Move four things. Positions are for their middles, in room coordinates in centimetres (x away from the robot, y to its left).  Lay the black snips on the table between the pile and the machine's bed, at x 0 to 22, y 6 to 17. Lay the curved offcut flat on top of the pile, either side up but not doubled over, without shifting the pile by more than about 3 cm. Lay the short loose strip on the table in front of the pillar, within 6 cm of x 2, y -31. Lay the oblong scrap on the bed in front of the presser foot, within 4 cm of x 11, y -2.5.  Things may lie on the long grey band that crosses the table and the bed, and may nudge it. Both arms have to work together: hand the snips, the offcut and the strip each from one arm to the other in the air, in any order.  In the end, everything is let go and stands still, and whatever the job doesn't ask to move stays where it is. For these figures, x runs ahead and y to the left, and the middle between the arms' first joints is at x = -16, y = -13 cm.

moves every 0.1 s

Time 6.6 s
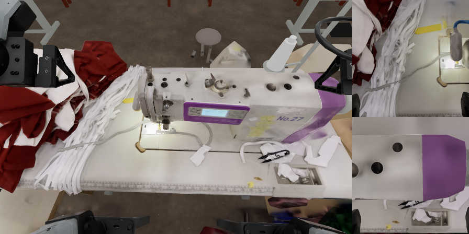C560 R581564301500588547600501497098 L436562307503587548600498497098

R497506487501506499500 L499505497500499500494
R494513474503511498500 L497511495500498500494
R492514467504514497500 L497514492500497500500
R493511466508518496500 L495512490502496501493
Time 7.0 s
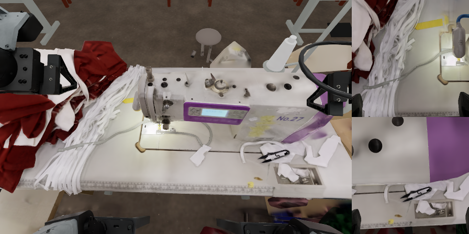C560 R578569294504589546600500492098 L436566306503589546600497498093

R495513470509522496500 L494511491503495501493
R499515478507521497500 L494508493503495501500
R501520483507523497493 L493510493503495500494
R502524486508526496493 L493513493503494500494
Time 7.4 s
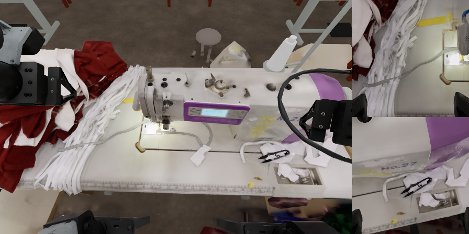C560 R575575285514586550597497477096 L435570304502588547600498500084

R502522490507522496495 L494511493502495500500
R505522493509525496491 L495510493502495500493
R507524498511527496492 L494510494503494501493
R505524498509524496500 L494511493502494501500
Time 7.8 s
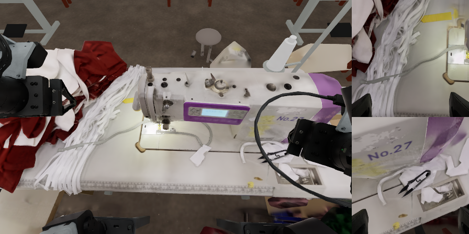C560 R572587280527583549591494460084 L434576301500588548600498504075

R505526501509524496490 L494510492502494500493
R506527505511526496490 L493510493503494500493
R505528505510523496494 L494511493502495500500
R504531505510524496490 L495512493502495500493
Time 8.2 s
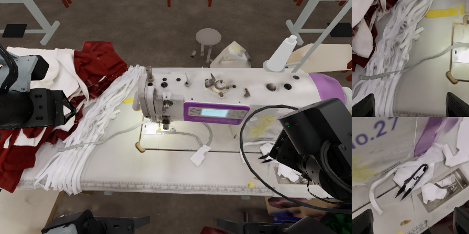C560 R571599280539580545582493443073 L432580298498588548600498507067

R503530507512524496490 L494511494502495501493
R502528507512522496494 L494511493502495501500
R502530506512523495490 L493512493502494501494
R502528506512522495490 L493511493502494500494
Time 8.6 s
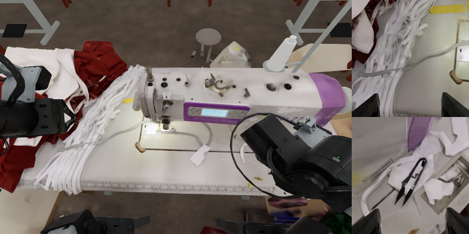C560 R570611281550577540569492429059 L431585296497588548599498511059

R502527506512520495495 L494511493502494500500
R504515505511515497500 L495506496502496500500
R503511505511513497490 L496505497502496500493
R503508504509511497490 L496504497502497500493
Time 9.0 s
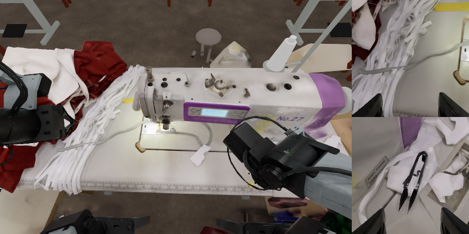C560 R569619282557574537558497419049 L430588295495587549599498513053

R503511502506510495494 L497506496502497500500
R504510500505509495500 L497505496501497500500
R505507500505507495500 L497503497501497501500
R505505500504506495500 L497502497501497501500
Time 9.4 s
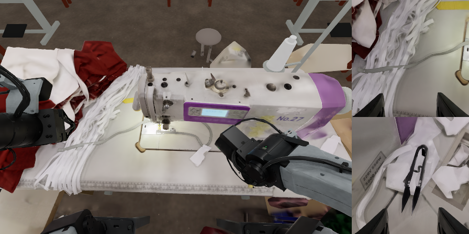C560 R568624283560572534551499414047 L430590294494587549599498515051

R506504499503505494500 L497503497501497500500
R505504499503504494500 L497503496501497500500
R505504499503504494500 L497503497501497500500
R506502499502503494500 L498502497
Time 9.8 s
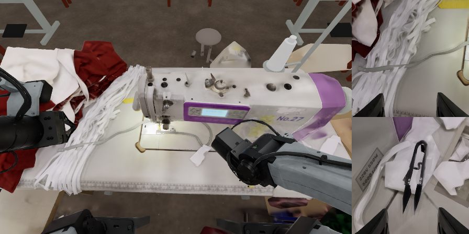C560 R568627283562571533547500412047 L430591293494587549599498515051

R507499498501502494500 L498500498
R507496498501501494500 L498500498
R507495498501500494500 L498500498
R507495498500500494500 L498500498
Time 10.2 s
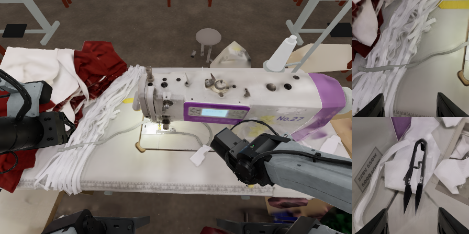C560 R568627283562571533545502411047 L429591293493587549599498516051

R507495497500499494500 L499500499
R507496497499499494500
R506497496498499495500
R505498497498500497500
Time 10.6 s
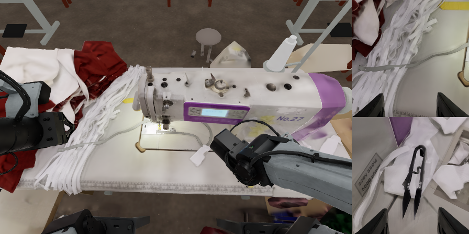C560 R569626283565568534546501411047 L429591293493587550598498517051

R503499497
R501499498
hold
hold
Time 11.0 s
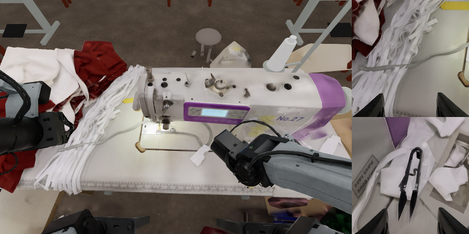C560 R570626282566568533546499411047 L429591293493587550598498518051

hold
hold
R507510506
R513517510
R517522513
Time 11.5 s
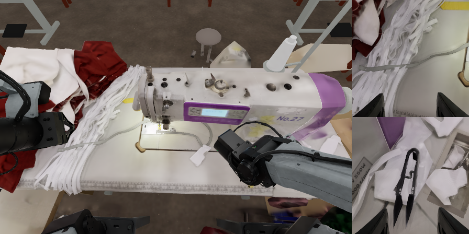C560 R573629282567568530544497410047 L429591293493587550598498518051

R513520516
R507515519503497501500
R503511518503496501500
R500510514503497501500
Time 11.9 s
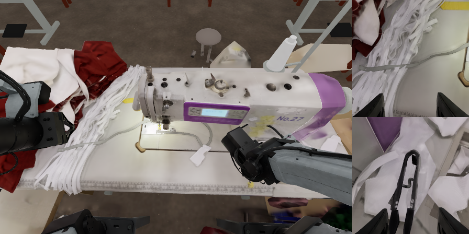C560 R576634284567568530544496410047 L429591293493587550598498518051

R499509511503497501500
R499510509503498501500
R499509507503499501500
R499509507
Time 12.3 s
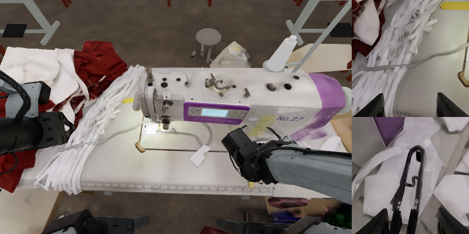C560 R576637285566568531545497411047 L429591293493587550598498518051

R499509507
R499507506
R499505506
R498504504
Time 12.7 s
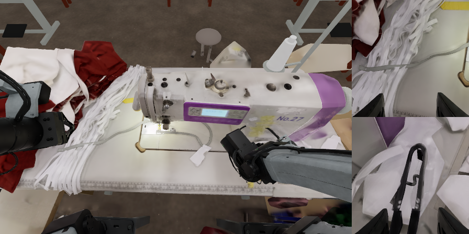C560 R577638286567567532545498411047 L429591293493587550598498518051

R498504504
R498504503
R498504503
R498504502
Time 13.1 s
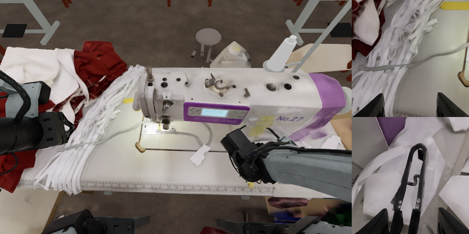C560 R577638287567567533545499411047 L429591293493587550598498518051

R498504502
R498504501
R498504499
R498503499
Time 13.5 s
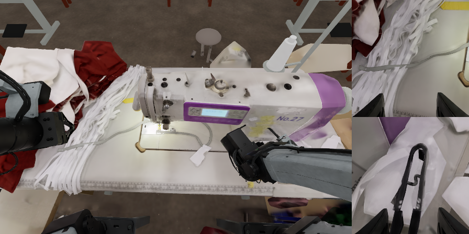C560 R577638287567566534545500411046 L429591293493587550598498518051

R498503498
R498503498
R498503498
R499503498
R499502499
R499502499
R499502498
R499502499
R499501499
R500499500
R500499500499500501465
R500500500499500501465
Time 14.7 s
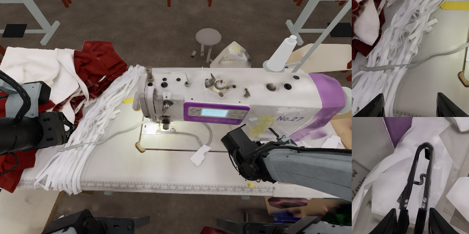C560 R576638288566567535546501411030 L429591293493587550598498518051

R501500497498500500481
R501500496498500500483
R501500496498500500483
R501500496498500500483
R501500496
R501500496
R500485495
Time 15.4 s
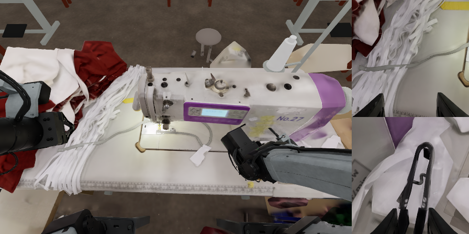C560 R576638288566567535546500411029 L429591293493587550598498518051

R500470494498498500490
R500471494
R497464490500491498490
R494461483500485496490
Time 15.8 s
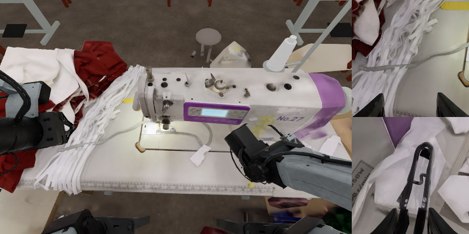C560 R574632286560571536551502414029 L429591293493587550598498518051

R491459476501479495490
R492462471500477493490
R494470470499477491490
R493474472499477491490
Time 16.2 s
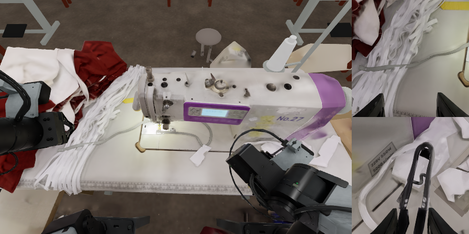C560 R567623279546571553572505430029 L429591293493587550598498518051

R490478477500478491490
R488480481501478492490
R484483487502479493490
R479484492504480495490
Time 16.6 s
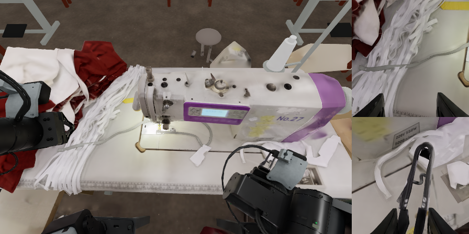C560 R560620273534572561587500451029 L429591293493587550598498518051

R474485497505480497490
R469485500506480499490
R466484503507479500490
R461484504507478502490
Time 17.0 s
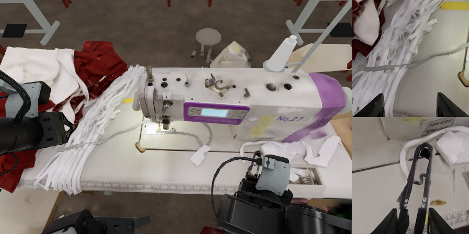C560 R552621270521572566596496474029 L429591293493587550598498518051

R458483505507477503490 L507504497496496498500
R456484505507476504490 L515508494492492495500
R454484505507475504490 L521512491488488493500
R453484505507475504490 L521514488485485492500
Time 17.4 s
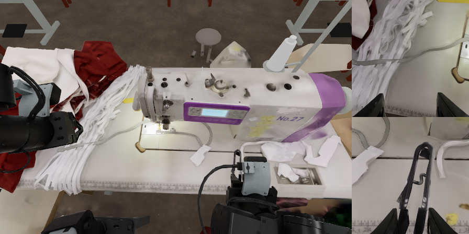C560 R539620269501572569600497502029 L434594293495590543598496521051

R453484504507474504490 L519512487484482492500
R453485503507474504490 L518510486485481492500
R453486502506474503490 L518509486485480493500
R452487501506474504490 L519510485485480493500
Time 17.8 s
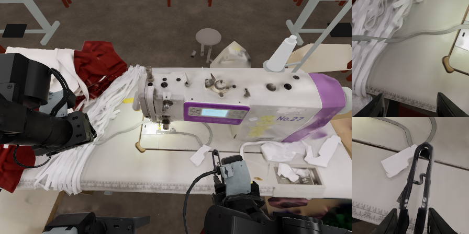C560 R527620268482573566596498528029 L441598290497596528594492534051

R451487501506474504490 L519510485485481493500
R451486501506474505490 L519509485485481493500
R449485502505474506490 L520509485484481493500
R447484502505474507490 L522508486484482492500
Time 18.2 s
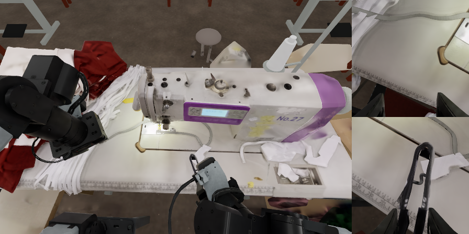C560 R515622267466574558584497553029 L448603288500599515587492549051

R444482504505476507490 L522508486484483492500
R440479504506477508490 L521507485485484492500
R444475506506481510490 L518504486487486493500
R441470508506484512490 L516503487488487494500
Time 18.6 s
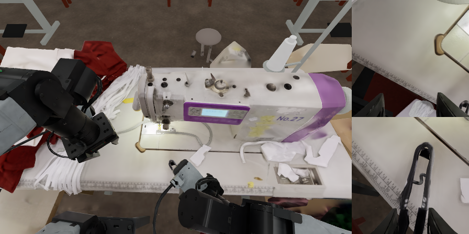C560 R503625266455576546569497572029 L453606286506600503579493560051

R440470510506486512490 L516504487488488494500
R437471511506487511490 L517504487487489494500
R452472510506491510490 L513502488489491496500
R452472510506492510490 L513502487489491496500
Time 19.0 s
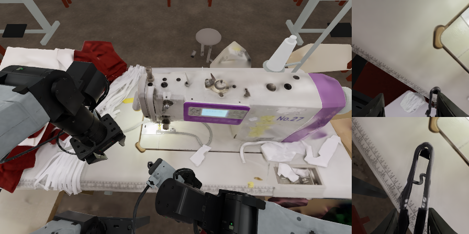C560 R490624266448576539558499581029 L457608285510599497574494567051

R452473511505492510490 L514502487488491496500
R448475512505491509490 L515503486487491495500
R455474511505493509490 L512503486488492496500
R468474509505496509490 L509507487491494497500
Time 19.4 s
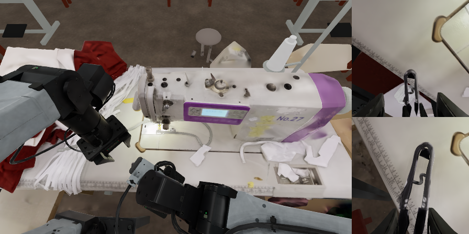C560 R479624267443575533549500587029 L461610284515599491569496572051

R479474509505499509490 L506512487493496499500
R485476509505501508490 L505517486493497499500
R487477510504503508490 L504516488494498500500
R487477510504503508490 L504513491496498500500
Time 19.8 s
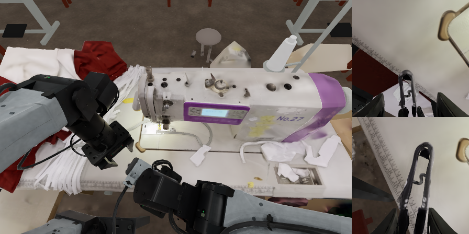C560 R478623266441575531547500588029 L462614282516598489568497574051

R487477510505503508490 L504511493496498500500
R488479510504503507490 L503510492496498500500
R492484508504503505490 L502510492496498500500
R497490505502503503490 L502510492495499500500
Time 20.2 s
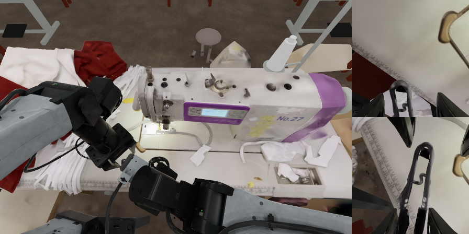C560 R474619268438570534548500588029 L463618282516598490567497574051

R500495503 L502508492495499500500
R501497501 L502505492495499500500
R501497500 L501503491495499500500
R501497500 L501502491495499500500
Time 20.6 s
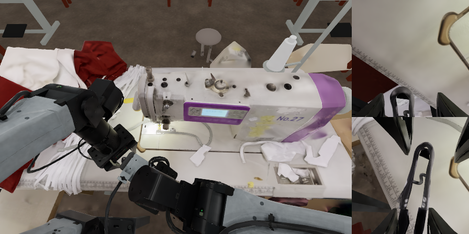C560 R474618269438570536549499587029 L463619283516598490567496574051

R500498499 L501501490495499500500
L501501490495499500500
L500501490495499500500
R501502499 L499501491495499501500
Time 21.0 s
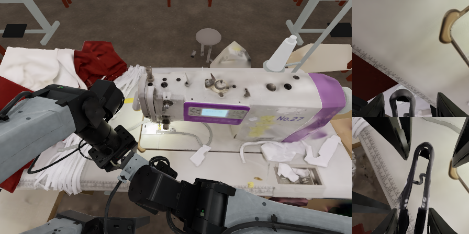C560 R474618269437569536550500587029 L463619282517598489567497574051

R501502499 L499500493496500501500
R501502499 L499500495
R501502499 L499499498
R501502499
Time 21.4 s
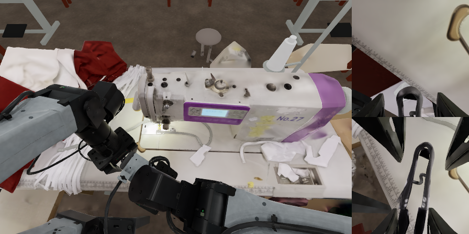C560 R474618269437569536550500587029 L463619280516598486567500575051

hold
hold
hold
hold
L500499502501500500477
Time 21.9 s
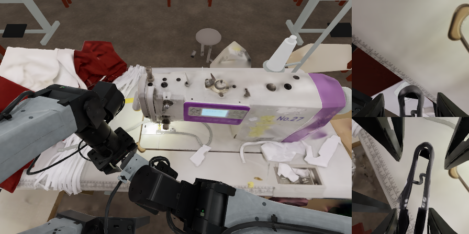C560 R474618269438570536550500587029 L463619280516598485567501575046

L500499502501500500477
L500499502501500500487
hold
hold
hold
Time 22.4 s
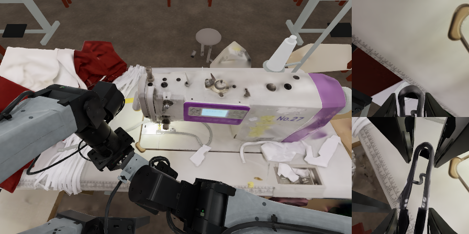C560 R474618269438570536550500587029 L463619280516598485567501575028

L500500502501500500480
L500500501501500500480
L500499501501500500484
L500499501501500500484
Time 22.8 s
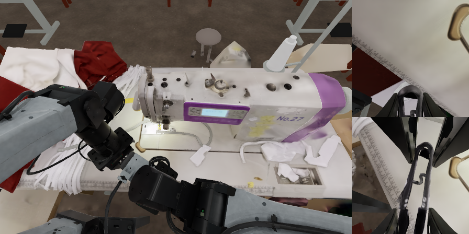C560 R474618269438570536550500587029 L463619280516598485567500575024

L501499501501500499484
hold
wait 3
R500501500500500500514
hold
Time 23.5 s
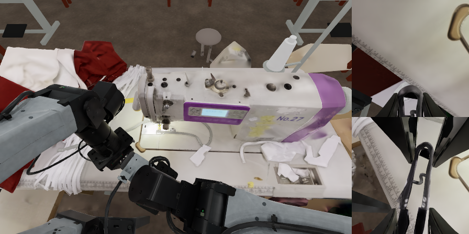C560 R474618269438570536550500587030 L463619280516598485567500575024

hold
R500500500500500500491
R500500500500500500491
R500500500500500500495
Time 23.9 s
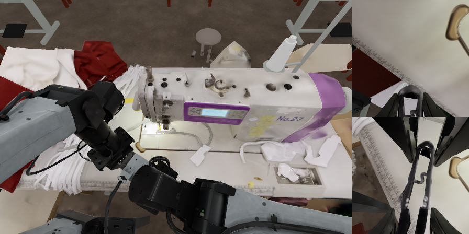C560 R474618269438570536550500587033 L463619280516598486567499575024

hold
hold
hold
R500500500500500500521
R500500500500500500521
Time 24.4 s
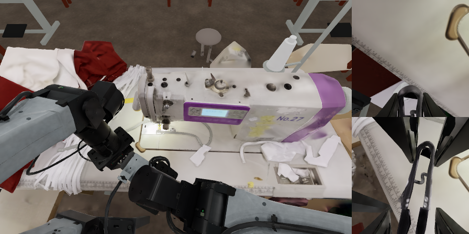C560 R474618269438570536550500587048 L463619280516598487567499575024

R500500500500500500512
hold
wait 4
R512492497500504500500 L495501504
R525484494500508500500 L491501507
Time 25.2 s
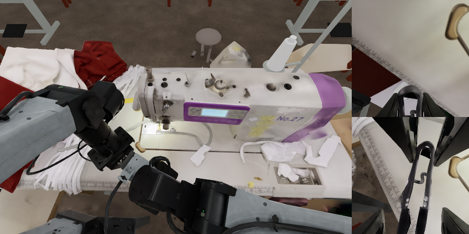C560 R475617269438569536551500586053 L463619280517598486567499575024

R528482494500509500500 L490501508
R531490498499515499500 L488501512500502501490
R532504503498521496500 L486501514500505501490
R535515507496526494500 L484503516500508501490
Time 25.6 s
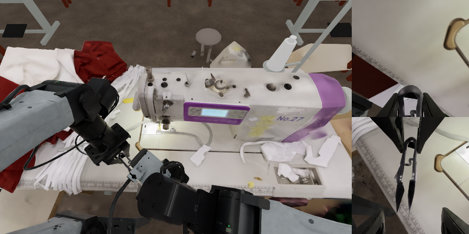C560 R481611268441568544561502579053 L460620284517597485567499574024

R536515509496528495500 L483505516501510501490
R536512511497530496500 L484506513501513501490
R536509512498531497500 L485506513501514501490
R535509512499531497500 L487506512501514501490
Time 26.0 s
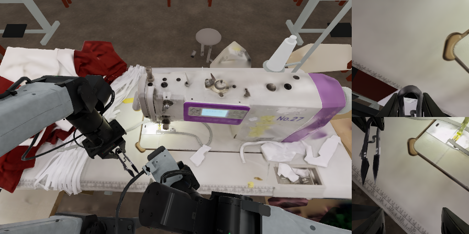C560 R490614271456571555580503560053 L456622287517597483574499567024

R535507513499531498500 L488506511501514502490
R533506513500531498500 L489507510501514502490
R531506513500531498500 L489507509501514502490
R529506513500531498500 L489507510502513502490
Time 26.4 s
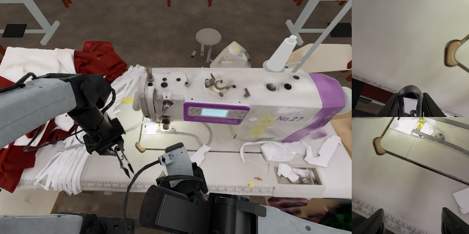C560 R497616274473573563593504536053 L454624289515597481582499557024

R530507512500531497500 L489507510502513502490
R529508512500531497500 L489507510501513502490
R530508512500531496500 L489507511501513501490
R529510512500531496500 L488507511501513501490
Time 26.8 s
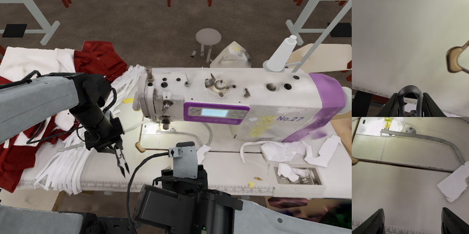C560 R502618276491575565599504509053 L452626292513597480588498547024

R529509512500531496500 L488507510501513502490
R528510512501531496500 L489507510501513502490
R527511511501531495500 L489507510501514502490
R526512510501530494500 L489508510501513502490
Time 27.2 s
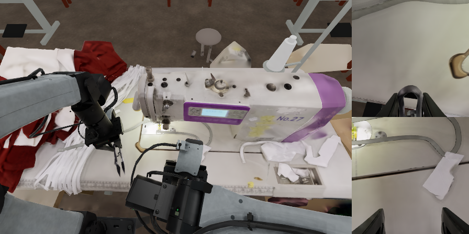C560 R505622279509577563598505480053 L450628294511597479593497536024

R525512510500530494500 L488509510501513502490
R525511509500530494500 L488513509501513502490
R524511508500528494500 L489515509501512502490
R522508503500521493500 L491513508501510502490
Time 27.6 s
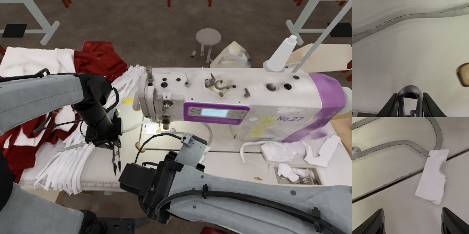C560 R507625283524578558590505457053 L448631296508597479597497526024

R521507500499516493500 L493513505500506501490
R520505498499513493500 L494512503500504501490
R519505499498512493500 L494512501
R518505499498511493500 L495513500
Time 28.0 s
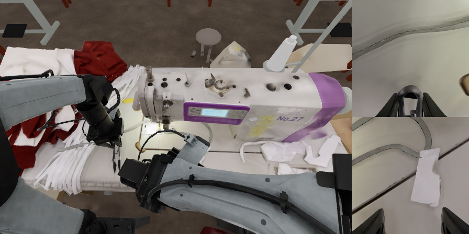C560 R509627284532578554582505443053 L448634298508598480598496521024

R517505499498510492500 L495513498
R517505498498509492500 L495514497
R516504497497508492500 L495512496
R517503497497505492500 L496509496
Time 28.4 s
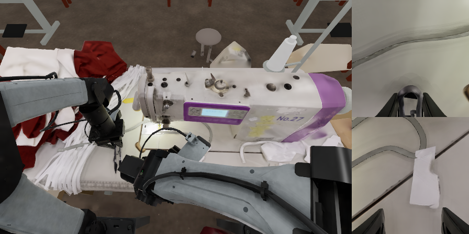C560 R509629284536578551578505437053 L448637298508598480598496520024

R516501496498503492500 L496507496
R516501496498502492500 L496505496
R515501496498501491500 L496505495
R515501496498501491500 L496505494498500502490
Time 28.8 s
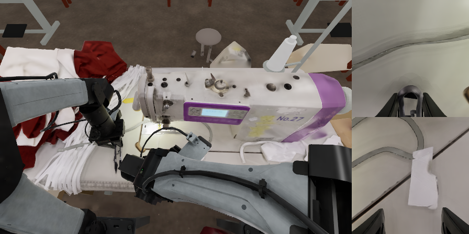C560 R510629284538578550577504436053 L447637298508598481598496520024

R514501496498501492500 L496505494498500502490
R510499498499501494500 L496504495
R506498499500500496500 L497502498
R503498501 L498501499
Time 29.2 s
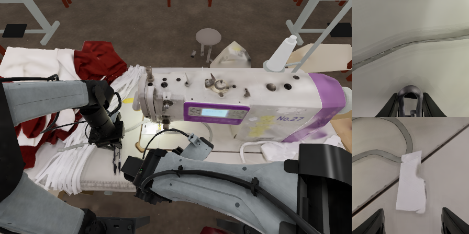C560 R513629283543577548576498435054 L447638297506598479598498520024

R501499502
R500499502
R499499502
R499499502
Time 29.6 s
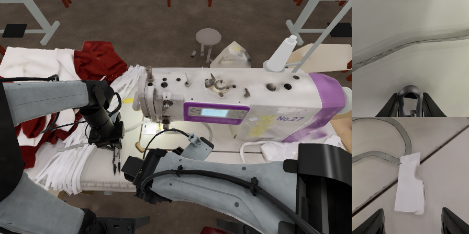C560 R514629283543576548576498435054 L446639297506598479598498520024

hold
hold
hold
hold
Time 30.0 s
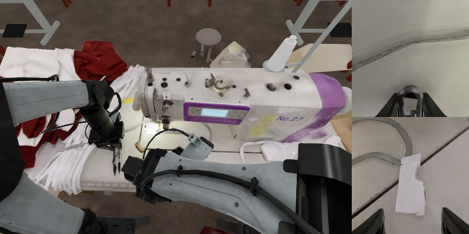C560 R514629283543576549576498435054 L446639297506598479598498520024

L500500500500500500521
L500499501500500500521
L500499500500500500517
L500499501
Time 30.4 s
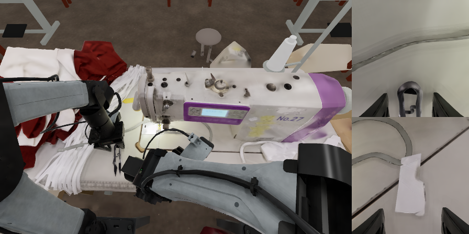C560 R514629283543576549576498435054 L446639297506598479598498520043

L500499501
L500499500
L500499500
hold
L500487501508501501500
L500475502516501503500
L496470503523501504500
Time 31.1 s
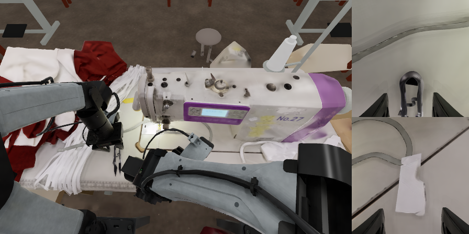C560 R513629283543576549576498435054 L446637296505598482598498520043

L494471506527502504500
L490482507528502504500
L487490508527502505500
L485492511529502505500
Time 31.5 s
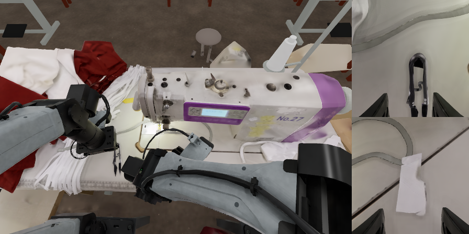C560 R513629284543576549576499435054 L443630293502599510598497518043

L483491515530502505500
L483490516531502505500
L483488518532503506500
L482487520533504506500
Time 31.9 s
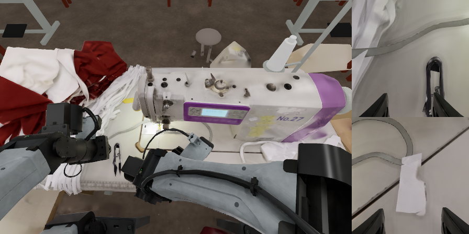C560 R513629284543576549576499435054 L438630292497594534598497517043

L481486522533504506500
R502513503500501500500 L477485525534504505500
R504526506500502500500 L476483527534506505500
R504530505 L471482532534507505491
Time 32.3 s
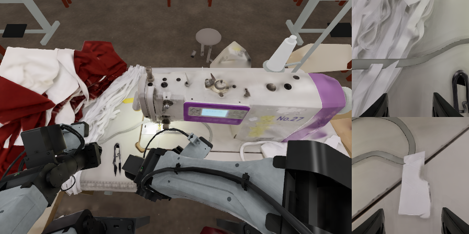C560 R513633285543576549575499434054 L429631293492583556598497519042

R505527502 L471480535533508506491
R502517500 L476478535530509507494
R501510500 L480477534527510507491
R502508499 L483475532525510507491
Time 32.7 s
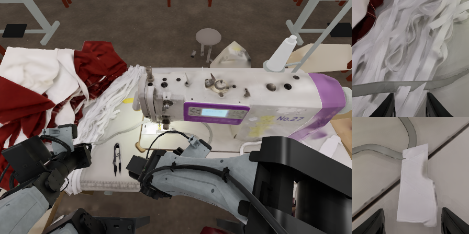C560 R513638286543576549575500433054 L421632298492571569598494518029

R504508498 L484476529522508507495
R506507498 L487477525520507507500
R506506497 L490478522518507507500
R506505498 L491480519516506506500
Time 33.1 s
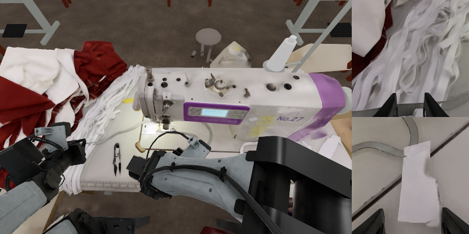C560 R513639286542576549575501433054 L416630302492563577599495515027

R506505498 L492481517515505505500
R506506497 L493483515514505505500
R506506497 L493484514513505505500
R506506497 L494484513512505505500
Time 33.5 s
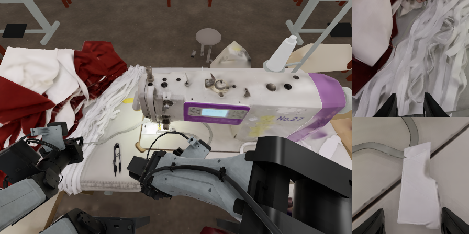C560 R513639286543576549575501434054 L413630303492559580599495514027

R505506497 L497483512510504505500
R504506497 L499483511509504505500
R504506497 L500484510508504504500
R504506497 L501485509508504504500
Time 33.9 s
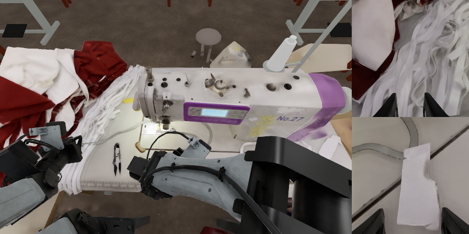C560 R514639286543575550575500434054 L413629304492557582599495513027

R504506497 L501485509508504504500
R503506496 L500487507506503503500
R502506496 L500491505504502502500
R501506496497501501500 L500495503503501502500
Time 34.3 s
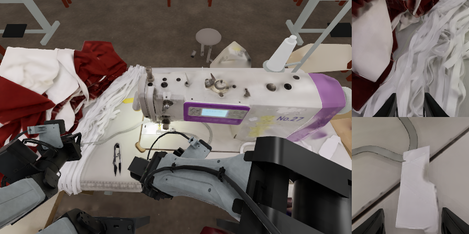C560 R514639286544574551576500434054 L413627306493553585599497510027

R501505496497501501500 L500496502
R501506496497501501500 L500498501
R501505496497501501500
R501505496497501501500
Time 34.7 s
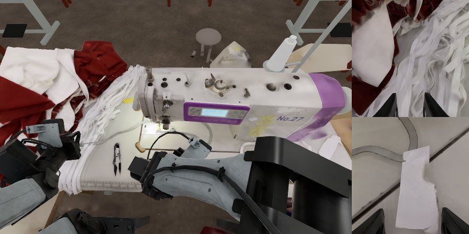C560 R514639286544574551576500434054 L413626306492551586600498510027

R501505496497501501500 L500501499
R501505496497501501500
R501506495497501501500
R501505496497501501500 L500502499
R501505496497501501500 L500502499
R501505496497501501500 L499502499
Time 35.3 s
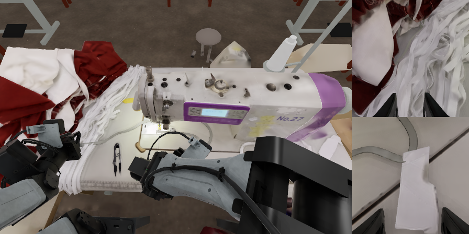C560 R514639286544574551576500435054 L413626306493551586600498510027

R500505496497501501500
R500505496497501501500
R501505496497501501463
R501505496497501501463
R500505496497501501479
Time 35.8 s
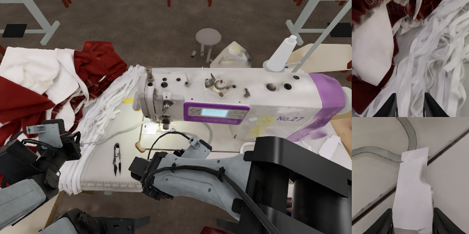C560 R514639287544574551576500435038 L413626306492551586600498510027

R499505495496501501480
R499505495496501501480
R500505495496501501490
R500505495496501501490
R497490495497499501490
R494475494497498501490
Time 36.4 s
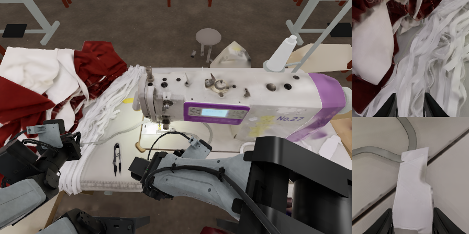C560 R514639286544574551576500435038 L413626306492551586599498510027

R487471493498490501490
R482468494499483501490
R476468497503476501490
R475471499505473501490
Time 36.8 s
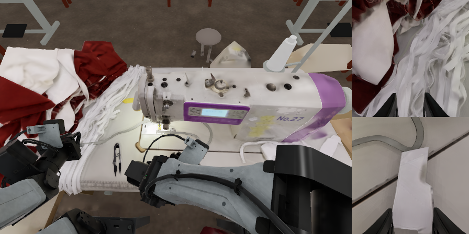C560 R512636284539576552582497443038 L413626306492551586599498510027

R474475503507472501490
R472476507509472502490
R468475510511472503490
R465475512512472504490
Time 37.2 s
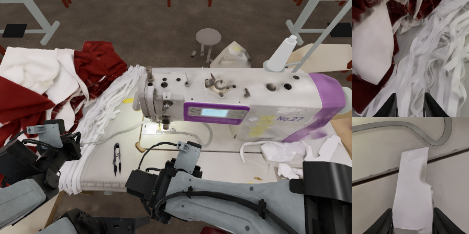C560 R507635282524576560595495469038 L413626306492551586599498510027

R462475514512471504490
R461476515512471505490
R458477516512471505490 L496510508498497499500
R456478517512472506490 L493521516496494499500
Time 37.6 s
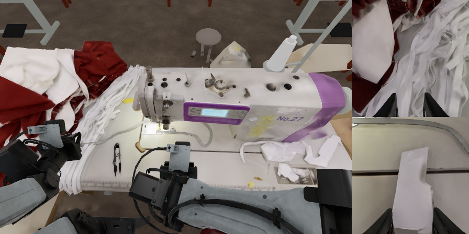C560 R501637284507574567600494496038 L413629306493554584599497511027

R454480519512472507490 L492523516497494500500
R452482519511472508490 L490513512501494502500
R460480516509479508490 L488498509505495504500
R462482517508485508490 L492498505504496503500
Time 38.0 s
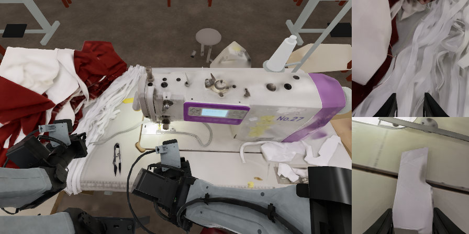C560 R494638287490571569598494520038 L412635310490556583599497514027

R466486516507490507490 L495500502502497502500
R470490515506493506490 L498502501
R473490515505495506490 L500502500
R476492512504496505490 L501503499
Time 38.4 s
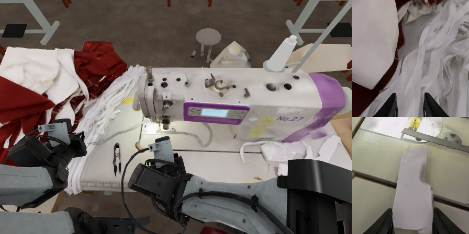C560 R488638290483569571596496526038 L410635310488554583599499515027

R480493510503496504490 L501503498
R482495508502496503490 L502504498
R484497507502496502490 L502504498
R484499507501496502490 L502505498
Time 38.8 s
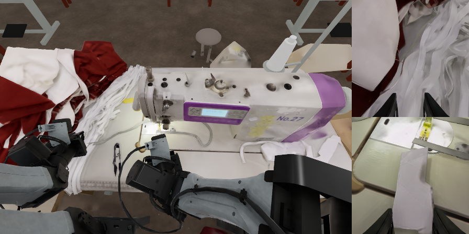C560 R485638293480566572596497529038 L410635311487554583599499515027

R487499505500497502490 L503505497
R490499503 L503504497
R492499501 L503504497
R492499501 L503504496
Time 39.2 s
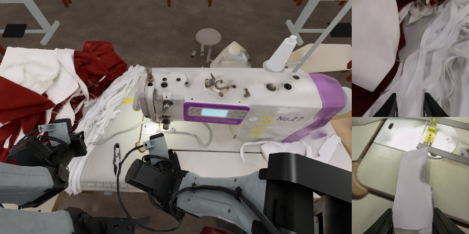C560 R484638294479565573595497530038 L410635311487553584599500516027

R493499501 L503504497
R494499500 L503504497
R495499500 L502504497
R495499500 L502504498
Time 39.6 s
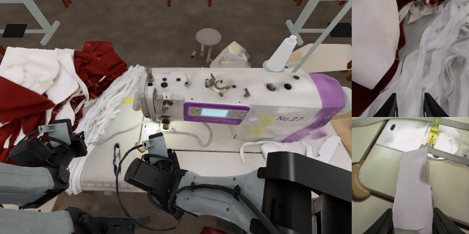C560 R483638294479566572595498530038 L410635310487553584599499516027

R496499499 L502503498
R497499499 L502503498
R498499499 L502503498
R498499499 L502503498
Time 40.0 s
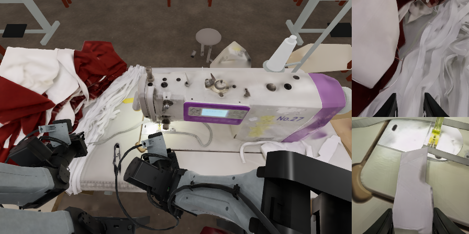C560 R482638294478566572595498530038 L410635310487553584599499516027

R498499499 L501503499
R498499499 L501503499
R498499499 L501502499
L501502499
L501502499
L501502499
L501502499
L501502499
L501502499
L501502499
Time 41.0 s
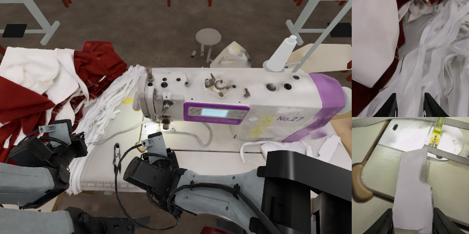C560 R482638294478566572595498530038 L410636310487554583599499516027

R500499500501500500517 L501503499
R500499500501500500517 L501503499
R500499501501500500515 L501503499499501499473
R502499501 L501503499499501499473
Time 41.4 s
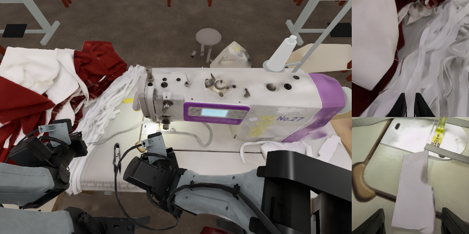C560 R482639294477567571595500531053 L410635311487553584599499516010

R502499501 L501504498499500499490
R502499501 L501503499499500499492
R502499501 L501502499499500499492
R502499501 L501502499499500500492
R505490492 L501502499
R509481482 L501502499
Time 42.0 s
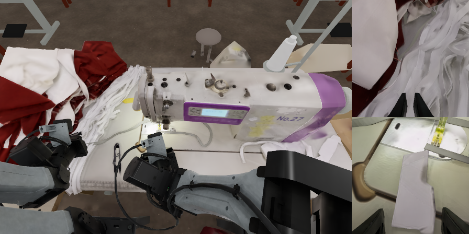C560 R482638293477567571595499531054 L410636311487553584599499516009

R514475475501497499500 L505488495500501500492
R516469473501495499500 L510474492500502500492
R512469484503496502500 L511472492
R509472490503495502500 L517470490501508501492
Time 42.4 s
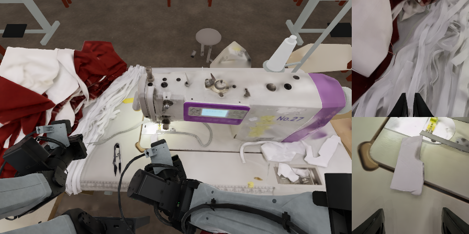C560 R487633285475568569593497537054 L414632307490557581599496515009

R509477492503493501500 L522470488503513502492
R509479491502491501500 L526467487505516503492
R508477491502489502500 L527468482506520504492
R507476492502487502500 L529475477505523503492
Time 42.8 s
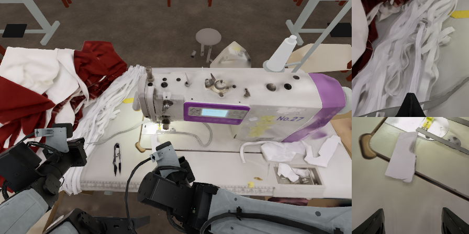C560 R492630282471569566589494544054 L422626300501558581600495502000

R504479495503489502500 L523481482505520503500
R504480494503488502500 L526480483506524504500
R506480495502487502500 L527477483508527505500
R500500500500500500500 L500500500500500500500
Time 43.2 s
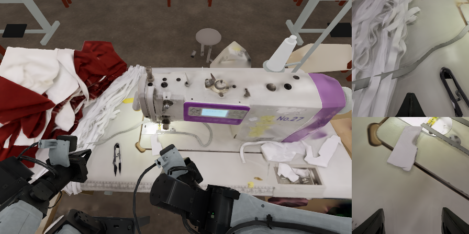C560 R495628279466570563584492554054 L429627290518561578598488486000

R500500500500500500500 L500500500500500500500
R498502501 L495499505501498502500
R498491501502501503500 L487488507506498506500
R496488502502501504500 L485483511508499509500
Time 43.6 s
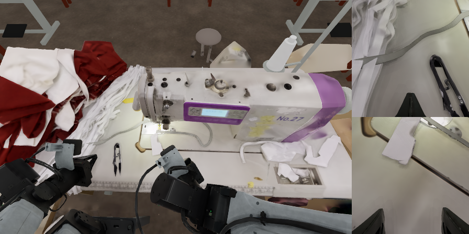C560 R496632279469573561584490554054 L433631288523565573597480488000

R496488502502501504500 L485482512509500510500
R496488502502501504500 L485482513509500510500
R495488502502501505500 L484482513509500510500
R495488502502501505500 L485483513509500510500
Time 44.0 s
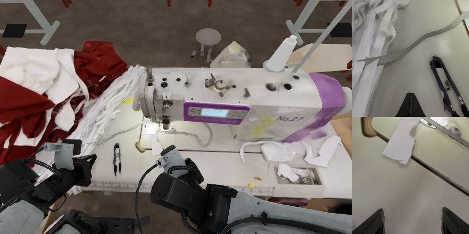C560 R496631279468572562584490554054 L432630288521564574598482488000

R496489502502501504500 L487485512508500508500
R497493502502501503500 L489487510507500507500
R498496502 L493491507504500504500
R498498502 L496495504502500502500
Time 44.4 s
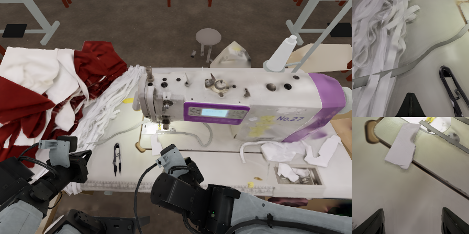C560 R496629279467571562584492554054 L429627291517561578599489487000

R498498501 L499498502
R498498501
L502502499
L502502499
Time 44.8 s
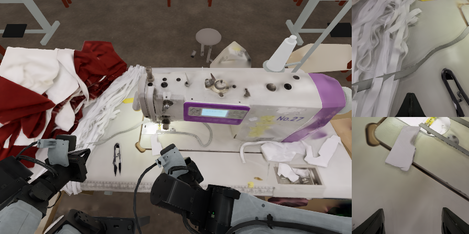C560 R495629280467570563584492553054 L429626291516560578599490487000

L502502499
L499492503498500502514
L496482507496499505506
L489480515495498508511
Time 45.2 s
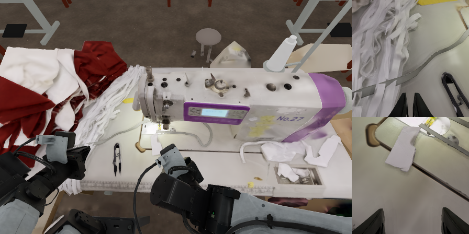C560 R495629280467570563584492553054 L428622293515560578599494485008

L486486517493496508505
L485498514492494506506
L488505507493494504500
L487504507495494504513
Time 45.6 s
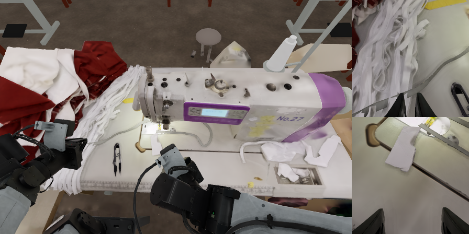C560 R495629280467570563584492553054 L426621298511566574599499486015

L486500509497495505513
L487498512497496505508
L487497511498496505500
L488498510499496505500
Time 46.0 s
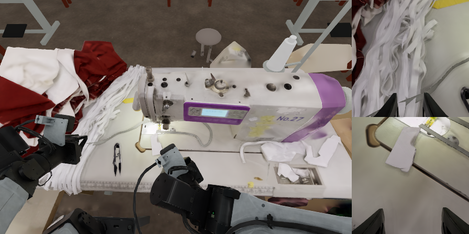C560 R495628280467570563584492553054 L423620301508568573599502488025

L489499509499497505500
L490499509499497504500
L490498508499497504500
L492497506499497503500
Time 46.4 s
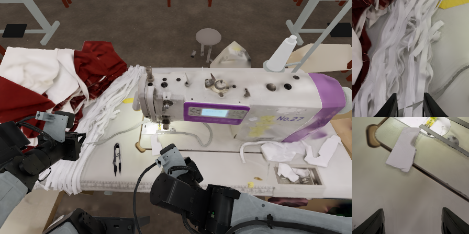C560 R495628280467570563584492553054 L421621303506569572599504488025

L493498504500497503500
L495499502500498502500
L496500501
L496500501
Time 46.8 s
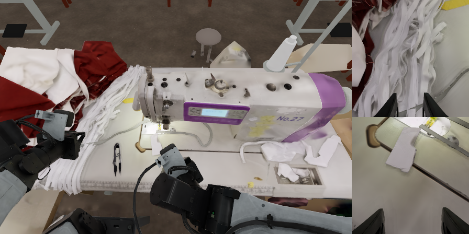C560 R495628280467570563584492553054 L421620303504569572599505489025

L497500501
L497500501
L498500501
hold
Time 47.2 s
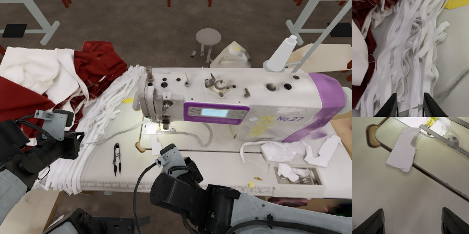C560 R495628280467570563584492553054 L420620303503569572599506490025

hold
hold
hold
L502512504499500497500
L504523507498501495500
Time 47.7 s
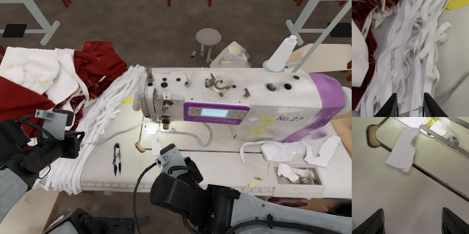C560 R495628280467570563584492553054 L420622304503570571599505490026

L505522506498500495500
L506521505498500496500
L506519504499500496500
L505522504498500496500
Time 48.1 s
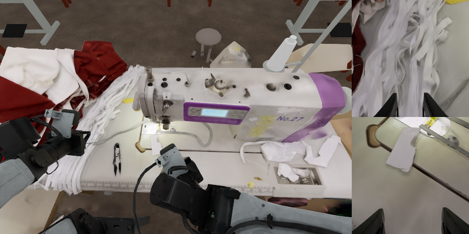C560 R495628280467570563584492553054 L421627307507571570599501489026

L504520501498500496500
L504516499
L503513498
L504514496
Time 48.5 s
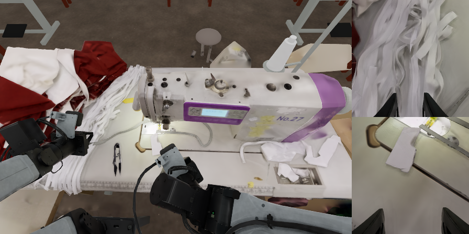C560 R495628280467570563584492553054 L421632308508572569599499490026

L505514496
L505513495
L505513495
L505513495
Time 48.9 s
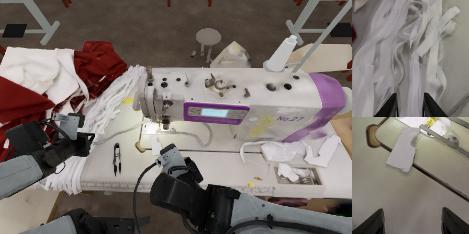C560 R495628280467570563584492553054 L421634308508572569600499490026

L505511495
L505508495
L505506495
L506506494
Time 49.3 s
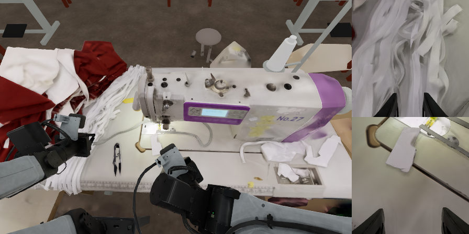C560 R495628280467570563584492553054 L421635308507571570600500490026

L506506494
L505505494
L505505495
L505505495498501498500
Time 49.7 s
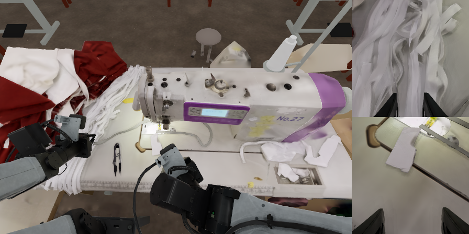C560 R495628280467570563584492553054 L421636308507571570599500490026

L504504495
L503504496
L503504496
L502503496
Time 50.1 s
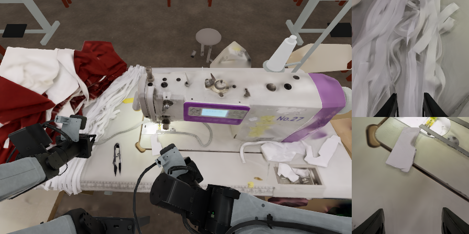C560 R495628280467570563584492553054 L422636308508571570599499489026

L502503497
L501503497
L501502498
L501502498
L501502498
L501502498
L501502498
L501502498
L501502498
L500502498
L501502498
L501502498
L502503498
L501505497
L501505497
L501505497
L502504498
L502504498
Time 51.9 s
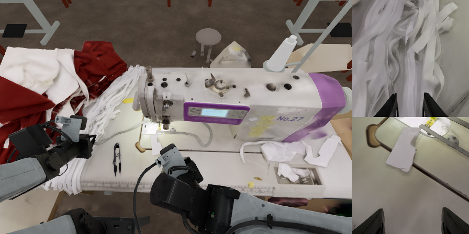C560 R495628280467570563584492553054 L422636308509571570599499489026

L501504498
L501504498
L501504498
L501504498
L501504498
L501504498
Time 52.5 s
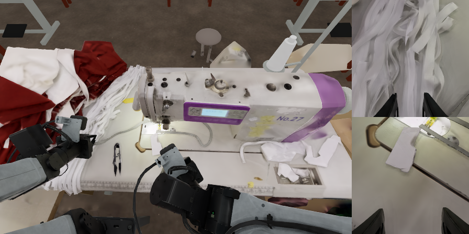C560 R495628280467570563584492553054 L422636308509571570599499489026

L501503498
L501503498
L501503498
L501503498
L501503498
L501503498
L501503498
L501503498499499499474
L501503498499499499474
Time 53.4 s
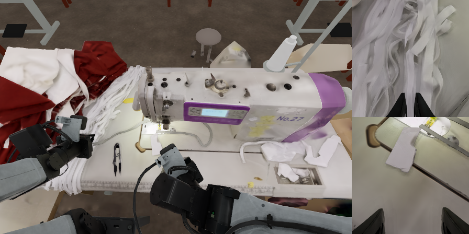C560 R495628280467570563584492553054 L422636308509570571599499489009

L500504496498499500490
L500504497498499500494
L500503497498499500494
L499502498498499500494
L499502498
L499502498
L499502498
L500502498
L500502498
L500502498
L500502498
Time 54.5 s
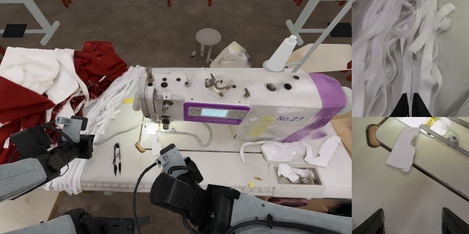C560 R495628280467570563584492553054 L423636308509570570599498488007

L500502498
L500502498
L500502499
L500501499
L500501499
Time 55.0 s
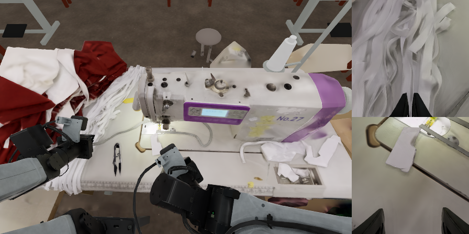C560 R495628280467570563584492553054 L423637308510571570599498489007

hold
L500501499
hold
R503498498500496500500 L501489499
R506495497500493500500 L502476499
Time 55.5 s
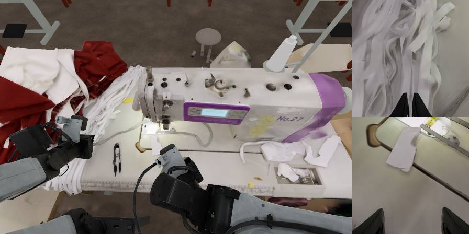C560 R495629279466570563584492554054 L423636307510572569599497489007

R509493494501489500500 L509469493500503500494
R511490493501487501500 L513464493503506501494
R510490492501486501500 L517462494507511502494
R508490492501486501500 L520459497510514503494
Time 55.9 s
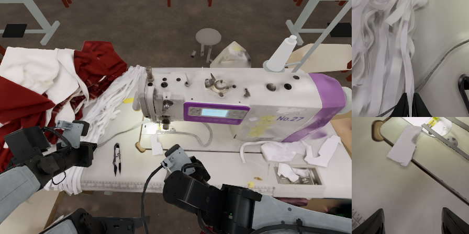C560 R499626278460570559578492562054 L429633297514579559599491488007

R507491491501485501500 L524457499514519504494
R508492491501485500500 L528456500517522504494
R509493490501485500500 L531458501519526504494
R509494490501484499500 L533461501520529504494
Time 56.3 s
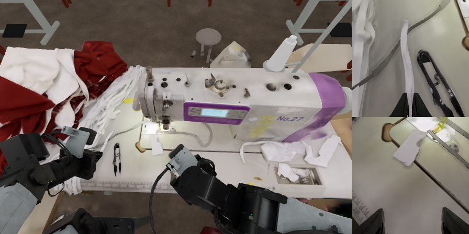C560 R501622277452568555570492571054 L438629288524580554596490472007

R510495489501484499500 L532465502520531504494
R510496488501484499500 L531467504521532504494
R510497487501484499500 L529468507522532504494
R510497487500484499500 L527468510524532504494
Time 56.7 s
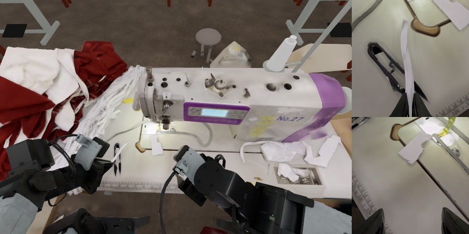C560 R504619276446567550561491578054 L449628279539580545585487448007

R510497488500484499500 L525468513525532503494
R509497487500483498500 L524468515526532503494
R508499487500483498500 L524468517527531502494
R507500486500483498500 L523467520528531502494
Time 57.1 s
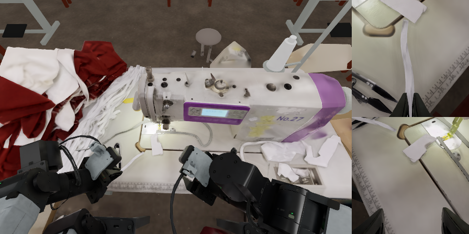C560 R507617275441567545552490585054 L457627273552579533566488426007

R505501487500483499500 L523468522527530501494
R504500487500483500500 L524469524527529500494
R502500488501483500500 L525471526527529498494
R500500489501482500500 L525472527527528497494
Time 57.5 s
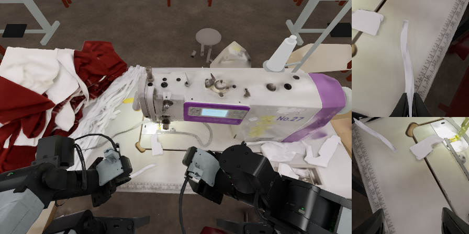C560 R509616274437568537541489590054 L465627268559578518542489410007

R497501490501482500496 L526472530527527495494
R495500492501482501500 L528472532527527494494
R492499493501482501495 L530472534527527493494
R490496495501482502500 L531472536527526492494
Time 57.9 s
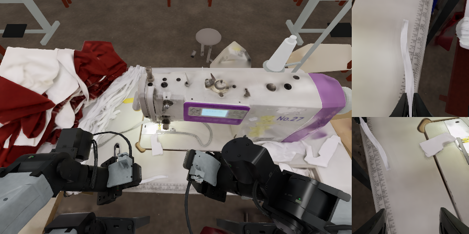C560 R509618273434569529529489595049 L471626265563578500515488402007

R487493497502483504500 L533473538528526490494
R487493497502483504500 L535474538527525488494
R483499497502486504500 L529474539526518488494
R480501499503490504500 L522475540525510487494
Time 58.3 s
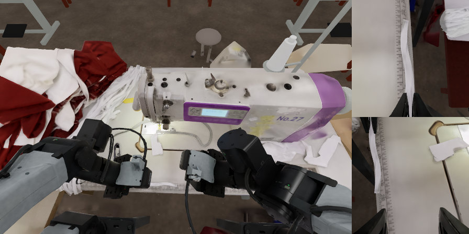C560 R507620273432570520518490598049 L476626264562577487493490401007

R479502501503493505500 L517475540525505487494
R480499502503495506500 L516476539523503487494
R482497502503496506500 L516476539523502488494
R483496502503497506500 L516476539522502488494
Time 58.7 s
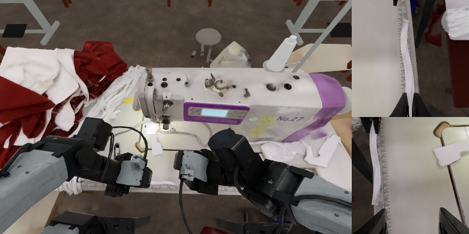C560 R504623274431570518516489598049 L477625265563577488491493401007

R484496501503497505500 L514478536521501489494
R486497501502498505500 L512482529517501490494
R487498502502499504500 L509488520513501493494
R488497502502499504500 L506493515509501495494
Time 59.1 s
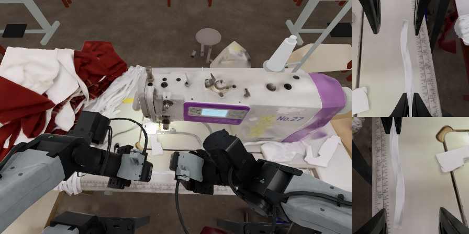C560 R501624274430569518514489598049 L480621272569572497489507401007

R490496501502499504500 L503496512507500498494
R492494501502499504500 L501498509505500499494
R494493501501500504500 L500500505
R494494500501500504500 L499500502
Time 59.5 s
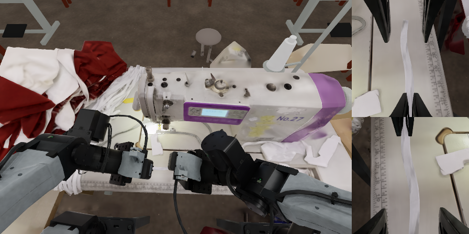C560 R500625275430569518514488598049 L481620274571571501489512401007

R495494500501499503500
R495495499501499503500
R496496499
R497496499
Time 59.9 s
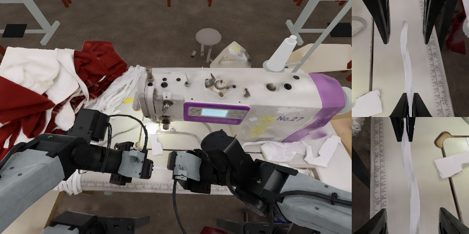C560 R499624275429567519514487598049 L481620274571571501489513401007

R498498499
R499498499
R499499498
R500499498
hold
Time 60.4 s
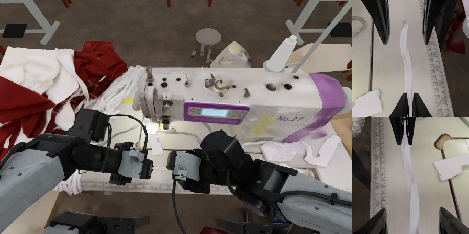C560 R499623275428567519514487598049 L481620274571571501489512401007

hold
hold
hold
hold
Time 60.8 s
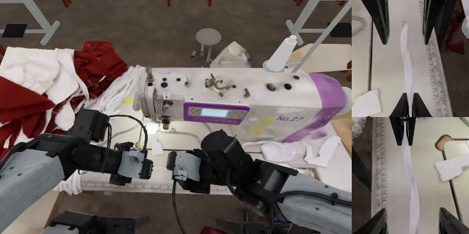C560 R498623275428567519514487598049 L481620274571571500489512401007

hold
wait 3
R498502500
R495502500
R492501501
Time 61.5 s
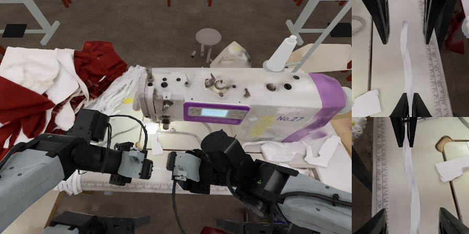C560 R498623275428566518513487598049 L481620274571571500489512401007

R491501502
R492500504
R495500505
R496500506
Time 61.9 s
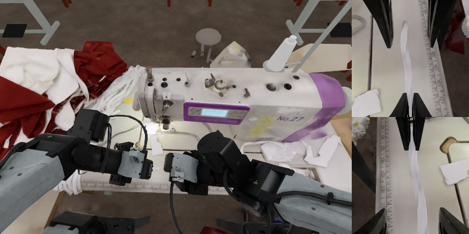C560 R497623274428567517512489599049 L480620274570571501489512401007

R497500506
R497500506501502500475
R497499506501502500475
R497499505501502500486
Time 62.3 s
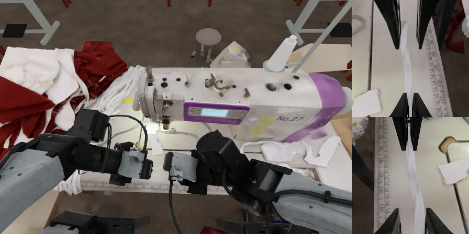C560 R496623274428567517513489598024 L480620274570571501489512401007

R498499504
R499499502
hold
R500500500500500500476
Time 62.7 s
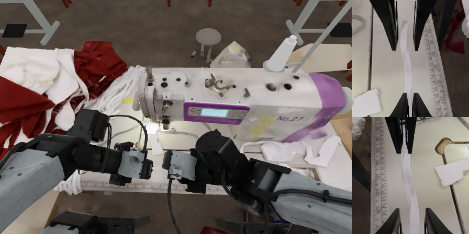C560 R496623275428567519514488598016 L480620274570571501489512401007

R500500499500499500476
R500500499500499500492
R500500499500499500494
R500501499500499500494
R500500499500499500494
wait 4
L501500501500500500524
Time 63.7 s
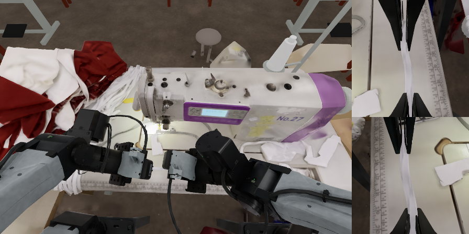C560 R496623275428567519514487598007 L480620274570571500489512401009

L501500501500500500524
L500500501500500500518
hold
hold
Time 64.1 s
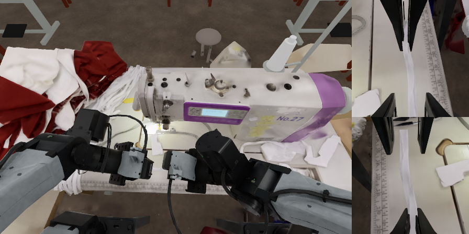C560 R496623275428567518514488598007 L480620274570571501489512401029

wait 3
R514503498 L491490500498497500500
R527504496499501500494 L481478500497494499500
R533506493 L477474499496493499500
R541510490497503499494 L483476493493493498500
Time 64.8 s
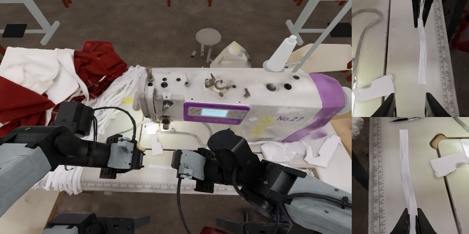C560 R502622276427565521516487598007 L474614279569572508498513401029

R543513488496504499494 L491481487490492497500
R545515489495505498494 L495484487489491496500
R546516489494505498494 L495483490489489495500
R545517489493505498494 L495482493488487495500
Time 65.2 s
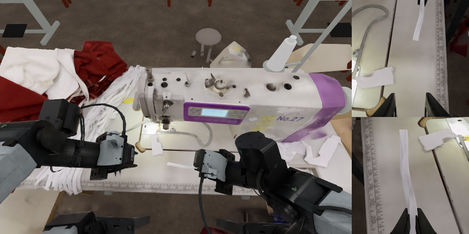C560 R516623276429565526525488596007 L471609278569572510507506400029

R546519487492506499494 L496481494488486494500
R546519484491505499494 L497481494489485494500
R545519482490505499494 L497481494488485494500
R543519481490504500494 L497481494488485494500
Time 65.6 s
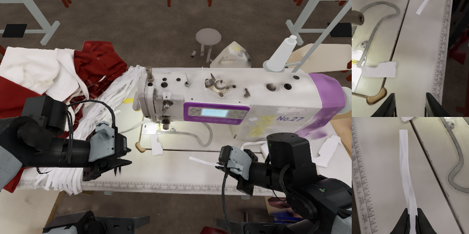C560 R532626278433566533537491592007 L468605279569571514522499402029

R541520479490503501494 L497481496488485494500
R539521477490502501494 L497481495488485494500
R533519477491500502494 L498482495489486494500
R519514478493497503494 L500487494491489494500
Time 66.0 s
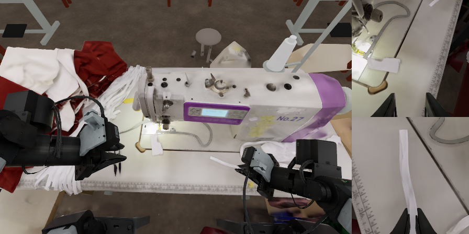C560 R547631276437569535547498588007 L466600280568571519535491407029

R511511482497494503494 L501489494492490494500
R507509486499494503494 L501490494492491495500
R508510488499495503494 L501489496493492495500
R507509490499496503494 L501489496495493495500
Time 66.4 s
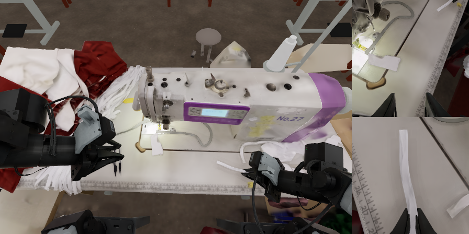C560 R551634274436570533546499589007 L465598280567571520542486410029

R504507490500496503494 L501491496495494496500
R502505491500497503494 L502492495496495496500
R501504491499498503494 L503492496496496496500
R500504492498498503494 L502493496496496496500
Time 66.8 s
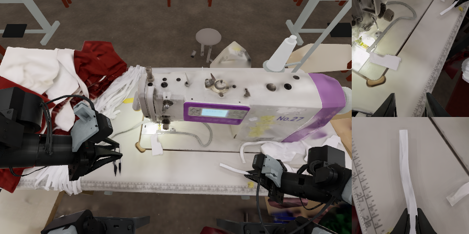C560 R554637273436569532544499590007 L464596280567571522546483413029

R500504492498499503494 L502493496497496496500
R500504492498499503494 L502494496497496496500
R499503492498500503494 L503495496497497496500
R497501493498499503494 L503495496498498497500
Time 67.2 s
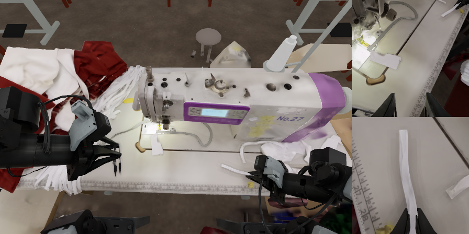C560 R556639273435569532543499590007 L464595280567571522548481414029

R495500493498499503494 L503495496498498497500
R495500493497500503494 L504495496499499497500
R495500492497500503494 L503496497499499497500
R495500492497501503494 L503497498
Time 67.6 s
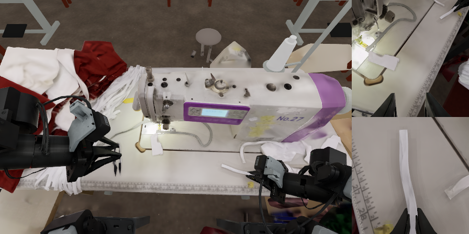C560 R556638273435569532543498590007 L465594279568570522549480415029

R495500492497501503494 L502499499
R494500492496501504494
R494500493497500503494
R496500494498500503494
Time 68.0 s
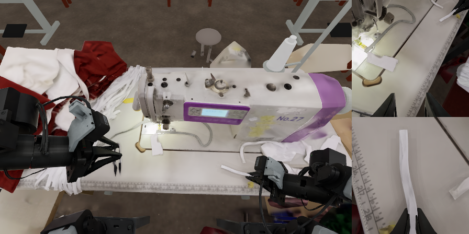C560 R555638272434568531543500590007 L465594279568569522549479416029

R497500496
R498500498
hold
hold
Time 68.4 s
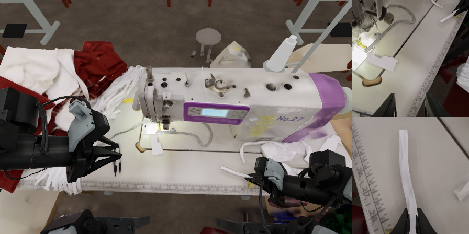C560 R555638271433568531543502590007 L465594279568569522549479416029

hold
hold
R501501500500500499520
R501501500500500499520
R501500500500500499516
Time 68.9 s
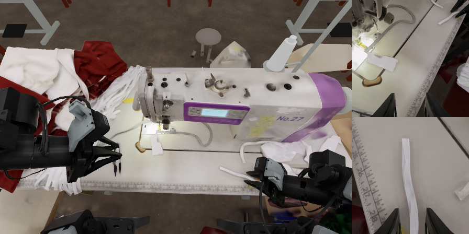C560 R555638271433568531543502590025 L465594279568569522549479416029

hold
hold
hold
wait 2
R501483501
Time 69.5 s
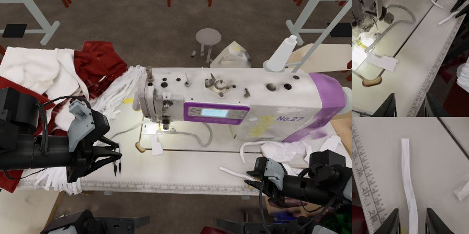C560 R555638271433568531543501590026 L465594279568569522549479416029

R501466500
R502468504498508499500
R500480505494516499500
R497496502490522500500
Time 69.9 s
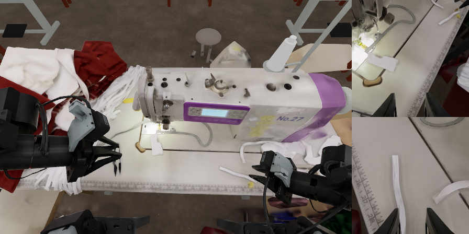C560 R555629274438569538549496587026 L465594279568569523549479416029

R499502503488526500500
R504504509489529499500
R507503514491531498500
R509502517492532497500
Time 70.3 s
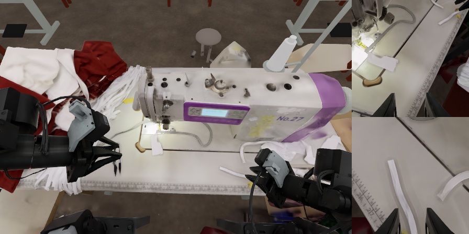C560 R553629273448573544566502575026 L465594279568569523549479416029

R511502518493534497500
R512500520494535496500
R513499521495536496500
R514497523497537495500
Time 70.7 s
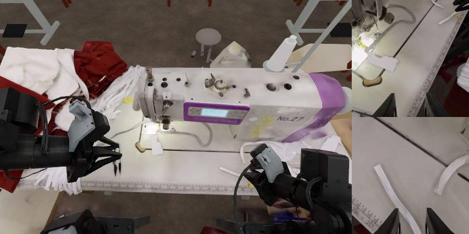C560 R553631275463580548582505556026 L465594279568569523549479416029

R516496524498538495500
R516493526501538495500
R516490528502538495500
R514487528505530496500
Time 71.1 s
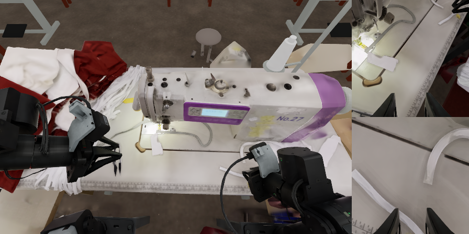C560 R554634275479586547594504535026 L465594279568569523549479416029

R511483528508522498500
R508481526511514500500
R504481523511509500500
R501482522511505500500
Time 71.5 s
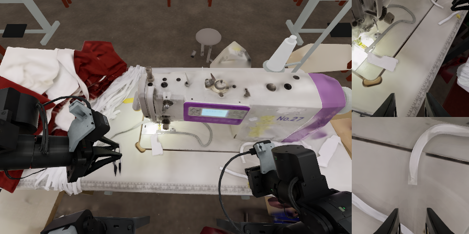C560 R557634276489587548598501520026 L465594279568569523549479416029

R500482522511504500500
R499484519509503501500
R499488514507501501500
R499494507504500500500
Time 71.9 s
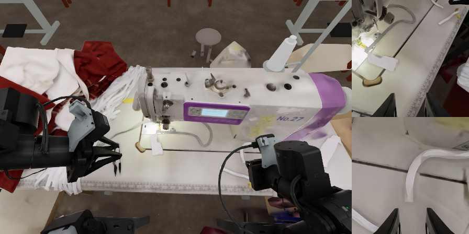C560 R557629281490583555599500517026 L465594279568569523549479416029

R500499502
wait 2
R500501498
R500502498
R500502498
R500502498
R500502498
R500502498
R500502498
R498510501499500500500
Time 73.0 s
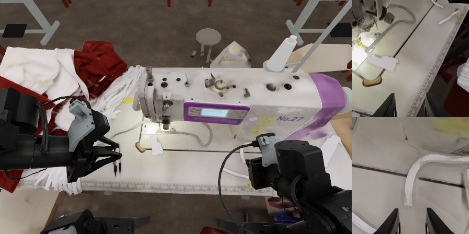C560 R557629282491582557599500517026 L465594279568569523549479416029

R496516503499501500500
R496520504
R497517505
R499511507502504501500
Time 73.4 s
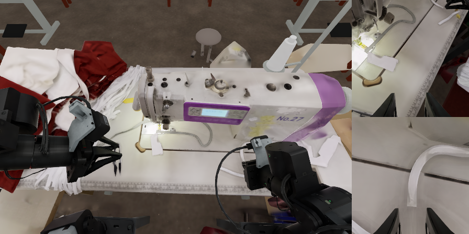C560 R556635282491584554598499518026 L465594279568569523549479416029

R499508507503504501500
R500509505502503501500
R501509503502503501500
R501509502501503501500
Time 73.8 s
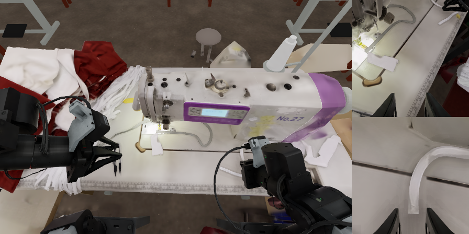C560 R555637283491583555598499517026 L465594279568569523549479416029

R501510502
R501507502
R501505501
R501502501
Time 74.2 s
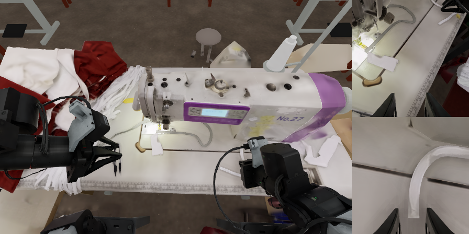C560 R555638283491583556599500517026 L465594279568569523549479416029

R502503499
R502503499
R502504498
R502503499
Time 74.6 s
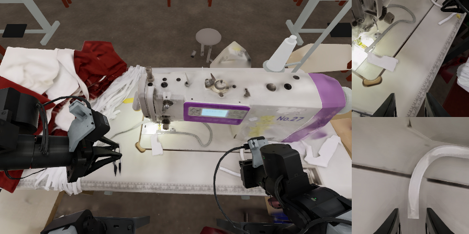C560 R555639284491582556599500516026 L465594279568569523549479416029

R501502499
R501502498
R501502498
R501502498
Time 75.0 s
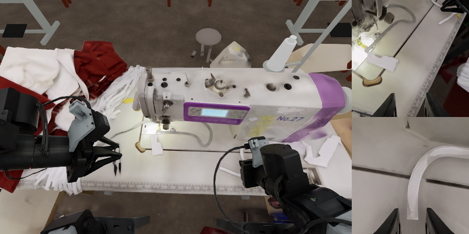C560 R555639284491582557599500515026 L465594279568569523549479416029

R501502498
R501502498
R501502498
R501502498
R501502498
R501502498
R501504498
R501505497
R501505497
R501505496
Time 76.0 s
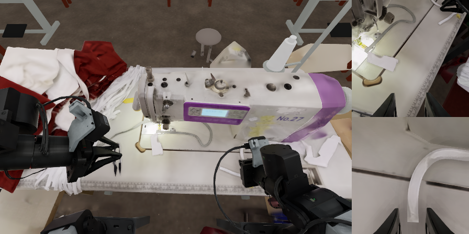C560 R555639284491581558599500515026 L465594279568569523549479416029

R501505496
R501505495
R501505495
R501505494
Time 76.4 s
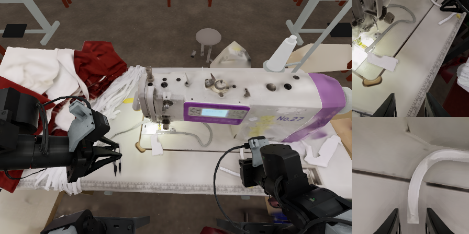C560 R555639284491581558599500515026 L465594279568569523549479416029

R501505495
R501505495
R501505495
R501505495
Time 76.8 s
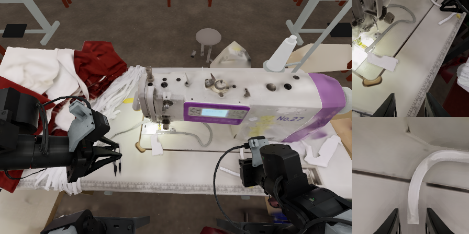C560 R555639285491581558599500515026 L465594279568569523549479416029

R501505494
R501504495
R501504495
R501504495
R501504495
R501504495
R501504495
R501504495
R501504495
R501504495
R501504495
R501504495
R501504495498499500474 L501498500497495499500
R501504495498499500474 L502497500495490499500
R502504495498500499490 L502496500492485498500
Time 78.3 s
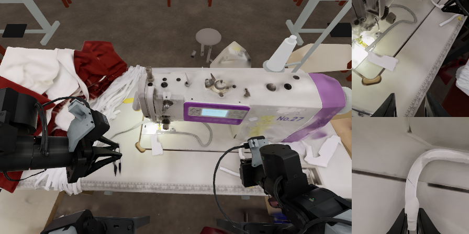C560 R555639285491581558599501515011 L465593279568570524553477419029

R502504495498500499490 L503496500491483498500
R502489494498500499490 L502497501490481498500
R502474493 L502497502489481497500
R502475493 L500498504492485498500
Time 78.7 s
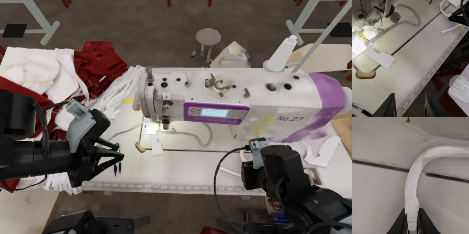C560 R556638281492583554599500515011 L467592277565571528564469430029

R499463498500500501490 L500498505492486498505
R495452505503500503490 L500498505492485498505
R493451508504500504490 L501498504494487499500
R490446508505499508490 L500497504495487499500
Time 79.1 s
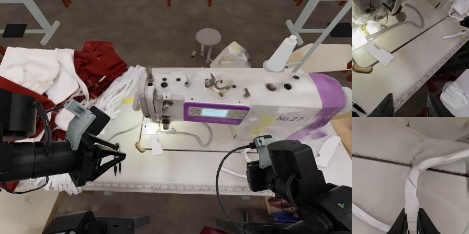C560 R556629279493585551599499515011 L468591277563572531571463441033

R488445505503499511490 L500498504494487499500
R485442504503498514490 L500498505494486499500
R482439504503498516490 L500497505494486499500
R480439502503498518490 L499497506495486499500
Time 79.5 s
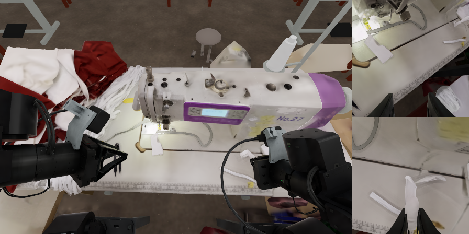C560 R553616279485586549598508517011 L468591277560573532577458451033

R479438501502498519490 L499496506495485499500
R483452503503498515490 L499496507497489499500
R476456502502498517490 L499496507497489499500
R468459501501497518490 L499495508497488499500
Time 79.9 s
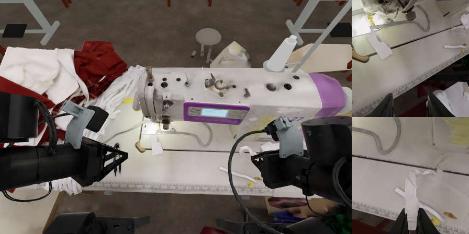C560 R549606277474585545596521516011 L469590277557575534581455462033

R464453502502498520490 L500494507497487500500
R455455505504498522490 L500493508497486500505
R451462505504499523490 L499491509497485500505
R450467505504499522490 L498490510498485499500
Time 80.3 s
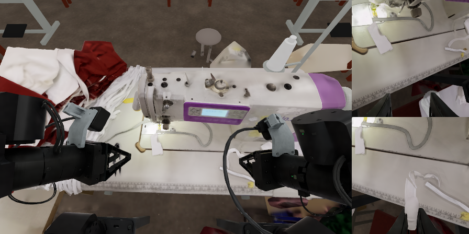C560 R538601274461584538592534518011 L470591276554577533584452474038

R448468510505501523490 L498488510498485499500
R446468513505502524490 L499488510499484499500
R446470514506502524490 L500487510499485499500
R445472513505502524490 L499488510499485499500
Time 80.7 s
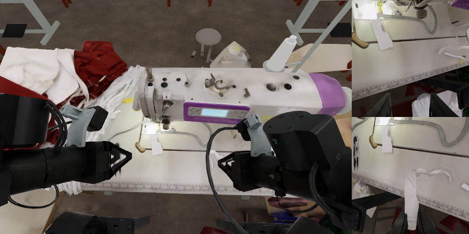C560 R524600273450579534587547518011 L470590276551579535586450487038

R444472512505502525490 L499487512499484499500
R445469513505502525490 L499487511499484499500
R443467514506502526490 L500487511499484499500
R442466513505501527490 L499488511498484499500
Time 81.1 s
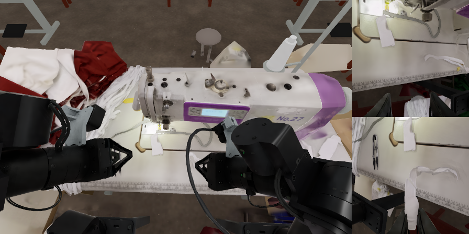C560 R511602272441575530580558515011 L471589276547581536586450500038

R443466512505501527490 L499488511498484499500
R442463512505501528490 L499488511498484499505
R440462511505500528490 L500489510498484499505
R440461510505500528490 L499490509498484499500
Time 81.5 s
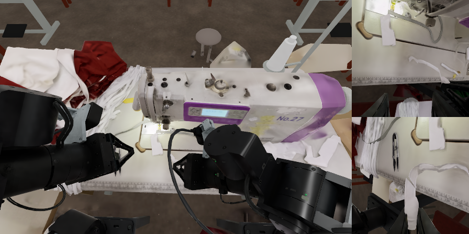C560 R497604272432567528572568513011 L472588276543582537585449513042

R440459509505500529490 L499490509497484499500
R441458509505500529490 L499490509497484499500
R444457509505500528490 L499490508497485499500
R456456510506500525490 L498492507498488499500
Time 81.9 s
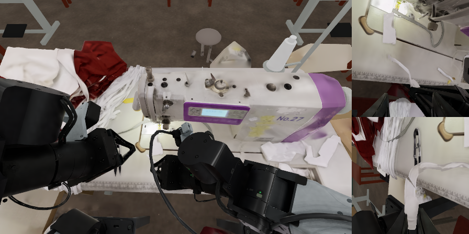C560 R483605272423559525563577511011 L472586277540584537582449526042

R469455510507501521490 L500499510500491500500
R479454510508501519490 L503505512501494500500
R484457509508501516490 L505509514502496501500
R486461509507500514490 L505511515503497501500
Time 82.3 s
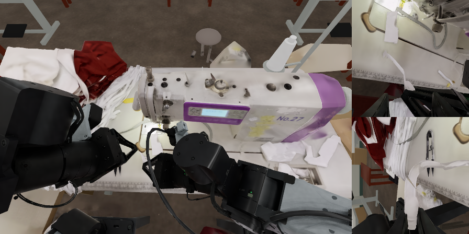C560 R480603272420554526558581510011 L473589277539585536581450531042

R488464508507500513490 L505508516504497500500
R488465507507500512490 L505505516505497500500
R489467507506500511490 L505503516505497500500
R491471506505500509490 L505503515504498500500
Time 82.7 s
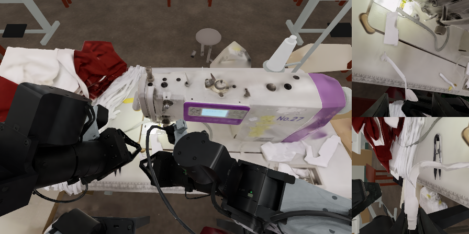C560 R479600273418550527555583512011 L474592279538585537581450531042

R493475505504500508490 L504504515504498500500
R496482503503500505490 L503503513504498500500
R499491501502500503490 L502500512504498500500
L502498511504498500500
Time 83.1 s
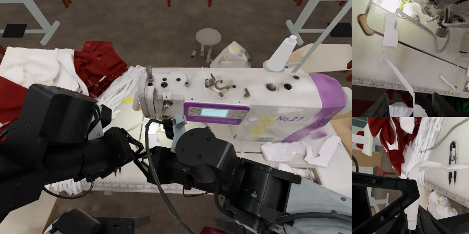C560 R477593274414543529548586516011 L475594280538585537581450531042

R501502500 L501497510504498500500
R501504500 L501497509504498500500
R501504499 L501498508504498500500
R501504499 L501498507503499500500
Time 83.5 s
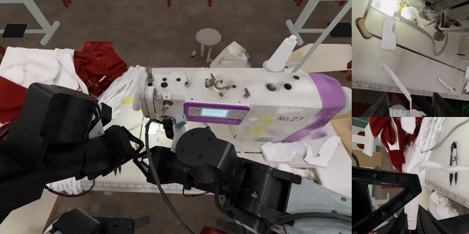C560 R476593275414542529548586516011 L475593282538584539580449531042

R501504499 L500499505
R501504500 L500499503
R501504500
R501504499
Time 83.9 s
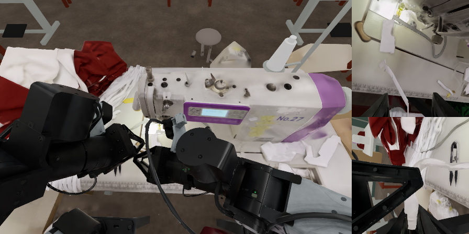C560 R476593275414542529548586516011 L476593283538583540580449531042

R501504499
R501503499
R501503500
R501503500
R501503500 L500500499500500500480
R501503499 L500500499500500500480
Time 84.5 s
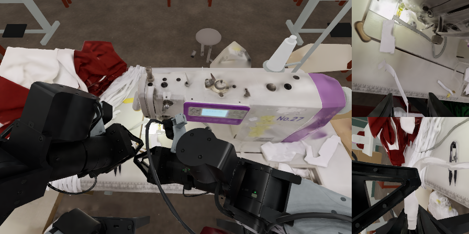C560 R477594274414543529548586516011 L476593283538584540580449531029

L500500500500500500488
hold
hold
hold
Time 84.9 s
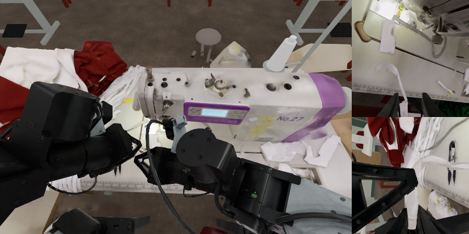C560 R477594274415543529548586515011 L476593283538584540580449531022

L500500500500500500478
L500500500500500500478
L500500500500500500491
L501499500500500500493
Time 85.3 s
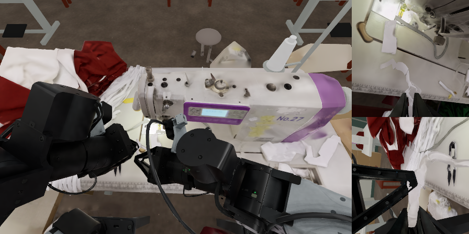C560 R477594275415543530549586516011 L475594283537584540581450531008

L501499500500500499493
L501499500500500499493
hold
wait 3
R500500500500500499514
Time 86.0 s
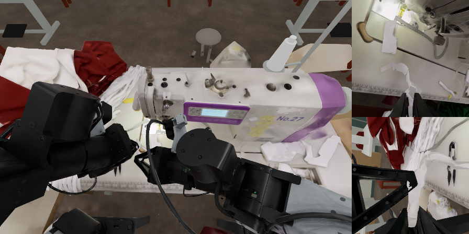C560 R477594275415543530549586516011 L475594283536584540581450532008

R500500500500500500512
R500500500500500500510
hold
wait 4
R507496498 L486501506500496501493
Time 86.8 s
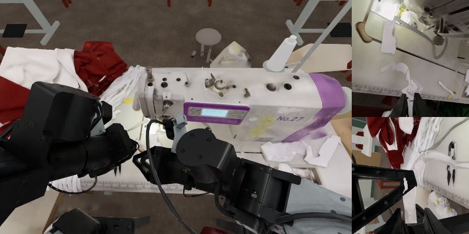C560 R477594275415543530549586515022 L475594283537584540580450531008

R513493495 L472501512501491502493
R516492495 L468501513501490502493
R518492493 L468504515501492503493
R519496494 L469507517501494503493
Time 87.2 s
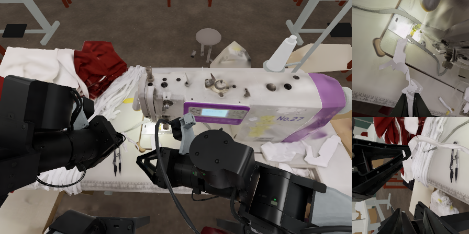C560 R481590273414541530547587517022 L465593289530583547575449543008

R520499494498500497500 L469509520501494504493
R520499494498499497500 L472513525501495504493
R519499494498499497500 L475516529501496503493
R519500493498499497500 L474516533502495503493
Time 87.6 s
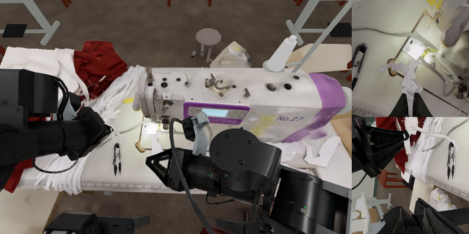C560 R486587271414541530547587516022 L455598296523585548571452551008

R514503494498499497500 L482511525503498502493
R509505496498499497500 L483509526504498502493
R505508498498500497500 L481510529504497502493
R503507499 L475515534502495502493
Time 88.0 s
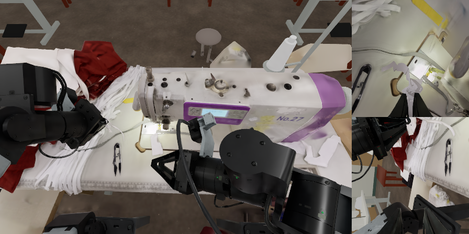C560 R489586270414542529548586516022 L448602305519584550568452555008

R502505499 L481512527502497502493
R502504500 L481510528503497503493
R502503500 L480508532505496503493
R501502500 L474511537504494503493
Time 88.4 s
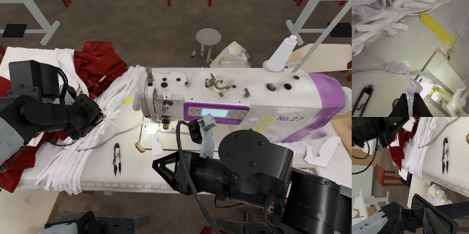C560 R489587270415543529549586515022 L444606311516585551566453559008

L478507530504495503493
L476503533505495504493
L475502536506494504493
L469506541505492504493
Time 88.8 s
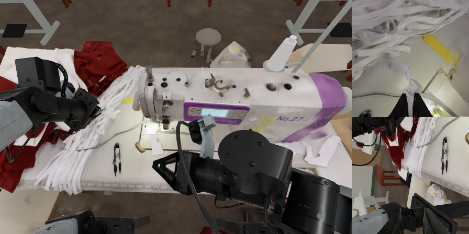C560 R489588270415544529549586515022 L438611320513584552562452562008

L475505531504493504493
L470508522504493504493
L465510515504492504493
L466512512503492504493
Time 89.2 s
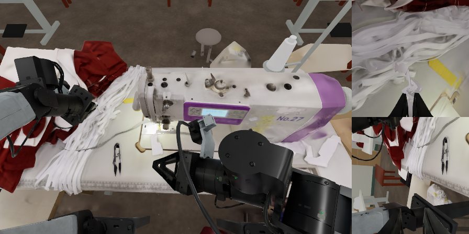C560 R489588270415544529549586515022 L428615328506583555557452566008

L473513494502495503493
L481511477501498503493
L484511468
L486506464501501503493
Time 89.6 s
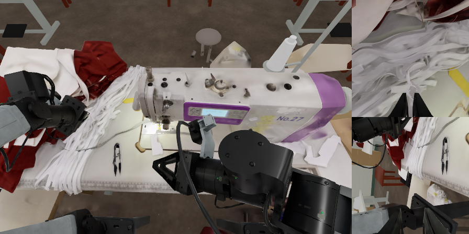C560 R489588270415544529549586515022 L421620321502584555554453570008

L488505464502503502493
L490505465502504502493
L491506464501504502493
L492507463501505501493
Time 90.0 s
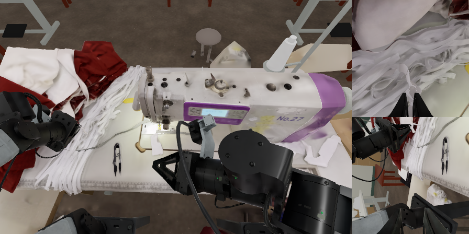C560 R489588270415544529549586515022 L416621309500583556553452570008

L493508464500505501493
L496511468505506495493
L501513473511508490493
L502514474516508486493
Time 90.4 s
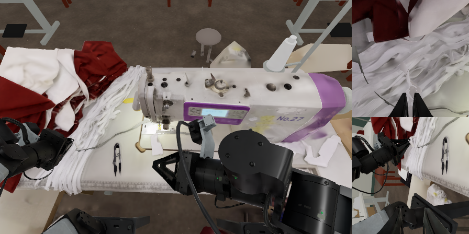C560 R489588270415544529549586515022 L412625298504580560549446569008

L503511479520509486493
L504508483521510487493
L506507486520511489493
L507503490519511491493
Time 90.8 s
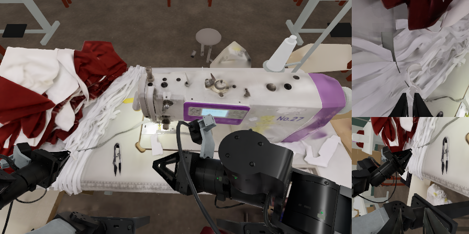C560 R489588270415544529549586515022 L409630291514570570540431560008

L509500495515510495493
L509499495512508496493
L508498495510507496493
L507500493508505495493
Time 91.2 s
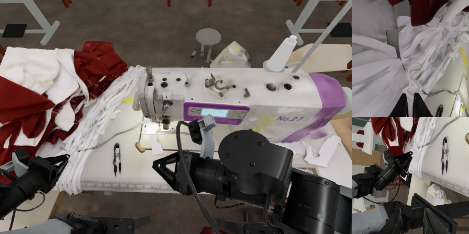C560 R489588270415544529549586515022 L409631288520561577540423550008

L506500494507504495493
L505498495507504496493
L504499495507504496493
L504499495506503496493
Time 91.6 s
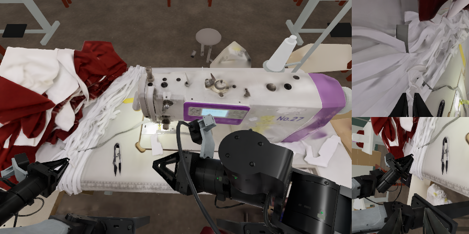C560 R489588270415544529549586515022 L408633285523557579539421546008

L505497497505503496493
L507495499505503497493
L507495500504502497493
L507496500503501496493
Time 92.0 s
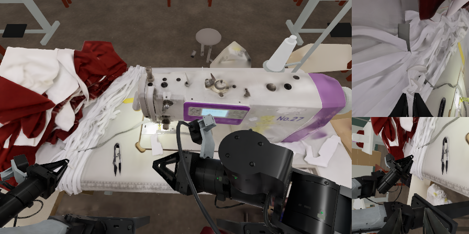C560 R489588270415544529549586515022 L408633285524556580540420544008

L507496500503501496493
L507496500503501496493
L506497500502501496493
L504498501501501497493
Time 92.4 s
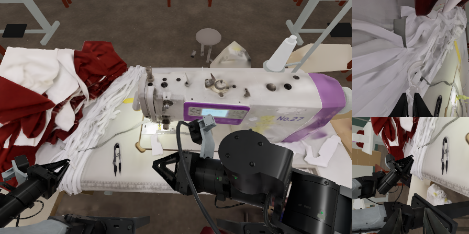C560 R489588270415544529549586515022 L410632285526554580538418542008

L502498501
hold
hold
hold
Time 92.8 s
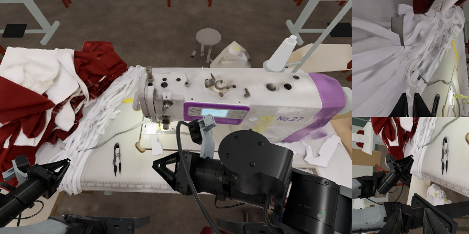C560 R489588270415544529549586515022 L410632285527553581537417542008

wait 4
L500495504496499504493
L501490508493499507493
L501485511489498511493
L502486510485496512493
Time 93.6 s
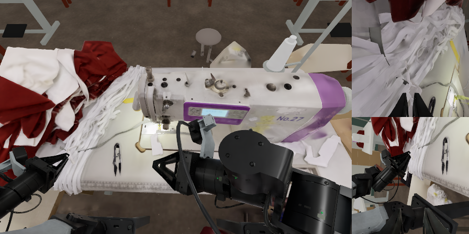C560 R489588270415543529549586515022 L411627288524556579544421543008

L501489509482494511493
L500490509480492512493
L499488510479490512493
L497483512480489513493
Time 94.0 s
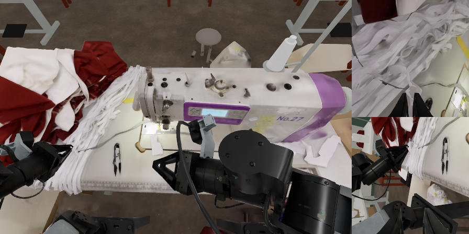C560 R489588270415543529549586515022 L416621294517571568556436553008

L499477515483489513493
L503475516484488511493
L511472518488488508493
L517470519492488506493
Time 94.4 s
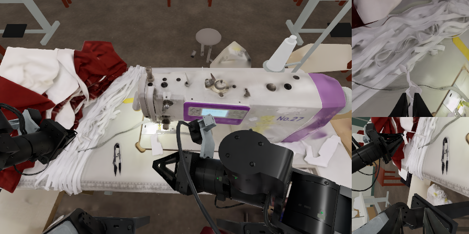C560 R489588270415543529549586515022 L422612302510581558561449560008

L520474516495488504493
L518479513497488503493
L513483511498488503493
L503488507500489503493
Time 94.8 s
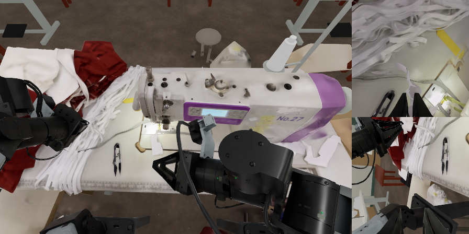C560 R489588270415543529549586515022 L433606306510583555560451563008

L501489507501490504493
L502492506502491504493
L504491508502492504493
L503489508503493504493
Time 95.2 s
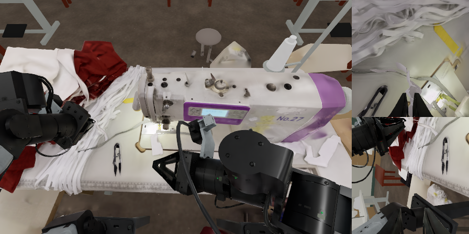C560 R489588270415543529549586515022 L437606307509584553559452566008

L499489508504493505493
L498490508504493505493
L498490508504494504493
L497490508504494504493
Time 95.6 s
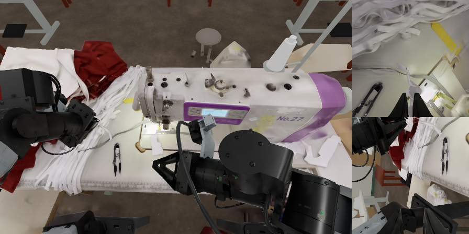C560 R489588270415543529549586515022 L440606307508585553558453566008

L497489509504494504493
L496490508504494504493
L493491507504495504493
L491493506504494504493
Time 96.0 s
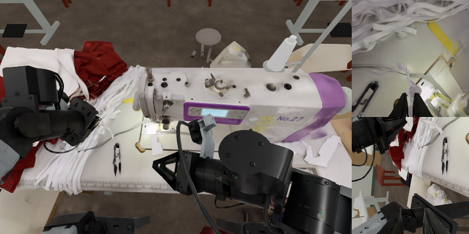C560 R489588270415543529549586515022 L441605308508584553558453566008

L491493506504495504493
L491493506504495504493
L491493506504495504493
L492493506504496504493
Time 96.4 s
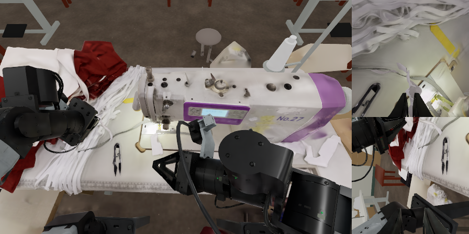C560 R489588270415543529549586515022 L440605308505584554557454568008

L495493506504498503493
L497494505503499502493
L499496504
L500497502
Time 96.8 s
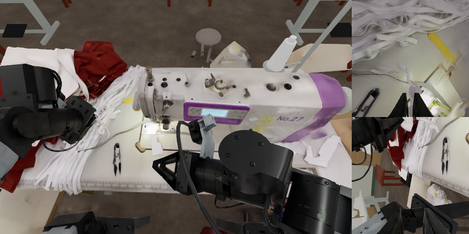C560 R489588270415543529549586515022 L439603309502583556557453568008

hold
hold
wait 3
L501504506500493500493
L501508513500485500493
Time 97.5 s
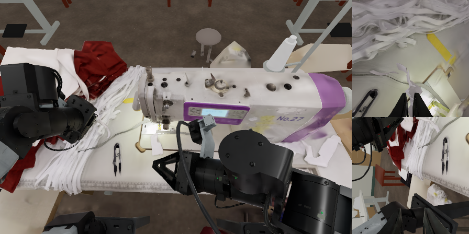C560 R489588270415543529549586515022 L440603310500583556555453569008

L500511520500478500493
L496513523500473500493
L493511524501470500493
L492509524502469501493
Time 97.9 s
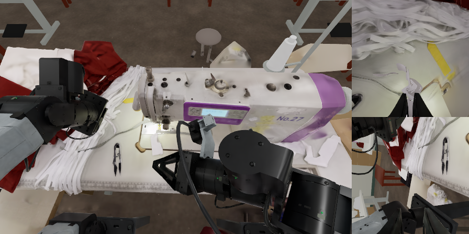C560 R489588270415543529549586515022 L442607316491584554543454578008

L491509523501468501493
L491510522501468501493
L489512521501468501493
L488515518500469502493
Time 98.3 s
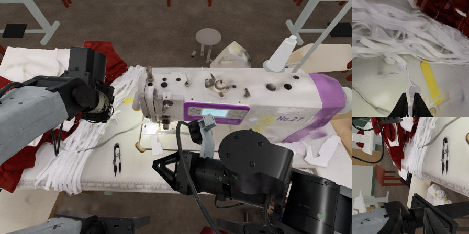C560 R489588270415543529549586515022 L441609326475583550517453587008

L483518517500469502493
L480520516499469502493
L472522508498471502493
L467523500497473502493
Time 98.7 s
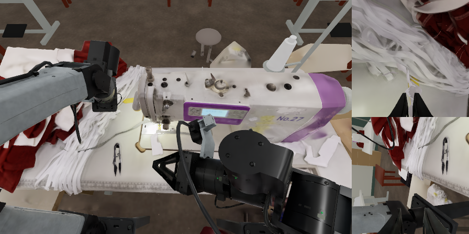C560 R489588270415543529549586515022 L438613334463582544494451587008

L461523484496478502493
L457521474495482503493
L457521467495486503493
L460521462495489502493
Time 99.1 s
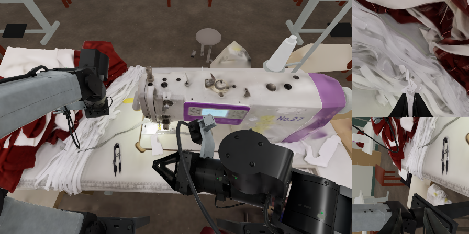C560 R489588270415543529549586515022 L426619329456583535478452585008

L464517462497492502493
L467515463498495502493
L473517462497500502493
L478518462497503501493
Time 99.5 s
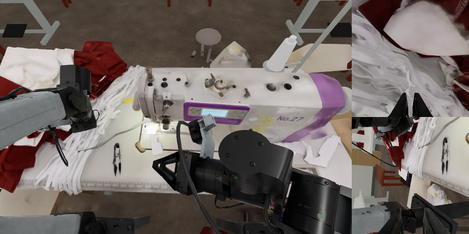C560 R489588270415543529549586515022 L415622318452582532472452583008

L488515472497504500493
L493512476497508500493
L496511478497511500493
L496513473496512500493
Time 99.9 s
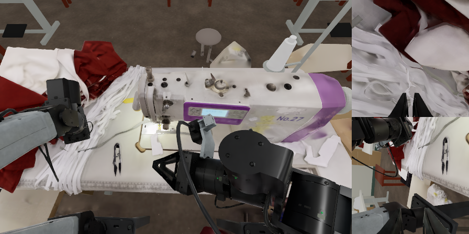C560 R489588270415543529549586515022 L412624311454581535477451584008

L497512478496510500493
L500511483496511500493
L501511484496511499493
L501511482496510499493
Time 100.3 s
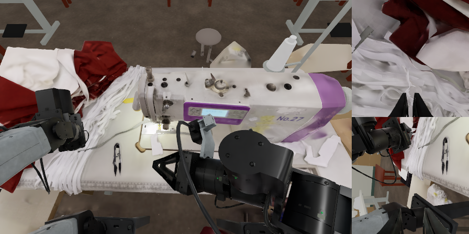C560 R489588270415543529549586515022 L411625307456581539484451585008

L501510483496510499493
L501511484496509499493
L501511484496509499493
L502512483496509499493
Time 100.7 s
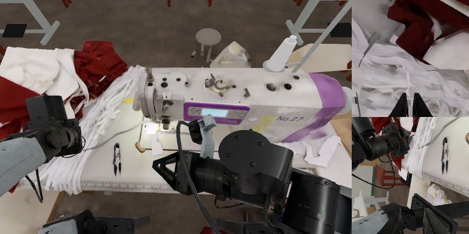C560 R489588270415543529549586515022 L411625305459581542490451586008

L503511486496507499493
L503510489496505499493
L503510492496504499493
L502510491496503499493
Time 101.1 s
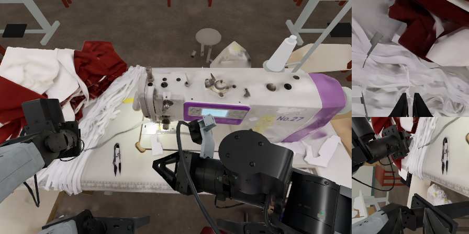C560 R489588270415543529549586515022 L411625304461581543494451587008

L501510491496502499493
L501510491497501499493
L501508492497501500493
L501505495
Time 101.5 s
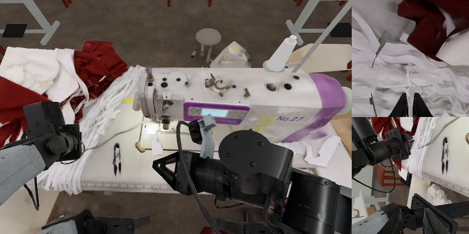C560 R489588270415543529549586515022 L412628302462583541494453588008

hold
hold
hold
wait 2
L501495499
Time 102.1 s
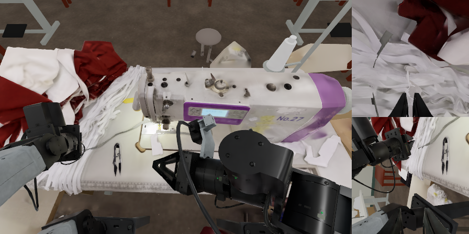C560 R489588270415543529549586515022 L412628301462583541495453588008

L501490498
L501485497
L502483496
L501486498
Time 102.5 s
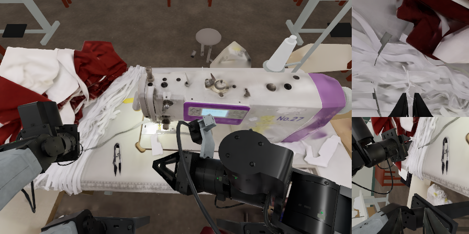C560 R489588270415543529549586515022 L412624301462582542495452588008

L501491499
L501497499
L500497500
L500496502
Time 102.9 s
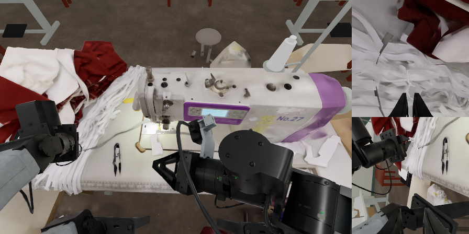C560 R489588270415543529549586515022 L412623300462583542495453588008

L500496502
L500497502
hold
hold
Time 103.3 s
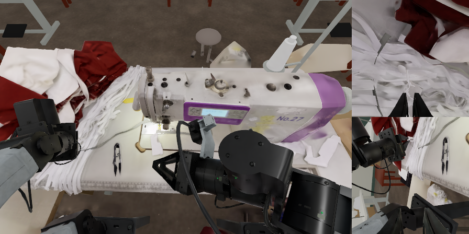C560 R489588270415543529549586515022 L412622300462583542495453588008

hold
hold
hold
hold
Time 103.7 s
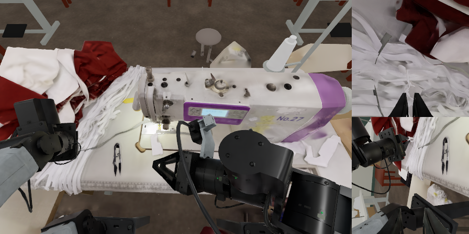C560 R489588270415543529549586515022 L412623300462583541495454588008

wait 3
L499496501
L499493501
L500490501
L500490499
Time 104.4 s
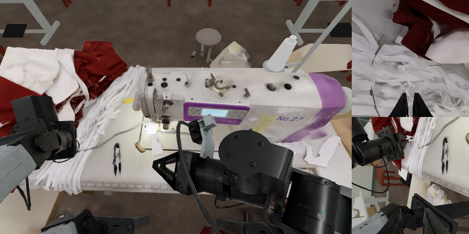C560 R489588270415543529549586515022 L412621301462583541495453588008

L501493497
L501496497
L501497498
L500497499
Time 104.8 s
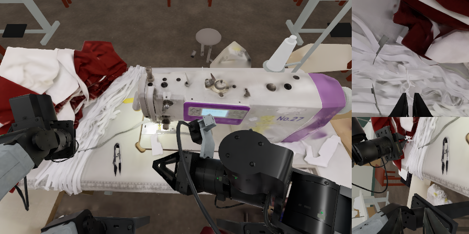C560 R489588270415543529549586515022 L412620301462583540494454589008

L500497499
L500497499
L501497500
hold
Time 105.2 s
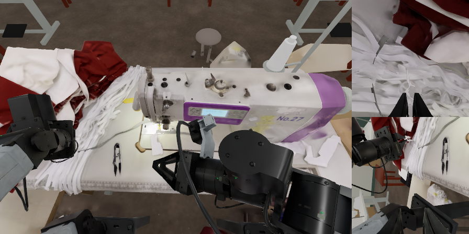C560 R489588270415543529549586515022 L412619300462583541494454588008

hold
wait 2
L504487502500504500493
L508474503500508500493
L517466506501515500493
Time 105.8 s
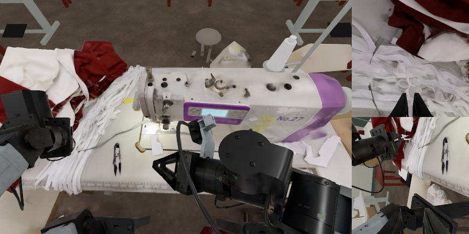C560 R489588270415543529549586515022 L412614301462581543497452588008

L526469507499522499493
L534484506496527498493
L537494506495529498493
L538499507495530498493
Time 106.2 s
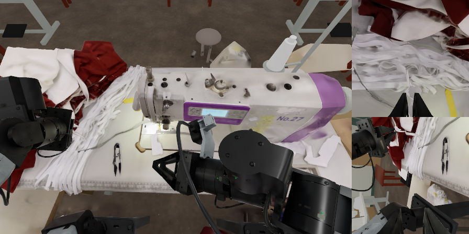C560 R489588270415543529549586515022 L420606304472581551517452586008

L538499509497531498493
L535496511498529498493
L532495511499527499493
L528496509499523499493
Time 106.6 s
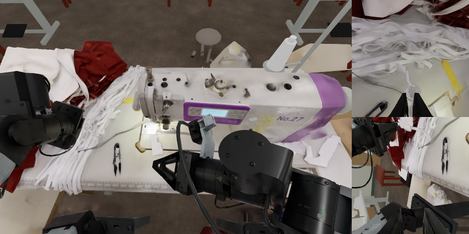C560 R489588270415543529549586515022 L429604307485582555538453580008

L521500506499517499493
L518502505499515498493
L516502505499513498493
L516501506499513498493
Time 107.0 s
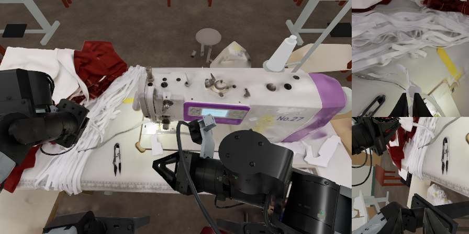C560 R489588270415543529549586515022 L433603307491582556546453576008

L516500506499513498493
L516500506499512499493
L516501505499512499493
L514501505500511499493
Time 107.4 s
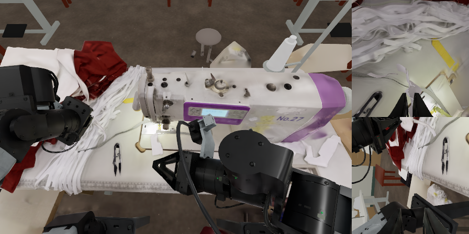C560 R489588270415543529549586515022 L437603309497582556553454571008

L510502504500508498493
L508502503500506498493
L507502503500505498493
L506502503500504498493
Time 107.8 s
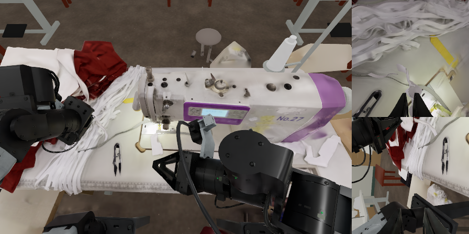C560 R489588270415543529549586515022 L437603309498582557555454570008

L506502503500504498493
L505501503500503499493
L503500503
L501499503
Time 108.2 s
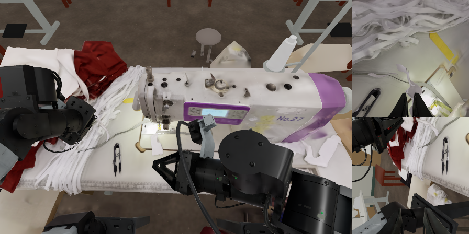C560 R489588270415543529549586515022 L439603309501583556556454568008

L500499502
L500498502
L499498502
L499499501
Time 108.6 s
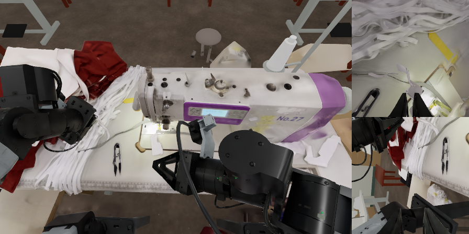C560 R489588270415543529549586515022 L439603309501583556557453568008

L500499501
hold
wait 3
L503509507500492500493
L506519515500484499493
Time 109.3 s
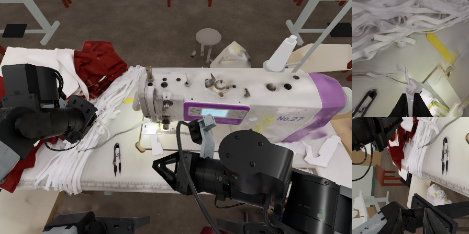C560 R489588270415543529549586515022 L441603311501582557556452568008

L506528519499477500493
L501534518499472500493
L496533513500471501493
L492531511501472501493
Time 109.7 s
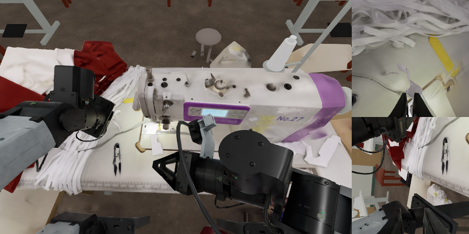C560 R489588270415543529549586515022 L445612317491584554542454578008

L488528507501475501493
L485528505501477502493
L477520503501483502493
L470514502500487502493
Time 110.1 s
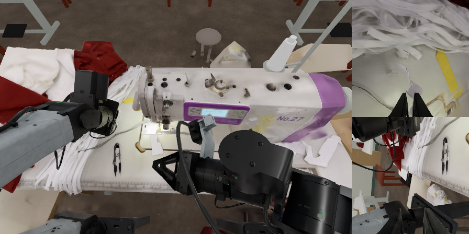C560 R489588270415543529549586515022 L442619321482583553528453583008

L465508501500491502493
L462507501499493502493
L466508500498497502493
L469509500497499501493
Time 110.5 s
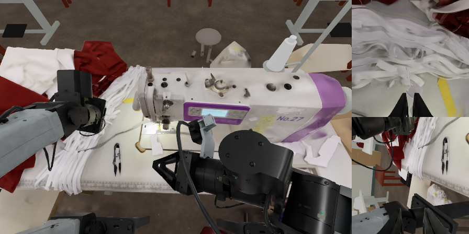C560 R489588270415543529549586515022 L431619322477582553521451585008

L473511498
L475514496
L478516491498504501493
L480520485498506501493
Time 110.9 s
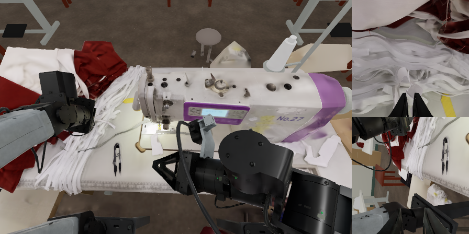C560 R489588270415543529549586515022 L422621322476582553521451585008

L485522475497510500493
L489518470497515500493
L494511470499517500493
L498506474501518501493
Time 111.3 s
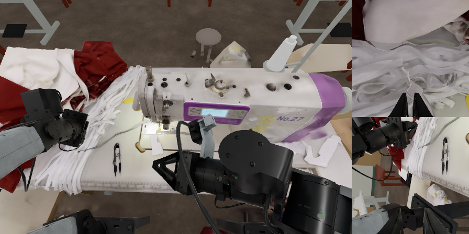C560 R489588270415543529549586515022 L417626314482583553529453583008

L502507478500517501493
L503507484499513500493
L504507486499511500493
L504507486499510500493
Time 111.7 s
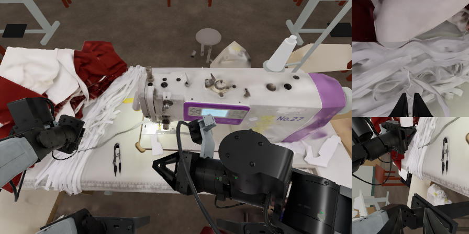C560 R489588270415543529549586515022 L417626311487582555538453580008

L503508483499509500493
L503507484499508500493
L503507484499507499493
L504507484498507499493
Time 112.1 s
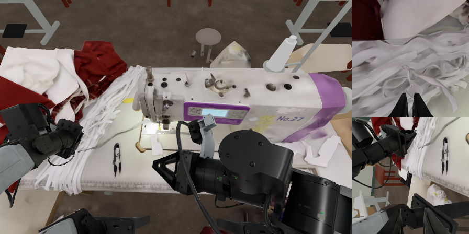C560 R489588270415543529549586515022 L416627308490581557544452576008

L504508484498506499493
L505509486497505499493
L506509487497503498493
L505509489497502498493
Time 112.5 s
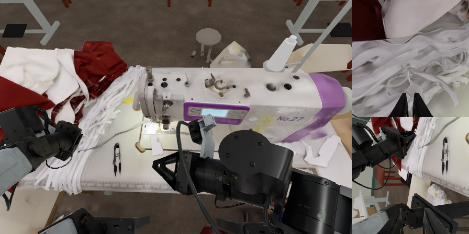C560 R489588270415543529549586515022 L416627307492581558547452574008

L505509489497501498493
L504509489497501498493
L504508489497500498493
L503506491497500498493
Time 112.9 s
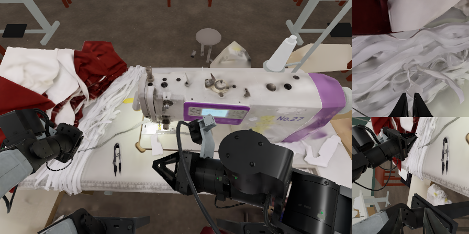C560 R489588270415543529549586515022 L417628305493582557547452574008

L503503495
L501502498
hold
hold
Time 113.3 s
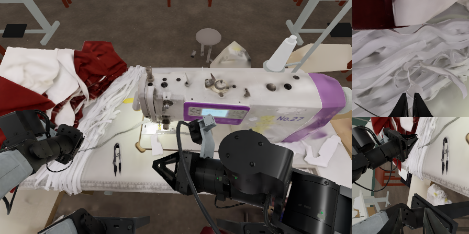C560 R489588270415543529549586515022 L418629304494583556547453575008

hold
L496501493503503498493
L492501486505506496493
L491501482508508494493
L495498485510511493493
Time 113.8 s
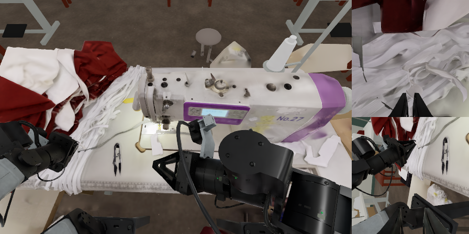C560 R489588270415543529549586515022 L413630298498581559544448573008

L500498487513513492493
L502499488514514491493
L504502488515514489493
L506503488516513488493
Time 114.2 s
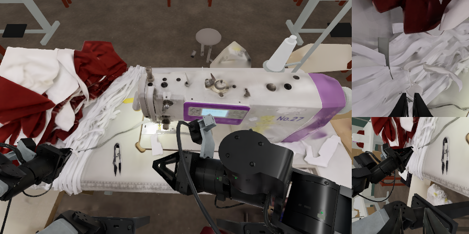C560 R489588270415543529549586515022 L410630292508573568543436564008

L509500494513511492493
L509498496513510493493
L509498496513509493493
L506500494512507492493
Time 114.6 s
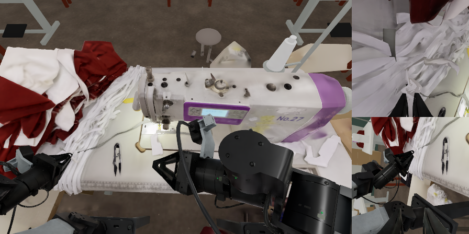C560 R489588270415543529549586515022 L410632289518565574541427554008

L505498497509506494493
L504496499508506496493
L503497498508504496493
L502498496508503495493
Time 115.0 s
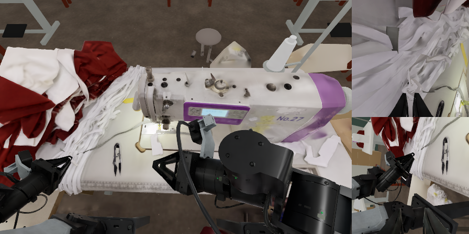C560 R489588270415543529549586515022 L410632287522559578540422548008

L502499496508503495493
L502498497506503496493
L503497500505503497493
L503496501503502498493
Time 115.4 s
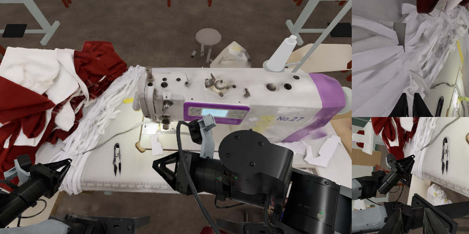C560 R489588270415543529549586515022 L410633285524556580539419544008

L502496503503502498493
L501496503503501497493
L501496503502501497493
L501497502502500497493
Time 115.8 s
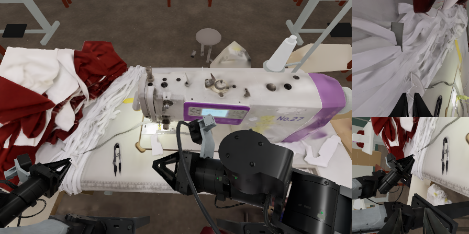C560 R489588270415543529549586515022 L411632286525554580539419543008

L501497502
L501499501
hold
hold
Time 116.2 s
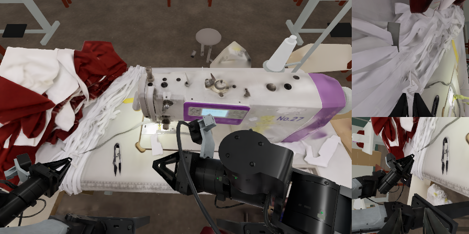C560 R489588270415543529549586515022 L411632286526553581538417542008

hold
hold
hold
hold
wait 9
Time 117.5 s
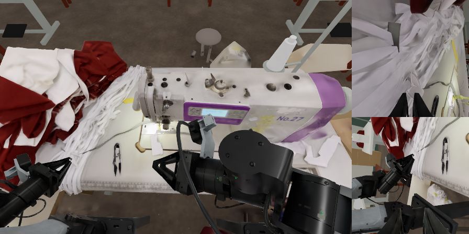C560 R489588270415543529549586515022 L411632286526553581537417542008

hold
hold
hold
hold
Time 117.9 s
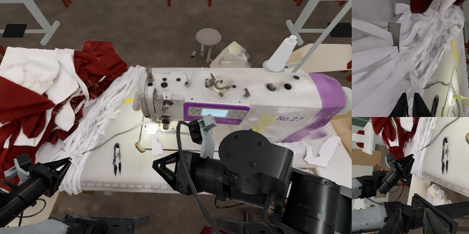C560 R489588270415543529549586515022 L411632286526553581537417542008

hold
hold
hold
hold
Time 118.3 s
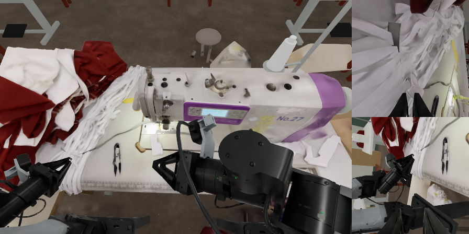C560 R489588270415543529549586515022 L411632286526553581537417542008

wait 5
L502496503496499504493
L504491506493498507493
L506487508489498510493
L507487508487496511493
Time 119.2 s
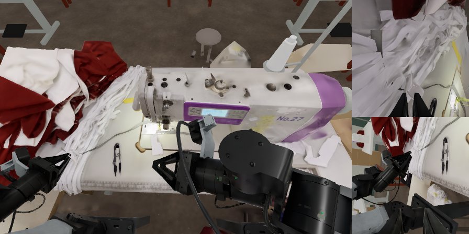C560 R489588270415543529549586515022 L412627289522558578546423545008

L507489507484494510493
L508490506482492509493
L508488507482491509493
L508484509482490508493
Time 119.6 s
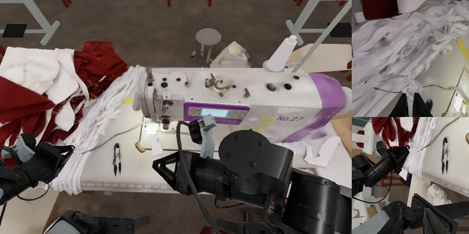C560 R489588270415543529549586515022 L417622293514570570554436554008

L506479512484491508493
L505476513487491507493
L507477512489491505493
L510478512490492505493
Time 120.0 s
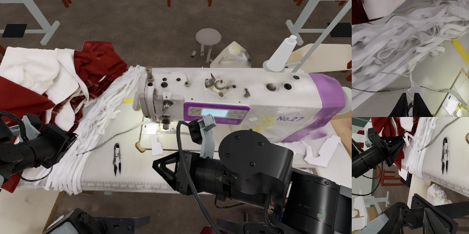C560 R489588270415543529549586515022 L422614300509578562558445561008

L514478512492493505493
L517478513493493505493
L518483511495493504493
L516487509496493503493
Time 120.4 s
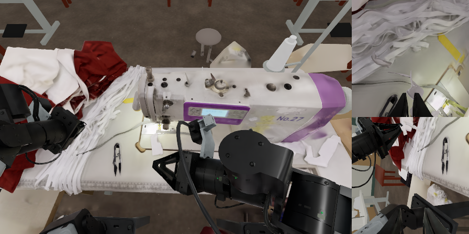C560 R489588270415543529549586515022 L431607305507581558560450562008

L512492507497492502493
L504495504498492502493
L503495504499493503493
L502494504500494503493
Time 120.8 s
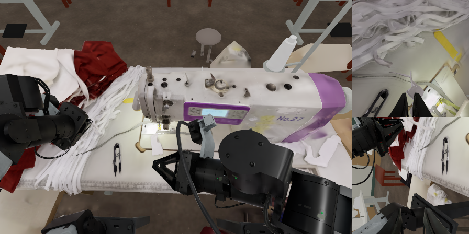C560 R489588270415543529549586515022 L435606307506583556558451566008

L504493506500496503493
L502493506501496503493
L501494506500496503493
L502494505501496503493
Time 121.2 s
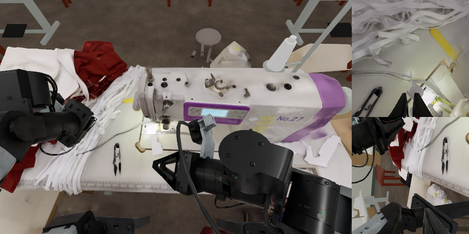C560 R489588270415543529549586515022 L438605308506583555557452566008

L502494505501497503493
L501494505501497503493
L498494504501497503493
L496495504501497503493
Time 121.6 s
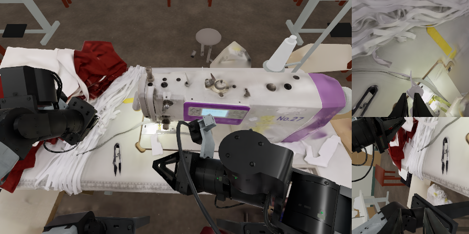C560 R489588270415543529549586515022 L440604309506583555557452566008

L495496502501497503493
L495496502501497503493
L495496502501497503493
L496496502501498503493
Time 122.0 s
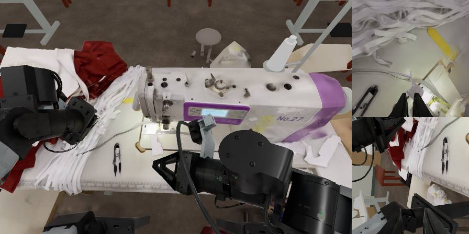C560 R489588270415543529549586515022 L440604309505583555557452567008

L496496502501498503493
L497498502
L498499501
hold
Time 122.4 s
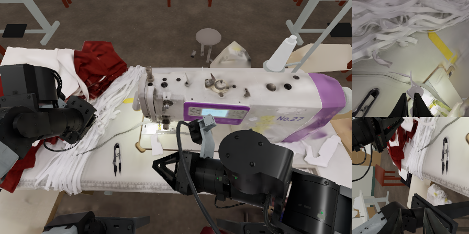C560 R489588270415543529549586515022 L439603309502583556557453568008

hold
hold
hold
R515501500 L506502487497498502493
R530503499 L512505474494495504493
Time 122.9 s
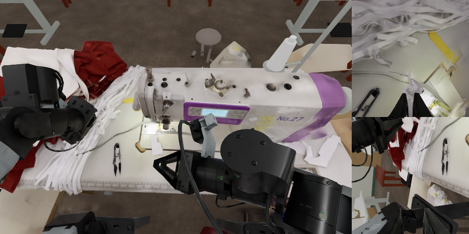C560 R491587271415542530548586515022 L440603309500583555557455568008

R537505498 L514506466492493505493
R541510493500497498500 L511510463490491505493
R541515490498496496500 L509517463488489505493
R538517489497495496500 L507520465487489505493
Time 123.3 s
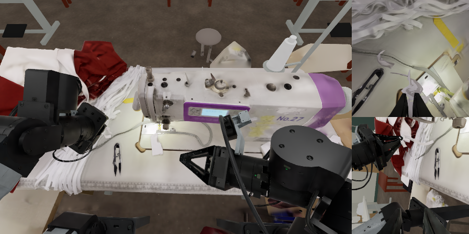C560 R505585272415539535546587515022 L448603301496586551557460572008

R538517487497494496500 L508519466488489505493
R539518486497493496500 L507517467488488505493
R536518485496493496500 L506516470489489505493
R521516483496492497500 L512517471488489505493
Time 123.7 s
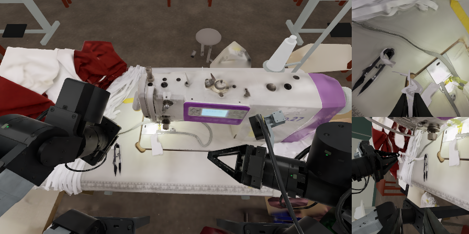C560 R519587274416540538548587515022 L454606294490590543554469578008

R506514481495490498500 L520517473486488505493
R498510483496491499500 L514513479489490504493
R498508488497494499500 L515511481490488504493
R498507491498496499500 L516511479490487504493
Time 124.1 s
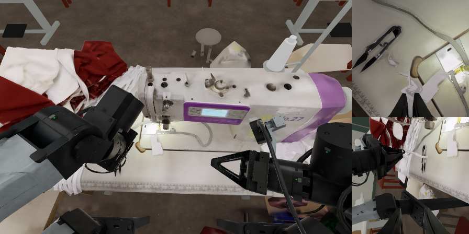C560 R519588270415541532547587516022 L463610289487594533550478584008

R499506493498497499500 L515510481491491505493
R500505495498498499500 L517511480490490504493
R500503496 L518512478489489504493
R500502498 L515510480489491504493
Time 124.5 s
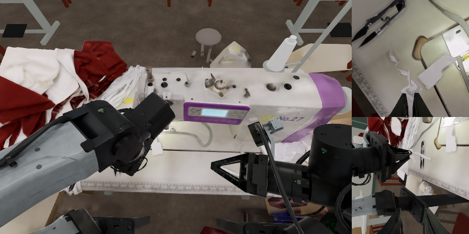C560 R519589269414542530548586515022 L471612286484595526546484587008

L512517478489492504493
L507521476489492504493
L502519479490493504493
L495520480492495503493
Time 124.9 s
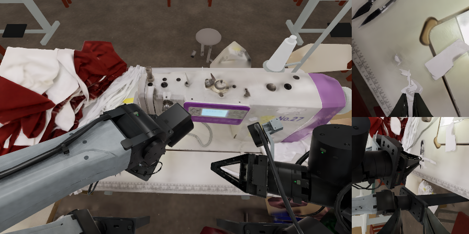C560 R519590269414542530548586515022 L477618282481596518542491590008

L488519483494496502493
L487517484495497503493
L486516485496498502493
L487513487497498501493
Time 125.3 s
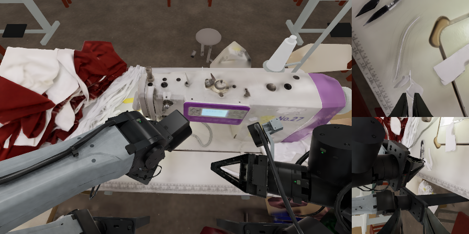C560 R519590269414542530548586515022 L475622280480597516540493591008

L485513485496499502493
L488509487496499502493
L489509488496499501493
L488509488496499501493
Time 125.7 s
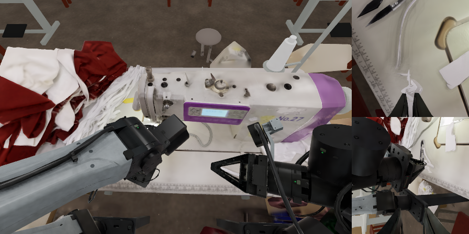C560 R519590269414542530548586515022 L474624279480597517540492591008

L486511486496499502493
L486511486496500502493
L487510487496500502493
L488507488496500502493
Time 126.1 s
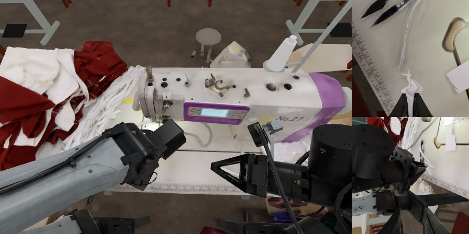C560 R519590269414542530548586515022 L473626278480597517540492591008

L490505490496500502493
L490504490496500502493
L490504490496500503493
L489504489496500503493
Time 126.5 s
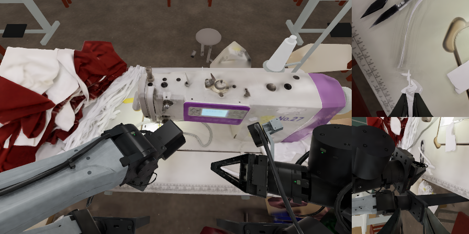C560 R519590269414542530548586515022 L473627278480597517540492591008

L490503490496499503493
L492502492496499502493
L495501494497500502493
L496501496
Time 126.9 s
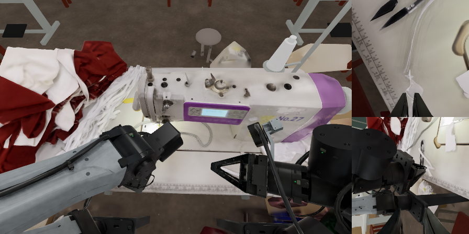C560 R519590269414542530548586515022 L471627276479597514539495592008

L498500498
hold
hold
hold
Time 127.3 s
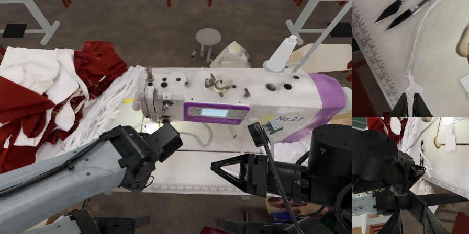C560 R519590269414542530548586515022 L470627275478597513540497592008

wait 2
L501500500500508499493
L500500499500516499493
L500500498501522499493
L500501498501526499493
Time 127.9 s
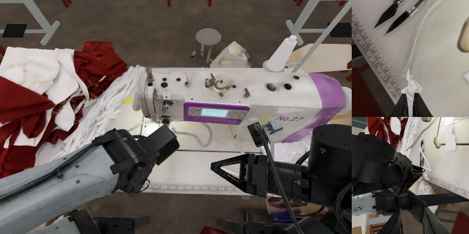C560 R519590269414542530548586515022 L469627274480597515551497586008

L502501500501527499493
L503501501502528499493
L503501502502529499493
L503501503502530499493
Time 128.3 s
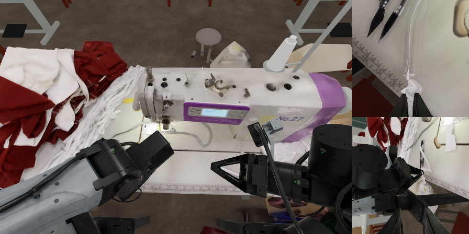C560 R519590269414542530548586515022 L469627272484597518570498572008

L503501503502530499493
L504500503502530499493
L504500503502529498493
L504500504502529498493
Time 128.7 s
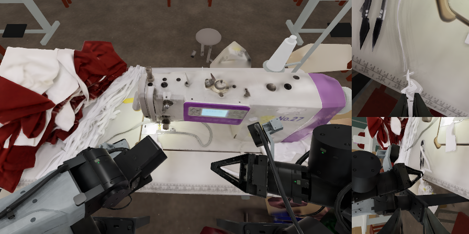C560 R519590269414542530548586515022 L468627271491597523589497546008

L503501504501529498493
L503501504501530498493
L504501504502530498493
L504501504502530498493
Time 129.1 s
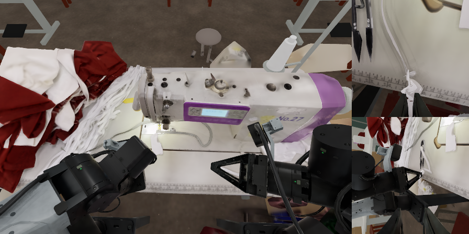C560 R519590269414542530548586515022 L467627270498597523598497520008

L505500505502530498493
L505500505502530498493
L505500506502531497493
L504500505502531497493
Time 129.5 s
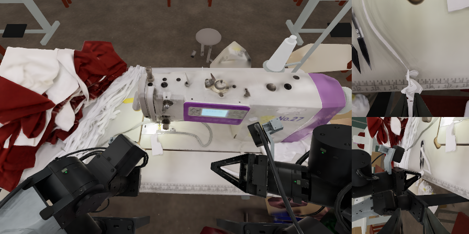C560 R519590269414542530548586515022 L465627269504598521600498494008

L505500506503531497493
L506499506503532497493
L506499507503532497493
L506499507503532496493
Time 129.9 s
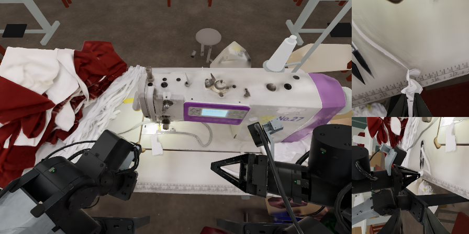C560 R519590269414542530548586515022 L464628269510598518594497467008

L506499507503532496493
L506499507503532496493
L506499507503532496493
L506499507503532497493
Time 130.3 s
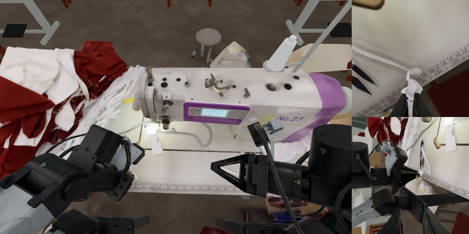C560 R519590269414542530548586515022 L463628269516598514582495443008

L506498508503532496493
L507496509504532496493
L507494512505532495493
L508493513505532495493
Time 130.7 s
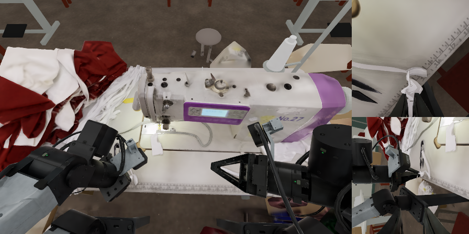C560 R519590269414542530548586515022 L462629269519598507562493422008

L507493513505532495493
L507494512505532495493
L506494512504531495493
L507494512504531495493
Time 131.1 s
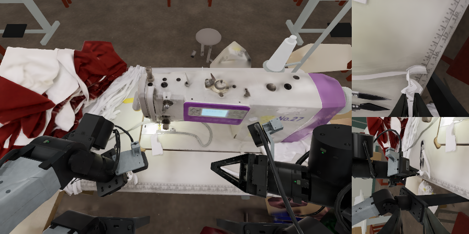C560 R519590269414542530548586515022 L461629270521598501538492408008

L507494512504531495493
L506495511504531495493
L506495509504522495493
L506496508503514495493
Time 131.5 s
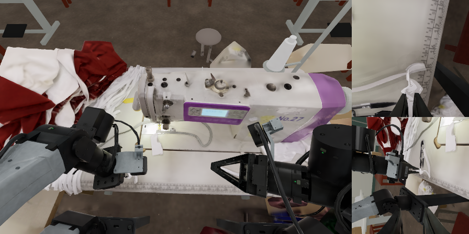C560 R519590269414542530548586515022 L460628271522597495513493401008

L507495507503507495493
L506496507503503496493
L506496507502501496493
L506496508502500496493
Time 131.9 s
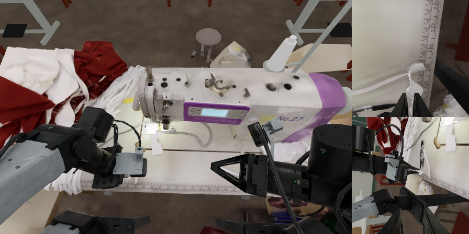C560 R519590269414542530548586515022 L461628272523597495508493401008

L506496507502500496493
L504498506502500497493
L503499504
L501500503
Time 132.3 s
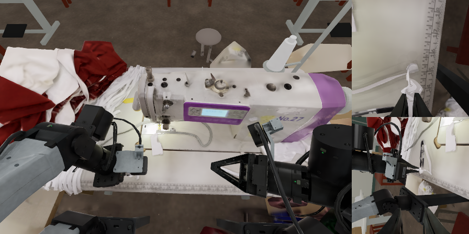C560 R519590269414542530548586515022 L462627273526597496508494400008

L501500502
hold
hold
hold
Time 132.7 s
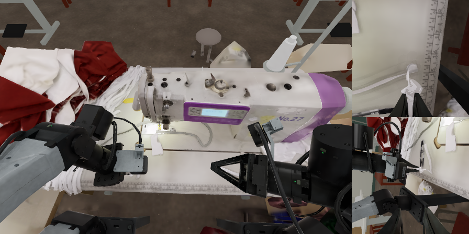C560 R519590269414542530548586515022 L462627273526596497508495400008

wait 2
L499500501500507501493
L499500502500514501493
L499500502500520501493
L499500502500524500493
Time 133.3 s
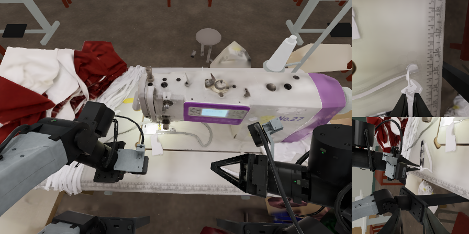C560 R519590269414542530548586515022 L462627275526596495496496400008

L498500500499525501493
L498500498499526501493
L497500497498526501493
L497500496498527501493
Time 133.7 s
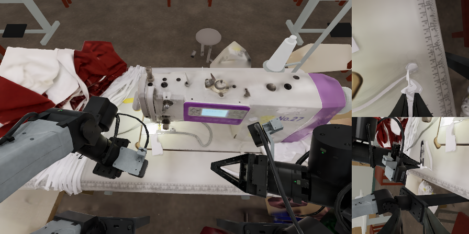C560 R519590269414542530548586515022 L462627277525596490473497404008

L497500496498527502493
L497500495498527502493
L496500494498527503493
L496501494497528503493
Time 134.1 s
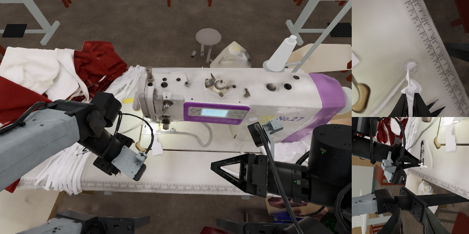C560 R519590269414542530548586515022 L463627278522596486451498413008

L496501493497520503493
L495501492497513503493
L494501490497507503493
L494500490496505503493
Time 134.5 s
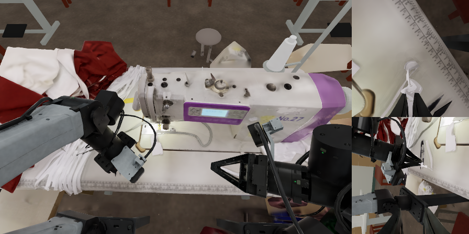C560 R519590269414542530548586515022 L463627279521597484440499420008

L495500491496503503493
L495500491496502504493
L496501492496502503493
L497501495497501502493
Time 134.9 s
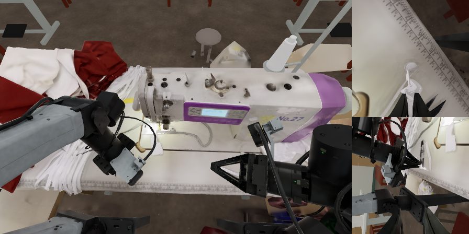C560 R519590269414542530548586515022 L462627277518596481439496421008

L498500497
hold
hold
hold
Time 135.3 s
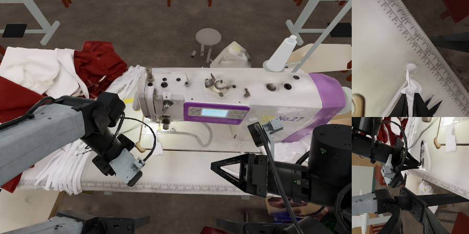C560 R519590269414542530548586515022 L461627276517596479438494422008

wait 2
L500489503
L499477505501498500493
L498468506500494500493
L497464503499491500493
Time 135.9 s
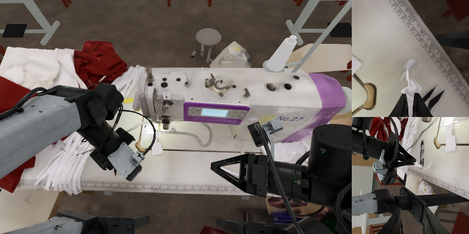C560 R519590269414542530548586515022 L462621279518597482439496421008

L495471498497484499493
L496479495496478498493
L498486493495474497493
L501487495495472496493
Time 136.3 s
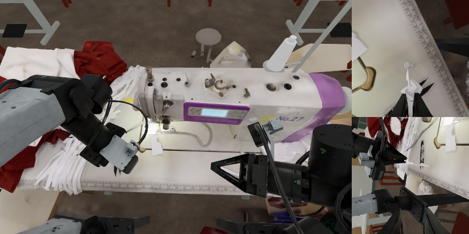C560 R519590269414542530548586515022 L460615280520596483452494413008

L502487498496471495493
L503486500497470495493
L503486501498469494493
L504485501498469494493
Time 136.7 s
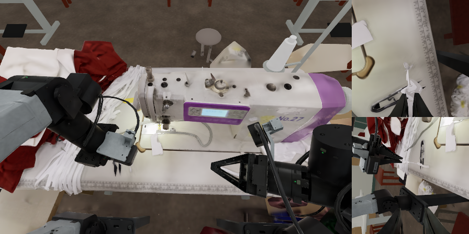C560 R519590269414542530548586515022 L459611279527595487480492402008

L503485502498469494493
L504486502498470494493
L504487503498470494493
L503487503498470494493
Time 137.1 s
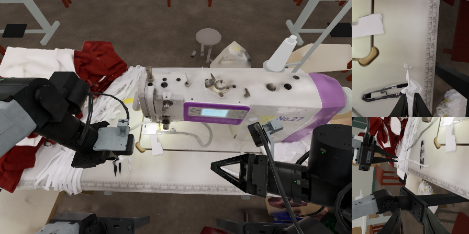C560 R519590269414542530548586515022 L459608279532594493507490401008

L503488503498469494493
L503489504498469494493
L503490504498469494493
L502493504497469494493
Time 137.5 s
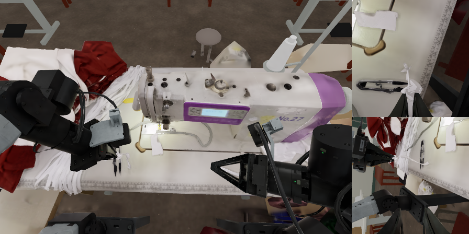C560 R519590269414542530548586515022 L458605279535594500534488407008

L502495505497469493493
L501497505498470493493
L501498506498470493493
L501497508499470494493
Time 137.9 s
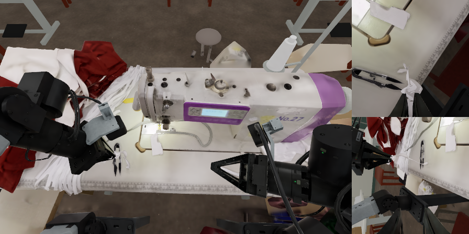C560 R519590269414542530548586515022 L458604279537593506557483420008

L501497509500470494493
L501497510500469494493
L500497510500469494493
L500497511500469494493
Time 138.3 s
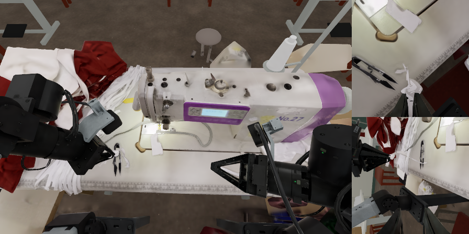C560 R519590269414542530548586515022 L458602280537592514576479439008

L499498511500469494493
L498498511501469494493
L497498512501469495493
L496498512501469495493
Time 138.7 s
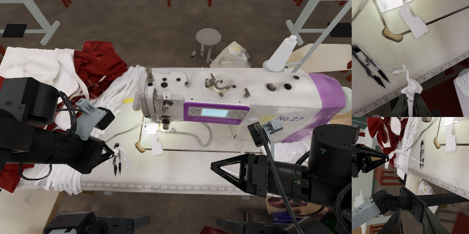C560 R519590269414542530548586515022 L458601280536591521589473463008

L495498513502469496493
L494499514502469496493
L494499514503469496493
L494500515504469495493
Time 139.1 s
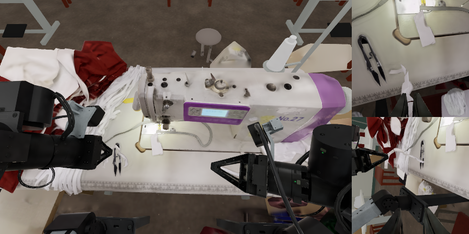C560 R519590269414542530548586515022 L457601281533590528594470486008

L493500516505469495493
L493499517506469495493
L493498518507469495493
L492498518507469495493
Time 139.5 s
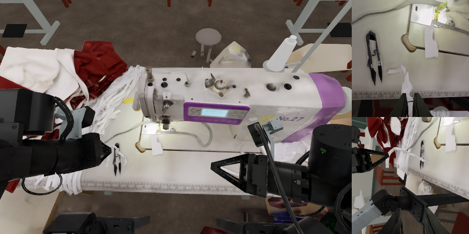C560 R519590269414542530548586515022 L456602283527589537593466515008

L492498518508468495493
L491497519508468495493
L491497519508468495493
L490496520508468495493
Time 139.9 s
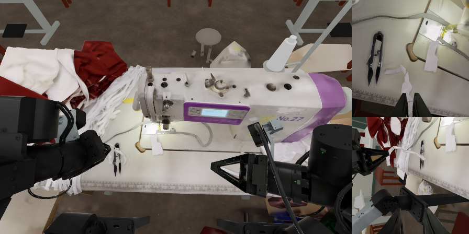C560 R519590269414542530548586515022 L455602284519588544584462538008

L490496519508468495493
L490496519509467495493
L489495519509467495493
L489495518509466495493
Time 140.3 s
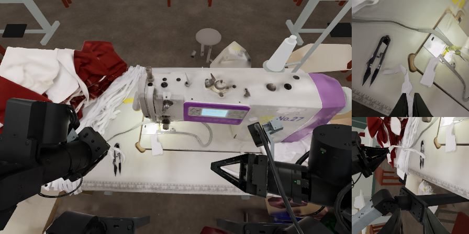C560 R519590269414542530548586515022 L453602286510587549570459558008

L490495517509474497493
L492495515508482498493
L493496513508489499493
L495496512507493499493
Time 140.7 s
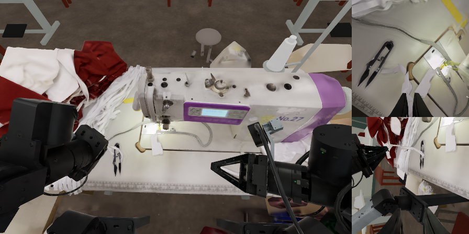C560 R519590269414542530548586515022 L452602288504586552560457567008

L496496511507495500493
L497496511507496500493
L498496510506497500493
L499496508505498500493
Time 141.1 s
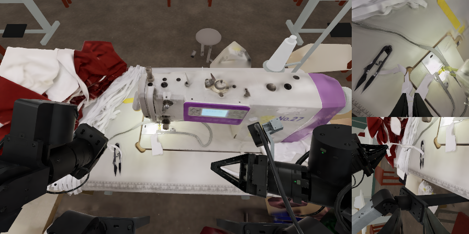C560 R519590269414542530548586515022 L451601289502584554558455568008

L500496505503499500493
L500498503
hold
hold
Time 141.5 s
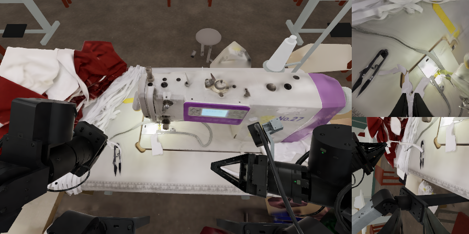C560 R519590269414542530548586515022 L451601291501582557557453567008

hold
hold
L499505513500502498493
L497508527501504496493
L498509531502505496493
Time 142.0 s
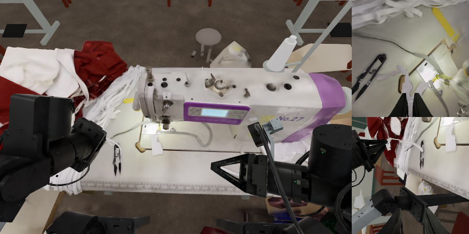C560 R519590269414542530548586515022 L449601293501582557555452568008

L502510537503509495493
L505508541505511494493
L505503534505510494493
L504503536506510494493
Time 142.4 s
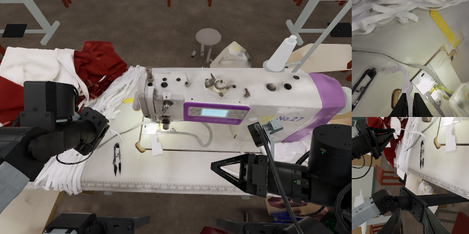C560 R519590269414542530548586515022 L448607304507583555556451567008

L505501539507510494493
L503503545507510493493
L503502549507510493493
L503499550509509494493
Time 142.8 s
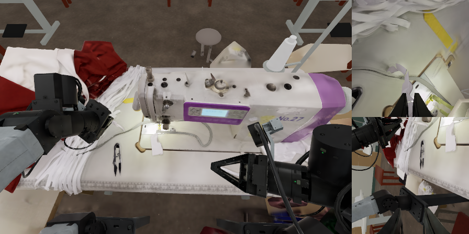C560 R519590269414542530548586515022 L447613313513583554556449565008

L504500549510509495493
L502504541509507496493
L500506535507506497493
L495505526507505498493
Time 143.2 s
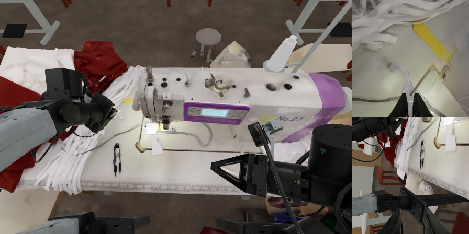C560 R519590269414542530548586515022 L446618324519581555557445561008

L491503519507504498493
L486502510506502500493
L483504502505501502493
L482507495504499506493
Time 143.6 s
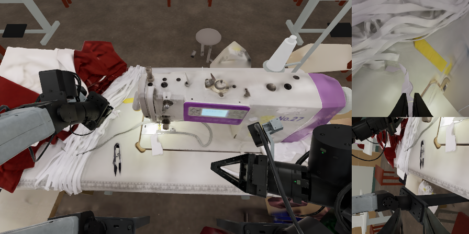C560 R519590269414542530548586515022 L441620327517579559557443559008

L480507492504497509493
L477502493505494513493
L472496496508491516493
L469495497508489517493
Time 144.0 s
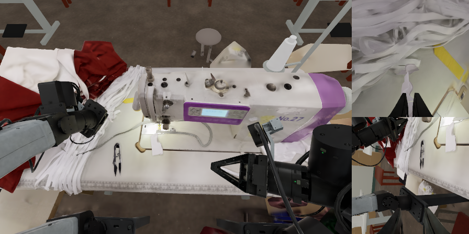C560 R519590269414542530548586515022 L435623323505579561559448562008

L467497496507487517493
L467498496507485515493
L468499496507483512493
L469499495507481509493
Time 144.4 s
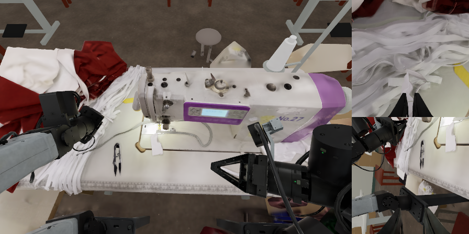C560 R519590269414542530548586515022 L427626320486576563557454568008

L470499495507481507493
L473499493508484505493
L477500490509488504493
L482500488509494503493
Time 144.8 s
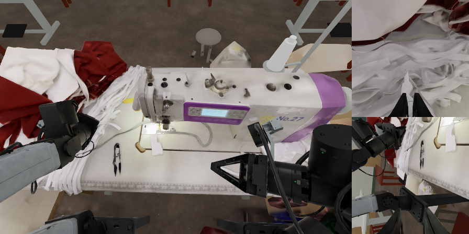C560 R519590269414542530548586515022 L420629315473573563549454574008

L486498488510499502493
L489497490510504502493
L493498490509508501493
L498499493508511501493
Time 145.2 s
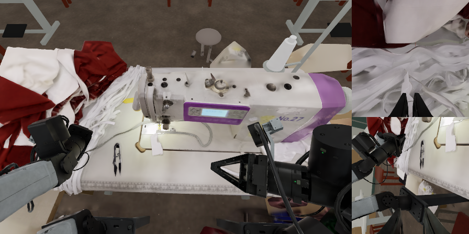C560 R519590269414542530548586515022 L416631309471570566547451573008

L502499495508512501493
L504498498507512501493
L505495502506510501493
L504494504506509501493
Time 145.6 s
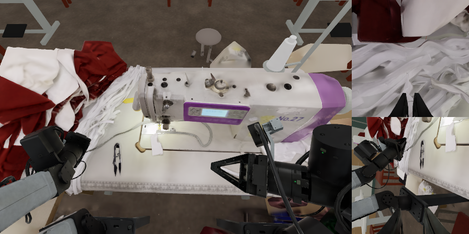C560 R519590269414542530548586515022 L415633306475567570551448568008

L503495502505508501493
L502498499505508500493
L503499497504508500493
L504499498504508500493
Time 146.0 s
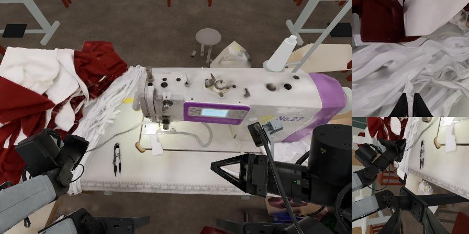C560 R519590269414542530548586515022 L415633304478566572553446565008

L505498500503507501493
L505498501503506501493
L504498502502505500493
L504498502502504500493
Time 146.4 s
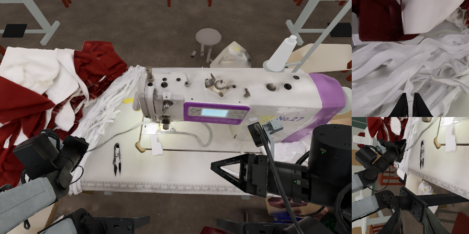C560 R519590269414542530548586515022 L415633304480565574555445563008

L504499502501504500493
L503499502501503500493
L503499501
L502499501
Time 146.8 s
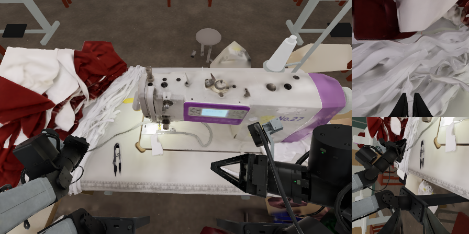C560 R519590269414542530548586515022 L416633304482564574557445561008

hold
hold
hold
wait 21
L502495503496498502493
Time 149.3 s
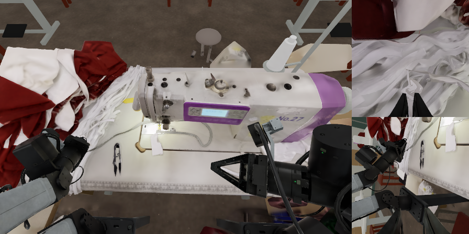C560 R519590269414542530548586515022 L416633304482564575557445561008

L505490505491497503493
L507485508486495504493
L505485508483493505493
L505492502478492505493
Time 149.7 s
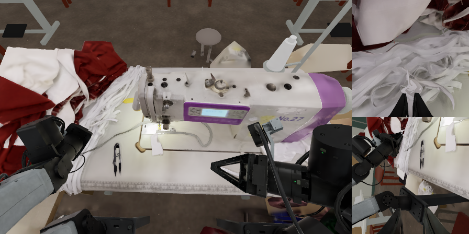C560 R519590269414542530548586515022 L419625310478567571560452564008

L505498496474492506493
L504501494473495507493
L504503492472498508493
L501506488474504509493
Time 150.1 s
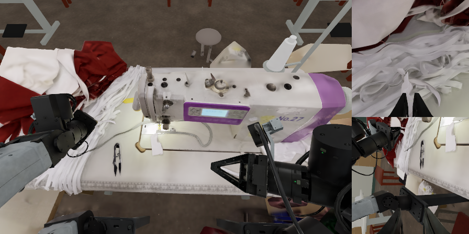C560 R519590269414542530548586515022 L422622314473578557562469572008

L499507486476509509493
L497507485478514509493
L497506487479519509493
L497504490481522509493
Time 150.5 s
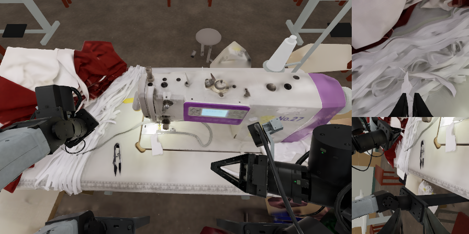C560 R519590269414542530548586515022 L422623311473584547572486568008

L497503491482523508493
L498503492483524508493
L500503493484525507493
L500503494485526507493
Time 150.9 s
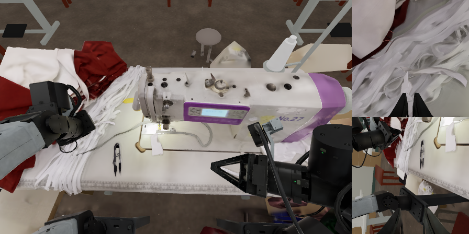C560 R519590269414542530548586515022 L421623310475587542585500552008

L500503494485526506493
L500502495485527506493
L500501496486527506493
L500501496486527506493
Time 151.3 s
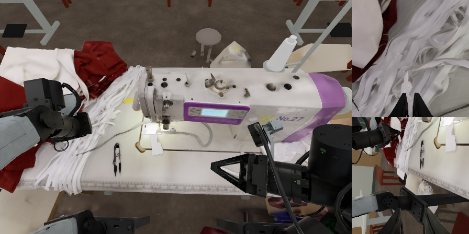C560 R519590269414542530548586515022 L419623309478590538595511531008

L500502496486527506493
L500502496486527505493
L500502496487527505493
L500501496487527505493
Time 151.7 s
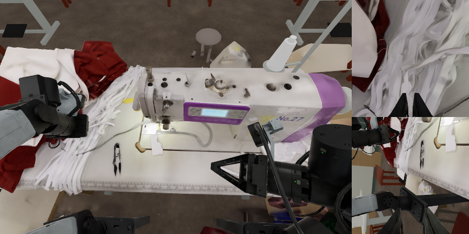C560 R519590269414542530548586515022 L418623309480592535598519507008

L501501496487527505493
L501501497487527504493
L501501497487527504493
L500501497488527504493
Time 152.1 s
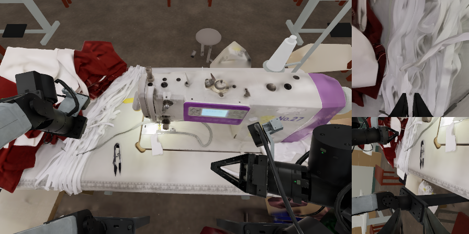C560 R519590269414542530548586515022 L417622309481593531595525482008

L501502497488527505493
L501502496489527505493
L502502497489527505493
L501501497490527504493
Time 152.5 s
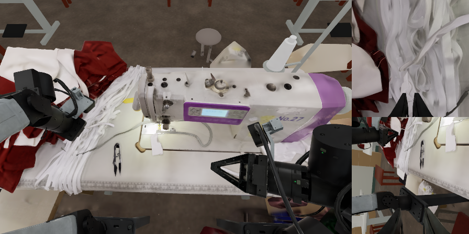C560 R519590269414542530548586515022 L416622308482594529586529458008

L500501498490527504493
L500501498491528503493
L502502498491528503493
L502502499491529503493
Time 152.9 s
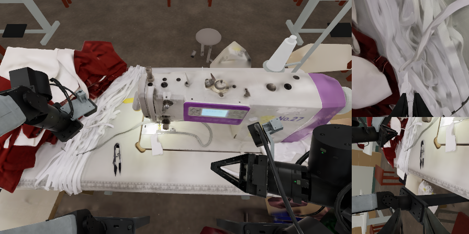C560 R519590269414542530548586515022 L414622309483595528571531437008

L503501499492529503493
L503501499493521501493
L504502498494514499493
L505502498495508498493
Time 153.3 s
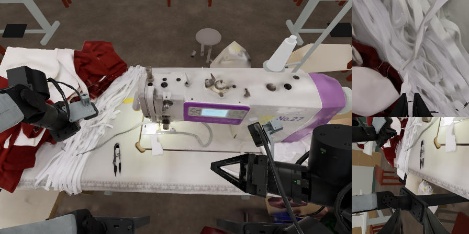C560 R519590269414542530548586515022 L414621309484595528557532425008

L506503497496505497493
L505503496496503497493
L505503496496502496493
L504502497497502497493
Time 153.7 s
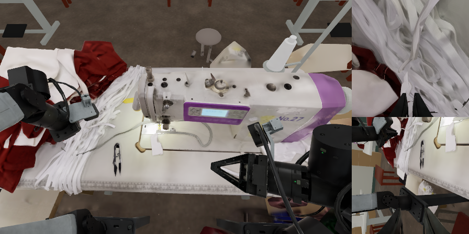C560 R519590269414542530548586515022 L414622309486595526555530422008

L503501498498501498493
L502501499
L501500499
hold
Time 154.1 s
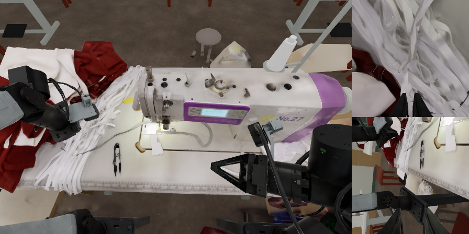C560 R519590269414542530548586515022 L415622308487596525555528421008

hold
hold
L503491504500497499493
L506483507499495498493
L510476513499492497493
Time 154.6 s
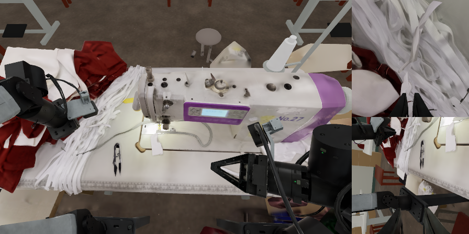C560 R519590269414542530548586515022 L415618310487596525556528422008

L514476515499490496493
L516486521498489496493
L516495527497487496493
L512502523497489498493
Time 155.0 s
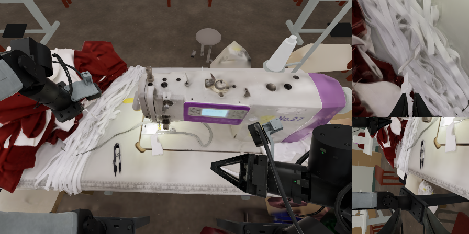C560 R519590269414542530548586515022 L420612320490596525562526426008

L510502526498488499493
L509499529500487500493
L506498526500489500493
L506502528500491501493
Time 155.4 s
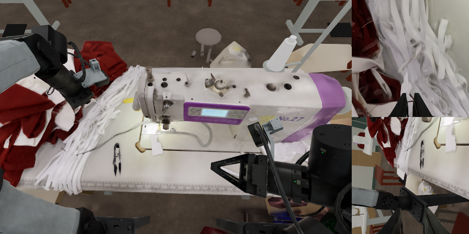C560 R519590269414542530548586515022 L424612330490596524568525431008

L505505527500492501493
L506508531499494501493
L506510532499495501493
L498510510499496502493
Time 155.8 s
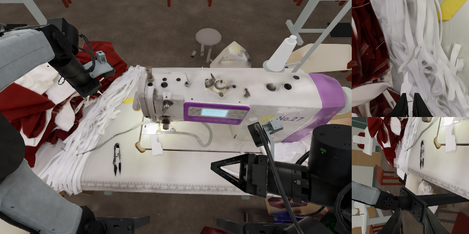C560 R519590269414542530548586515022 L426614340490597524571524434008

L491512487499497502493
L486511469499497502493
L483507464501498502493
L480499468505499503493
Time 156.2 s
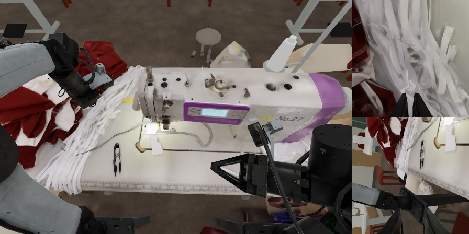C560 R519590269414542530548586515022 L423620330490598518573520434008

L482498471506500503493
L484500472505501503493
L485502472504501502493
L486505473504501502493
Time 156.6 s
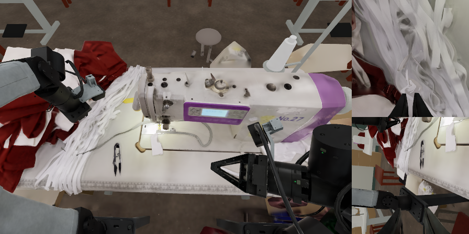C560 R519590269414542530548586515022 L418622320489597519573521436008

L487507473504502502493
L489508475504502502493
L490508478505502502493
L493505488505502502493
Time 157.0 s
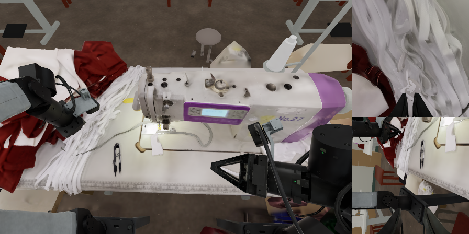C560 R519590269414542530548586515022 L415626310489597519573522436008

L494504490505502503493
L494504493506502504493
L494505490506502504493
L495502493505501504493
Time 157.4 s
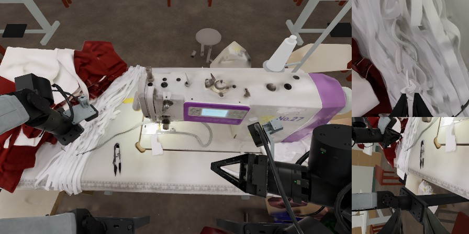C560 R519590269414542530548586515022 L413628306487597522572524435008

L495501496505501503493
L496501497505501503493
L495502494504501503493
L496503493504501503493
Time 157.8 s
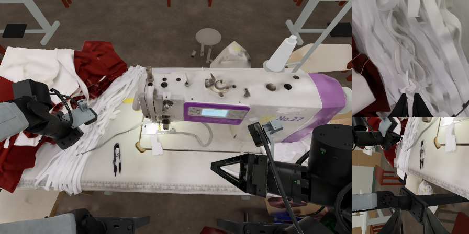C560 R519590269414542530548586515022 L412629305486596524571527435008

L496502494504501504493
L497502495504501503493
L497500497504501503493
L497498499503500503493
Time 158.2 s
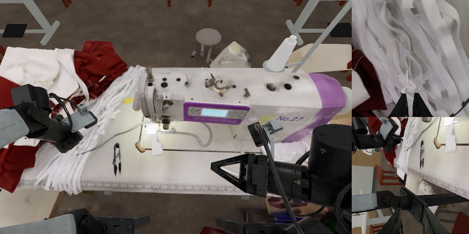C560 R519590269414542530548586515022 L412630303485596525570528435008

L498498500503500502493
L498498500502500502493
L499498500
L499498499
L499499499
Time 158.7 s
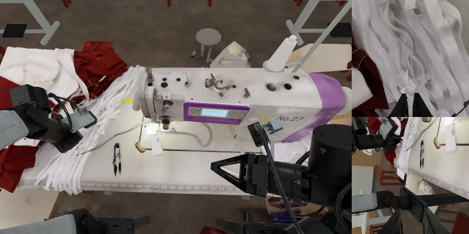C560 R519590269414542530548586515022 L412630303484595527570530435008

hold
hold
hold
hold
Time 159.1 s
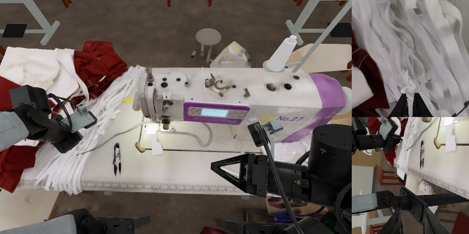C560 R519590269414542530548586515022 L412630303483595528570531435008

hold
hold
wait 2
L502494503
L504488507499500498493
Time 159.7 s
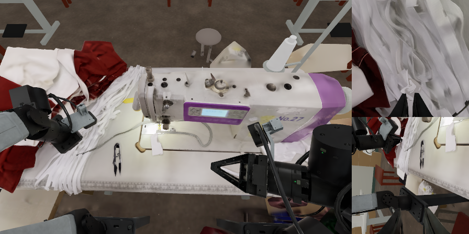C560 R519590269414542530548586515022 L411630303483595527570531435008

L505482510498499497493
L505478514499499497493
L508481513497498496493
L510487509495498495493
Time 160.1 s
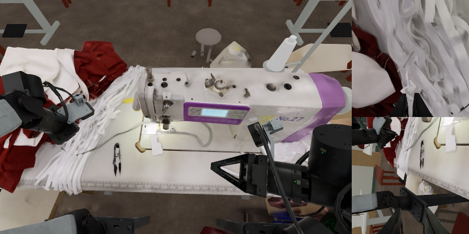C560 R519590269414542530548586515022 L412622308483594529569532435008

L511490508494498494493
L510491508494497494493
L508495505495497495493
L507499502496498496493
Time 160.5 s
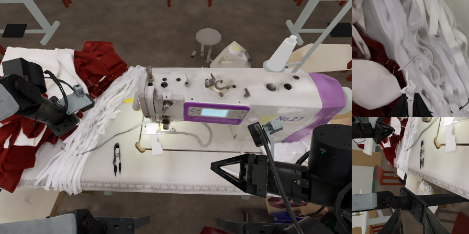C560 R519590269414542530548586515022 L413618311485595526571529435008

L505503498496498497493
L504503498497499497493
L504503500497499497493
L503503501498499498493
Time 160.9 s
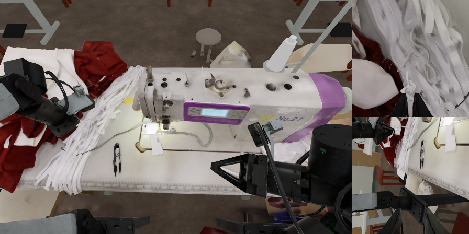C560 R519590269414542530548586515022 L414619310486596524571526435008

L503502501
L502500501
L501499502
hold
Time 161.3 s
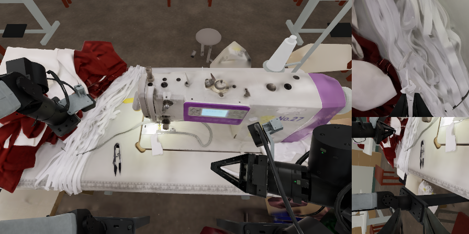C560 R519590269414542530548586515022 L414619311487596523572525436008

hold
hold
hold
L502490502499504497493
L503480503499507495493
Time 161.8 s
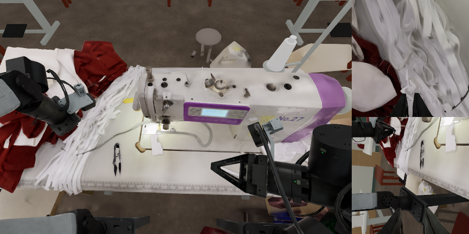C560 R519590269414542530548586515022 L415618311489597523572524435008

L510479511498514492493
L518484515497519489493
L525495517494523487493
L530500517494525485493
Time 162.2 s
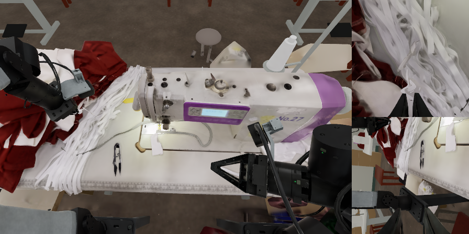C560 R519590269414542530548586515022 L418612319501597524563518425008

L532500517494526485493
L534498518495526484493
L535498519496525485493
L537500519495525485493
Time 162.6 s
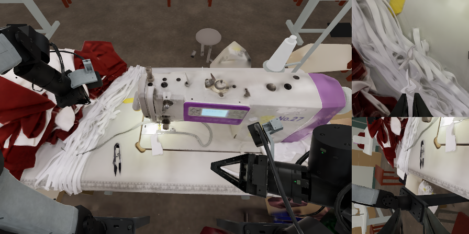C560 R519590269414542530548586515022 L426611329519597518546508411008

L537504517495521487493
L536507516495517489493
L534510512495513491493
L531511512496510492493
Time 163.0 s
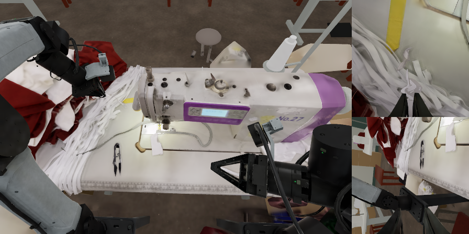C560 R519590269414542530548586515022 L437613337530595511531502405008

L517513507497507495493
L503515501498505498493
L490514495499503501493
L484514494500503502493
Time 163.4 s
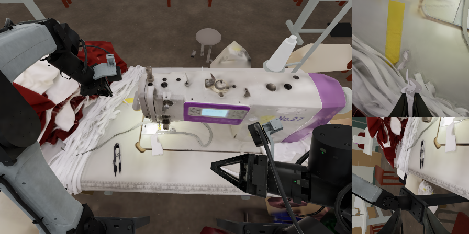C560 R519590269414542530548586515022 L439616338532594509527500404008

L477515491501502506493
L473514490502501509493
L471510489504501514493
L470501491507501518493
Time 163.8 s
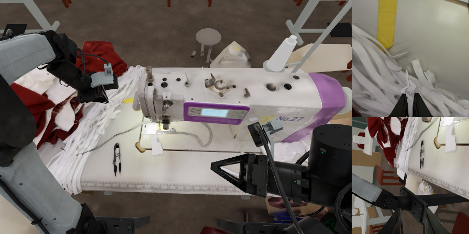C560 R519590269414542530548586515022 L434622336528596508527500404008

L468494493509501520493
L466490495510500522493
L466492494509499521493
L467496492508497519493
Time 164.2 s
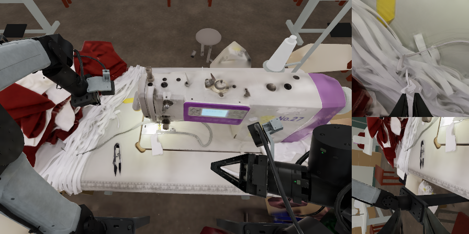C560 R519590269414542530548586515022 L428622333511598514526511404008

L470497492507495516493
L472497492507493514493
L475497492507491512493
L478497490506490510493
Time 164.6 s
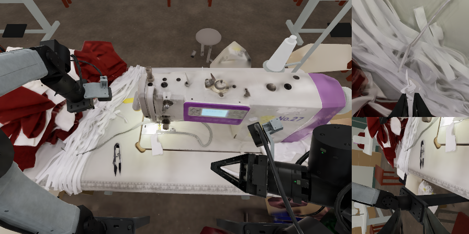C560 R519590269414542530548586515022 L421624330498598518530518406008

L480496489506488508493
L482495488506488506493
L484494487505487505493
L486494486505488504493
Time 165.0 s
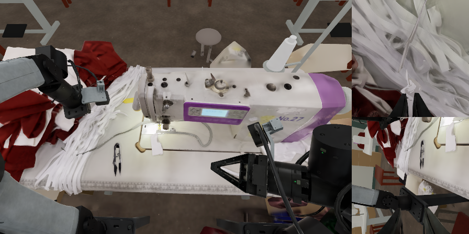C560 R519590269414542530548586515022 L419624326493598520537521410008

L487494486505488503493
L488495484504487503493
L488495485504488503493
L489495487504489503493
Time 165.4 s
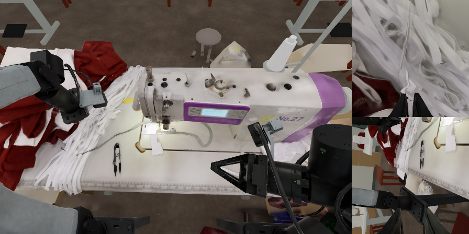C560 R519590269414542530548586515022 L417624321490597521547523415008

L489496488504490503493
L489496489503491503493
L490496489503491503493
L490496489503491502493
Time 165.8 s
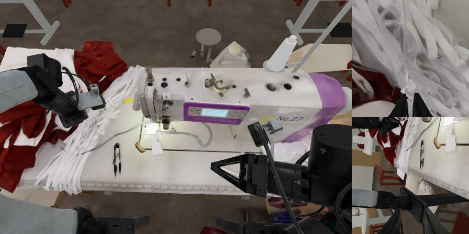C560 R519590269414542530548586515022 L416624319489597521553524419008

L491496490503493502493
L491495493503495503493
L492496496502497503493
L493496497502497503493
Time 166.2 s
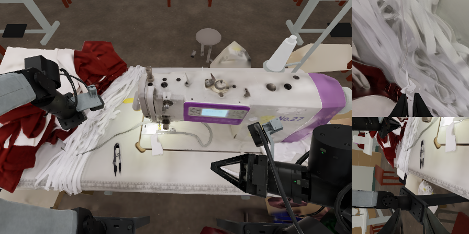C560 R519590269414542530548586515022 L416624317488597522556525421008

L493496497502498503493
L493496497502498503493
L494496497502498502493
L496497498
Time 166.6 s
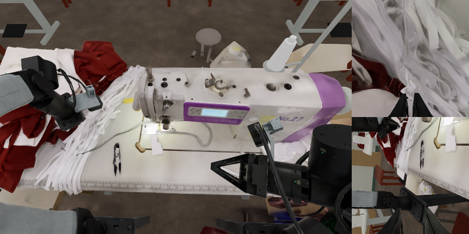C560 R519590269414542530548586515022 L414623317486596523557527422008

L498499499
hold
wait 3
L501497500499501500493
L501493501498503500493
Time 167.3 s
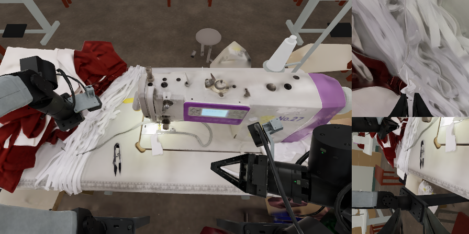C560 R519590269414542530548586515022 L414623317485596524557528423008

L501489501497504500493
L500485503496505501493
L501485502495506501493
L502487501494508501493
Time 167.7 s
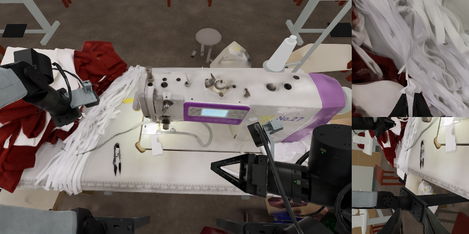C560 R519590269414542530548586515022 L413618318485596524556528422008

L504493497491514501493
L506498495488520502493
L507501495487524502493
L508504495486527503493
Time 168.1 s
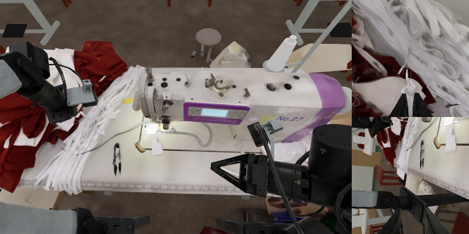C560 R519590269414542530548586515022 L413615318485597520543524413008

L511504497486529503493
L512504498486530503493
L513504499487530503493
L512505499487530503493
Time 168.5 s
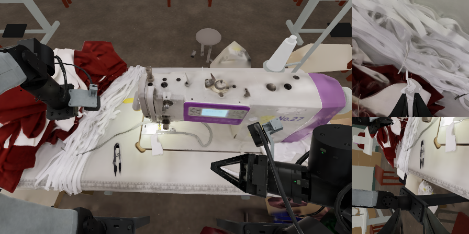C560 R519590269414542530548586515022 L415615318486598515519517403008

L513505499487530504493
L513505501487530504493
L510508498489523503493
L507511494491517502493
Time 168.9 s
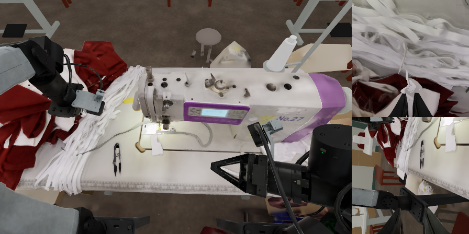C560 R519590269414542530548586515022 L418615319485598512495511401008

L504513491492511501493
L504516489493508500493
L504515491494506499493
L504514492496504499493
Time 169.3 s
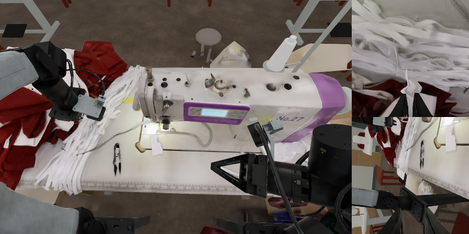C560 R519590269414542530548586515022 L418618317485598509490507401008

L504512494497504499493
L504511494497503499493
L504506496498503500493
L503503498498503500493
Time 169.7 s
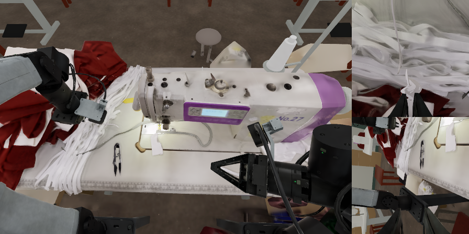C560 R519590269414542530548586515022 L418621316485599508490506401008

L503502498498503500493
L503501498498503500493
L503501498498503500493
L503501498498503499493
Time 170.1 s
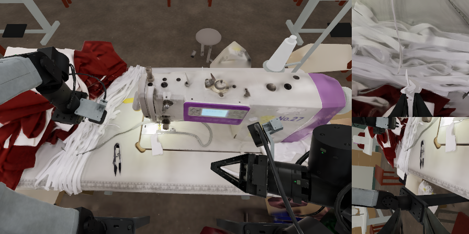C560 R519590269414542530548586515022 L418621316485598508489506401008

L503501498498503499493
L503501498
L503501498
L502501498
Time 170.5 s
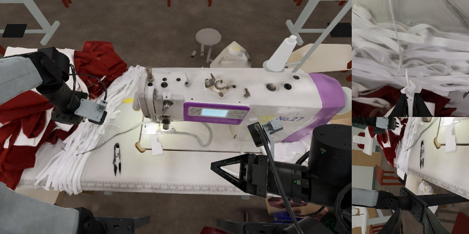C560 R519590269414542530548586515022 L418621315485599507487505401008

L502501498
hold
hold
hold
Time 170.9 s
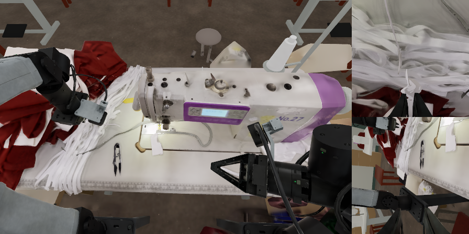C560 R519590269414542530548586515022 L419621315485599506487504401008

hold
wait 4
L495501500501497502493
L490501499503495503493
L485502498504493505493
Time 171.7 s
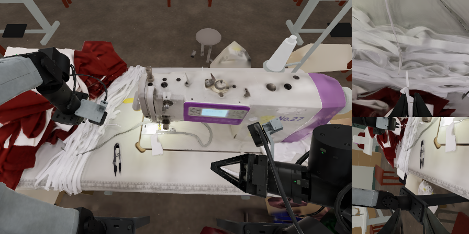C560 R519590269414542530548586515022 L419621315485599507487505401008

L482502497505491506493
L480501495507490507493
L479498496508490508493
L482497495509491508493
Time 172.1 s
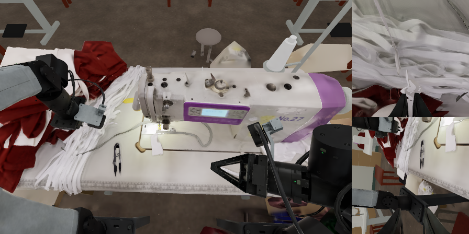C560 R519590269414542530548586515022 L416624312482598508493507400008

L484497496509491508493
L486499494509492507493
L486499494509492507493
L486499494510492507493
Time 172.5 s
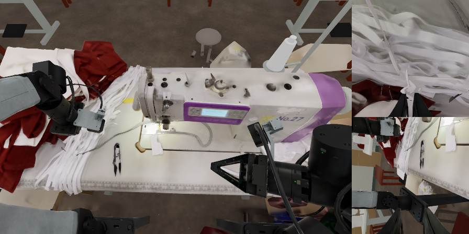C560 R519590269414542530548586515022 L414625309478597511498511401008

L486499495510493507493
L487500496509493507493
L487501496508493507493
L488499499507494506493
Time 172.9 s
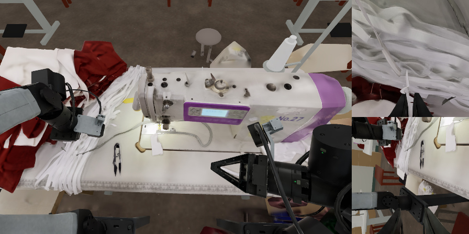C560 R519590269414542530548586515022 L413627306475596515501515401008

L488499499507494506493
L488498499507495506493
L489499498506495506493
L489499497506495505493
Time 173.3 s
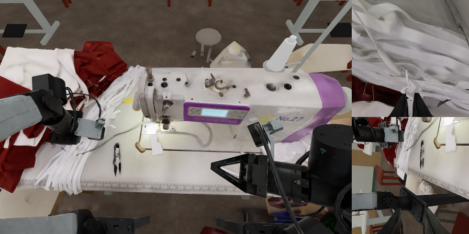C560 R519590269414542530548586515022 L412629305472595516502517401008

L489499497506494505493
L489499497506494505493
L490498499505495505493
L491496501505496505493
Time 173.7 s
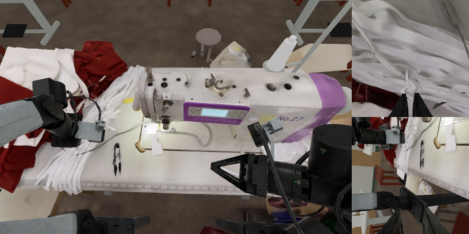C560 R519590269414542530548586515022 L412630304471594517503518402008

L491495502505496504493
L492495501504496504493
L492495501504496503493
L492495501504496503493
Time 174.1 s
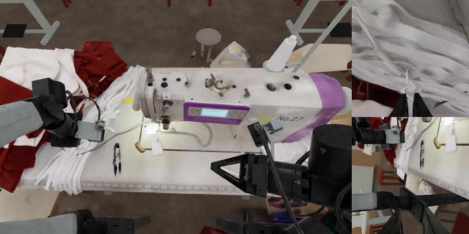C560 R519590269414542530548586515022 L411629304469594518504520402008

L493496501503497503493
L496498500502498502493
L498499500
hold
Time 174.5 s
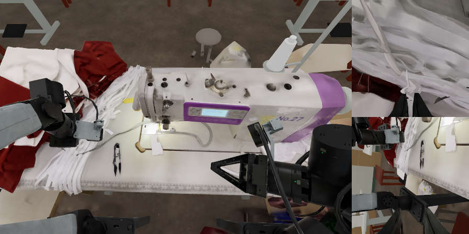C560 R519590269414542530548586515022 L410629304467592519506522403008

hold
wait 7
L501501499502494497493
L501502498505487494493
L501503497507481491493
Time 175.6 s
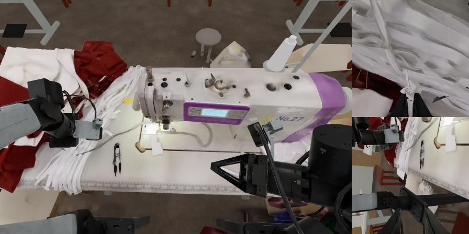C560 R519590269414542530548586515022 L409629304467592519513525404008

L502504497509478489493
L504505497509477488493
L505505497510477487493
L506505499510477488493
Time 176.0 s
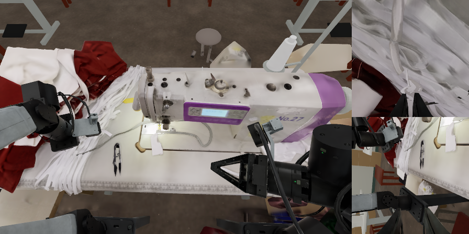C560 R519590269414542530548586515022 L409630302471594520537530412008

L506504499511476489493
L507504501512476490493
L507504501512475491493
L506503502512475491493
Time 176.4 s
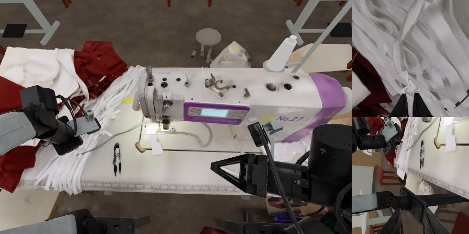C560 R519590269414542530548586515022 L410631301473594522559534426008

L505503502512475492493
L506502503513475493493
L506502503513475493493
L506502504513474494493
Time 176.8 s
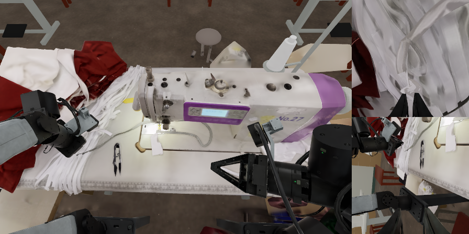C560 R519590269414542530548586515022 L411632300473593525577536447008

L505501505513474494493
L506501505513474495493
L504500505513474496493
L504500505512474498493
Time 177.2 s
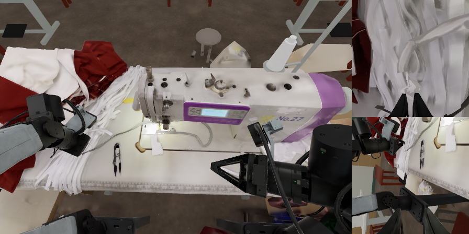C560 R519590269414542530548586515022 L414633300472592527589536471008

L503500505512473499493
L502500505511472500493
L501500504511472501493
L501500504511471501493
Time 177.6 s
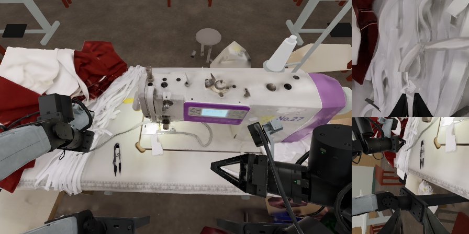C560 R519590269414542530548586515022 L415633301466590528593536498008

L501501503510471501493
L500502502510471500493
L499504502510472498493
L499503503511472498493
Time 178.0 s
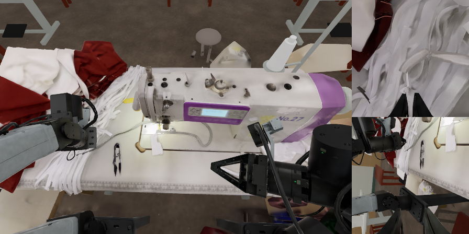C560 R519590269414542530548586515022 L416633302460588527591534525008

L500502504512473497493
L501502505512473497493
L500501505512473497493
L500501505514475497493
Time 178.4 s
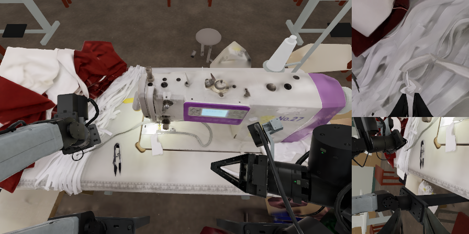C560 R519590269414542530548586515022 L417634302458587525584527547008

L499499506517476496493
L499499507519478496493
L499499505519479496493
L500498505521481495493
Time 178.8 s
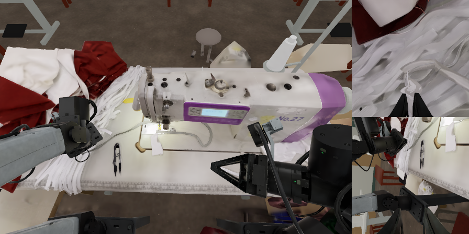C560 R519590269414542530548586515022 L418634303457585529571512570008

L500496507523483495493
L500496507524486494493
L500496508526488493493
L500497509519493494493
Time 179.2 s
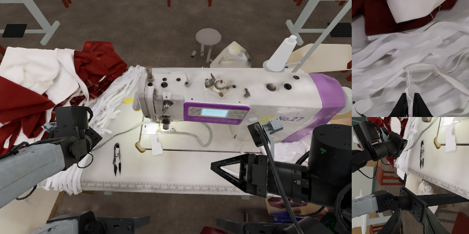C560 R519590269414542530548586515022 L418634302456580541560492580008

L500497509513496496493
L501498510507499498493
L501499507504500499493
L501500504
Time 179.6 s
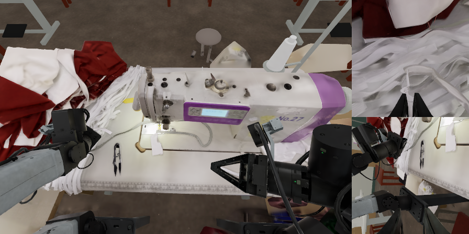C560 R519590269414542530548586515022 L418633304457578546558484580008

L501501503
L501502502
L500502501
L501502500
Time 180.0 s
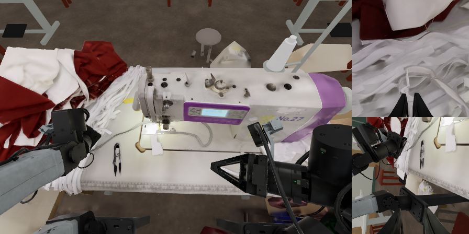C560 R519590269414542530548586515022 L418633305457577547558483580008

hold
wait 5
L499501499505502496493
L498501499511505492493
L498499500516508489493
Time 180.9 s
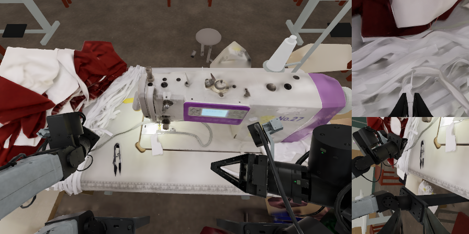C560 R519590269414542530548586515022 L417634304461576552557475579008

L500498502518511488493
L502498504519513488493
L505498505519515488493
L506497505520516489493
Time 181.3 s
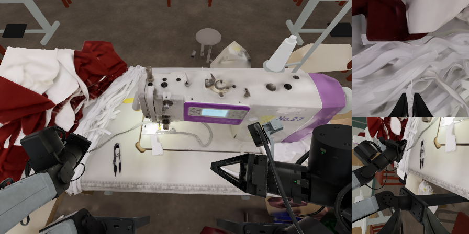C560 R519590269414542530548586515022 L414634303474569568555453569008

L507496505520516489493
L509496506515514493515
L510495506509511497515
L509494505505509500512
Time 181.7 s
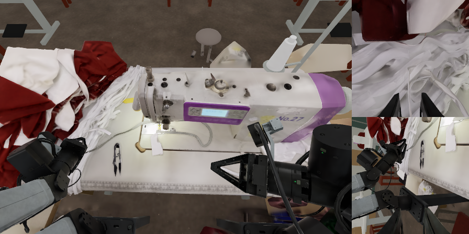C560 R519590269414542530548586515022 L414634303485562577555440559021

L506496504503506501500
L505496503502505501500
L504497503502504501500
L503497502502503501500
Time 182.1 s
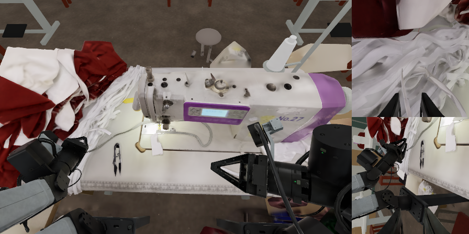C560 R519590269414542530548586515022 L416633304488561579557439555021

L501497502
L501495495
L501493488
L503487484497503503500
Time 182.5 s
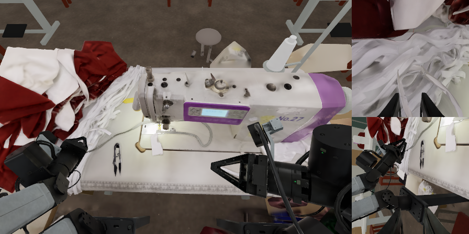C560 R519590269414542530548586515022 L416631302488558581559439553021

L506485483492508505500
L510485488486513507500
L511486491482516508500
L512492493479517508496
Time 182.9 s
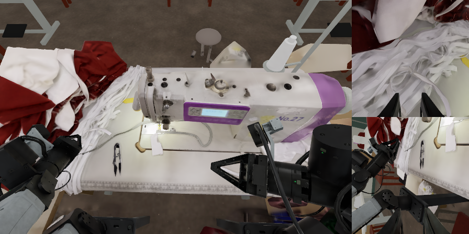C560 R519590269414542530548586515022 L417622301491562578571449548021

L513497492477518509500
L511504493477518510495
L507507494477518512500
L505510495478517513500
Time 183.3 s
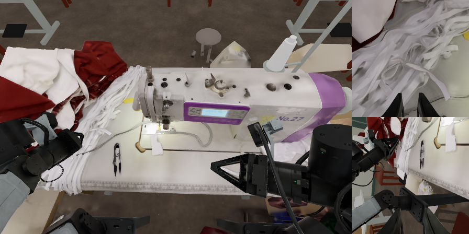C560 R519590269414542530548586515022 L421622302499574567585465540016

L503508497479517514500
L501506499480517515495
L499505500481517515495
L498504500481517515500
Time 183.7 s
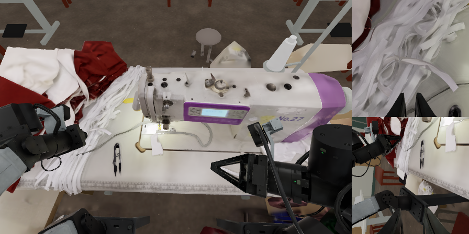C560 R519590269414542530548586515022 L423624304501585553595482527012

L498504500481517515500
L498504500481518515500
L498504499481518515500
L497504498481518516500
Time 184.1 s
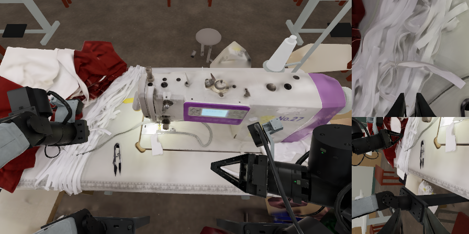C560 R519590269414542530548586515022 L423625306498592540600498509012

L497503498481517516500
L497502498481517516495
L497502498481517516495
L497502497481517516500
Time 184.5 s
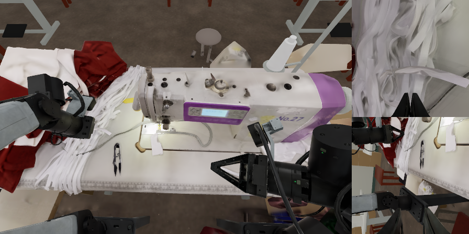C560 R519590269414542530548586515022 L424626309492596527599512488004

L496502497480517516500
L495501494484512512500
L495500495484512512496
L495500494484513513500
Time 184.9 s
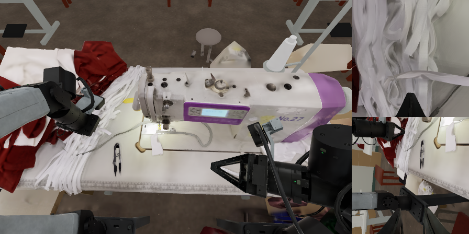C560 R519590269414542530548586515022 L424627310485597517594520471000

L497500495486510511500
L496499493490506508500
L494497491493501505500
L495497492495500504500
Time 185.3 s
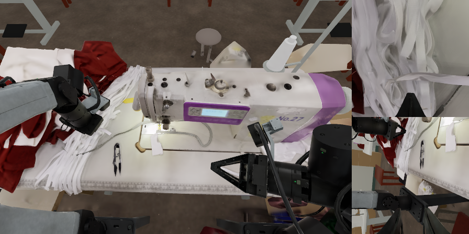C560 R519590269414542530548586515022 L424628311481597513590523462000

L496496493495499503500
L496497494496499503500
L497497495496499502500
L498499496497499502500
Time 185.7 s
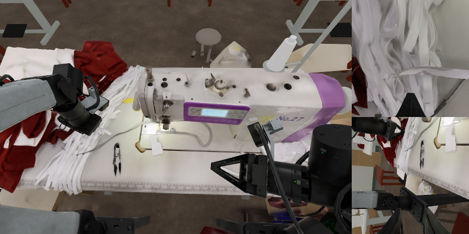C560 R519590269414542530548586515022 L423627310478597510589524462000

L499500497
hold
hold
hold
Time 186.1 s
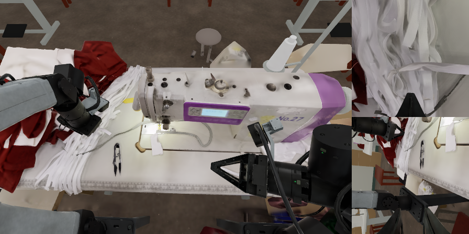C560 R519590269414542530548586515022 L423627309477597508589524461000

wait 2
L500508500
L499514499
L499516499
L499518497
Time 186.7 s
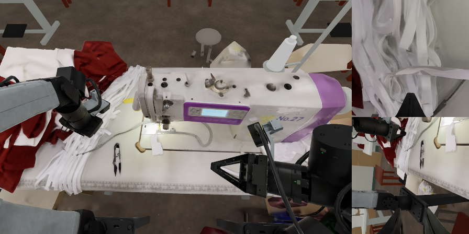C560 R519590269414542530548586515022 L423630308478597507589524461000

L498516498
L498515498
L498514498
L499512498
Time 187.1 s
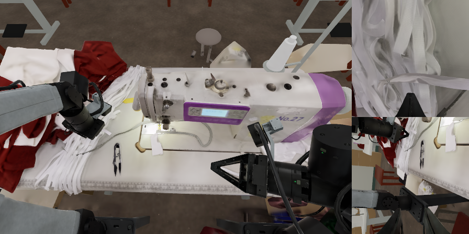C560 R519590269414542530548586515022 L423633308478597508589524461000

L499511498
L499511498
L499511497
L499511497
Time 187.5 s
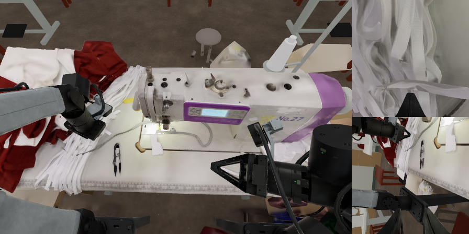C560 R519590269414542530548586515022 L423635308477597508589524461000

L499508497
L500506497
L500505496
L499505496
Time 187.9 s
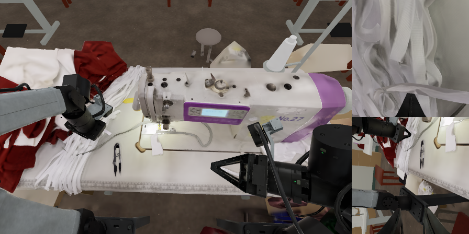C560 R519590269414542530548586515022 L423636309477597508589524462000

L499505496
L499504497
L499502498
hold
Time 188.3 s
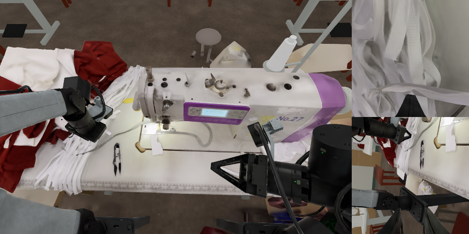C560 R519590269414542530548586515022 L423637308477597508589524462000

hold
hold
hold
hold
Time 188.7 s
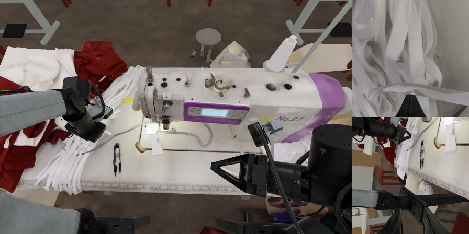C560 R519590269414542530548586515022 L423637308477597508589524461000

L501500504
L501500508
L501500511
L500499515
L500499518
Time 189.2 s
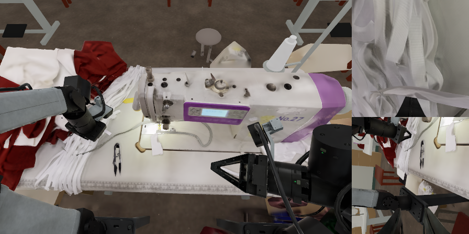C560 R519590269414542530548586515022 L423637308478597506589523461000

L500499520
L499499520
L498500520
L497500519
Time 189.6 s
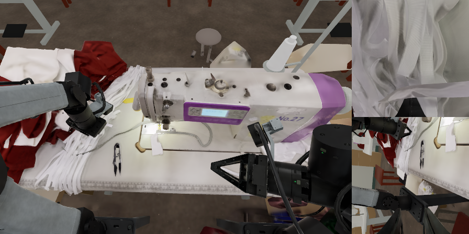C560 R519590269414542530548586515022 L422637312478597506589523461000

L497499518
L497499515
L496499514
L495500514
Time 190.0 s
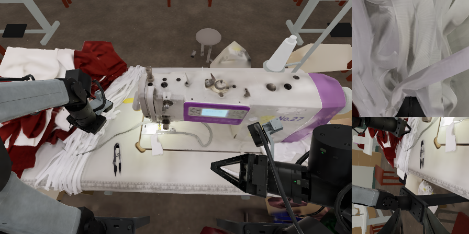C560 R519590269414542530548586515022 L421637315477597507589523461000

L495499514
L496500511
L497500508
L498499507
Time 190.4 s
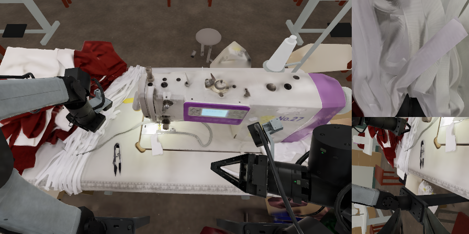C560 R519590269414542530548586515022 L421637316477597507589523461000

L498499507
L499499507
L499499507
L499499506
L499499504
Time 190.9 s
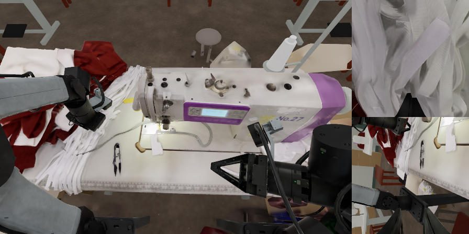C560 R519590269414542530548586515022 L420637317477597507589524461000

hold
hold
hold
hold
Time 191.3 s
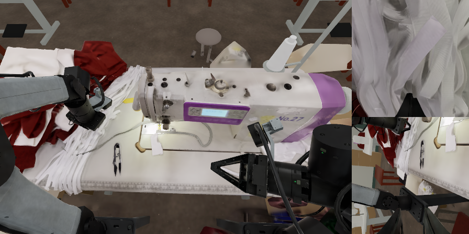C560 R519590269414542530548586515022 L420637318477597508589524461000

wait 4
R509499501501501493509 L504494498
R518499501503502485509 L507488497
R526498502504502479514 L509476495501500499514
R531501501504503475509 L509465492502499498507
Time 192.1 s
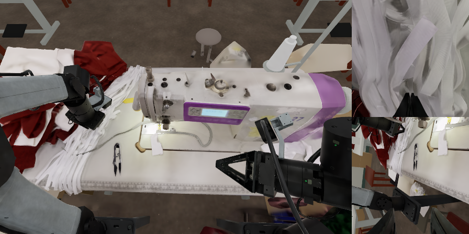C560 R523586270420550533557580518036 L420635318477597508589524461006

R534508499502503473513 L509457485505497495514
R536512496501503471509 L509455479507495493507
R537512496501503471514 L508459471507494489523
R537510496502503470509 L507466464506493487517
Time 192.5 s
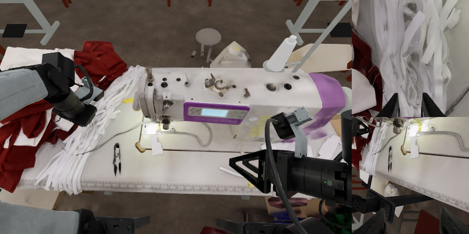C560 R532586270435566538575563519053 L421621315482597518591523467027

R538509497502503470514 L508471459506493485527
R539508498502504470509 L511473458506493485519
R539507498502504471514 L512471459508494484529
R537507498501504472509 L512472461508494483520
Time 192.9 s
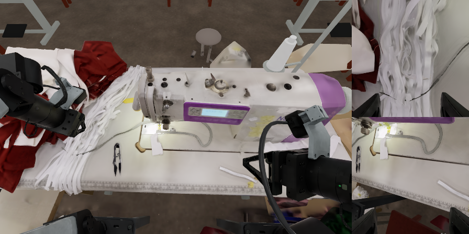C560 R542587271456578544590541518070 L421610304492596526596514477063

R529506497500503478505 L512481470505497486511
R526505498500503480509 L514485473504498487521
R524504498500503482509 L515488475503500488521
R522502499501502484506 L513487476504499489511
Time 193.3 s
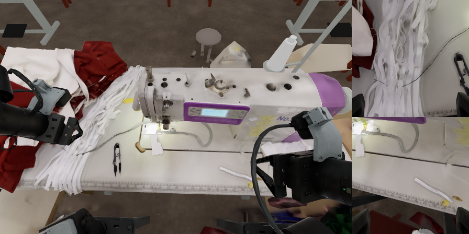C560 R548587271470584546595525517081 L421603297500595532598505483089

R520501499501502486500 L512487478504500490500
R516501499500502488500 L513491483503501491500
R516500499500502488509 L512496488501502493500
R515500499500502489509 L511498492501502495500
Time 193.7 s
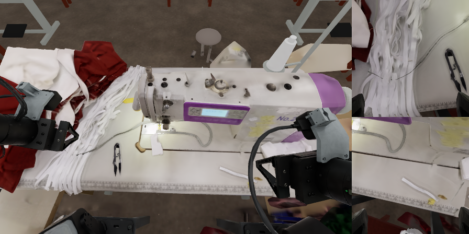C560 R551587271479585548598515516087 L422601293505594534599500485089

R516500499500502488505 L510499495501502497500
R516500499500502488500 L508499496
R516500499500502488500 L507499496
R516500499500502489500 L507499496
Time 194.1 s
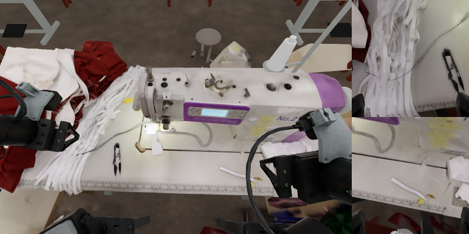C560 R554587271486586549599508515090 L423600293506594535599499485089

R513500499500502491500 L506500496
R510499498499501493500 L505501497
R507499498499501495500 L503502498
R506499498499501496500 L502502499
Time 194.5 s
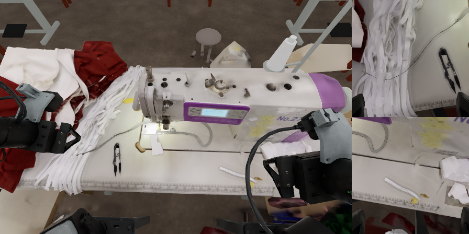C560 R556587271490586550599503515090 L424600292508593535599498484089

R505500498499501497500
R505500498499501497500
R504500499
R502500499
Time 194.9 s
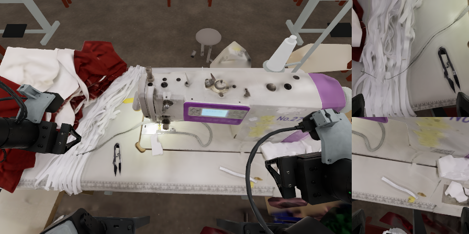C560 R557587271493587549599500514090 L424601292508593535599497484089

hold
hold
hold
hold
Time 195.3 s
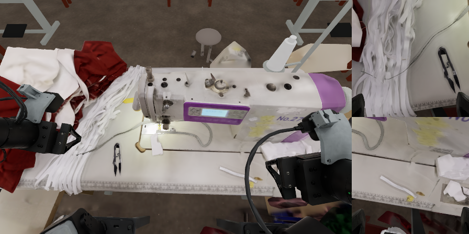C560 R557587271494587549599499514090 L424600292508593535599497484089

hold
L494513498499498501479
L488527494497495501479
L485536492496494501488
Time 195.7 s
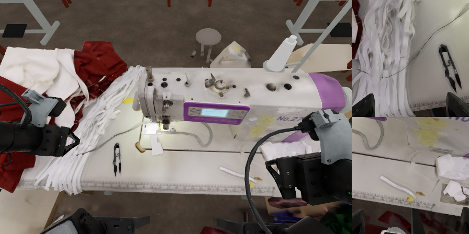C560 R557587271494587549599499514090 L424606290509594533599496486069

L480538493496493502477
L478538496497493503478
L477538497497493504488
L478538496497493504481
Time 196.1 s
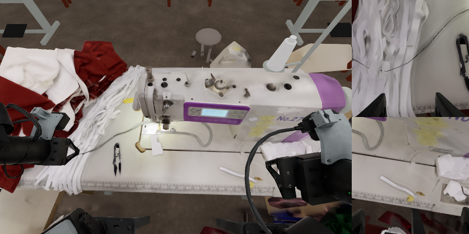C560 R557587271494587549599500514090 L421617287508595529600494493047

L478535497498494504481
L480532498498494504490
L482524500498496504500
L486520502499497504500
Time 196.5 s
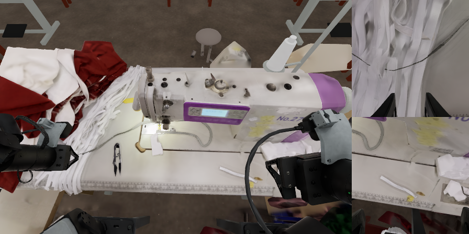C560 R557587271494587549599500514090 L417627285505596526600495499029

L488517502500498504500
L491517500499498503500
L492516500499498503500
L493514500
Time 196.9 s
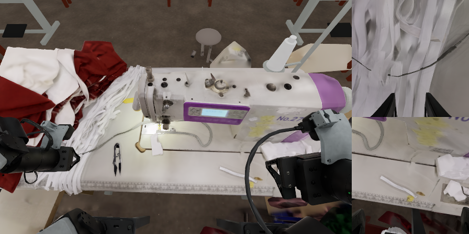C560 R557587271494587549599500514090 L415632286504596527600496500029

L493512500
L494511500
L494510500
L495510499
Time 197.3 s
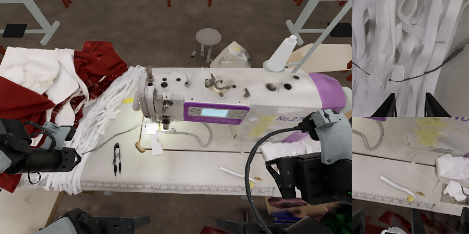C560 R557587271494587549599500514090 L415634286503596528600497500029

L496509498
L496507498
L496506497
L496505498
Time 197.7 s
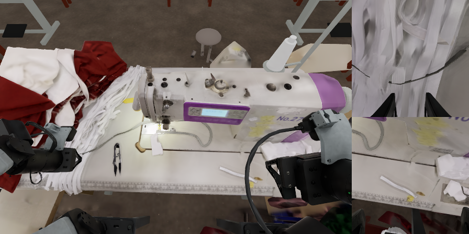C560 R557587271494587549599500514090 L415635286502596528600498500029

L497505497
L497505497
L497505497
L497504497
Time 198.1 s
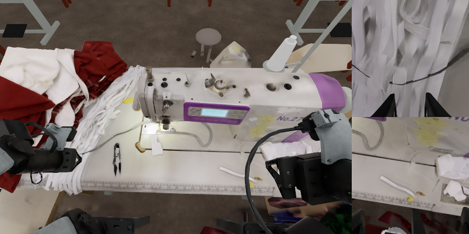C560 R557587271494587549599500514090 L414636286502596527600498500029

L498502498
L499501499
hold
hold
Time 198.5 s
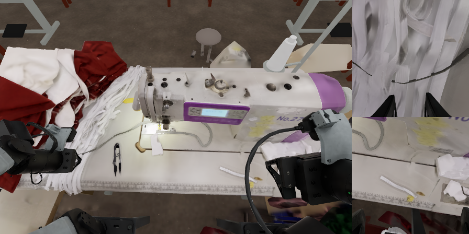C560 R557587271494587549599500514090 L414636286501597526600499501029

hold
L500500504
L501500509
L501499513
L500498516
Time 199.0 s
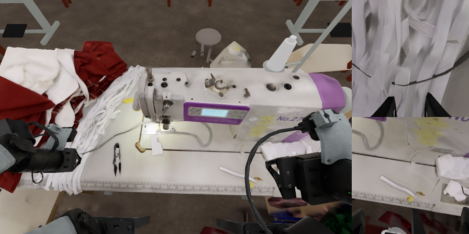C560 R557587271494587549599500514090 L414637286501597524600498502029

L500497519
L500497520503501499500
L500497520504501499500
L500497521504501500500
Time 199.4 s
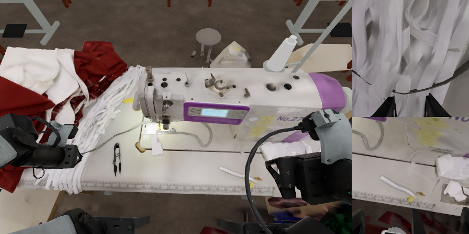C560 R557587271494587549599500514090 L414637288501598522600498503029

L500497522504501500500
L500497522505502500500
L500497520505502500500
L500496518505502500500
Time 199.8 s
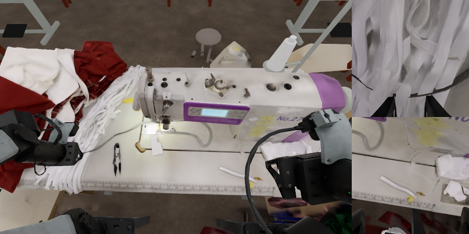C560 R557587271493587549599500514090 L414637290501598521600498503029

L500496517506502500500
L500496516506502500500
L500497515505502500500
L500497515505502500500
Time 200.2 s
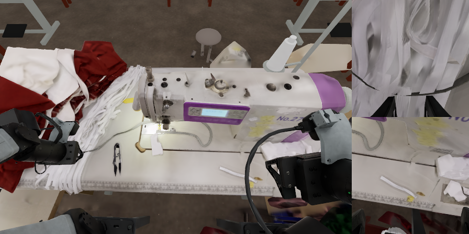C560 R557587271493587549599500514090 L414637291501598522600498503029

L500497513505502500500
L500497511505501500500
L501498508504501499500
L501499504
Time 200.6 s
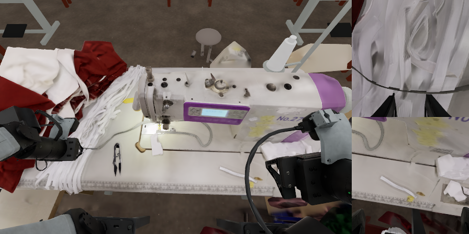C560 R557587271493587549599500514090 L413637294501596527600498501029

hold
L501499497
L501499496
L501499495
L501499496
L500499496
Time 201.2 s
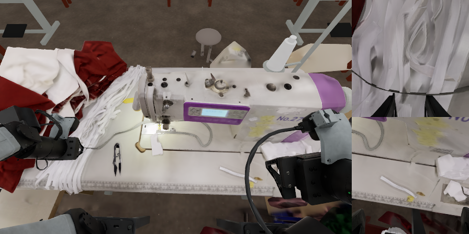C560 R557587271493587549599500514090 L414637295502596528600498501029

L500499497
L500499498
L499499498
hold
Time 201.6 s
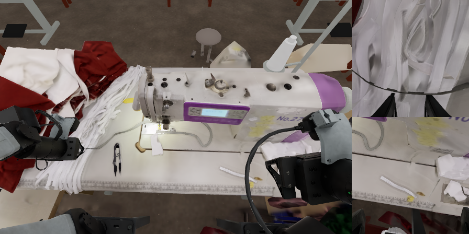C560 R557587271493587549599500514090 L414637294503596527600497501029

hold
hold
hold
L500488495
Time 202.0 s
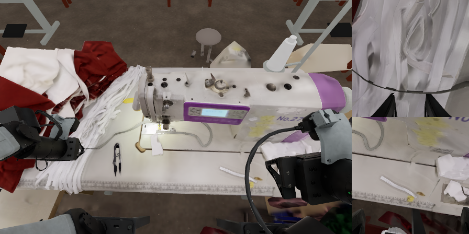C560 R557587271493587549599500514090 L414636294503596526600497501029

L501477489
L505460488501501501505
L507449487501502501505
L515444487501507499529
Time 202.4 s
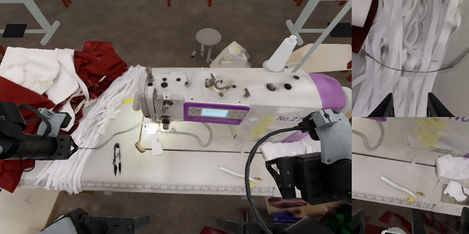C560 R557587271493587549599500514090 L415622292499595531600500500039

L523443484502510497526
L530444483502514496540
L535444483503516495531
L528465487501513494519
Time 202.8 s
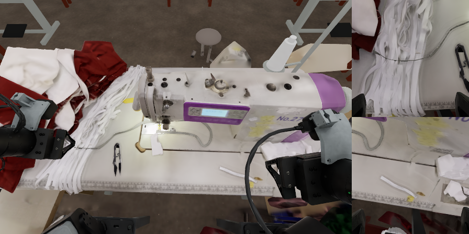C560 R557587271493587549599500514090 L420602289501593537599503490088

L521486490499509494500
L514503493497505494500
L509506497497503495500
L506504500499502496500
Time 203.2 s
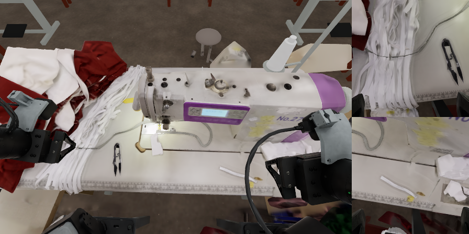C560 R557587271493587549599500514090 L423599287505593535599500486089

L505504502500502497500
L503503502500502498500
L502503502
L501503501
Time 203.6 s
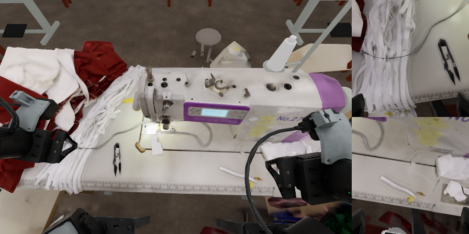C560 R557587271493587549599500514090 L424600287507593535599498484089

L501502501
hold
hold
hold
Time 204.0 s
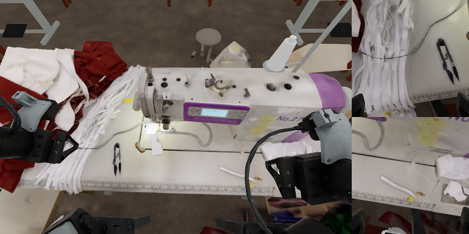C560 R557587271493587549599500514090 L424600287508593535599498484089

hold
hold
hold
hold
hold
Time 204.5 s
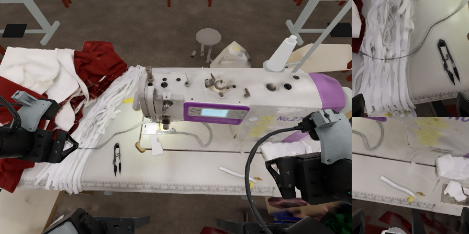C560 R557587271493587549599500514090 L424600287508593535599498484089

hold
hold
hold
hold
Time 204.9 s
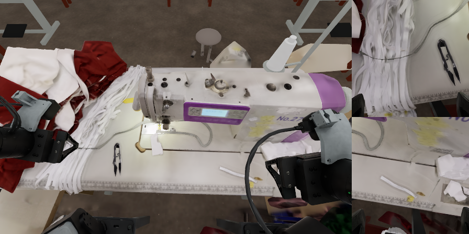C560 R557587271493587549599500514090 L424600287508593535599498484089

hold
hold
hold
hold
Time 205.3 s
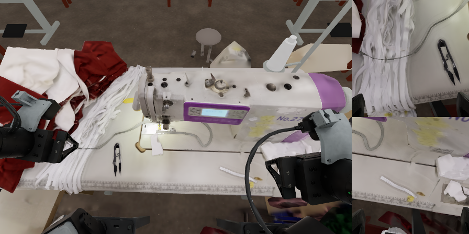C560 R557587271493587549599500514090 L424600287508593535599498484089

done
